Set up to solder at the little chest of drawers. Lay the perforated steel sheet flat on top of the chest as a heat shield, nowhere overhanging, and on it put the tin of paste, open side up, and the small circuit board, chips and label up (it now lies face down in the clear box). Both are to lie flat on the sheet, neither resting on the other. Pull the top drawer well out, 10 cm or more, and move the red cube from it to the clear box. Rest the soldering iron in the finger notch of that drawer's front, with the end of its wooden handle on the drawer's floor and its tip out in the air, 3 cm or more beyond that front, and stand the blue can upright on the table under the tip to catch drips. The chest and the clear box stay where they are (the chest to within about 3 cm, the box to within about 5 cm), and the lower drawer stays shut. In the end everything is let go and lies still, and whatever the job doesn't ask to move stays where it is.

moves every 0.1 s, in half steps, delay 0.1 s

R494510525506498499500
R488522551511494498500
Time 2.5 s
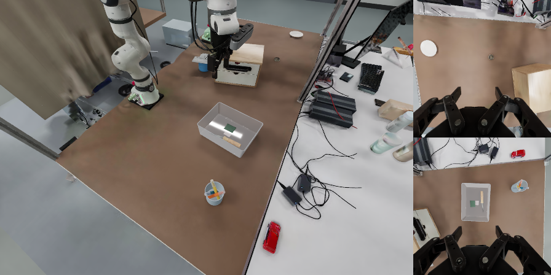C554 R505601406503600499446501416087e405544474 L642603653496600497458496410088e538544706

R482532576517492497500
R474536595519490493500
R471534603520490491500
R467532606520490489500
R464532608522490489500
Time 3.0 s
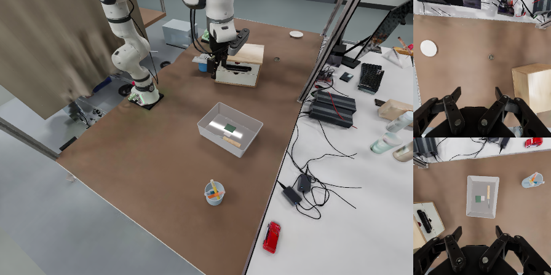C554 R504608417503600509450509414087e402543476 L642603653496600497458496410088e538544706

R464532608522490489500
R471522580516494490500
R473524579516494490495
R474526583516492490495
R472530595520492491495
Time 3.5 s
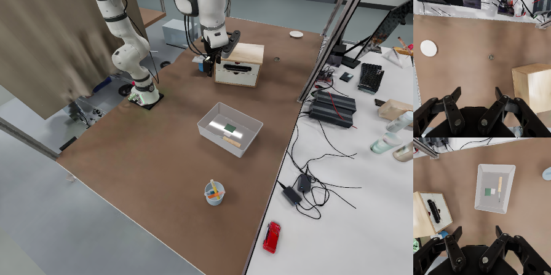C554 R499614432505598520455520413084e394540480 L642603653496600497458496410088e538544706

R478520575513494492500
R477520577514494490500
R476522583516492490500
R472526595520492489500
R478520573516494490500
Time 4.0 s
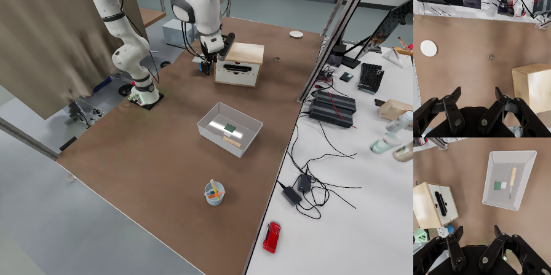C554 R496620445506595530459529413082e388540483 L642603653496600497458496410088e538544706

R476520575514494490500
R477522581516494490500
R475526593518492489500
R478518573514494490500
R476518575514494490495
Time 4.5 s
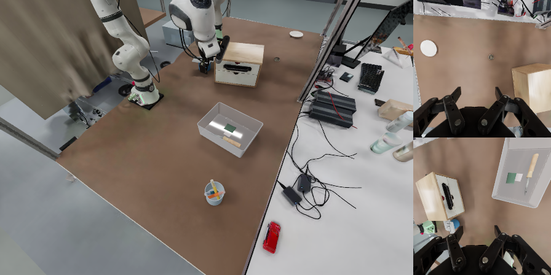C554 R493626458506592539464539415082e384539485 L642603653496600497458496410088e538544706

R477518579516494490495
R475524591520494489500
R478516571514496490500
R478518573514496490500
R477518579516496490500
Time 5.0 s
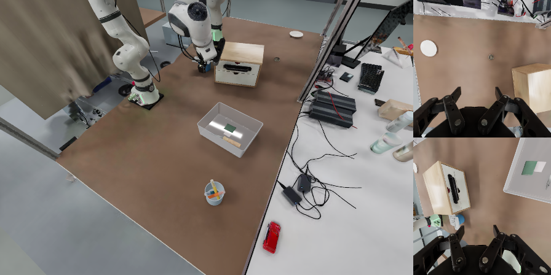C554 R489631470506587548469547418077e380539487 L642603653496600497458496410088e538544706

R475522591520494489500
R478516571513496492500
R478518571513496492500
R477518577516496490500
R475522589518494489500
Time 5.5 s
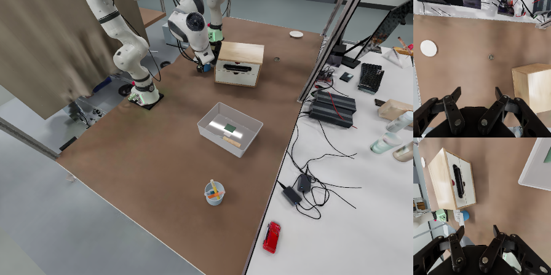C554 R486637483506582556473556421077e378539488 L642603653496600497458496410088e538544706

R479516569514496490500
R478518571514496490495
R478516575516496490495
R476520587518494489500
R481514568514496490500
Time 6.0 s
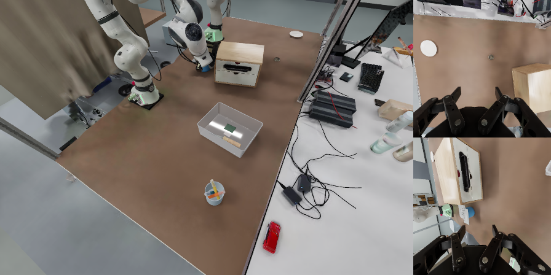C554 R482642496505576565478564426072e377539488 L642603653496600497458495410088e538544706

R479516569513496492500
R480516576516496490500
R478522588518496491500
R481516566513498492500
R481520568513496492500
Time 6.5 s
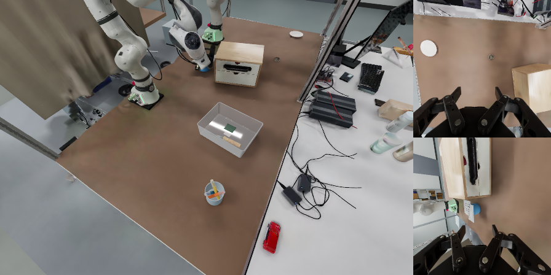C554 R478648511504568573484572433072e377539488 L642603653496600497458495410088e538544706

R482520572516496490500
R480526584518496491500
R486524563513496494500
R484528564513496494500
R486530571515496494500
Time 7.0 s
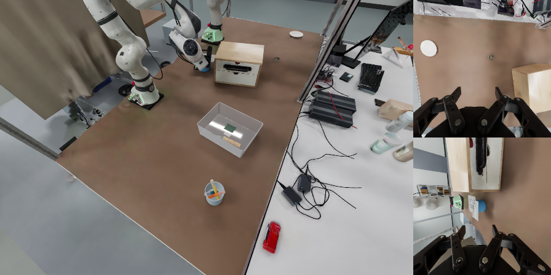C554 R475652522503562578489578439072e378539488 L642603653496600497458495410088e538544706

R485534583519494493500
R488530563513496496500
R487532565513496496494
R489532569515496494494
R487534581519494493495
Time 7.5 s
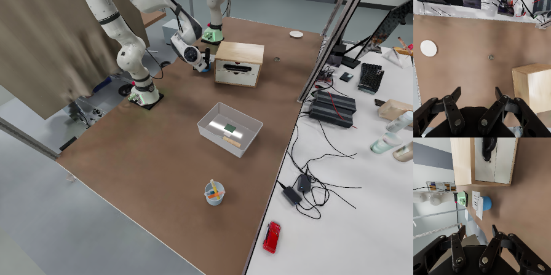C554 R471657534502554584493584446069e383539488 L642603653496600497458495410088e538544706

R488528561513496496500
R488532563513494496500
R490528563515496496500
R489526565515496494500
R490524563515496496500
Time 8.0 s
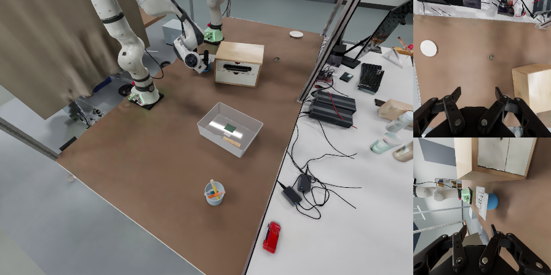C554 R468663546499546589497589454066e392540489 L642603653496600497458495410088e538544706

R492516547511496498500
R496510540511498498500
R502504535511498498500
R505500533511500498500
R505500531509500497500
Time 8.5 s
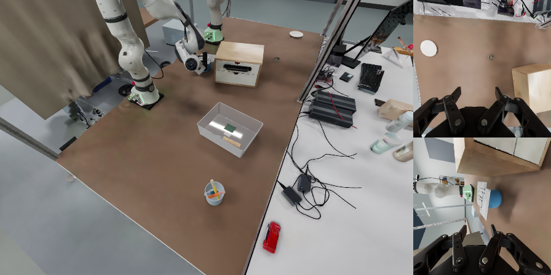C554 R465667553497542591499591458066e398541490 L642603653496600497458495410088e538544706

R505500531509500497500
R505500531509498497500
R505500531509498497500
R506500527509500497500
R508500524507500497500
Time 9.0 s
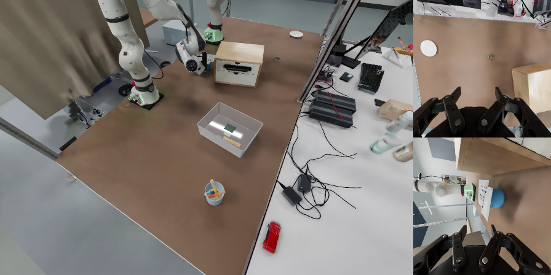C554 R464668557496540592501592460066e401542491 L642603653496600497458495410088e538544706

R507498517
R510494514
R510492512
R510492512
R508492511
R508492511
R508492511
R508492511
R508492511
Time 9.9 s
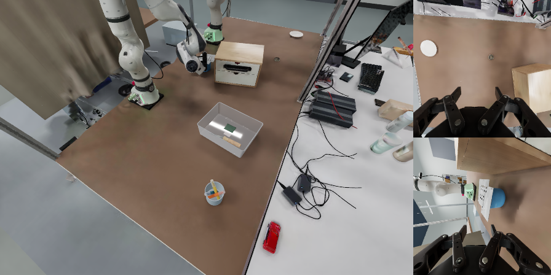C554 R465669558496539592501592461066e403542491 L642603653496600497458495410088e538544706

R506494511
R503498509
R501500504
hold
hold
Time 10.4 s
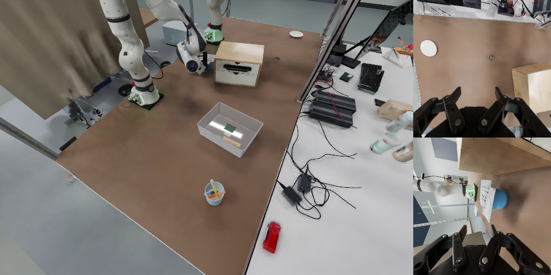C554 R465668559497538593502593462066e404542492 L642603653496600497458495410088e538544706

hold
R498520514510504502500
R494540527518506501500
R488566539526508500500
R483588542530508503500
R484594550532510503500
R491592557532510503500
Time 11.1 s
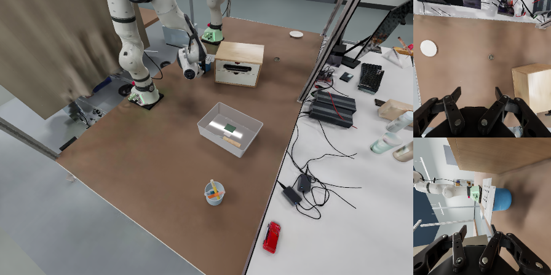C554 R463674565502525597502597475066e416547493 L642603653496600497458495410088e538544706

R498570564524506504500
R503546569516504503500
R507520570508500501500
R505498568
R503486559
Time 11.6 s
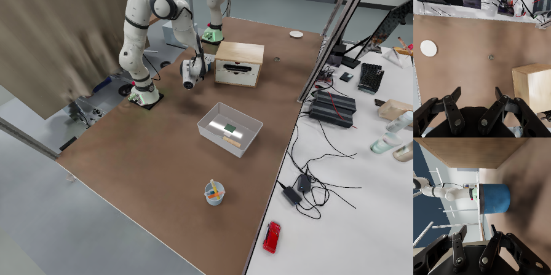C554 R463686577506511599499599489066e437561496 L642603653496600497458495410088e538544706

R500486551
R498494536
R498498524
R496500512493500503460
R498500502495500503460
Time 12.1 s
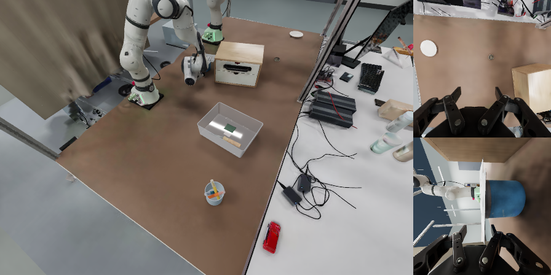C554 R464684587506510599501600490064e437562500 L642603653496600497458495410088e538544706

R496500497495500503460
R496500497495500503460
R496500497495500503469
R496500497495500503478
R494500497495498503493
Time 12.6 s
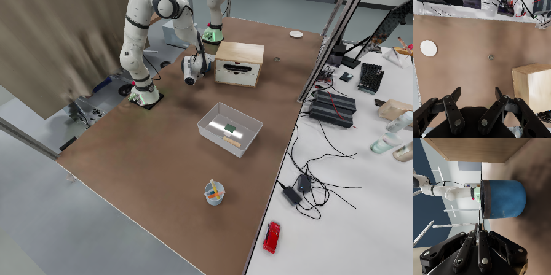C554 R464684587506510599501600490005e437562500 L642603653496600497458495410088e538544706

R494500497
R494500497
R494500497
R494500497
R494500497
R494500497
R494500497
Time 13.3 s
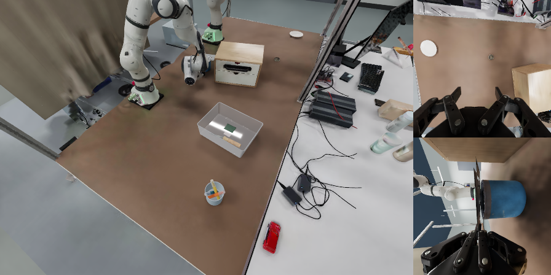C554 R464684587506511599500599489003e436561500 L642603653496600497458495410088e538544706

R495480495
R493462495
R493430495
R493398495
R495362495500500498497
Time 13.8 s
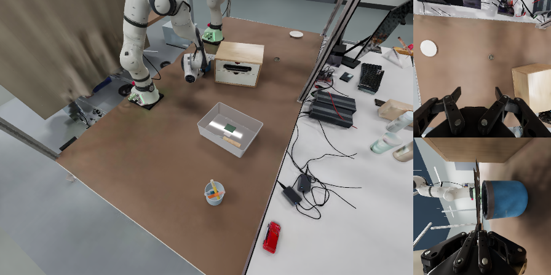C554 R465681587505513599498599487003e432558500 L642603653496600497458495410088e538544706

R493338493
R498324488497500495497
R501318484
R523334471494500497497
R543352460494498499497
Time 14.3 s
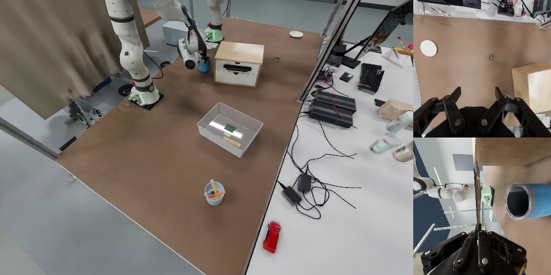C554 R468655587506515599496599485003e408544497 L642603653496600497458495410088e538544706

R562398453494496499497
R579438450496496499497
R591470452498496500497
R572492467
R576502472500494502497
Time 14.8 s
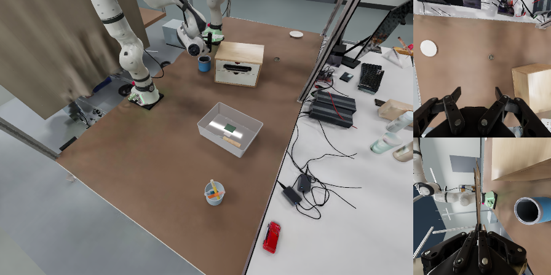C554 R479638579507522597496598479003e391540494 L642603653496600497458495410088e538544706

R579510472500494502497
R593510466499492504497
R577508472502494502497
R582508471500492502497
R584510469500492502497
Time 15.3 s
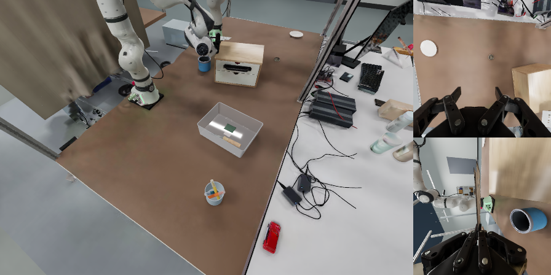C554 R493638573507525597494597475003e400541493 L642603653496600497458495410088e538544706

R593508464500492502497
R576506472500492502497
R578510470500492502497
R580512466500492502497
R589512462499492504497
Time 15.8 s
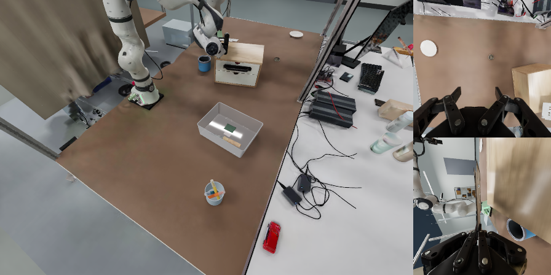C554 R505638568507528596493596472003e408544492 L642603653496600497458495410088e538544706

R574512467500492502497
R576514466500490502497
R572516467500490502497
R572514467499490504497
R566514468501490504497
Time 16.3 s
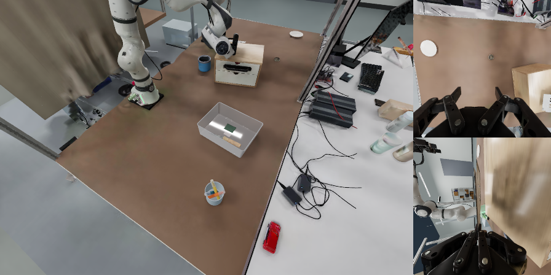C554 R519638563507532594492595468003e417547491 L642603653496600497458495410088e538544706

R549514475504490503497
R538514478504490503497
R530516478504488503497
R526514480504488503497
R524512480504488503497
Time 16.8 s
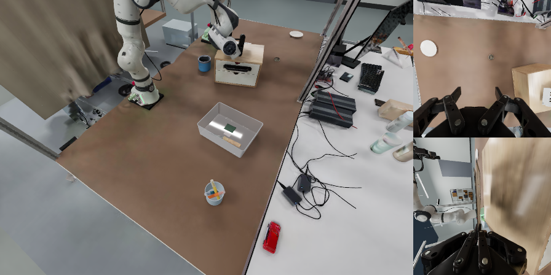C554 R528639560507534594491594467003e423550490 L642603653496600497458495410088e538544706

R521514481504490503497
R519514481504490503497
R517514481502490502497
R515514480502490502497
R511514484504490503497
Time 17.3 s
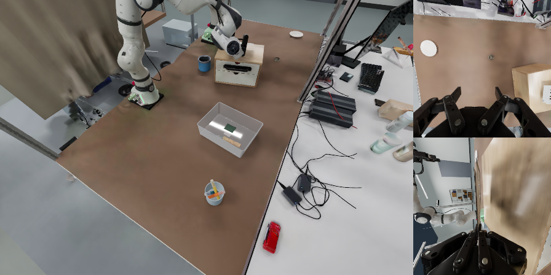C554 R532639558507535594490594466003e426552490 L642603653496600497458495410088e538544706

R505516485504488503497
R500516488504488501497
R498516488504488501497
R498516488504490501497
R498516488504490501497
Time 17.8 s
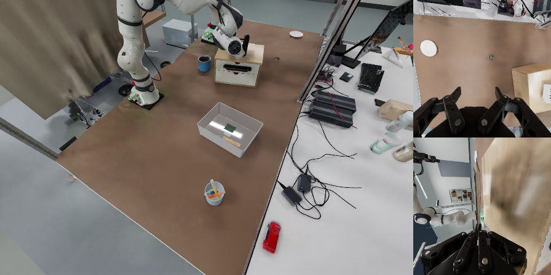C554 R533639558507535594490593466003e427553489 L642603653496600497458495410088e538544706

R498516488504490501497
R498516488504490501497
R498516488504490501497
R498516488504490501497
R500514490504490501497
R501510492504494501497
R502506498
hold
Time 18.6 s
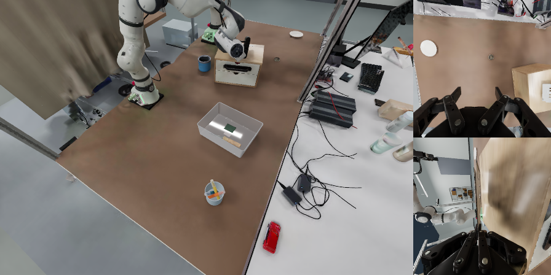C554 R533641556503534594490594467003e429554488 L642603653496600497458495410088e538544706

R495496503
R495494503
R493494503
R493496503
R493496503
R493496503
R493496503
R493496503
R493496503
R496498501
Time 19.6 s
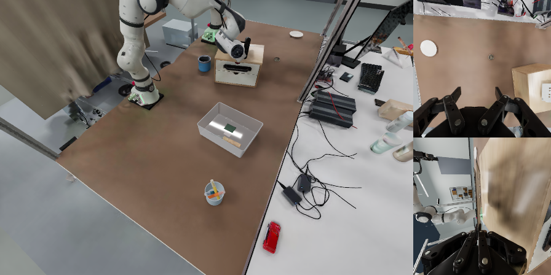C554 R533641556503533594490594467003e430555488 L642603653496600497458495410088e538544706

R496498501
hold
R496512501
R496526501
R498536502
R498544502
R498542502
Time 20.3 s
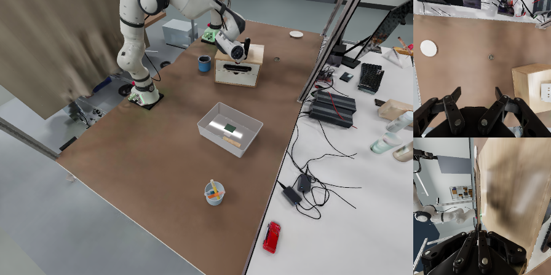C554 R533643556502533594491594467003e431555488 L642603653496600497458495410088e538544706

R500536502
R502522500500500498518
R504512501498502498518
R506506501500502498518
R506504501500502500505
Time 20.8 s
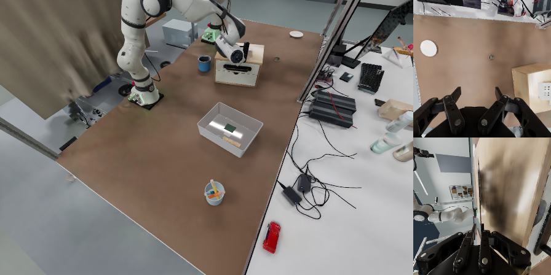C554 R532647556501533594491594467019e433557488 L642603653496600497458495410088e538544706

R506504501
R506504501
R506504501
R504504501
R504504501
R504504501
R506504501
R506508501494502501500 L502520490
R506512501489502502500 L505540481
R504516503485502504500 L507566467
R501516504483502505500 L509584455500498498500
R499512506485502506500 L507574459
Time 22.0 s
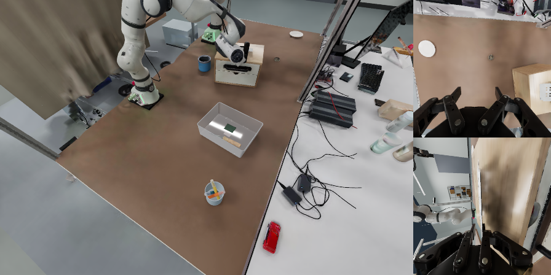C554 R533649555502536593491593464022e433557488 L643608651496600497457496410088e539545706

R497508508483502505500 L507574459
R497508506483500505500 L507574459
R495506505485502506500 L508566463501496496500
R496504501485502506500 L509572459501494496495
R494504499483502505500 L509576457503494496495
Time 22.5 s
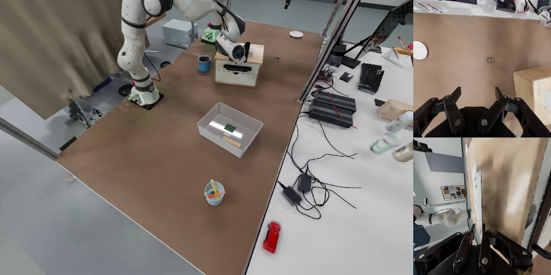C554 R533652556500543590490590457022e433557489 L645623644496600497457496410088e542547702

R494502497483502505500 L508570463503494496495
R494498487487502506500 L508574461503496496500
R492496476491502505500 L510578461503496496500
R492496472493502503500 L510570465503496496500
R491494468493502503500 L510574463503496496500
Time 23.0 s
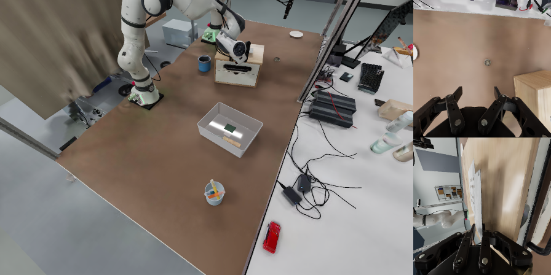C554 R534654554500548588488587452022e433557490 L646637636496600497458496409083e546549698

R487492466 L512578461503496494500
R485490469 L512570465503496494500
R483488465 L512574463505496495500
R484488459 L512578463505496495500
R484488461500502502500 L513570468505496495500
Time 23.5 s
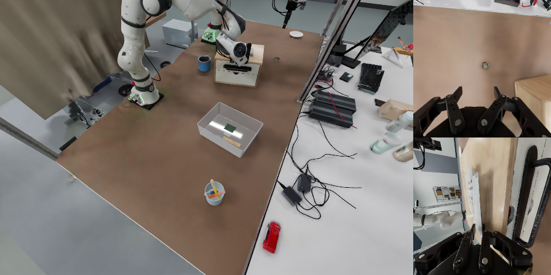C554 R534654549501550587488586451022e432557489 L647650630497600497459496409083e550553694

R485488445500504500505 L513576468505496495495
R485488431498506498505 L515580470505496495495
R483488430499506496505 L516570474505496495495
R483492418499508496505 L516576474505496495500
R479492416499508494505 L516582474505496495500
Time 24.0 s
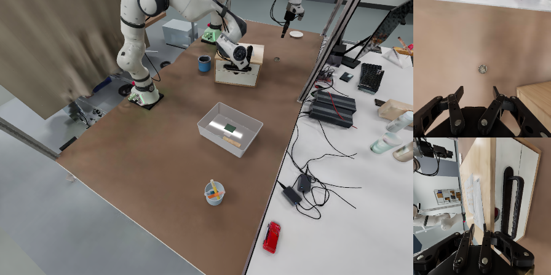C554 R536653538504550587487586451027e432556486 L647664624497600498460497409078e555558689

R478492425499508494505 L516572478503498494500
R480498426499508494500 L515578480503498494500
R483506428499508494500 L515584482503498494500
R484506439499508494500 L514574486505498495500
R491520454501508494506 L512574488505498495500
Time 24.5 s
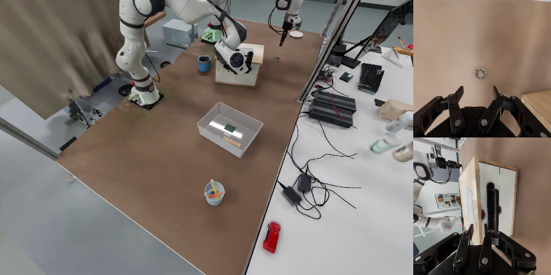C554 R537655523511551585487586451032e431556482 L648679621498600498460497408078e560564685

R497530469501508494506 L512566490505498495500
R503536480501508494505 L514558490503498494500
R508536487501508494500 L513548492503498496500
R511534494503508494500 L513538494
R513530496503508494500 L513530494
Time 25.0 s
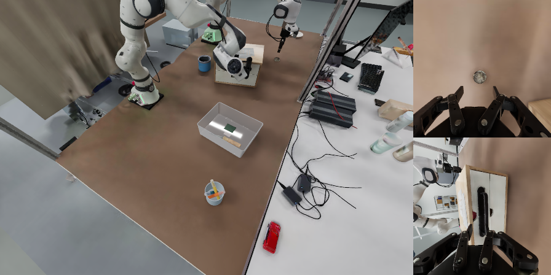C554 R537660516515552584488586450038e432557480 L648691620498600499460498408078e563569682

R512524498503508494500 L513524494503496494500
R514518498503508496500 L513522494503496494500
R514516498503508496500 L513520496
R516514501503508494500 L511520496
R518514501503508494500 L511520496
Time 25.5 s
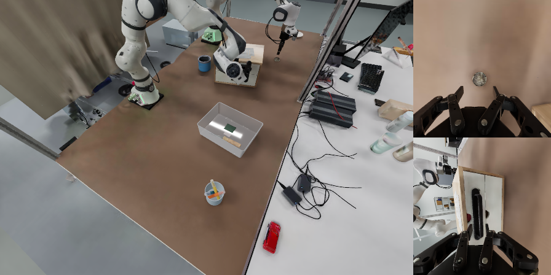C554 R538665515517552584488586450038e434558480 L648696620498600499460498408078e564571681

R516512501503506494500 L511516496
R514508502505506497500 L511512496
R512502504505506497500 L513506496
R512498504503504496500 L513504496
R512496502503504496500 L509502495
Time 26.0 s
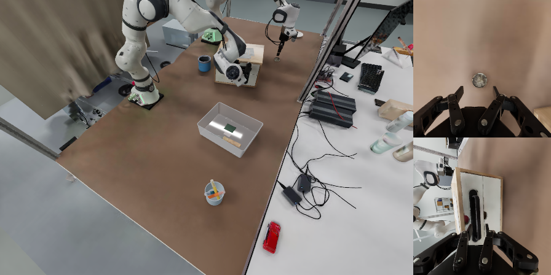C554 R539667515518551584488586450038e435559480 L649698620498600499461499408078e565572681

R512496502503504496500 L509502497
R510498504503504496500 L506502499
R508498503503504496500 L506502499
R508498503503504496500 L506502499
R508498503503504496500 L506502499
R508498503502504498500 L506502499
R508498503502504498500 L506502499
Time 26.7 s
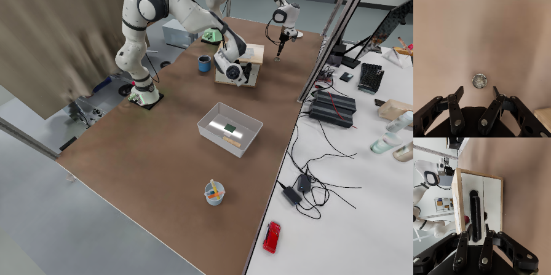C554 R539667515518551584488586450038e435559480 L649698620499600500461499408078e565572680

R508500503 L504502499
R508500503
R508500503
R508500503
R508500503
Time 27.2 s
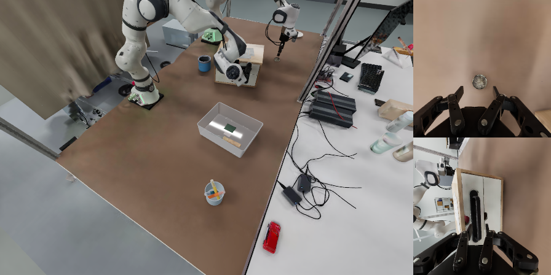C554 R540667515518551584488586450038e435560480 L650698620500600500461500408078e565573680

R506500503
hold
hold
hold
hold
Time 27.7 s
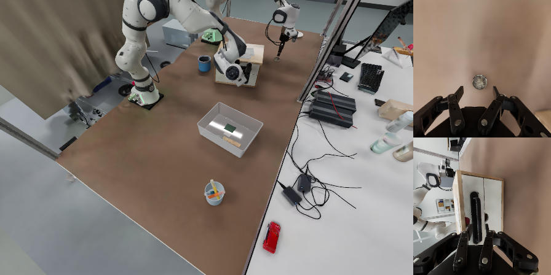C554 R541667516520550584488587451038e436560480 L650698620500600500461500408078e565573680

hold
R502506514 L500520500
R505514529 L500538498
R505522541 L498554498
R506528548 L498562498
R505526541 L500556498
R507522534 L502546498
R508516524 L502532498
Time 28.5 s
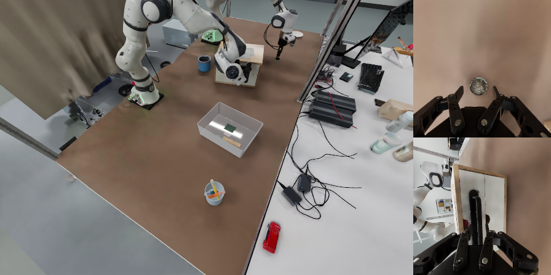C554 R541671523520550584488587452038e437561481 L649708620500600500461500408078e568577678

R509512518 L502522498
R509506509 L502510498
R507504505
R506502503
R504500503
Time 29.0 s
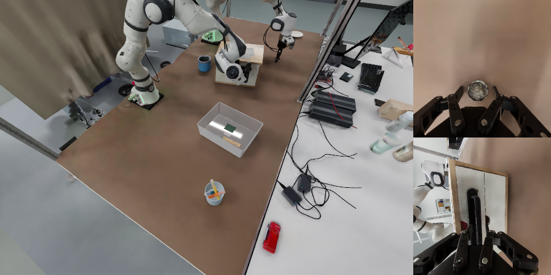C554 R542672525520550584488587452038e438562482 L649712619500600500461500408078e569580677

R504500503500500498462 L500498502500500500460
R504502503500500500462 L500498502500500500460
R502502502500500500465 L498500502500500500460
R502502502500500500482 L498500502500500500460
R500496500500500500484 L497504508500500502460
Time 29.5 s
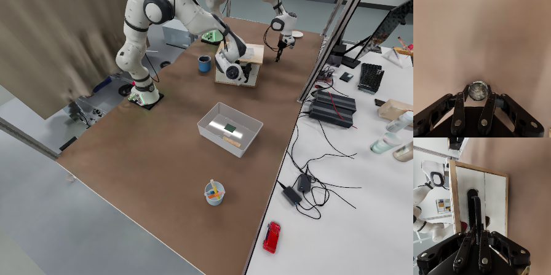C554 R542672525520550584488587452015e438562482 L650711618500600500461500408050e569580677

R500496500500500500484 L497504508500500502460
R500496500500500500484 L497502508500500502460
R500496500 L497502508
R500496500 L497502508
R500496500 L497502508
R500496500 L497502508
R496496485 L497490508
R492496472 L497476508
R485496443 L497458508
R479496416 L495440505
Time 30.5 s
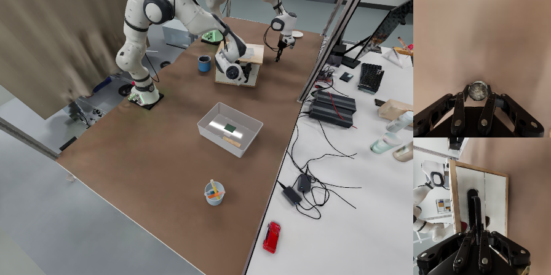C554 R542672525520550584488587452015e438562482 L650711619500600500461500408050e569579677

R473496392 L493422505
R469496379 L489410506
R476496401 L487424506
R475496403 L485418508
R475496403 L482410509
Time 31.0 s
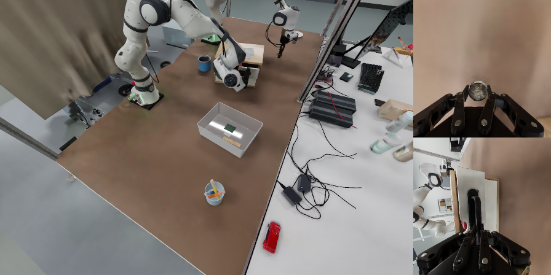C554 R539672511520548586489588453015e438562477 L652700618501600499462500408050e567575679

R481496420 L480426509
R478496411 L480414509
R475496403 L480406509
R479496418 L478422509
R478496411 L481414507
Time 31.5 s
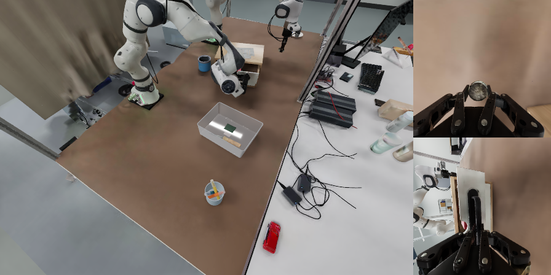C554 R536672498521548585489588453015e436562473 L652688618501600499462500408050e563569682

R478496409 L481408507
R482496426 L481424507
R484496437 L483414505
R486496447 L483408503
R490496462 L484422501
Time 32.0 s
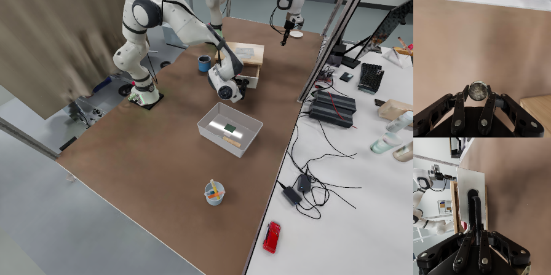C554 R533672486522548585489587453015e435562469 L651674619501600499462500407050e560564685

R493496470497496504522 L486414502
R494496477497496504522 L486408502
R495496481497496504522 L486424500
R492496485497496504512 L486414500
R488500488499496506500 L484408499
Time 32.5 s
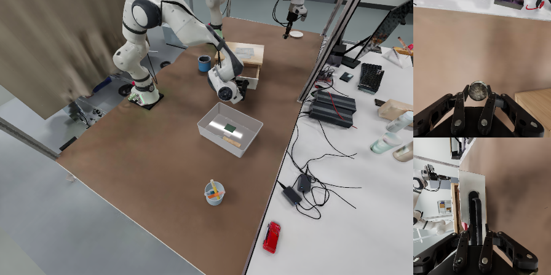C554 R533672483523549584490587452037e435562468 L652661619501600499462500407050e557560687

R485502492499496506500 L484424499
R480492474499496506500 L473418492
R476480458499494506500 L460416483
R476478460499494506500 L462434484
R474474447495490505500 L447436475
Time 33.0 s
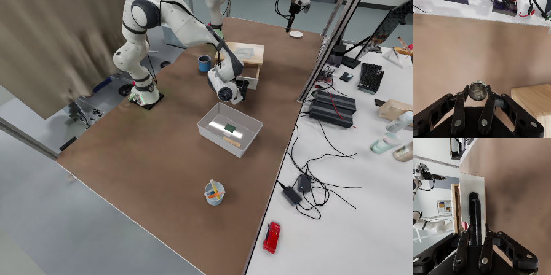C554 R533671480523549584490587452037e435563467 L650648619501600500462500407050e554558688

R473474439491486505500 L436440469
R476482435482478501506 L418452458
R478488434474470496506 L405460450
R483496455478474496505 L419472465
R485502457477470494504 L414484468
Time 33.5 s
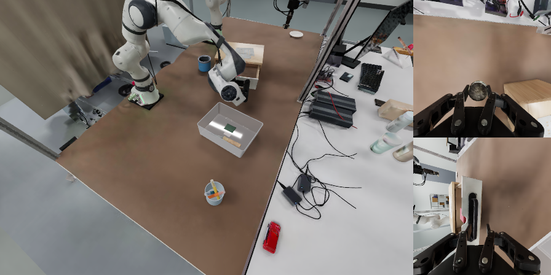C554 R531667468517557581497582443043e434563465 L642640611501600499462499408050e550555688

R483508453473466494500 L411490471
R484510459478472496500 L426490480
R487508453476470496505 L419490475
R484510449472466496505 L414488468
R485508457476470496500 L427488476
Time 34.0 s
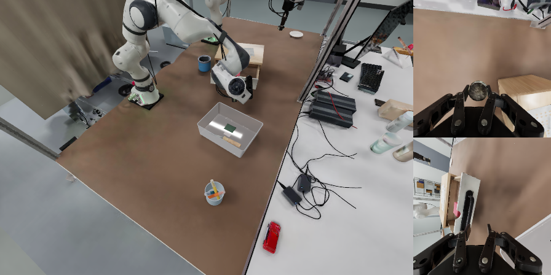C554 R530668461508567573512573432050e435563465 L630640604499600499462499408050e545553687

R487506455474470496500 L422488471
R486508449470466495500 L416488466
R487508457474472496500 L431490475
R489508454472470496508 L426490470
R491510446469468493508 L420490467
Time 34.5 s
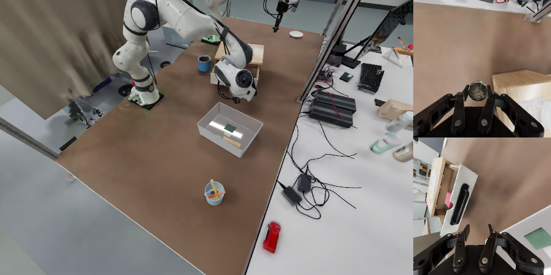C554 R529668453500577563528561426052e436564465 L618640597498600500462499408050e542552687

R491510454472474496507 L433490475
R492508450470472495500 L426490470
R491508444469468493500 L420490467
R490506452472474496500 L433490475
R490504450471472493508 L426490470
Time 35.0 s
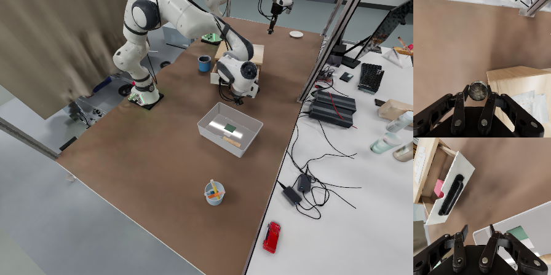C554 R529670444496587550544546423060e436564466 L607640590498600500462499408050e538551686

R487502445469468493508 L422490467
R487500455473474494508 L435490475
R485496453473472494500 L428490470
R482494446469468493505 L422490467
R479492456472474496500 L435490475
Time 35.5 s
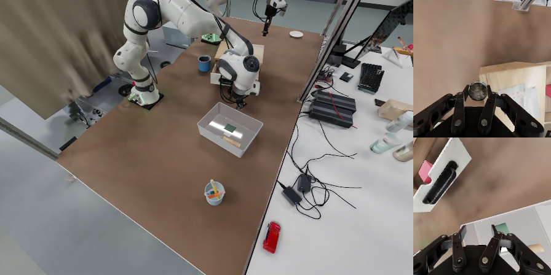C554 R530672434494594533561529426069e437564468 L594641582498600500462500408050e536550684

R477492456473472494507 L428490470
R473492453469470493500 L424490467
R472492463475474494500 L437490474
R470502463473472494500 L430492468
R469512456469470493500 L425492463
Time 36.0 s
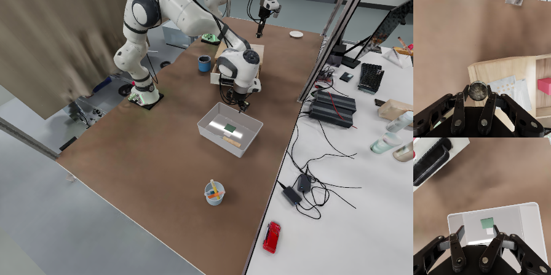C554 R530673426496598518572515433076e436563469 L584640576499600500462500408050e533550683

R469512465475474494500 L438494470
R469536477480480497506 L442498470
R470554483484484497506 L448502469
R471574481484484499506 L447508467
R474562484486488500500 L456508471
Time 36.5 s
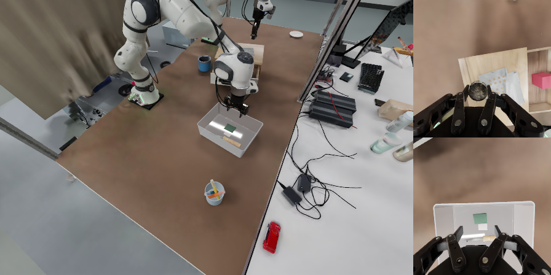C554 R529679420500600505581503441082e435562470 L573640571499600500462500408050e531551681

R479570491489490502500 L462514472
R485572495493494503500 L468516474
R488570498495494503500 L471516477
R490566498495496503500 L473516477
R490548498 L477510482
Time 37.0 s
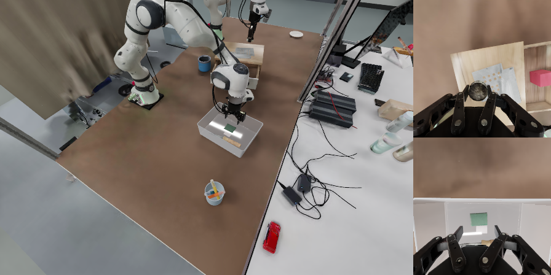C554 R527693418500600501583501444082e439566470 L568644568499600500462500408050e530551679

R492536499 L482512485
R492526499 L486512488
R494522499 L487514490
R494520499 L487514492
R494520499 L485514492
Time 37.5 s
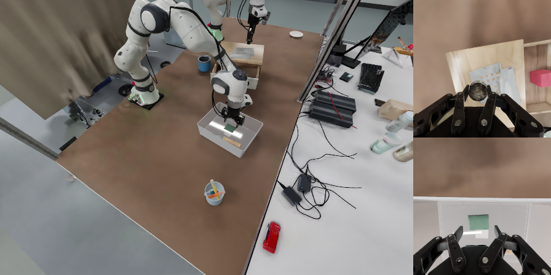C554 R527701418499600500583501444082e442569469 L566646566499600500462500408050e531552678

R494520499 L485512493
R496518499 L485512493
R496518499 L485510495
R496512499 L485508495
R496506499 L487504496
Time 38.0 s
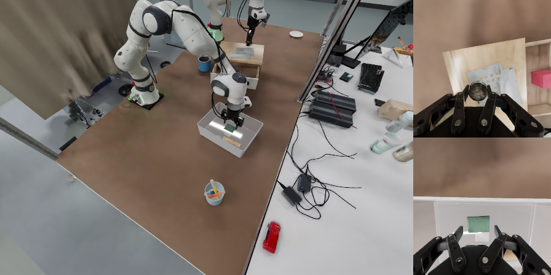C554 R527705419499600500583501445082e443571469 L566649566499600500462500408050e531553677

L487500496
L487498496
L487498496
L488498496
L488498496
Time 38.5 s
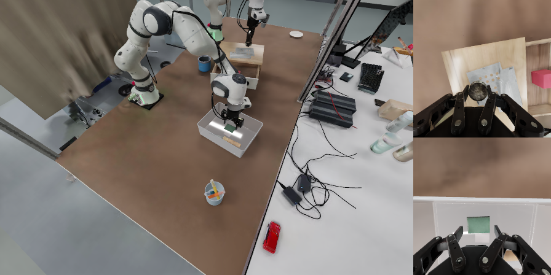C554 R527705419499600500583501445082e444571468 L565649566499600500462500408050e531553677

R496498499 L494498499
L496498501
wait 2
R498496502
R498496502
R498496500
R498496500
R498496500
R498496500
R498496500 L502498502
R498496500 L502498502
R498496500 L499498504
R498496500 L499498504
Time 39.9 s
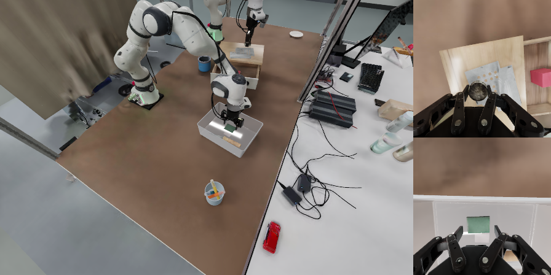C554 R527705418499600500583501445082e444571468 L564650565500600500461499408050e531553677

R498498500 L499498504
L500496502
L502496502
R496500501 L502496502
R496500501 L500498502
R496500501 L500498502
R496506501 L502500500
R496512501 L502502498
R498516502500502500500 L503504496
R498522502 L503508494
R498526500 L503510492
R500528500 L503510492
R500530498 L504514488
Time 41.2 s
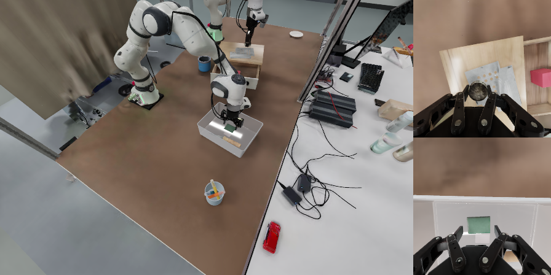C554 R526706419499600500583501445082e444571468 L564650565500600499461499408050e531553677

R502532498 L506516487
R502532498 L507518483
R502530498 L507520481
R504528499 L507522479
R504526499 L508522477
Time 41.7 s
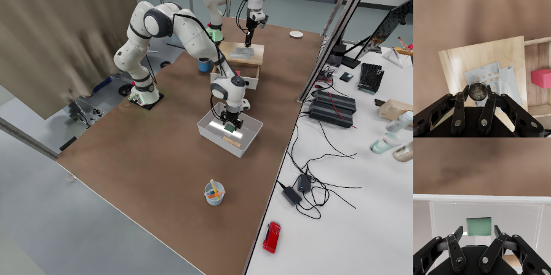C554 R526709419499600500583501445082e444573467 L565651565500600499461499408050e531553676

R505524497 L508520475
R505524497 L508520475
R505526497 L508514475
R507526497 L508510477
R507526497 L507508479
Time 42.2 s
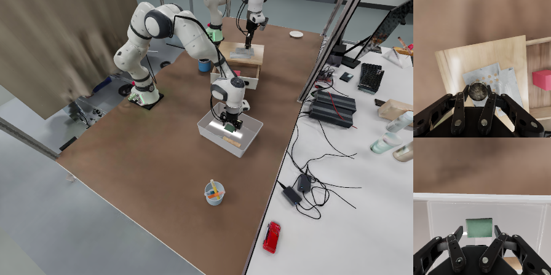C554 R526711419499600500583501445082e445574467 L565653564500600499461499408050e531554675

R507526497 L505506481
R507524497 L505506481
R509520497 L505506481
R500500500500500500500 L500500500
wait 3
L501506496
L503510494
R500498500500500500491 L504516490
R500498500500500500491 L504520488
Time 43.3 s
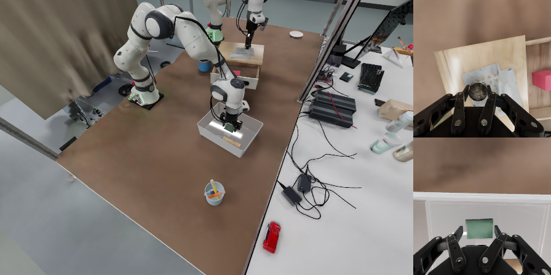C554 R525712419499600500583501445082e445574467 L565654564500600499461499408050e532554675

R500498500500500500488 L507524485
R495502503 L507528481
R493502503502500502480 L507524483
R493502503502500502483 L507518483
R493502503502500502460 L507512485500500500519
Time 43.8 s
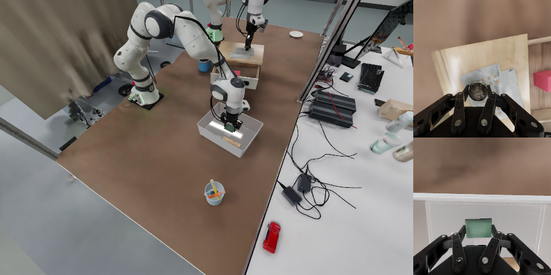C554 R526711418500600500584500445067e445574467 L565656563500600500461499408050e532555674

R491506503502500502460 L507508485500500498519
R491506503502500502460 L507506485500500498519
R493504503502500502460 L507506485500500500514
R493504503 L506506487
R493504503 L506506487
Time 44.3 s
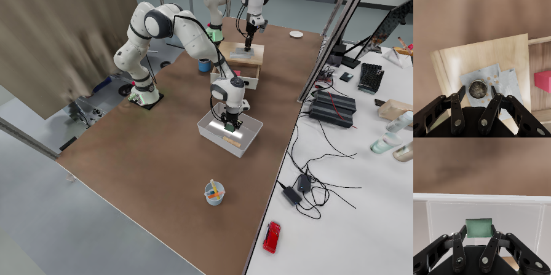C554 R526710419500600500584500445065e445573467 L565657563500600500461500408069e532555674

R493504503 L506506487
R493504503 L506506487
R493504503 L506506487
R496502501 L506506487
L506506487
L506504491
R498480500 L503482496
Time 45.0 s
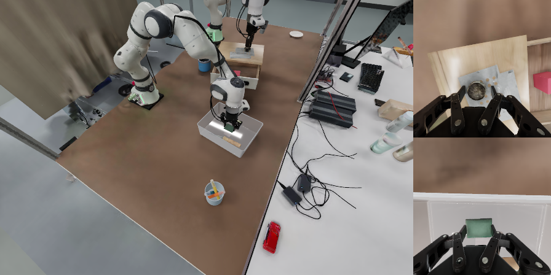C554 R526711419499600500584501445065e445573467 L565657562500600499461499408069e533556673

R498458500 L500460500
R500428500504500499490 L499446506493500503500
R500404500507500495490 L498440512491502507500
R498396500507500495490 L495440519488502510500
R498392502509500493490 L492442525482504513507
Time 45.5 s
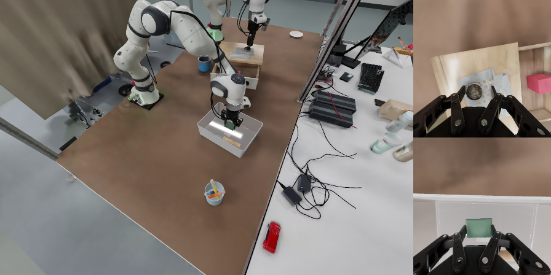C554 R526703418500600502584501445065e442569467 L567652559501600496462496408069e533556673

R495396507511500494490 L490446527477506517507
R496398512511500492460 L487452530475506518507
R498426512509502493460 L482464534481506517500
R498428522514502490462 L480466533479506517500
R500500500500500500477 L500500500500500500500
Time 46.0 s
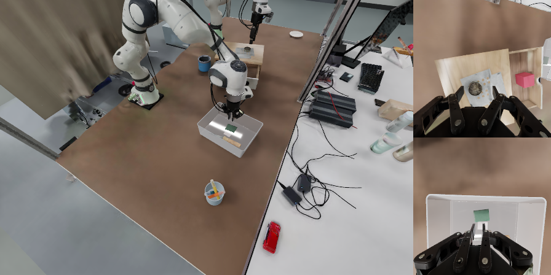C554 R525684417503600506584501446016e434561467 L569644559494599484462483409076e532552679

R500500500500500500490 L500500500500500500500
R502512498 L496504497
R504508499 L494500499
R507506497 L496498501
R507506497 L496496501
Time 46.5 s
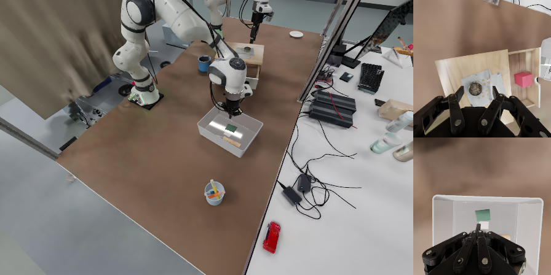C554 R525682418503600508584502446000e432560467 L570644560494598483462482409076e532551680

R507506497 L496496501
R512528498494496501532 L496498501
R516552501491492503532 L496498501
R524576502487488504540 L495498503
R528590503485488504540 L495498503
R526572500488490502536 L495498503
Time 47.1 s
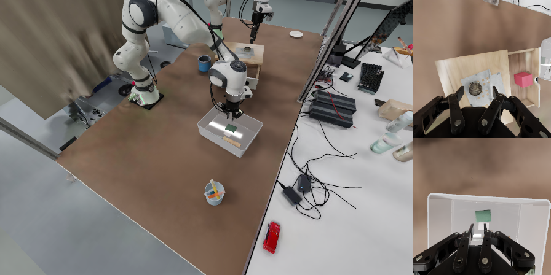C554 R525688419501600505586502449035e434562467 L570644559494598483462482409076e532551680

R527564498490492500539 L495498503
R525552494492496501526 L495498503
R526544490492496501515 L495498503
R524534490494496499500 L495498503
R524532492494498499500 L497498504
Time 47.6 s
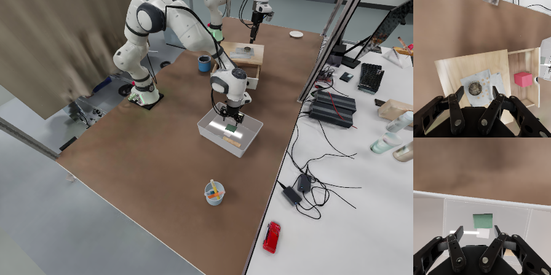C554 R526699420499600502588502453081e439567467 L570644559494598483462482409076e532551680

R524528492 L499498504
R522526491 L499498504
R522526491 L501498504
R522526491
R522526491
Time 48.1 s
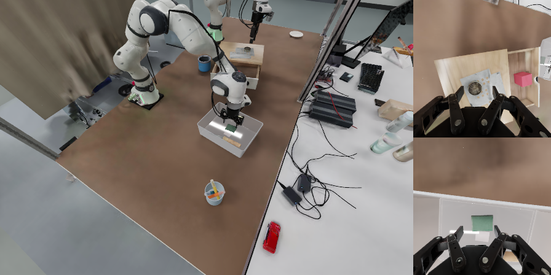C554 R526703420499600501588502453081e441569466 L570643559494598483462482409076e532551680

R522524491
R521518493
R521512493
R521508493
R522506491
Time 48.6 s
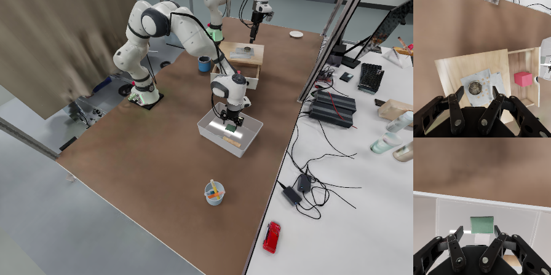C554 R526706420498600501588502453081e443571466 L569643560494598483462482409076e532551680

R520506491
R517506493
R513508494
R513506496
R511506496
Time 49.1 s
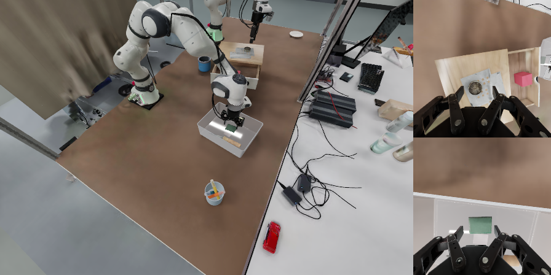C554 R527706419499600501588501453081e443572466 L570643560494598483462482409076e532551680

R513504496
R513504496
R511504496
R511506496
R511506496
R511506496
R511506496
R511504496
R511504496
R509504497
R506502499
R504502499
hold
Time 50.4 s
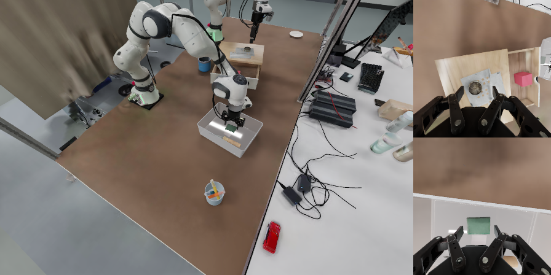C554 R528707419500600500589500454081e444572466 L570643560494598483462482409076e532551680

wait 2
R504506499
R504512499498504500500
R505514497
R503518496
R503520496500506500500
R502518498
R502518498
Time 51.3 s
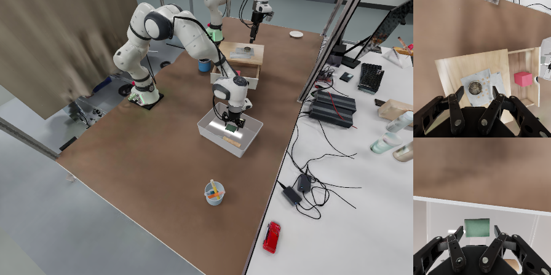C554 R529709419500600499588500453081e445574465 L570643560494598483462482409076e532551680

R502516498
R502514500
R502512500
R502510500
R500500500500500500500
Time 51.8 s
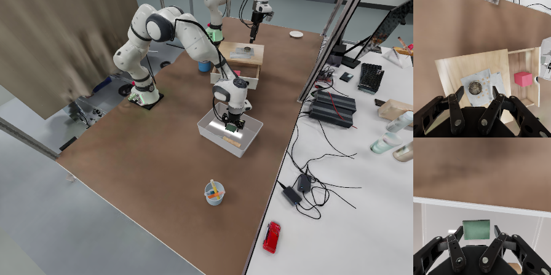C554 R529712418499600499588500453081e446576465 L570643560494598483462482409076e532551680

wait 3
R498500500
R498498502
R496498501500500500490
R495498503500500500490
R493498503500500500485
R489498506500500500495
R489498506500500500460
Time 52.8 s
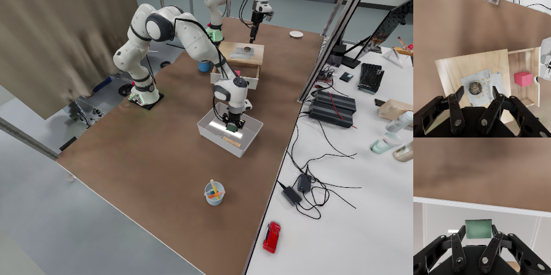C554 R529711418500600499588500453068e446575465 L570643560494598483462482409076e532551680

R489500506500500500460
R487500506500500500460
R487500506500500500460
R487500506
R487500506
R487500506
R487500506
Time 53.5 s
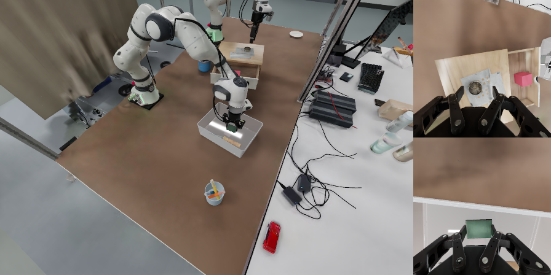C554 R529711418500600499588500453066e445575465 L570643560494598483462482409076e532551680

R487500506
R487500506
R487500506
R489500504
R493500503
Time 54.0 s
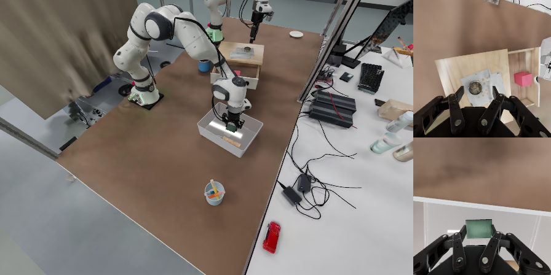C554 R529711419500600498588499453065e445574465 L570643560494598483462482409076e532551680

R496500501
hold
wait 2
R500480500 L500492502493500503505
R500458500 L501484504487502506505
R500428500504500499490 L503476507480502511507
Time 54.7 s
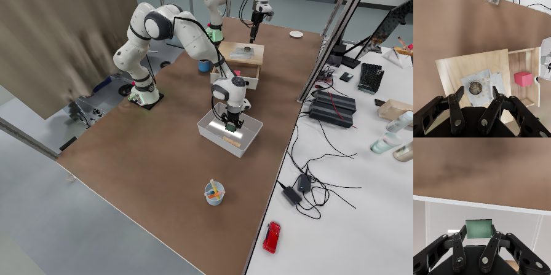C554 R528711419500600498588499453065e444573466 L570643560494598483462482409078e532551681

R504402499507502497490 L499470504473504514500
R504392499509502495490 L499470504473504514500
R503386496511502494490 L498470502471506514500
R503386496513500492490 L496470499471506514500
R504386501516500490490 L496470497469506515500
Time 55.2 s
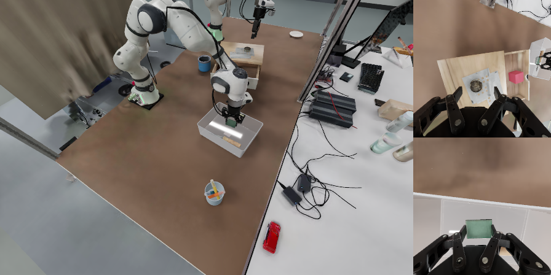C554 R527695419500600501588501452065e438566467 L571638562487595472464469412083e531548687

R508412503514500490490 L497478495476504512500
R510412514516500488490 L499476496476504510500
R512412524520500487490 L499474494474504512500
R515402533525500486490 L499470492469504513500
R514416525521500485490 L501474494474504510500
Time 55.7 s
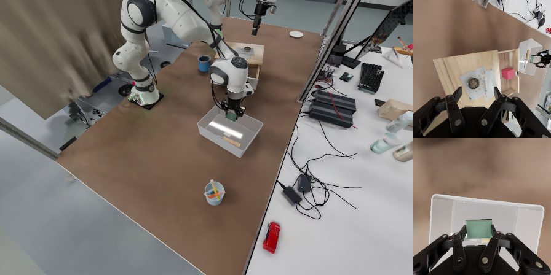C554 R526681420503600507588501452065e432560467 L571634563481591462465458416083e529546691

R514416537523500483490 L501476492474504508505
R514418551528500480490 L496476485472502510505
R516414565532500479490 L493476481468502511505
R514428551527500482490 L497480483474502508500
R513430557528500480490 L499482484474502508500
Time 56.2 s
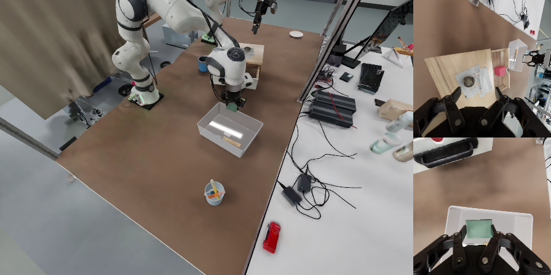C554 R527669428509598520588501452065e425555468 L570631563474584452467446423088e528545694

R513432567530500478490 L495480479472502508500
R515432580534500475490 L494480477468502509500
R515428585536500476490 L492482474468500511500
R512424587537500474490 L492484474468500511500
R512424587537500474490 L492484472468500511500
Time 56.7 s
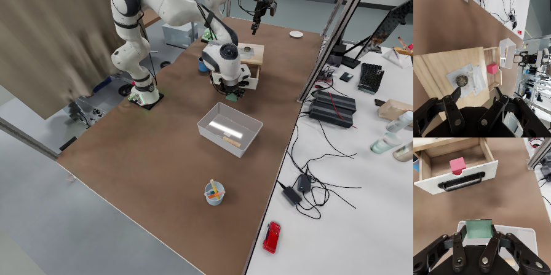C554 R527661441518591536588502452065e419551470 L567629561468575443470434431088e528544695

R513422585535500473490 L494482473466500509500
R513422585535502473490 L495484471466498509500
R515422583535502473490 L497484471468498509500
R515420583535502473490 L497486469468498509500
R515420581535502473490 L497486469468498509500
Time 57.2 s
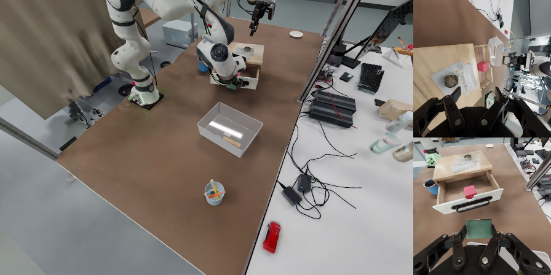C554 R527652459527580554588502452065e413547473 L562628557461562432475422443088e528544695

R517418580535502471490 L497488467468498511500
R517416580535502471490 L497490467468498511500
R518416578535504471490 L498490465468498511500
R518416576535504471490 L500490464469500513500
R518414576535504471490 L500490464469500513500
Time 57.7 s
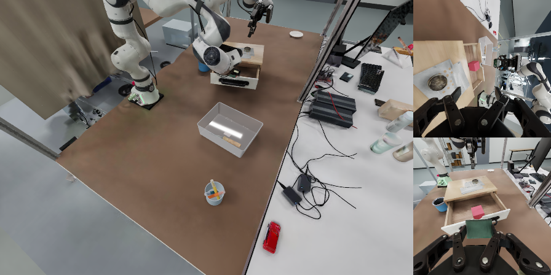C554 R527643476535563569588503452065e408545476 L558626554457549424480413456088e529544695

R518414576535504471490 L502490462468500513500
R520414576535504471490 L502490462468498513500
R524416577533506471490 L502492462468498513500
R530420578533506471490 L502492462468498513500
R534422578533506471490 L504492462468496513500
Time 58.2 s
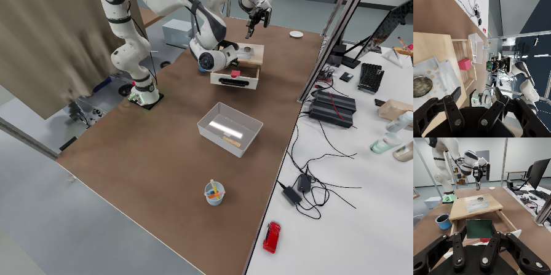C554 R527635493542543580588503452065e405543479 L554624550451533419487406469088e532546693

R533432556524506476490 L511494467474496508500
R540438555522506477490 L510494463476494508500
R549438561524506478490 L509492459474494508500
R555436572528506474490 L506488452472494510500
R550446555522506477490 L511492455476494508500
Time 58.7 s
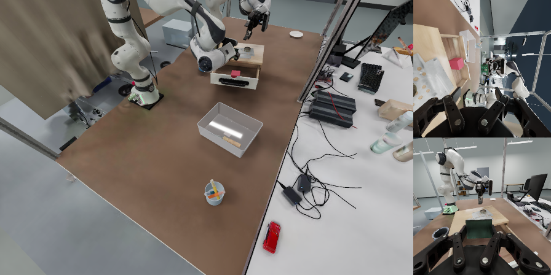C554 R529629507545527585588503452065e405543480 L551624547449521417492402480088e534547690

R558456554522506479490 L514494452476494508500
R567460549522506479490 L518494450477494506500
R571462550524506480490 L519492448477492506500
R572466546522506479490 L518494450479492507500
R567466527517506483490 L522496455483492505500
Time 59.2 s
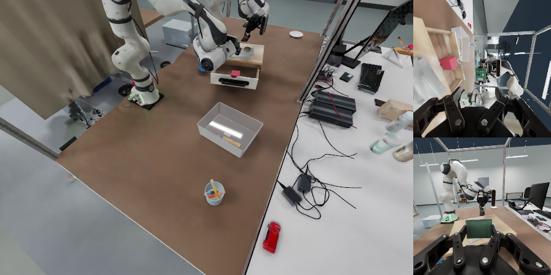C554 R533627520547515587588503452065e408544482 L547623543447512416496401489088e537550688

R568464517515506482490 L521496457483492505500
R567460511515508484490 L523494457483490503500
R567458511515508484490 L523494459485490504500
R563460510513506484490 L523496461485490504500
R562462508513506484490 L523498461485492504500
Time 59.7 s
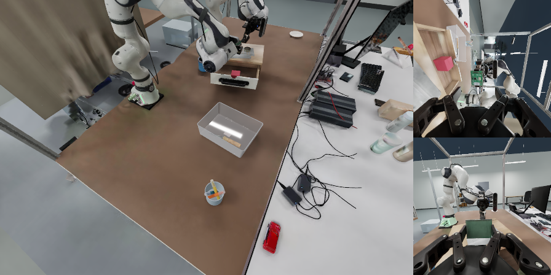C554 R536627526547510588588503452065e412545481 L546623540446507416499400493088e539551685

R560462506512506486490 L522498463486492502500
R560462504512508486490 L523500461488490502500
R560462506510508485490 L523500461488490502500
R557462501510508485490 L524498463488490502500
R555464497508508485490 L526500468489490502500
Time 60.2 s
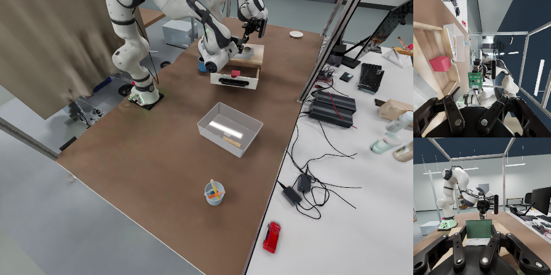C554 R538627530547506588588503453065e414546481 L545622539446504416500400495088e540552684

R552464490508508487490 L527500470489490502500
R551464488508508487490 L527500472490490500500
R551464488508508487490 L527500472490490500500
R551462488508508487490 L527500472490490500500
R551462488508508487490 L527500472490490500500
R551462488508508487490 L527500472490490500500
R551464488508508487490 L527500472490490500500
R551464488508508487490 L527500472492490501500
R542470491506506491490 L527500472492490501500
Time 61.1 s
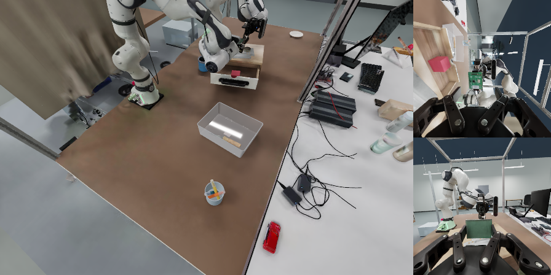C554 R540626530548505588588502452065e415547481 L545622538446503416500400496088e541553684

R536474492506504491490 L522502475492492501500
R532476493505504493490 L520502477494492501500
R532476493505504493490 L518502479494492501500
R532476493505504493490 L517500481494492499500
R532474493505504493490 L517500483494492499500
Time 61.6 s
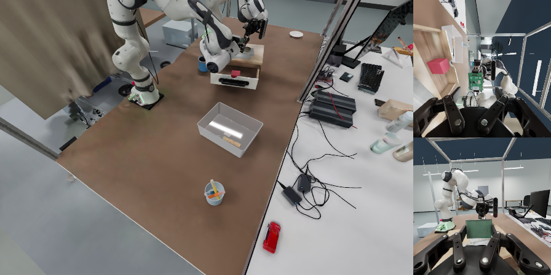C554 R541625530548504587587502452065e416547480 L546622537447502415501400497088e542554683

R530474493505504493490 L517500483494494499500
R530476493505504493490 L517500483494494499500
R530476493505504493490 L517500483494494499500
R530476493505504493490 L517500483494494499500
R530476493505504493490 L517502483496494499500
R530476493503504492490 L517502483496494499500
R527480494503504492490 L515502484496494499500
R519486495503502494490 L514502486496494499500
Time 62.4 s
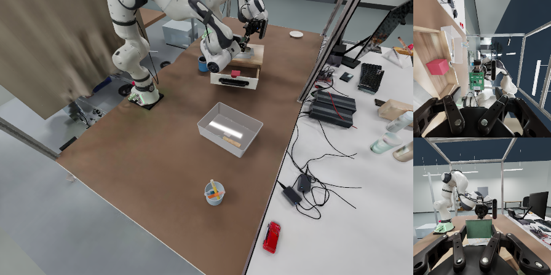C554 R543624529549502587587501451065e417547480 L547622536447501415501400498088e542554683

R513492496 L512502488496494499500
R511494498 L512502488498494500500
R509494497 L512502490498494500500
R509492495 L512502490
R507494497 L512502490
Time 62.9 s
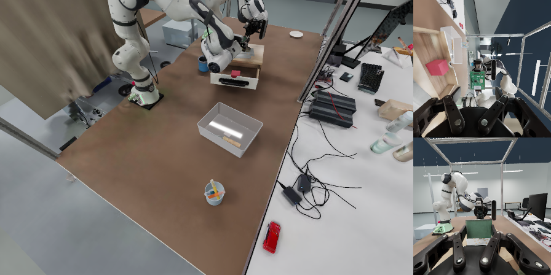C554 R544623529549501587587500451065e417548480 L547622536447501415501400499088e542554683

R507494497 L512504490
R505494497 L512504490
R505494497 L509504491
R505496497 L509504491
R505496497 L509504491
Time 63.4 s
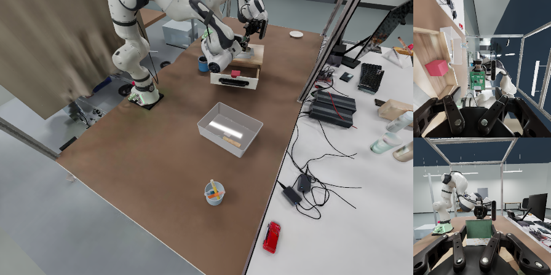C554 R544623529549501587587500451065e417548480 L547622536448500415501400499088e542554682

R505496497 L509504491
R505496497 L503504480
R505494497 L497504469
R505496497 L490506460
R504496499 L489506456
R502498498 L494506465
L497506467
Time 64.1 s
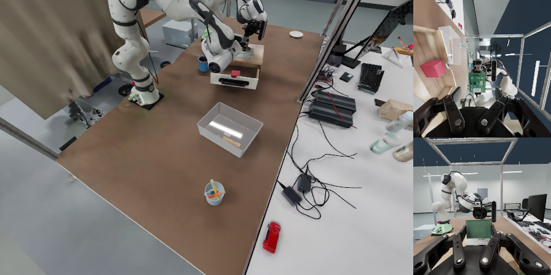C554 R544622529550500587587500450065e418548480 L544622531448500414501400500088e542555680

L501504472
L500504474
L500504476
L498504475
L500504478
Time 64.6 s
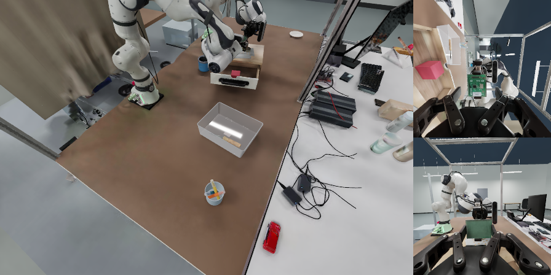C554 R544622529550500587587500450065e418548480 L543622528448500414501400500088e542557678

L500502478
L500502478
L503502482
L504502487
L506504489500496500460
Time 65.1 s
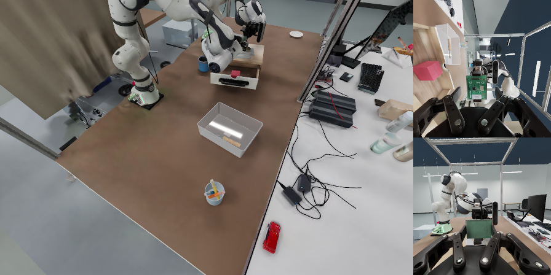C554 R545622529550500587587500450065e418548480 L541622525448500414501400500088e542558676

L508504491500496500460
L505502493500498500460
L503502494500498500460
L503500494500498500460
L501498494500498500460
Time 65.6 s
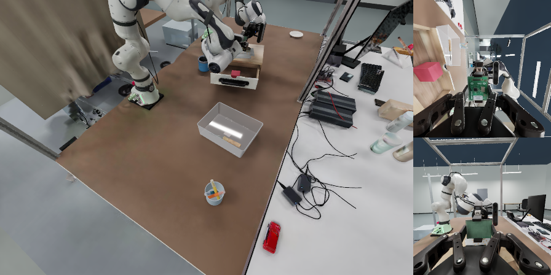C554 R545622529550500587587500450065e418548480 L542623525449500414501400500051e543558676

L501498496500498500460
L501498496500498500460
L501498494
L501498496
L501498496
L501498496
L501498496
L501498496
L501498496
L501498496
L501498496
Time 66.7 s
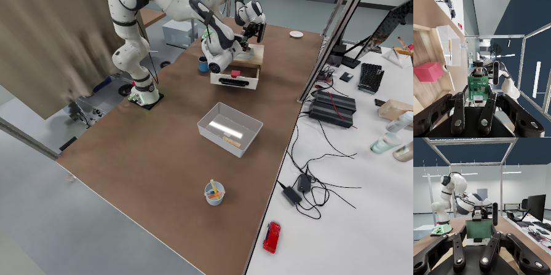C554 R545622529550500587587500450065e418548480 L542623525449500414501400500051e543558676

hold
R499502504
R499502504
R499500504498500500518
R499500504498500500518
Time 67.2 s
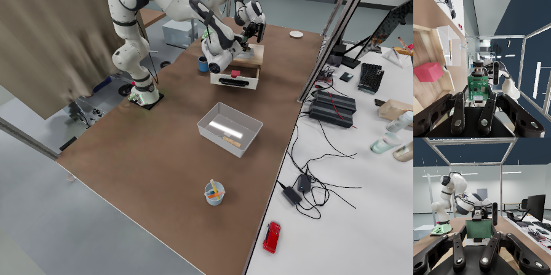C554 R545622528550500587587500450065e418548480 L542623524450500414501400499051e543558676

R499500504498500500518
R500500502500500502511
L504504503
R501500492 L505506505
R501500492 L505506505
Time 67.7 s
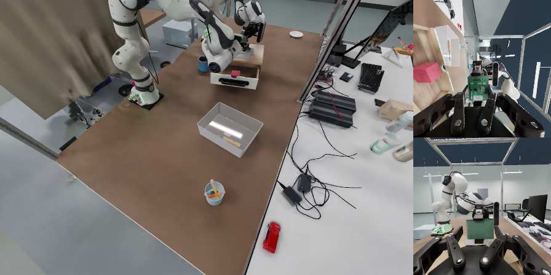C554 R544622530549500587587500451083e418548480 L542622524450500413501400500051e543558676

R501500492 L505504505
R501500492 L501502504
R501500492 L499500504
R501500492 L497500504
R490500474 L505500517
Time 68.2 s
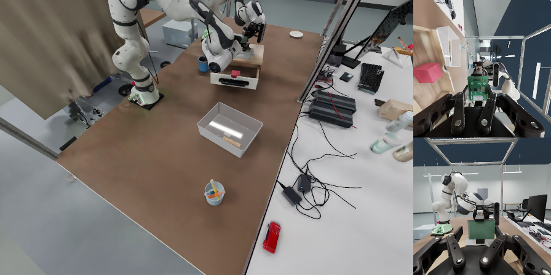C554 R545622530550500587587500450083e418548480 L542623524450500413501400500051e543559676

R479498456 L511500530
R463500443498500502500 L519500546502502498490
R445502438494496501500 L519500558
R431506479482486499495 L512502563511502494490
R426510518470480499495 L504502565518502491490
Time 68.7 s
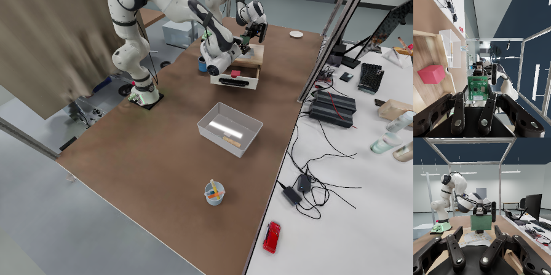C554 R543624522551502586586499449083e417548479 L547624526452500412502400499051e544558677

R426512557462474498492 L490504559529502486490
R429516578456474499500 L485508554539500486490
R433520588452474498493 L482510550545498485490
R433524588450474498500 L480512545547496485490
R434524584449474500493 L481514543547494485490
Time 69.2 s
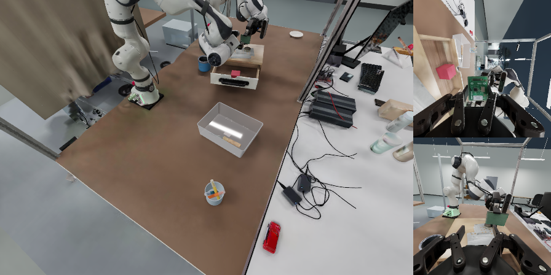C554 R534628532538521590592487464072e411545483 L549626532455516412496401484051e539553682

R435526579451474500500 L483516542547494485490
R437526575451476500493 L487518542547492485490
R439528573451476500500 L489518543547492485490
R439528573451476500493 L493518541547492487490
R441526574454474499500 L493516541547490487490
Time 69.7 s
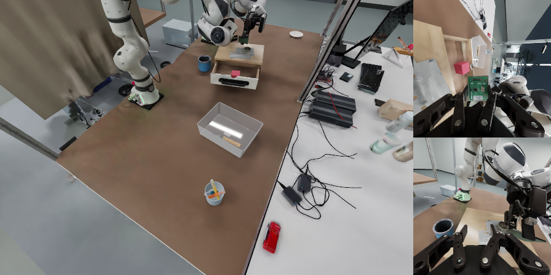C554 R524634550522551583597477488063e405543490 L547629535461546420488411455051e532549684

R446524572454474499493 L497516542545490485490
R450522571454476499500 L497516542545488485490
R454520570454476499493 L497516542545488485490
R456520572454476499500 L497516542545488485490
R456520572454476497494 L500514540543488485490
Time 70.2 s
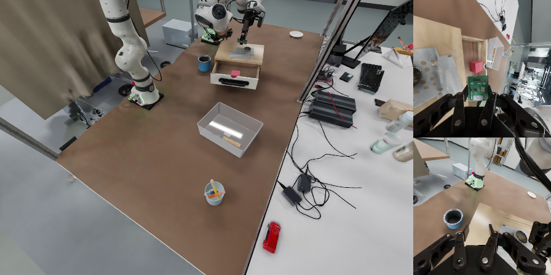C554 R515639564511571569597476509054e403542494 L546633538469567432485426434051e528548685

R458524572454476497500 L500514538543488485490
R460532571456476497495 L500512538543488487490
R464540571456476499500 L502510537545488487490
R480534549469484501500 L505504531532492491490
R484542548471484501500 L506504527532490489490
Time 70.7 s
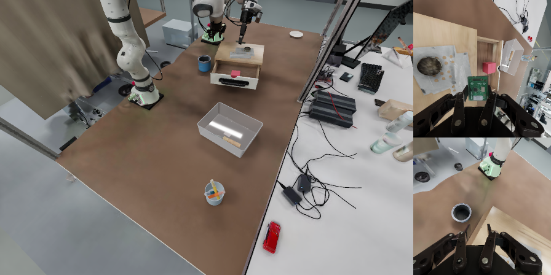C554 R506643578504589546593479531047e403543498 L545636543479584449483446418051e525548684

R484552546467482501500 L508510528534490487490
R488546537473486502500 L508510524532490489490
R478552547471484501500 L509512518532490489490
R474558546467482503500 L512518516534490487490
R476554537469484503500 L514520514530490489490
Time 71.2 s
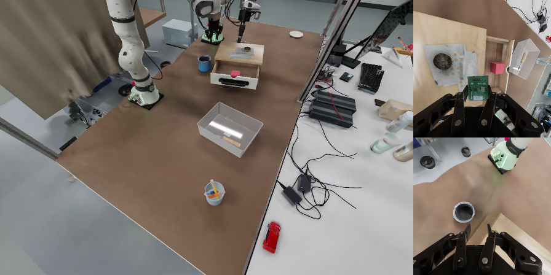C554 R501651587502596528588485545047e411546502 L544638547485593465484463408051e525549682

R473560542469484503500 L515524510532490487490
R475566541467484503500 L516530511535490485490
R478560533467486501500 L518528511533490485490
R483570528471488501500 L517528505531490487490
R491572521475490502500 L519528505527490486490
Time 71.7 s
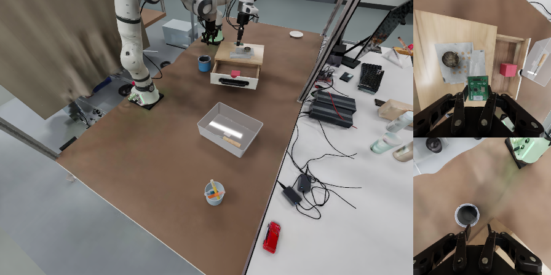C554 R495661595500599512583493555047e418550507 L543642548489597480485478404051e525552677

R496572512478492500500 L521526505525490486490
R499566506480492501500 L523522506523490485490
R504546501484496501500 L521514507518492487490
R505538497488498500500 L521510507516492486490
R509530491490500498500 L523508508514492486490
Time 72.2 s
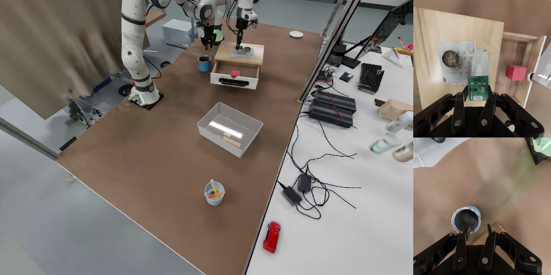C554 R492672600499600504580498560047e425555512 L543647548492599490487489402051e526556670

R508528487490500498500 L523506510514492486490
R508528489492500499500 L523506510514492488490
R508528491492500499500 L523506510514492488490
R509528493492500497500 L523506510512492488490
R509528493494500497500 L523504510512492486490
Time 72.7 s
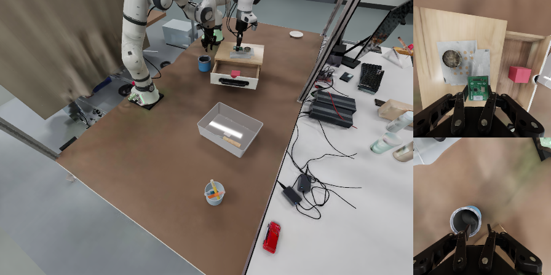C554 R492676599498600502580500560047e427557513 L543649548493600495488494401051e526559667

R509528495494500497500 L521504509512494486490
R509522493494500497500 L521500509512494488490
R507516493494500497500 L521498509510494487490
R507512493494500497500 L523496510508494489490
R507508493494500497500 L522496512508494489490
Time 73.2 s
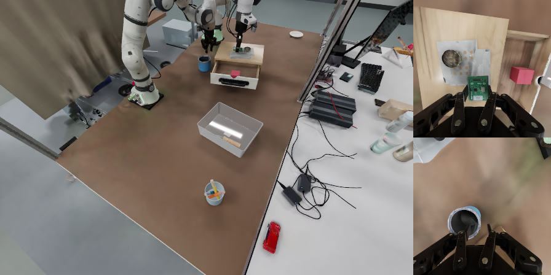C554 R492679599498600502580500560047e428558514 L543650548494600497488496401051e526560666

R507508493494500497500 L522496512508494489490
R507508493494500497500 L522496512508494489490
R507508493494500497500 L522496512506494489490
R507508493494500497500 L522496512506494489490
R505508495494500497500 L520496511506494489490
R503506496 L520496511506494489490
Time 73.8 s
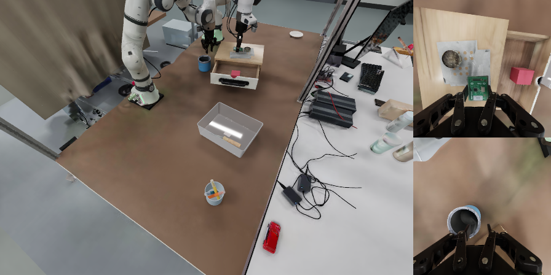C554 R493679599500600501580500560047e428558514 L543650548494600497488496401051e526560666

R502504498 L520496511506494489490
L520496511506494489490
R503500496 L520496511506494489490
R501500496 L516496511506496491490
R501500496 L509496508505496493490
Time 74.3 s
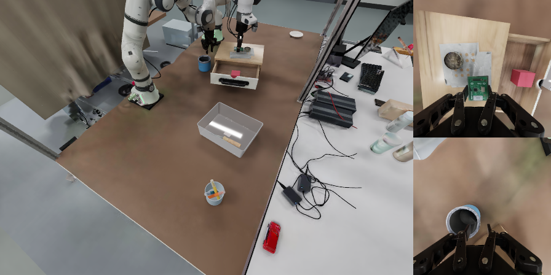C554 R493680599500600500580500560047e428559515 L545650548497600498489498401051e526560666

L505496505
L503498505
L504498503
L504500503
L504500503
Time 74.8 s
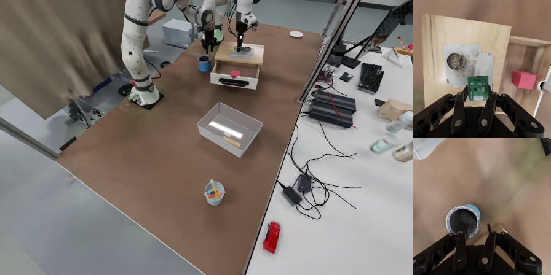C554 R493680599500600500580500560047e428559515 L545650549499600499491499400051e525560665

L504500503
L504500503
L504500503
hold
hold
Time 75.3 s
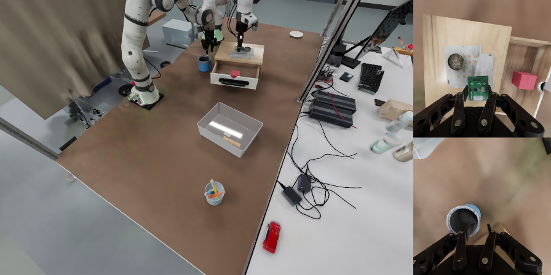C554 R493680598500600499580500560047e428559515 L545650549499600500491500400051e525560665

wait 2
R498518502 L498514500
R494536501 L498526500
R493550503 L498534500
R495558505 L498538498
R497554506 L501534496
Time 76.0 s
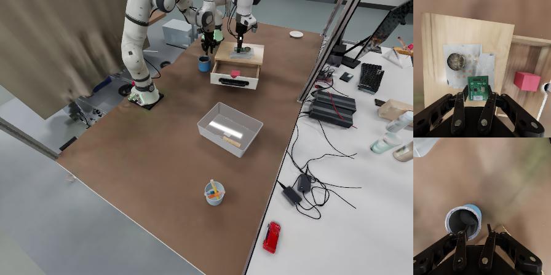C554 R492684598500600498580502560047e430560516 L545652549499600502491502400051e525561665

R499546504 L501530496
R502534502 L500524498
R502524502 L500520498
R502512502504500499460 L500514500496500499519
R501504504504500499460 L500510500496500499519
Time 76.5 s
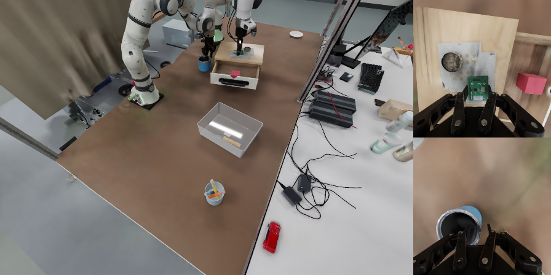C554 R492692598499600498580502560046e433564517 L545657549499600502491502400051e526562663

R501500504502500498460 L500506500494500499519
R501498504502500498472 L500506500494500499514
R501498504502500498488 L500506500
R500500502502500498489 L500504502
R500500502502500498490 L500504502
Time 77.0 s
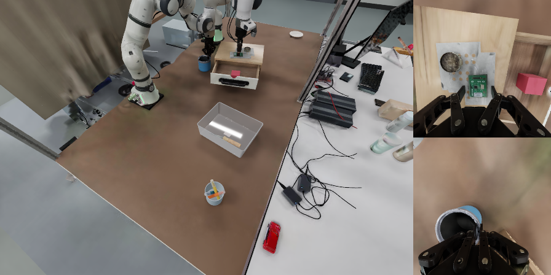C554 R492692599499600498580502560010e433564517 L545657549499600502491502400070e526563663

R500500502502500498490 L500504502
L500504502
L500504502
L499502504
L499500508
R498484489 L499482508
R494468477 L501466508
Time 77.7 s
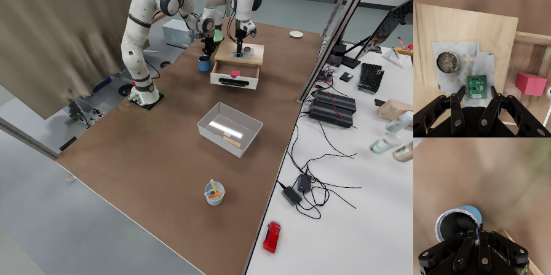C554 R493692599499600499580501560010e433564517 L545659548500600500491500400070e526562663

R489456454500504500490 L501450508
R485444433500506500490 L498442510
R478448409500516500490 L498440512
R469456394502522502490 L498444512
R462466386501528504490 L499448508
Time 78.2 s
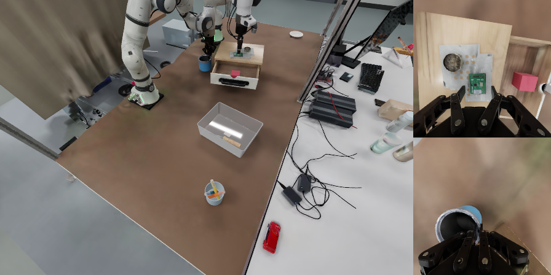C554 R494688592501600499582500557010e430560514 L546652548500600498491498400070e525560665

R458474384501530504490 L499448508
R458478386502532502490 L501446508
R459480390502532502490 L500442510
R463480413502526502490 L500452510
R465478413502526502490 L504452515
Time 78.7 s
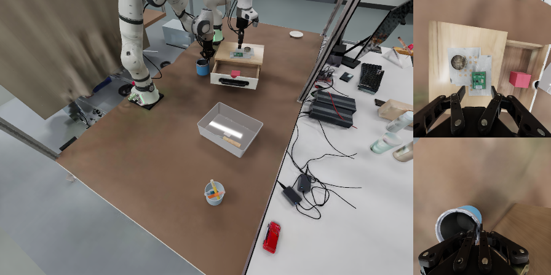C554 R489687572501600498591500540010e421552506 L546643549501600498491498400070e525559667

R468478410502528502490 L509454522
R467478401502532500490 L512452526
R473480417502526500490 L510460524
R472478412502526500490 L513460531
R470478410502528500490 L518460537503502505500
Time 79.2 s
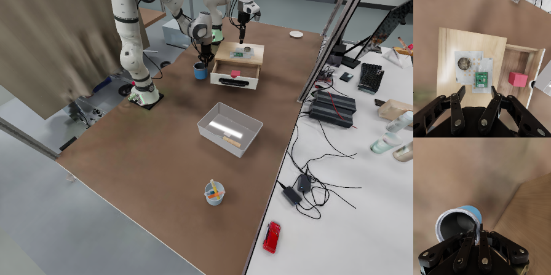C554 R487687559500600499596500527010e415548502 L548637551502600498492499400070e524557669

R470480400502530500490 L523460546503504505500
R473480417502524500490 L517466543503504505500
R473480415502526500490 L518470552503506507506
R472478412502526500490 L521472558503506507506
R471480402502530500490 L524472565503508507506
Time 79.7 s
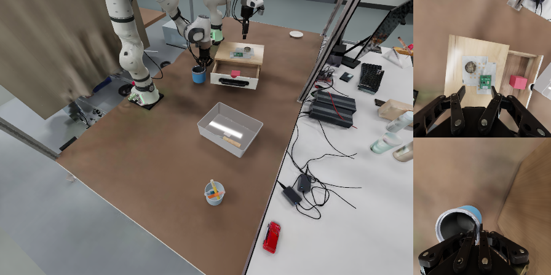C554 R484687545499600499599501512010e408544499 L553632555502600499494499400072e525554673

R475480419502524498490 L517476555503508507500
R475480417502524498490 L515474557503508507500
R473480415502526498490 L515474559503508509500
R471480404502528500490 L518472564503508509500
R474480421500524498490 L511476555501508508500
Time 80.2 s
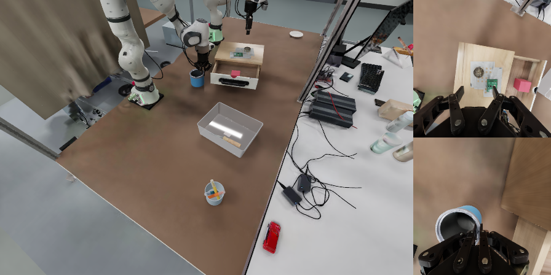C554 R481687530499600499600501496010e402542496 L559628563503600500494500400076e525551679

R475480417500524498490 L511474555501506508506
R473480417502526498490 L511474557500506510506
R473480406502530498490 L514472561500508510506
R476480423502524498490 L508476552500508510500
R477482419502526498490 L508474552500508510500
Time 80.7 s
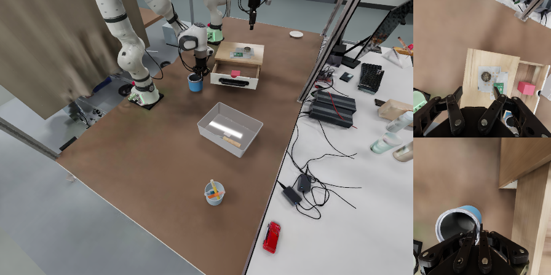C554 R478687515499600499598501480010e396541494 L566624571504600500494500400081e525548684

R475482419502526498490 L507474554500506510500
R472482408502530498490 L511472558500506510500
R476482425502524498490 L504476549500508512500
R480482422502528498490 L504476549498508512505
R487482421502532498490 L504476547498508512505
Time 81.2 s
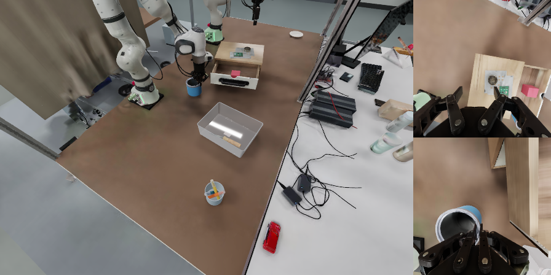C554 R476687500499600498594501466010e393540492 L572620579504600501494501400082e524545690

R490482411502536498490 L504476549498506512505
R501484405502540498490 L506474552498506512500
R514484403502542498490 L504474551498508512500
R517486420502538498490 L499476544498508512500
R538486431500538498490 L489482531498508512500
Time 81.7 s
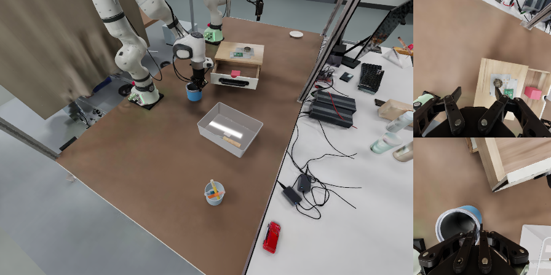C554 R476686482499600500582500443010e393540489 L578616587505600501494501400087e523543694

R557490436500540500490 L481488519498508512500
R559494449500534500490 L476494510498508512500
R572500453502534502490 L474496508498508512500
R580504456501536504490 L477496506498508512500
R583506461501534504490 L477494506498508512500
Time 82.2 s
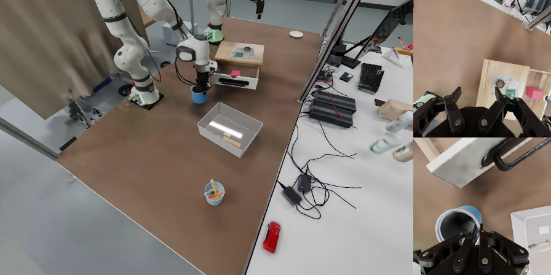C554 R485684474502600499568498427010e397541487 L578616589505600501494501400087e523543696

R589504462501534506490 L477492504498506512500
R593504464503536507490 L477492504498506512500
R593502464503536507490 L477492504498506512500
R595500463501536506490 L477492504498506512500
R595500463501536506490 L477492504498506512500
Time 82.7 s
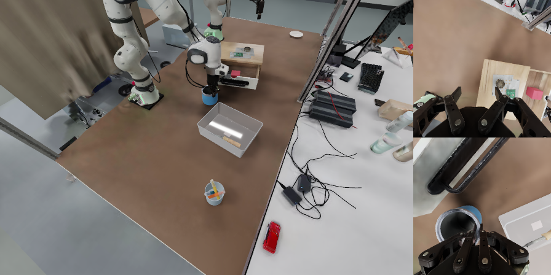C554 R501685469502600500550499413010e410545483 L578616589504600501494501400087e523543696

R593500466501536506490 L481492505498506510500
R592500468501534506490 L489492504499504506500
R588500472501532506490 L494494501
R579500476501528504490 L496498499
R566500480501524504490 L496500497
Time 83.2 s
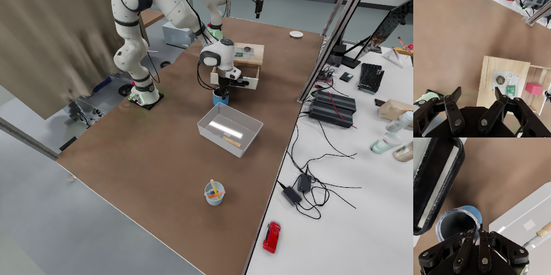C554 R518686464502600500529499404010e422550479 L576615590501600500492500400087e523543697

R545498487501516504490 L496500497
R536496490501512506490 L496500497
R530494491501510506490 L496500497
R528492492501510504490 L496500497
R526492492501510504490
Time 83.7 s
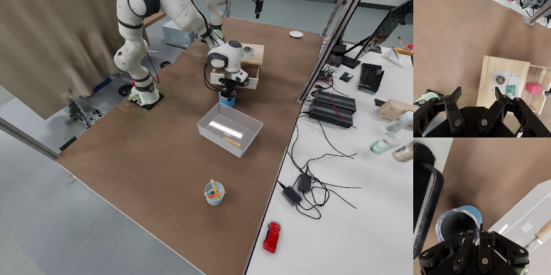C554 R526687461501600500518499402010e428554478 L576615590500600500492500400087e523543697

R523492494501510504490
R521492493501508504490
R521492495501508504490
R519494495501506504490
R512494498501504506490
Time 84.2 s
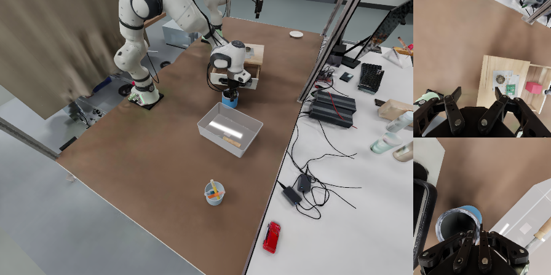C554 R530687460502600499513499401010e430556477 L576615590500600500492500400087e523543697

R508494499503502507490
R504492499
R502492498
R502492500
R500492500
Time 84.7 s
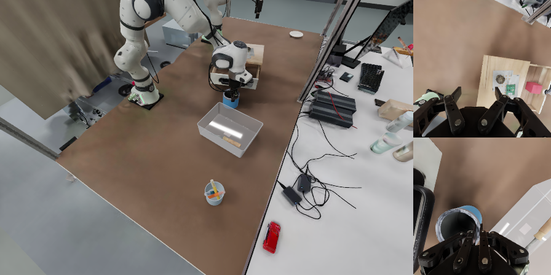C554 R532687460501600499512499401010e432557477 L575615590500600500491500400087e523543697

R500492502
R500492502
R500492502
R500492502
R500492502
R502492500
R504494501
hold
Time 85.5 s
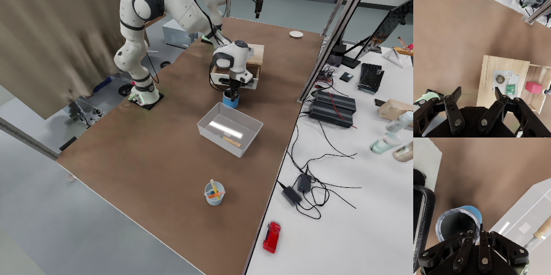C554 R531686460499600500512500401010e432557477 L576615589500600500491500400087e523543697

hold
hold
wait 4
R500514502
R500528502
R502534502
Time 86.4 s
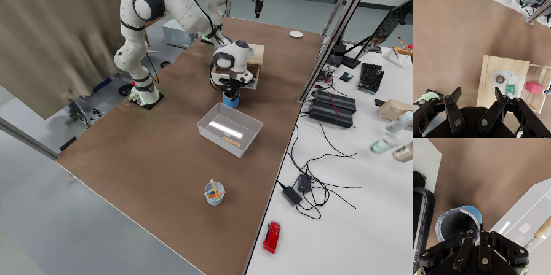C554 R532686460499600500511500401010e432558477 L576615589500600500491500400087e523543697

R504538501
R506532499
R508526499
R508514499499500496528
R506508499499500496528
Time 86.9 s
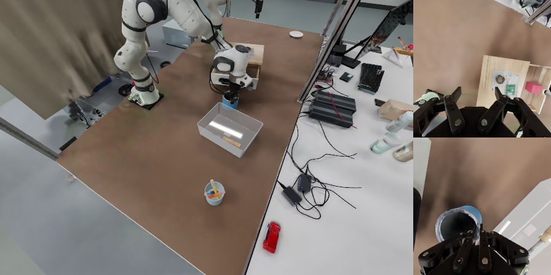C554 R531692460497600501511501401010e435560476 L576615589500600500491500400087e523543697

R506508501499500496527
R504508501499500496515
R502508500
R502508500
R502510500
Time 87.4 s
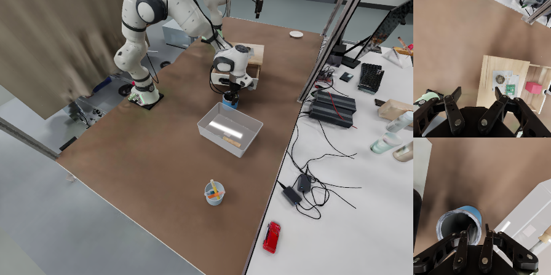C554 R532691460498600500511501401038e435560476 L576615589500600500491500400087e523543697

R500510500
R500510500
R500510500
R500510502
R500510502
R498484502
R498458502
R498424502500490498500
R493398503500482500500
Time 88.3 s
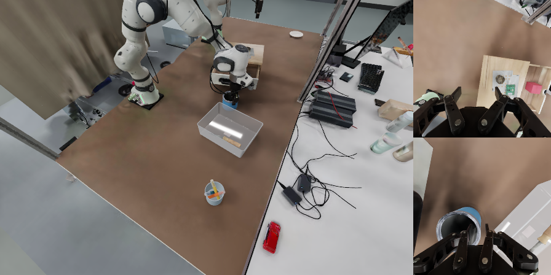C554 R533690459500600500511500401038e434559477 L576615589500600500491500400087e523543697

R489382504500466500508
R485376506500456500508
R483380507502448500513
R483384505502446502506
R485392506502444502511
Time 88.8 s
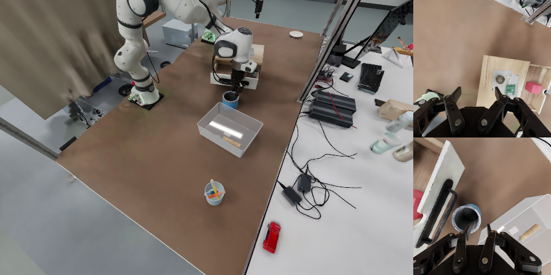C554 R533668460500600500536500407052e426553479 L576615589500600500491500400087e523543697

R489400508502444500505
R492418525500444500510
R495434542500444500505
R497458566500446502511
R501478581500446502506
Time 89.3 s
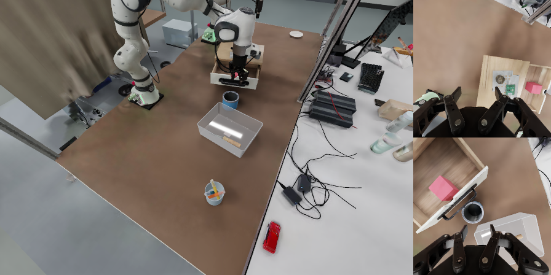C554 R534653464500600500563500422062e421549480 L576615589500600500491500400087e523543697

R500490565500460502505
R499498567498460502505
R501502569498460502505
R502504563496462501506
R505506570496460501506
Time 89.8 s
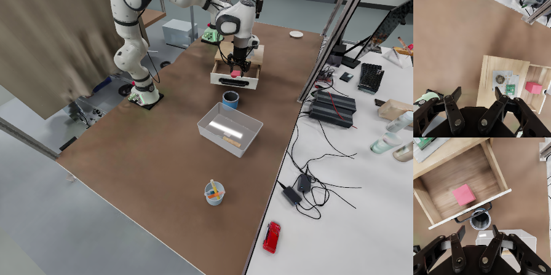C554 R535651479500600502581501441073e420549483 L576615589500600500491500400087e523543697

R506510574496458501506
R508510564496462501505
R510512560494462501506
R514510553494464501506
R515510545492466501505
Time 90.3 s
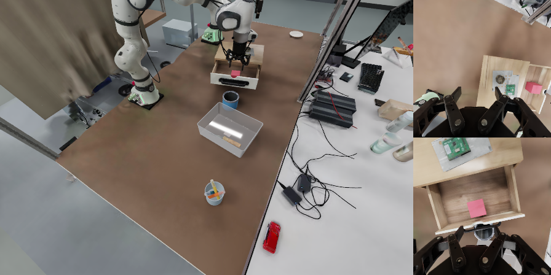C554 R536652496500600503593501462085e422550485 L576615589500600500491500400087e523543697

R514508539492470501500
R511506522494478501500
R508512511494482501500
R506516503494486501500
R506520501494488501500
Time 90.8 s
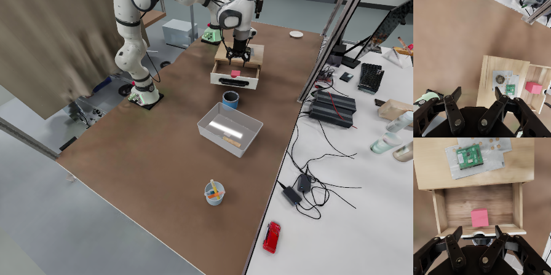C554 R537653502500600503596501473085e424551487 L576615589500600500491500400087e523543697

R506522503494488501500
R508520503492488499500
R510520504492488499500
R511518506492488497500
R512514502494490497500
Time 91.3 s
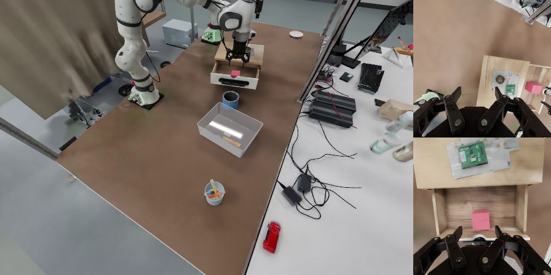C554 R537656504498600502597502476085e425552487 L576615589500600500491500400087e523543697

R511510498494490497500
R509506493494492497500
R509504491494494497500
R509504491494494497500
R509504491494494497500
R509504491494494497500
R509504491494494497500
R509504491494494497500
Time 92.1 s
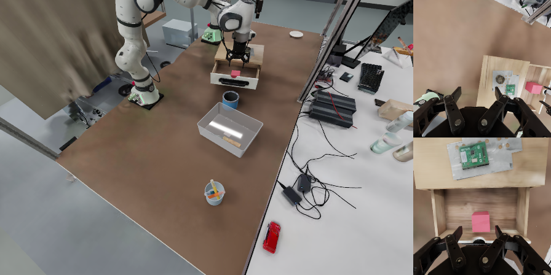C554 R537657505498600502597502478085e426552487 L576615589500600500491500400087e523543697

R507506495494494497500
R505504497
hold
hold
hold
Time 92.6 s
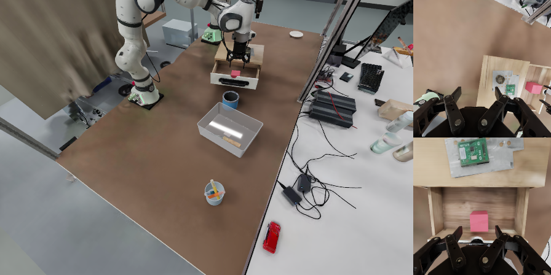C554 R538658504499600500598500480085e427553487 L576615589500600500491500400087e523543697

hold
R500518500
R498538502
R497554504
R493564503
R492560501
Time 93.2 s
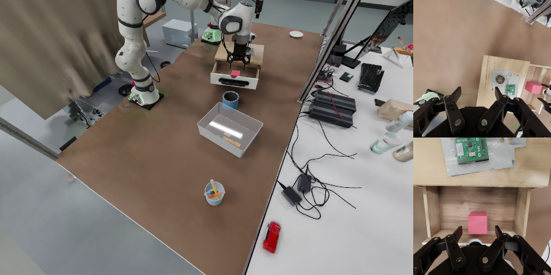C554 R539662505500600500598500481085e428554487 L576615589500600500491500400087e523543697

R490552500
R488538498
R488526498
R488514498500504500460
R488508496500504500460
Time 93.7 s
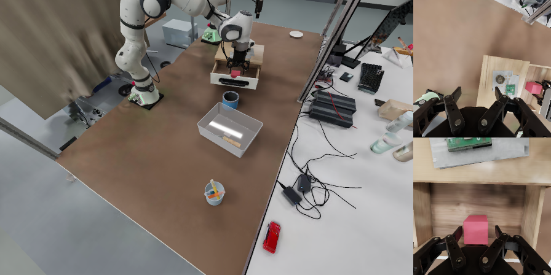C554 R540670505499600500598501482084e432556486 L576615589500600500491500400087e523543697

R487504496498504500460
R487504496498504500460
R487504496498504500460
R487504496498504500460
R487504496498504500460
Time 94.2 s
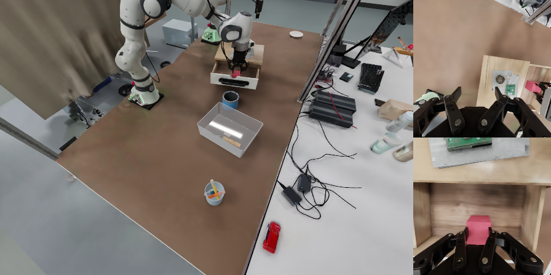C554 R540671505500600500598500482050e432556486 L576615589500600500491500400087e523543697

R487502496
R487500496
R487498496
R488498496
R490476496
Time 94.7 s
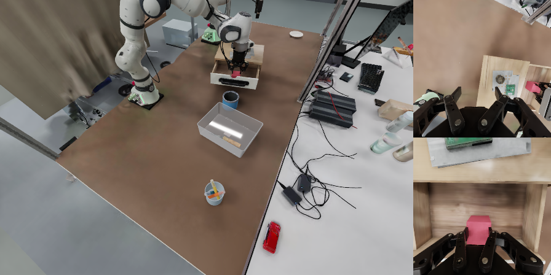C554 R539671505500600500598500481050e431556486 L576615589500600500491500400087e523543697

R494454497
R500422502500508502490
R501396508502516502490
R506370515502530500490
R508356524504540501490
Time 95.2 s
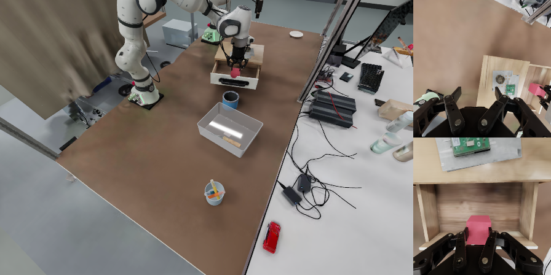C554 R538662504500600497597499476050e427553487 L576615589500600500491500400087e523543697

R504378511506546501490
R501406496508550501490
R495452467510550502490
R491484444510552502490
R493498456512536504490
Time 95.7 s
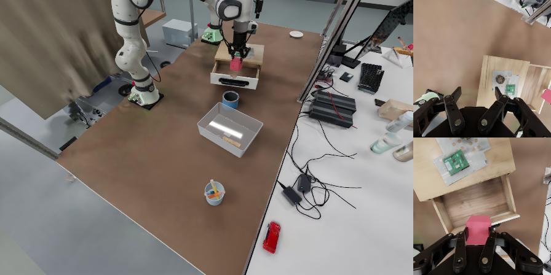C554 R537644500501600495585497448050e420549488 L576615589500600500491500400087e523543697

R486506451510536502490
R484504449510540502490
R487498466510532500490
R487496457511534498490
R486498449511540496490
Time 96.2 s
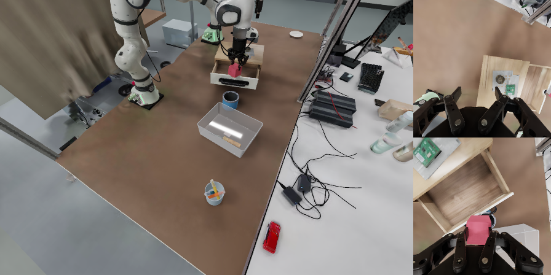C554 R534647487498600496570498429050e419548486 L576615589500600500491500400087e523543697

R492496464509532497490
R489498456509534497490
R488500449509540497490
R493498466509530495490
R491498456509534495490
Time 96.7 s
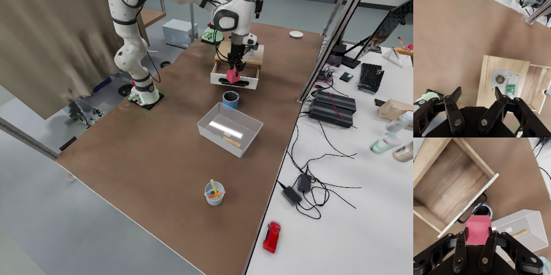C554 R530648474498600496551497414050e417547484 L576615589500600500491500400087e523543697

R490500450509540495490
R494496465511532496490
R493500456511534496490
R492504448509540495490
R498502465509532495490
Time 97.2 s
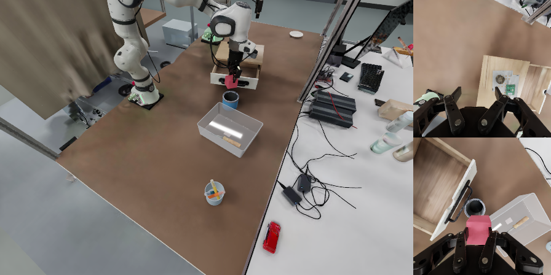C554 R527650463498600496531497405050e415547482 L576615589500600500491500400087e523543697

R497508457509534495490
R496512451509540495490
R501508466507532495490
R501514458507534495490
R500520451509538495490
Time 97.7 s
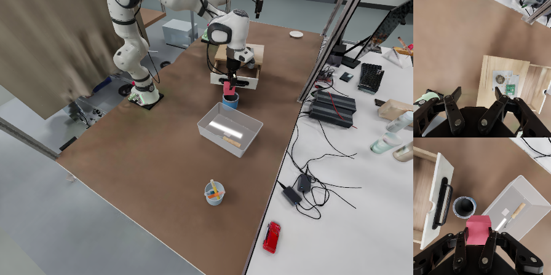C554 R524653451497600497508497400050e415547479 L576615589500600500491500400087e523543697

R505516466509530495490
R505524456509534495490
R506532448507540495490
R512526461507532495490
R512532453507536495490
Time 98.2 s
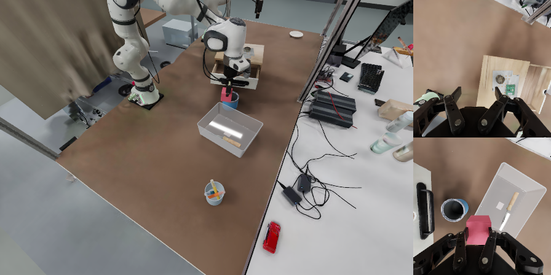C554 R520658441498600497486497401050e415547477 L576615589500600500491500400087e523543697

R511536447509540495490
R515528460507532495490
R512532451507534495490
R511534445507540495490
R515528458507532495490
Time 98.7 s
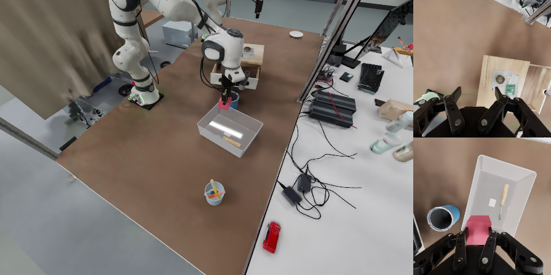C554 R517663430498600497464496407050e417549474 L576615589500600500491500400087e523543697

R515542458507530495490
R517556460507530495490
R517564460507530495490
R519580469507522495490
R522584479507516495490
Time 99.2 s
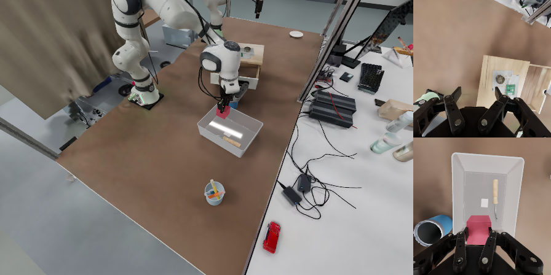C554 R515672421498600498446497416050e421551471 L576615589500600500491500400087e523543697

R524580490505510495490
R525568494505508497490
R525546498505506497490
R524534500505504495490
R526528500505502495490
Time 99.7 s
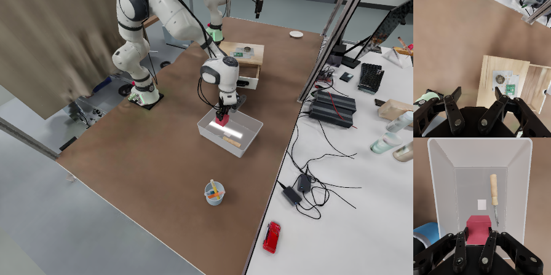C554 R514686419498600498442497419050e427556468 L576615589500600500491500400087e523543697

R524526500505502495490
R522526500505502495490
R522526502505502495490
R522524502505502497490
R522524502505502497490
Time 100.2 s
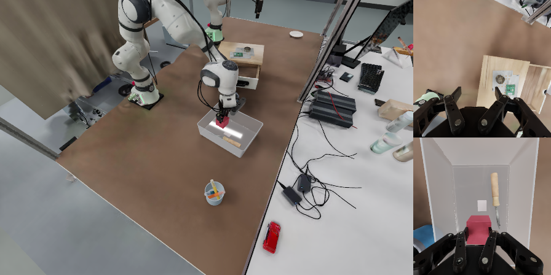C554 R514690419498600498441497419050e429557467 L576615589500600500491500400086e523543697

R524522500505502497490
R524516500505502495490
R524512500505502495490
R524508500505502495490
R524504500505502497490
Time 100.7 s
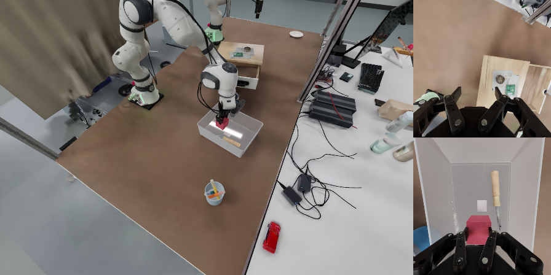C554 R514692419498600498441497419050e430558467 L576615589500600500491500400086e523543697

R524504502505500497490
R524504502505500497490
R524504502505500497490
R524504502505500497490
R524504502505500497490
R522504500505500497490
R520504499
R514502498
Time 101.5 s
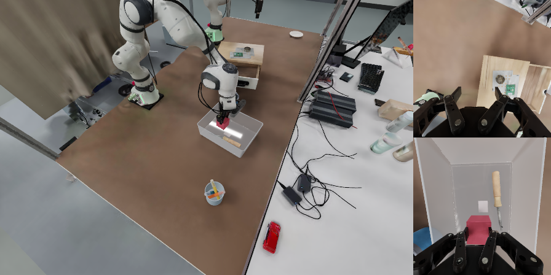C554 R516693419499600499440499420050e430559466 L576615589500600500491500400086e523543697

R510502500
R508500499
R508498499
R508498499
R506500501
R506500501
R506500501
R506500501
R506500501
R506500501
R504500501
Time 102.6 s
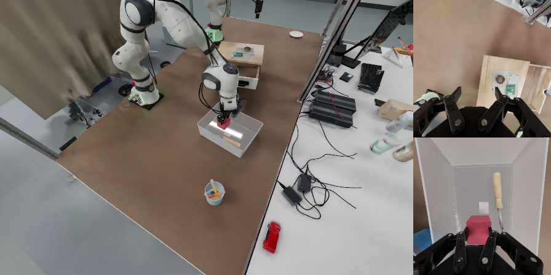C554 R517693419500600500440499420050e431559466 L576615589500600500491500400086e523543697

hold
hold
hold
R500512500
R500526500
R500536500
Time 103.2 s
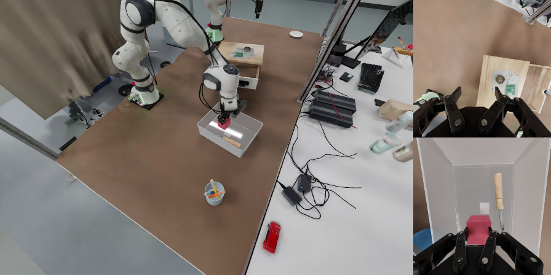C554 R517694419500600500441500419050e432560466 L576615589500600500492500400086e523543697

R502540498
R505536497
R505528495
R505516495500500498522
R505506495500500498522
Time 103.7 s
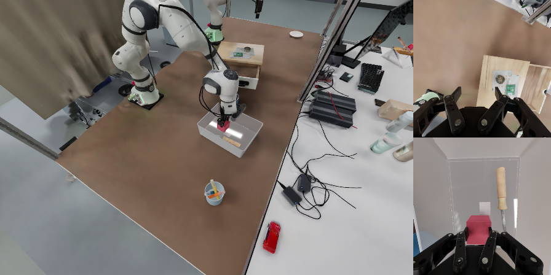C554 R517700419498600501441500419050e434563465 L576615589500600500492500400086e523543697

R503500496500500498522
R503498496498500498514
hold
hold
hold
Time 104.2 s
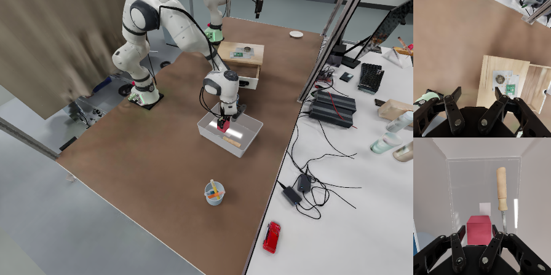C554 R517701419499600501441500419072e435563464 L576615589500600500492500400086e523543697

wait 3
R496500499
R496500499
R494476501
R496452501
R499430492
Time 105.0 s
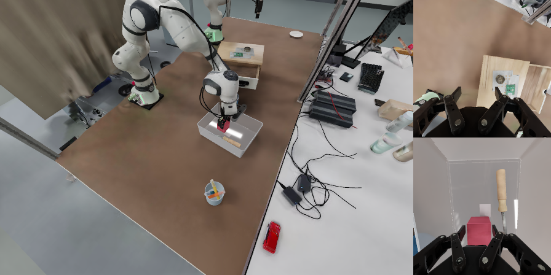C554 R518700418500600500441500419072e434563464 L576615589500600500491500400086e523543697

R501412482495498503500
R509426455491496509487
R515446430484494514487
R513472433485494516489
R520494424481494517490
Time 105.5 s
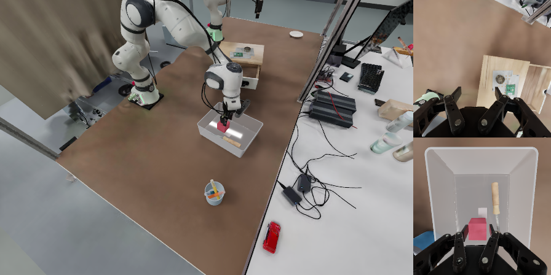C554 R521689413499600497443497418058e432561465 L576615589500600500491500400086e523543697

R527508419479494519490
R528512426481496517491
R527524431481498515495
R522528441484498514494
R517530448484498514495
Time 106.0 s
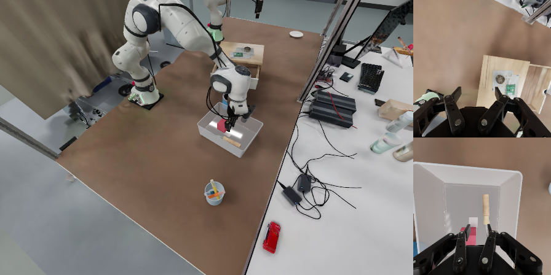C554 R524690401494599490446488417045e437567462 L576615589500600500491500400086e523543697

R511524457486498512500
R507520467488500510500
R504514476491500509500
R499512482491500509500
R499510484491500507500
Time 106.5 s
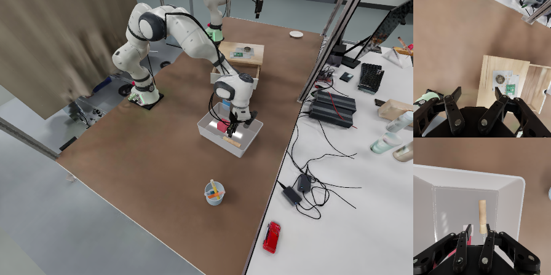C554 R526696396492599487447484416043e442573460 L576615589500600500491500400086e523543697

R499510484491500507500
R499512482491500507500
R501512482491500505500
R501506482491500505500
R503502482491500505500
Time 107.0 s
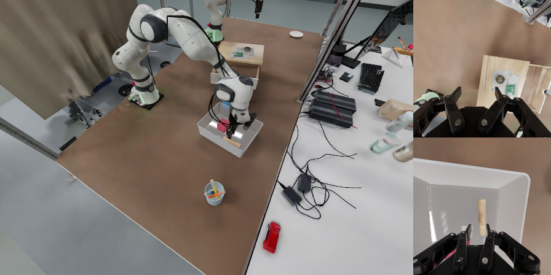C554 R525699396490599487448484416043e443575460 L576615589500600500491500400086e523543697

R503498484491500505500
R505494485491500505500
R503494484491500505500
R502494486491500505500
R502496486491500505500
R502496486491500505500
R502496486491500505500
R502496486491500505500
R502496486491500505500
R502496488491502505500
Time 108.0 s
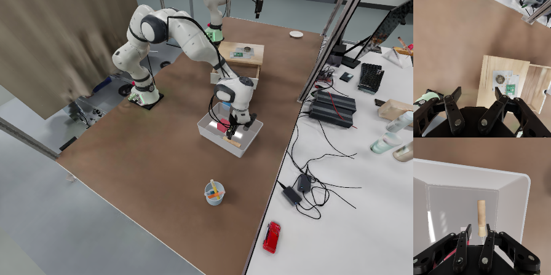C554 R525699395490599486448483416043e443575460 L576615589500600500492500400086e523543697

R501498494493502503500
hold
hold
R496498499
R496498499
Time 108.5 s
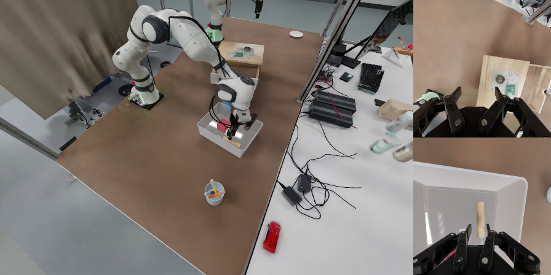C554 R526699394489598483448480417043e444576460 L576615589500600500491500400086e523543697

hold
hold
hold
hold
hold
hold
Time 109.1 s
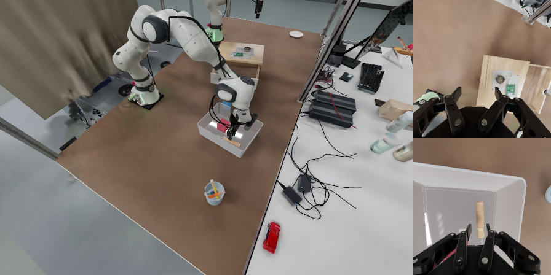C554 R526699394489598483448479417043e444576460 L576615589500600500492500400086e523543697

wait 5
R498504498
R499510496
R499512496
R499518496
R499522494
R501522492
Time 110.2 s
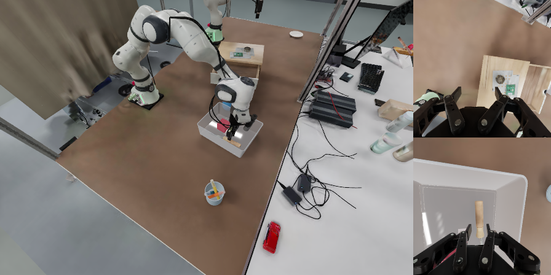C554 R525700394488598483448479417043e444576460 L576615589500600500492500400086e523543697

R503522492
R506522491
R508520491
R508522489
R508522489
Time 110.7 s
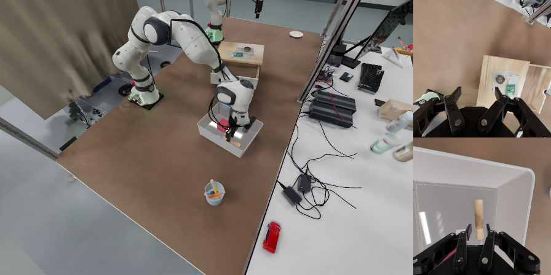C554 R524703394487598483448478417043e445578460 L576615589500600500492500400086e523543697

R508522489
R510522489
R510522487
R510520487
R510518487
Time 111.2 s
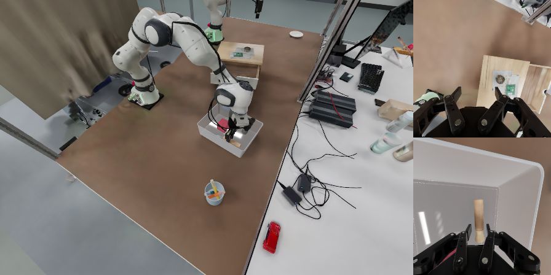C554 R523706393486598483448478417043e446579460 L576615589500600500492500400086e523543697

R510516487
R510516489
R510516489
R510516489
R510516487
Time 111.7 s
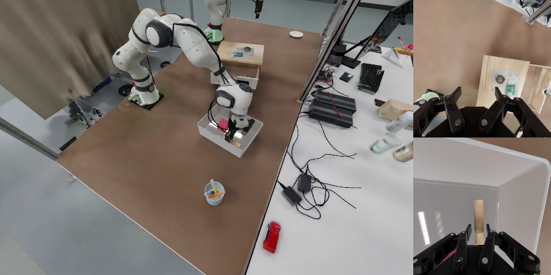C554 R523708393486597482448478417043e447580459 L576615589500600500492500400086e523543697

R500500500500500500500
hold
hold
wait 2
R500500500500500500460
R500500502500500500460
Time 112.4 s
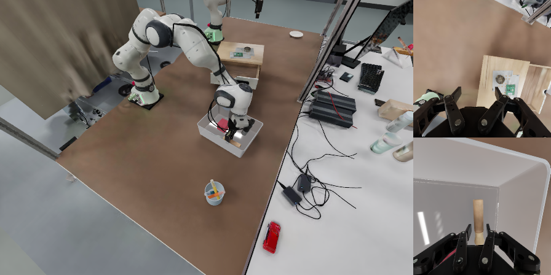C554 R523708393486597482448478417041e447580459 L576615589500600500492500400086e523543697

R500500502500500500460
R500500502500500500475
R502500502502500500475
R502500502502500500475
hold
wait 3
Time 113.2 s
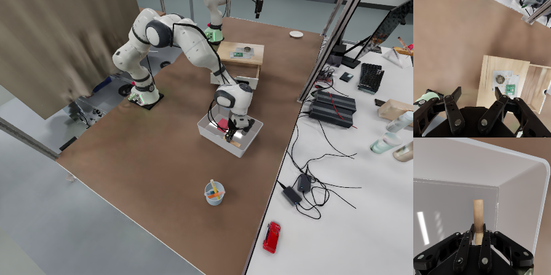C554 R523708393486597482449477417025e447580459 L576615589500600500492500400086e523543697

R505484505
R507466507
R511440510
R510418512
R510384516
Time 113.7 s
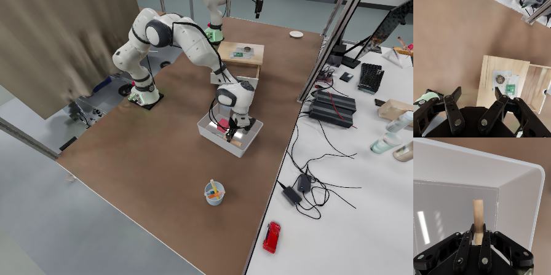C554 R524705394485597483449477417025e446579460 L576615589500600500492500400086e523543697

R507360519
R507346530500496498490
R506340537500490500490
R505364559499476504490
R504388578501462508490
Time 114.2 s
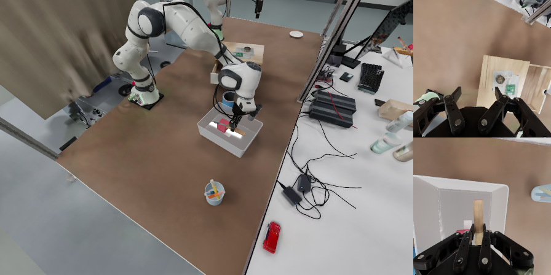C554 R527680397486597482449477417025e440569464 L576615589500600500492500400086e523543697

R501424591502452511490
R496450597504448513490
R489474569502462511490
R487478567502460511490
R487474569502456511490
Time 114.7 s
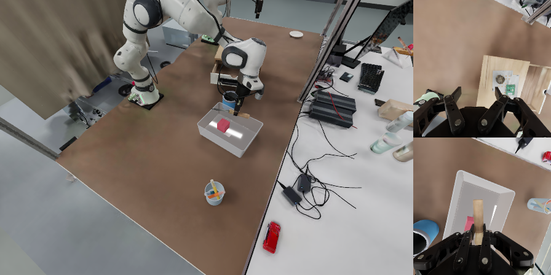C554 R530667412484596479472475407025e436562470 L576615589500600500492500400086e523543697

R487476553503464509490
R487470565503462509490
R488464573504456511490
R486472559503464509490
R489468567503462509490
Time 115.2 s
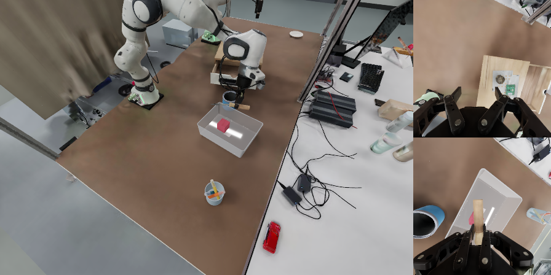C554 R531663423483596477495475403025e434560474 L576615589500600500492500400086e523543697

R488466573502456511490
R487474557503464509490
R489470565503460509490
R488468571504456511490
R487474555503464509490
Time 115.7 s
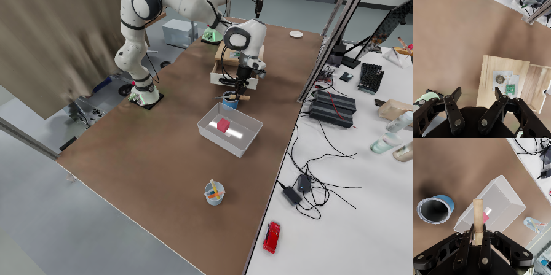C554 R532658435482595474517477404025e432557478 L576615589500600500492500400086e523543697

R489470565503460509490
R490468571502456511490
R487474555503464509490
R490472563503460509490
R491468569502456511490
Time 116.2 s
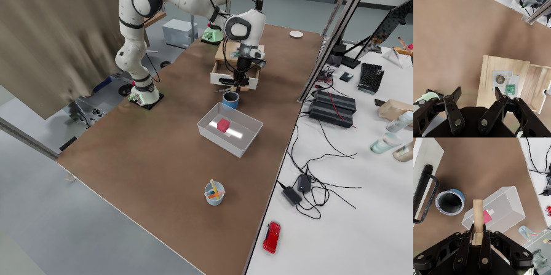C554 R532653446483594471539479410025e430555481 L576615589500600500492500400086e523543697

R489476553503464509490
R489474565503462509490
R492474572502456511490
R491480555503464509490
R493484566502460511490
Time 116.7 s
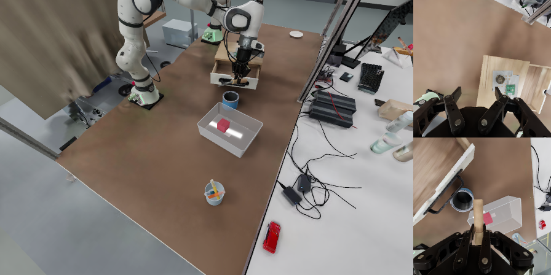C554 R533648458484594469558483420025e428554484 L576615589500600500492500400086e523543697

R496486574502458511490
R496490562503462509490
R499492571503462509490
R500494577502458511490
R499494567502462511490
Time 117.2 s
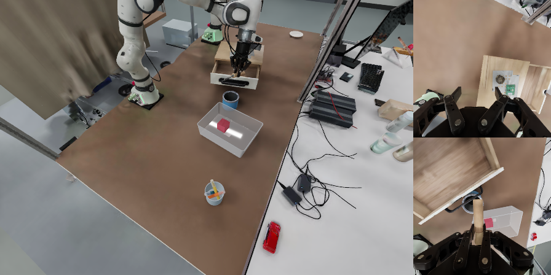C554 R534647471486593466574488434025e428553488 L576615589500600500492500400086e523543697

R502498575502460511490
R507502580502460511490
R511504573502462511490
R513508579502460511490
R517512584502458511490
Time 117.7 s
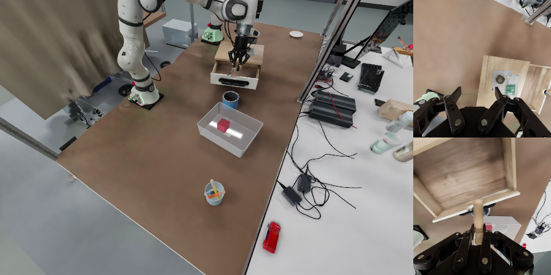C554 R534647485488593464587493452025e428554491 L576615589500600500492500400086e523543697

R518514578502462511490
R519530572502464511490
R518540562502468511490
R518546552501472508490
R517544543501476506490
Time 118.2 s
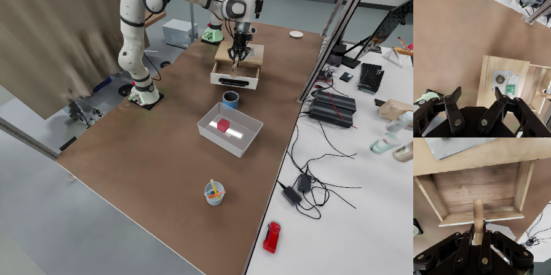C554 R535651499490592463595498469025e431556494 L576615589500600500492500400086e523543697

R517542531503482505490
R517538521504486503490
R516532511504488501490
R515528507502490498490
R513526506502492498490
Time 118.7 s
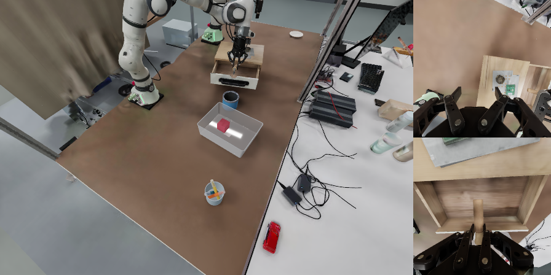C554 R536657503489592462597501475025e434558496 L576615589500600500492500400086e523543697

R509526506502492498490
R509526508502492498490
R507526507502492498490
R505522505502494498490
R503516505502494500490
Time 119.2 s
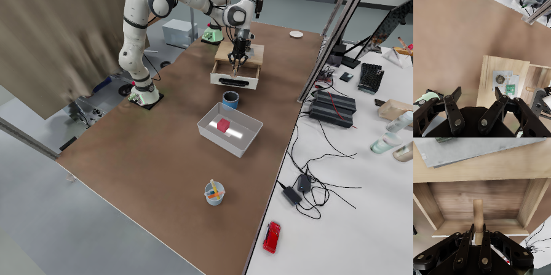C554 R537660503490592462597501476025e435559496 L576615589500600500492500400086e523543697

R503512505502494498490
R503510505502494498490
R503508505502494498490
R503508505502494498490
R503508505502494498490
R503508505502494498490
R503508505502494498490
R501508504
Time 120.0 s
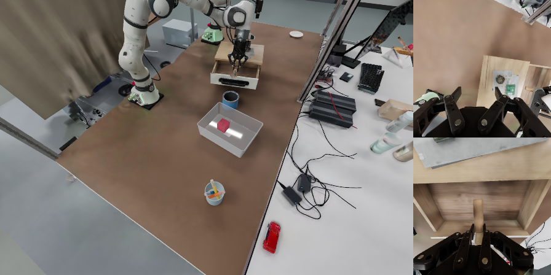C554 R537661503490592462597501476025e436560496 L576615589500600500492500400086e523543697

R500506502
hold
hold
hold
hold
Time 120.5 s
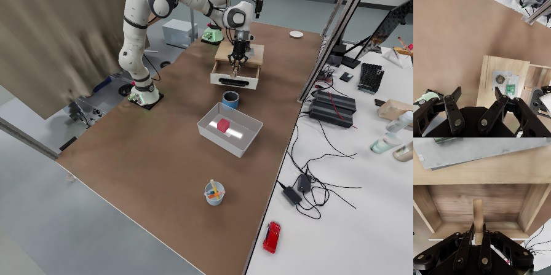C554 R537663504491592462598501478025e436560496 L576615589500600500492500400086e523543697

hold
hold
hold
hold
hold
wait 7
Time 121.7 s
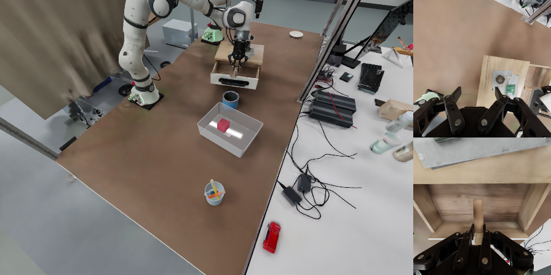C554 R537662504491592462598500479025e435560496 L576615589500600500492500400086e523543697

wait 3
R498514500
R498526498
R500536498
R502542498
R504540499
R508536501
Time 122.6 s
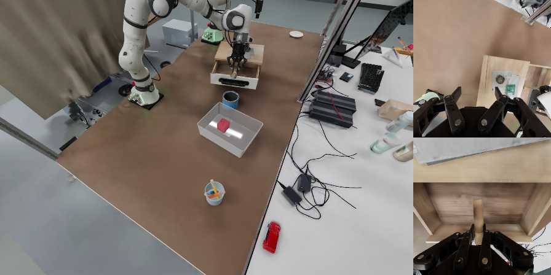C554 R536666503491592462598501479025e435560496 L576615589500600500492500400086e523543697

R510532502
R512528502
R512522502500504498523
R512518502500504498523
R510514504498504498523
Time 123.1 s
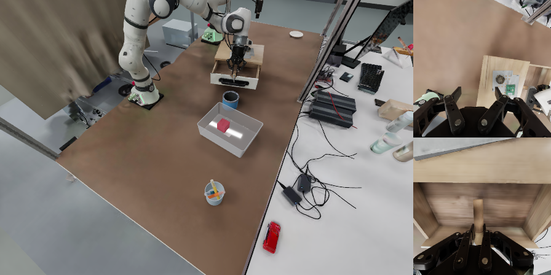C554 R536669503491592463598501480029e436560496 L576615589500600500492500400086e523543697

R510514504498504498514
R510514504
R510514504
R510514504
R510514504
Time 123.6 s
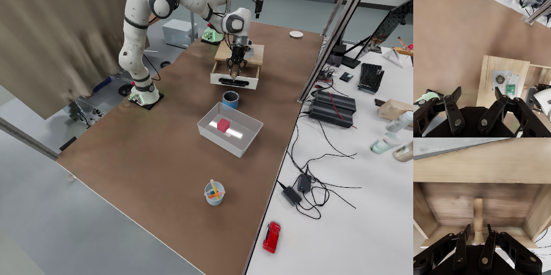C554 R536669503491592462598501480047e436560496 L576615589500600500492500400086e523543697

R510514504
R507510505
R508506503
R508500503
R509482509
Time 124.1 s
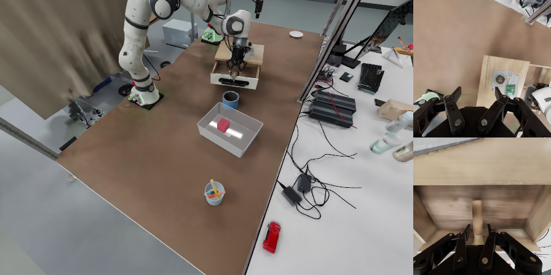C554 R536672503491592462598500479047e437561496 L576615589500600500492500400086e523543697

R510466514
R509450518
R503442519
R497422518501500504515
R494408513501500504515
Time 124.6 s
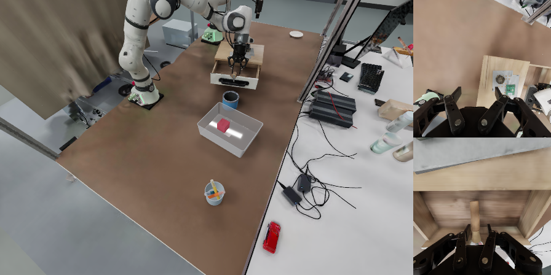C554 R539666505493592462598499479048e437561496 L576615589500600500492500400086e523543697

R490392511503500505527
R486384510503498505514
R484390510505498507523
R482398511507498507511
R482434513507498507510
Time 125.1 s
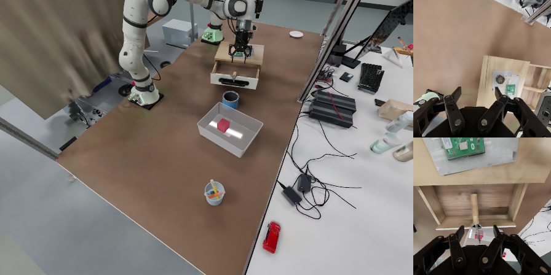C554 R540648505494591459597497478082e434558497 L576615589500600500492500400086e523543697

R482464513509498508500
R482486513509498509500
R482496513509498509500
R482496513509498509500
R484496514509498509500
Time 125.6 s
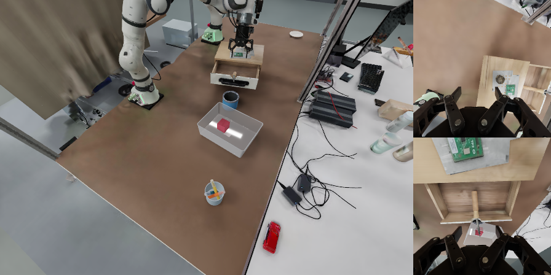C554 R540642505494591459597496477087e432557497 L576615589500600500492500400086e523543697

R484496514509498509500
R484496514509496509500
R484496514509496509500
R486496514509498508500
R486496514509498508500
R486496514509498508500
R486496514509498508500
R486496514509498508500
R486496514509498508500
R486496510507498507500
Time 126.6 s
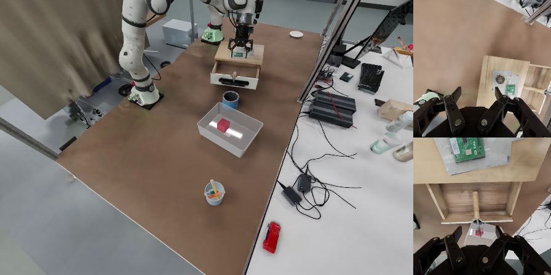C554 R539642506493591460597498478087e432557497 L576615589500600500492500400086e523543697

R491494507505498505500
R494496501
R496496499
R496498499
R496498499
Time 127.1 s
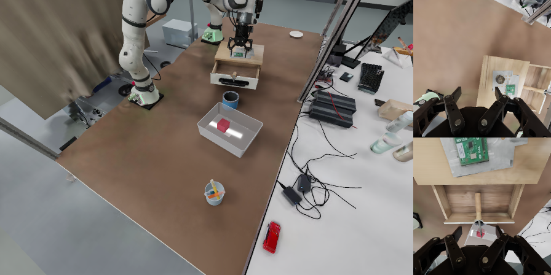C554 R538642507492592462598500479087e432557497 L576615589500600500492500400086e523543697

R496498499
R496498499
R496498499
R496498497
R496498497
R498498498
R498498498
R498498498
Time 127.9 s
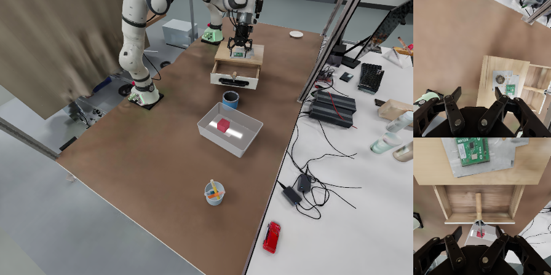C554 R538642507491592462598501479087e432557497 L576615589500600500492500400086e523543697

R498498498
R498498498
R498498498
R498498498
hold
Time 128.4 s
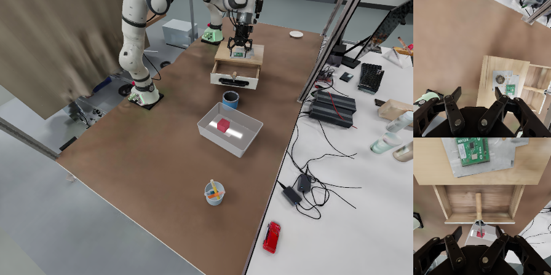C554 R538642507491592462598501479087e432557497 L576615589500600500492500400086e523543697

hold
hold
hold
hold
hold
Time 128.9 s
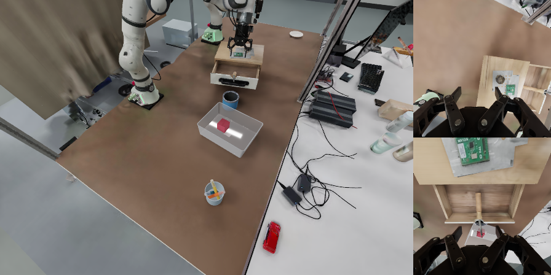C554 R538642507491592463598501479087e432557497 L576615589500600500492500400086e523543697

done
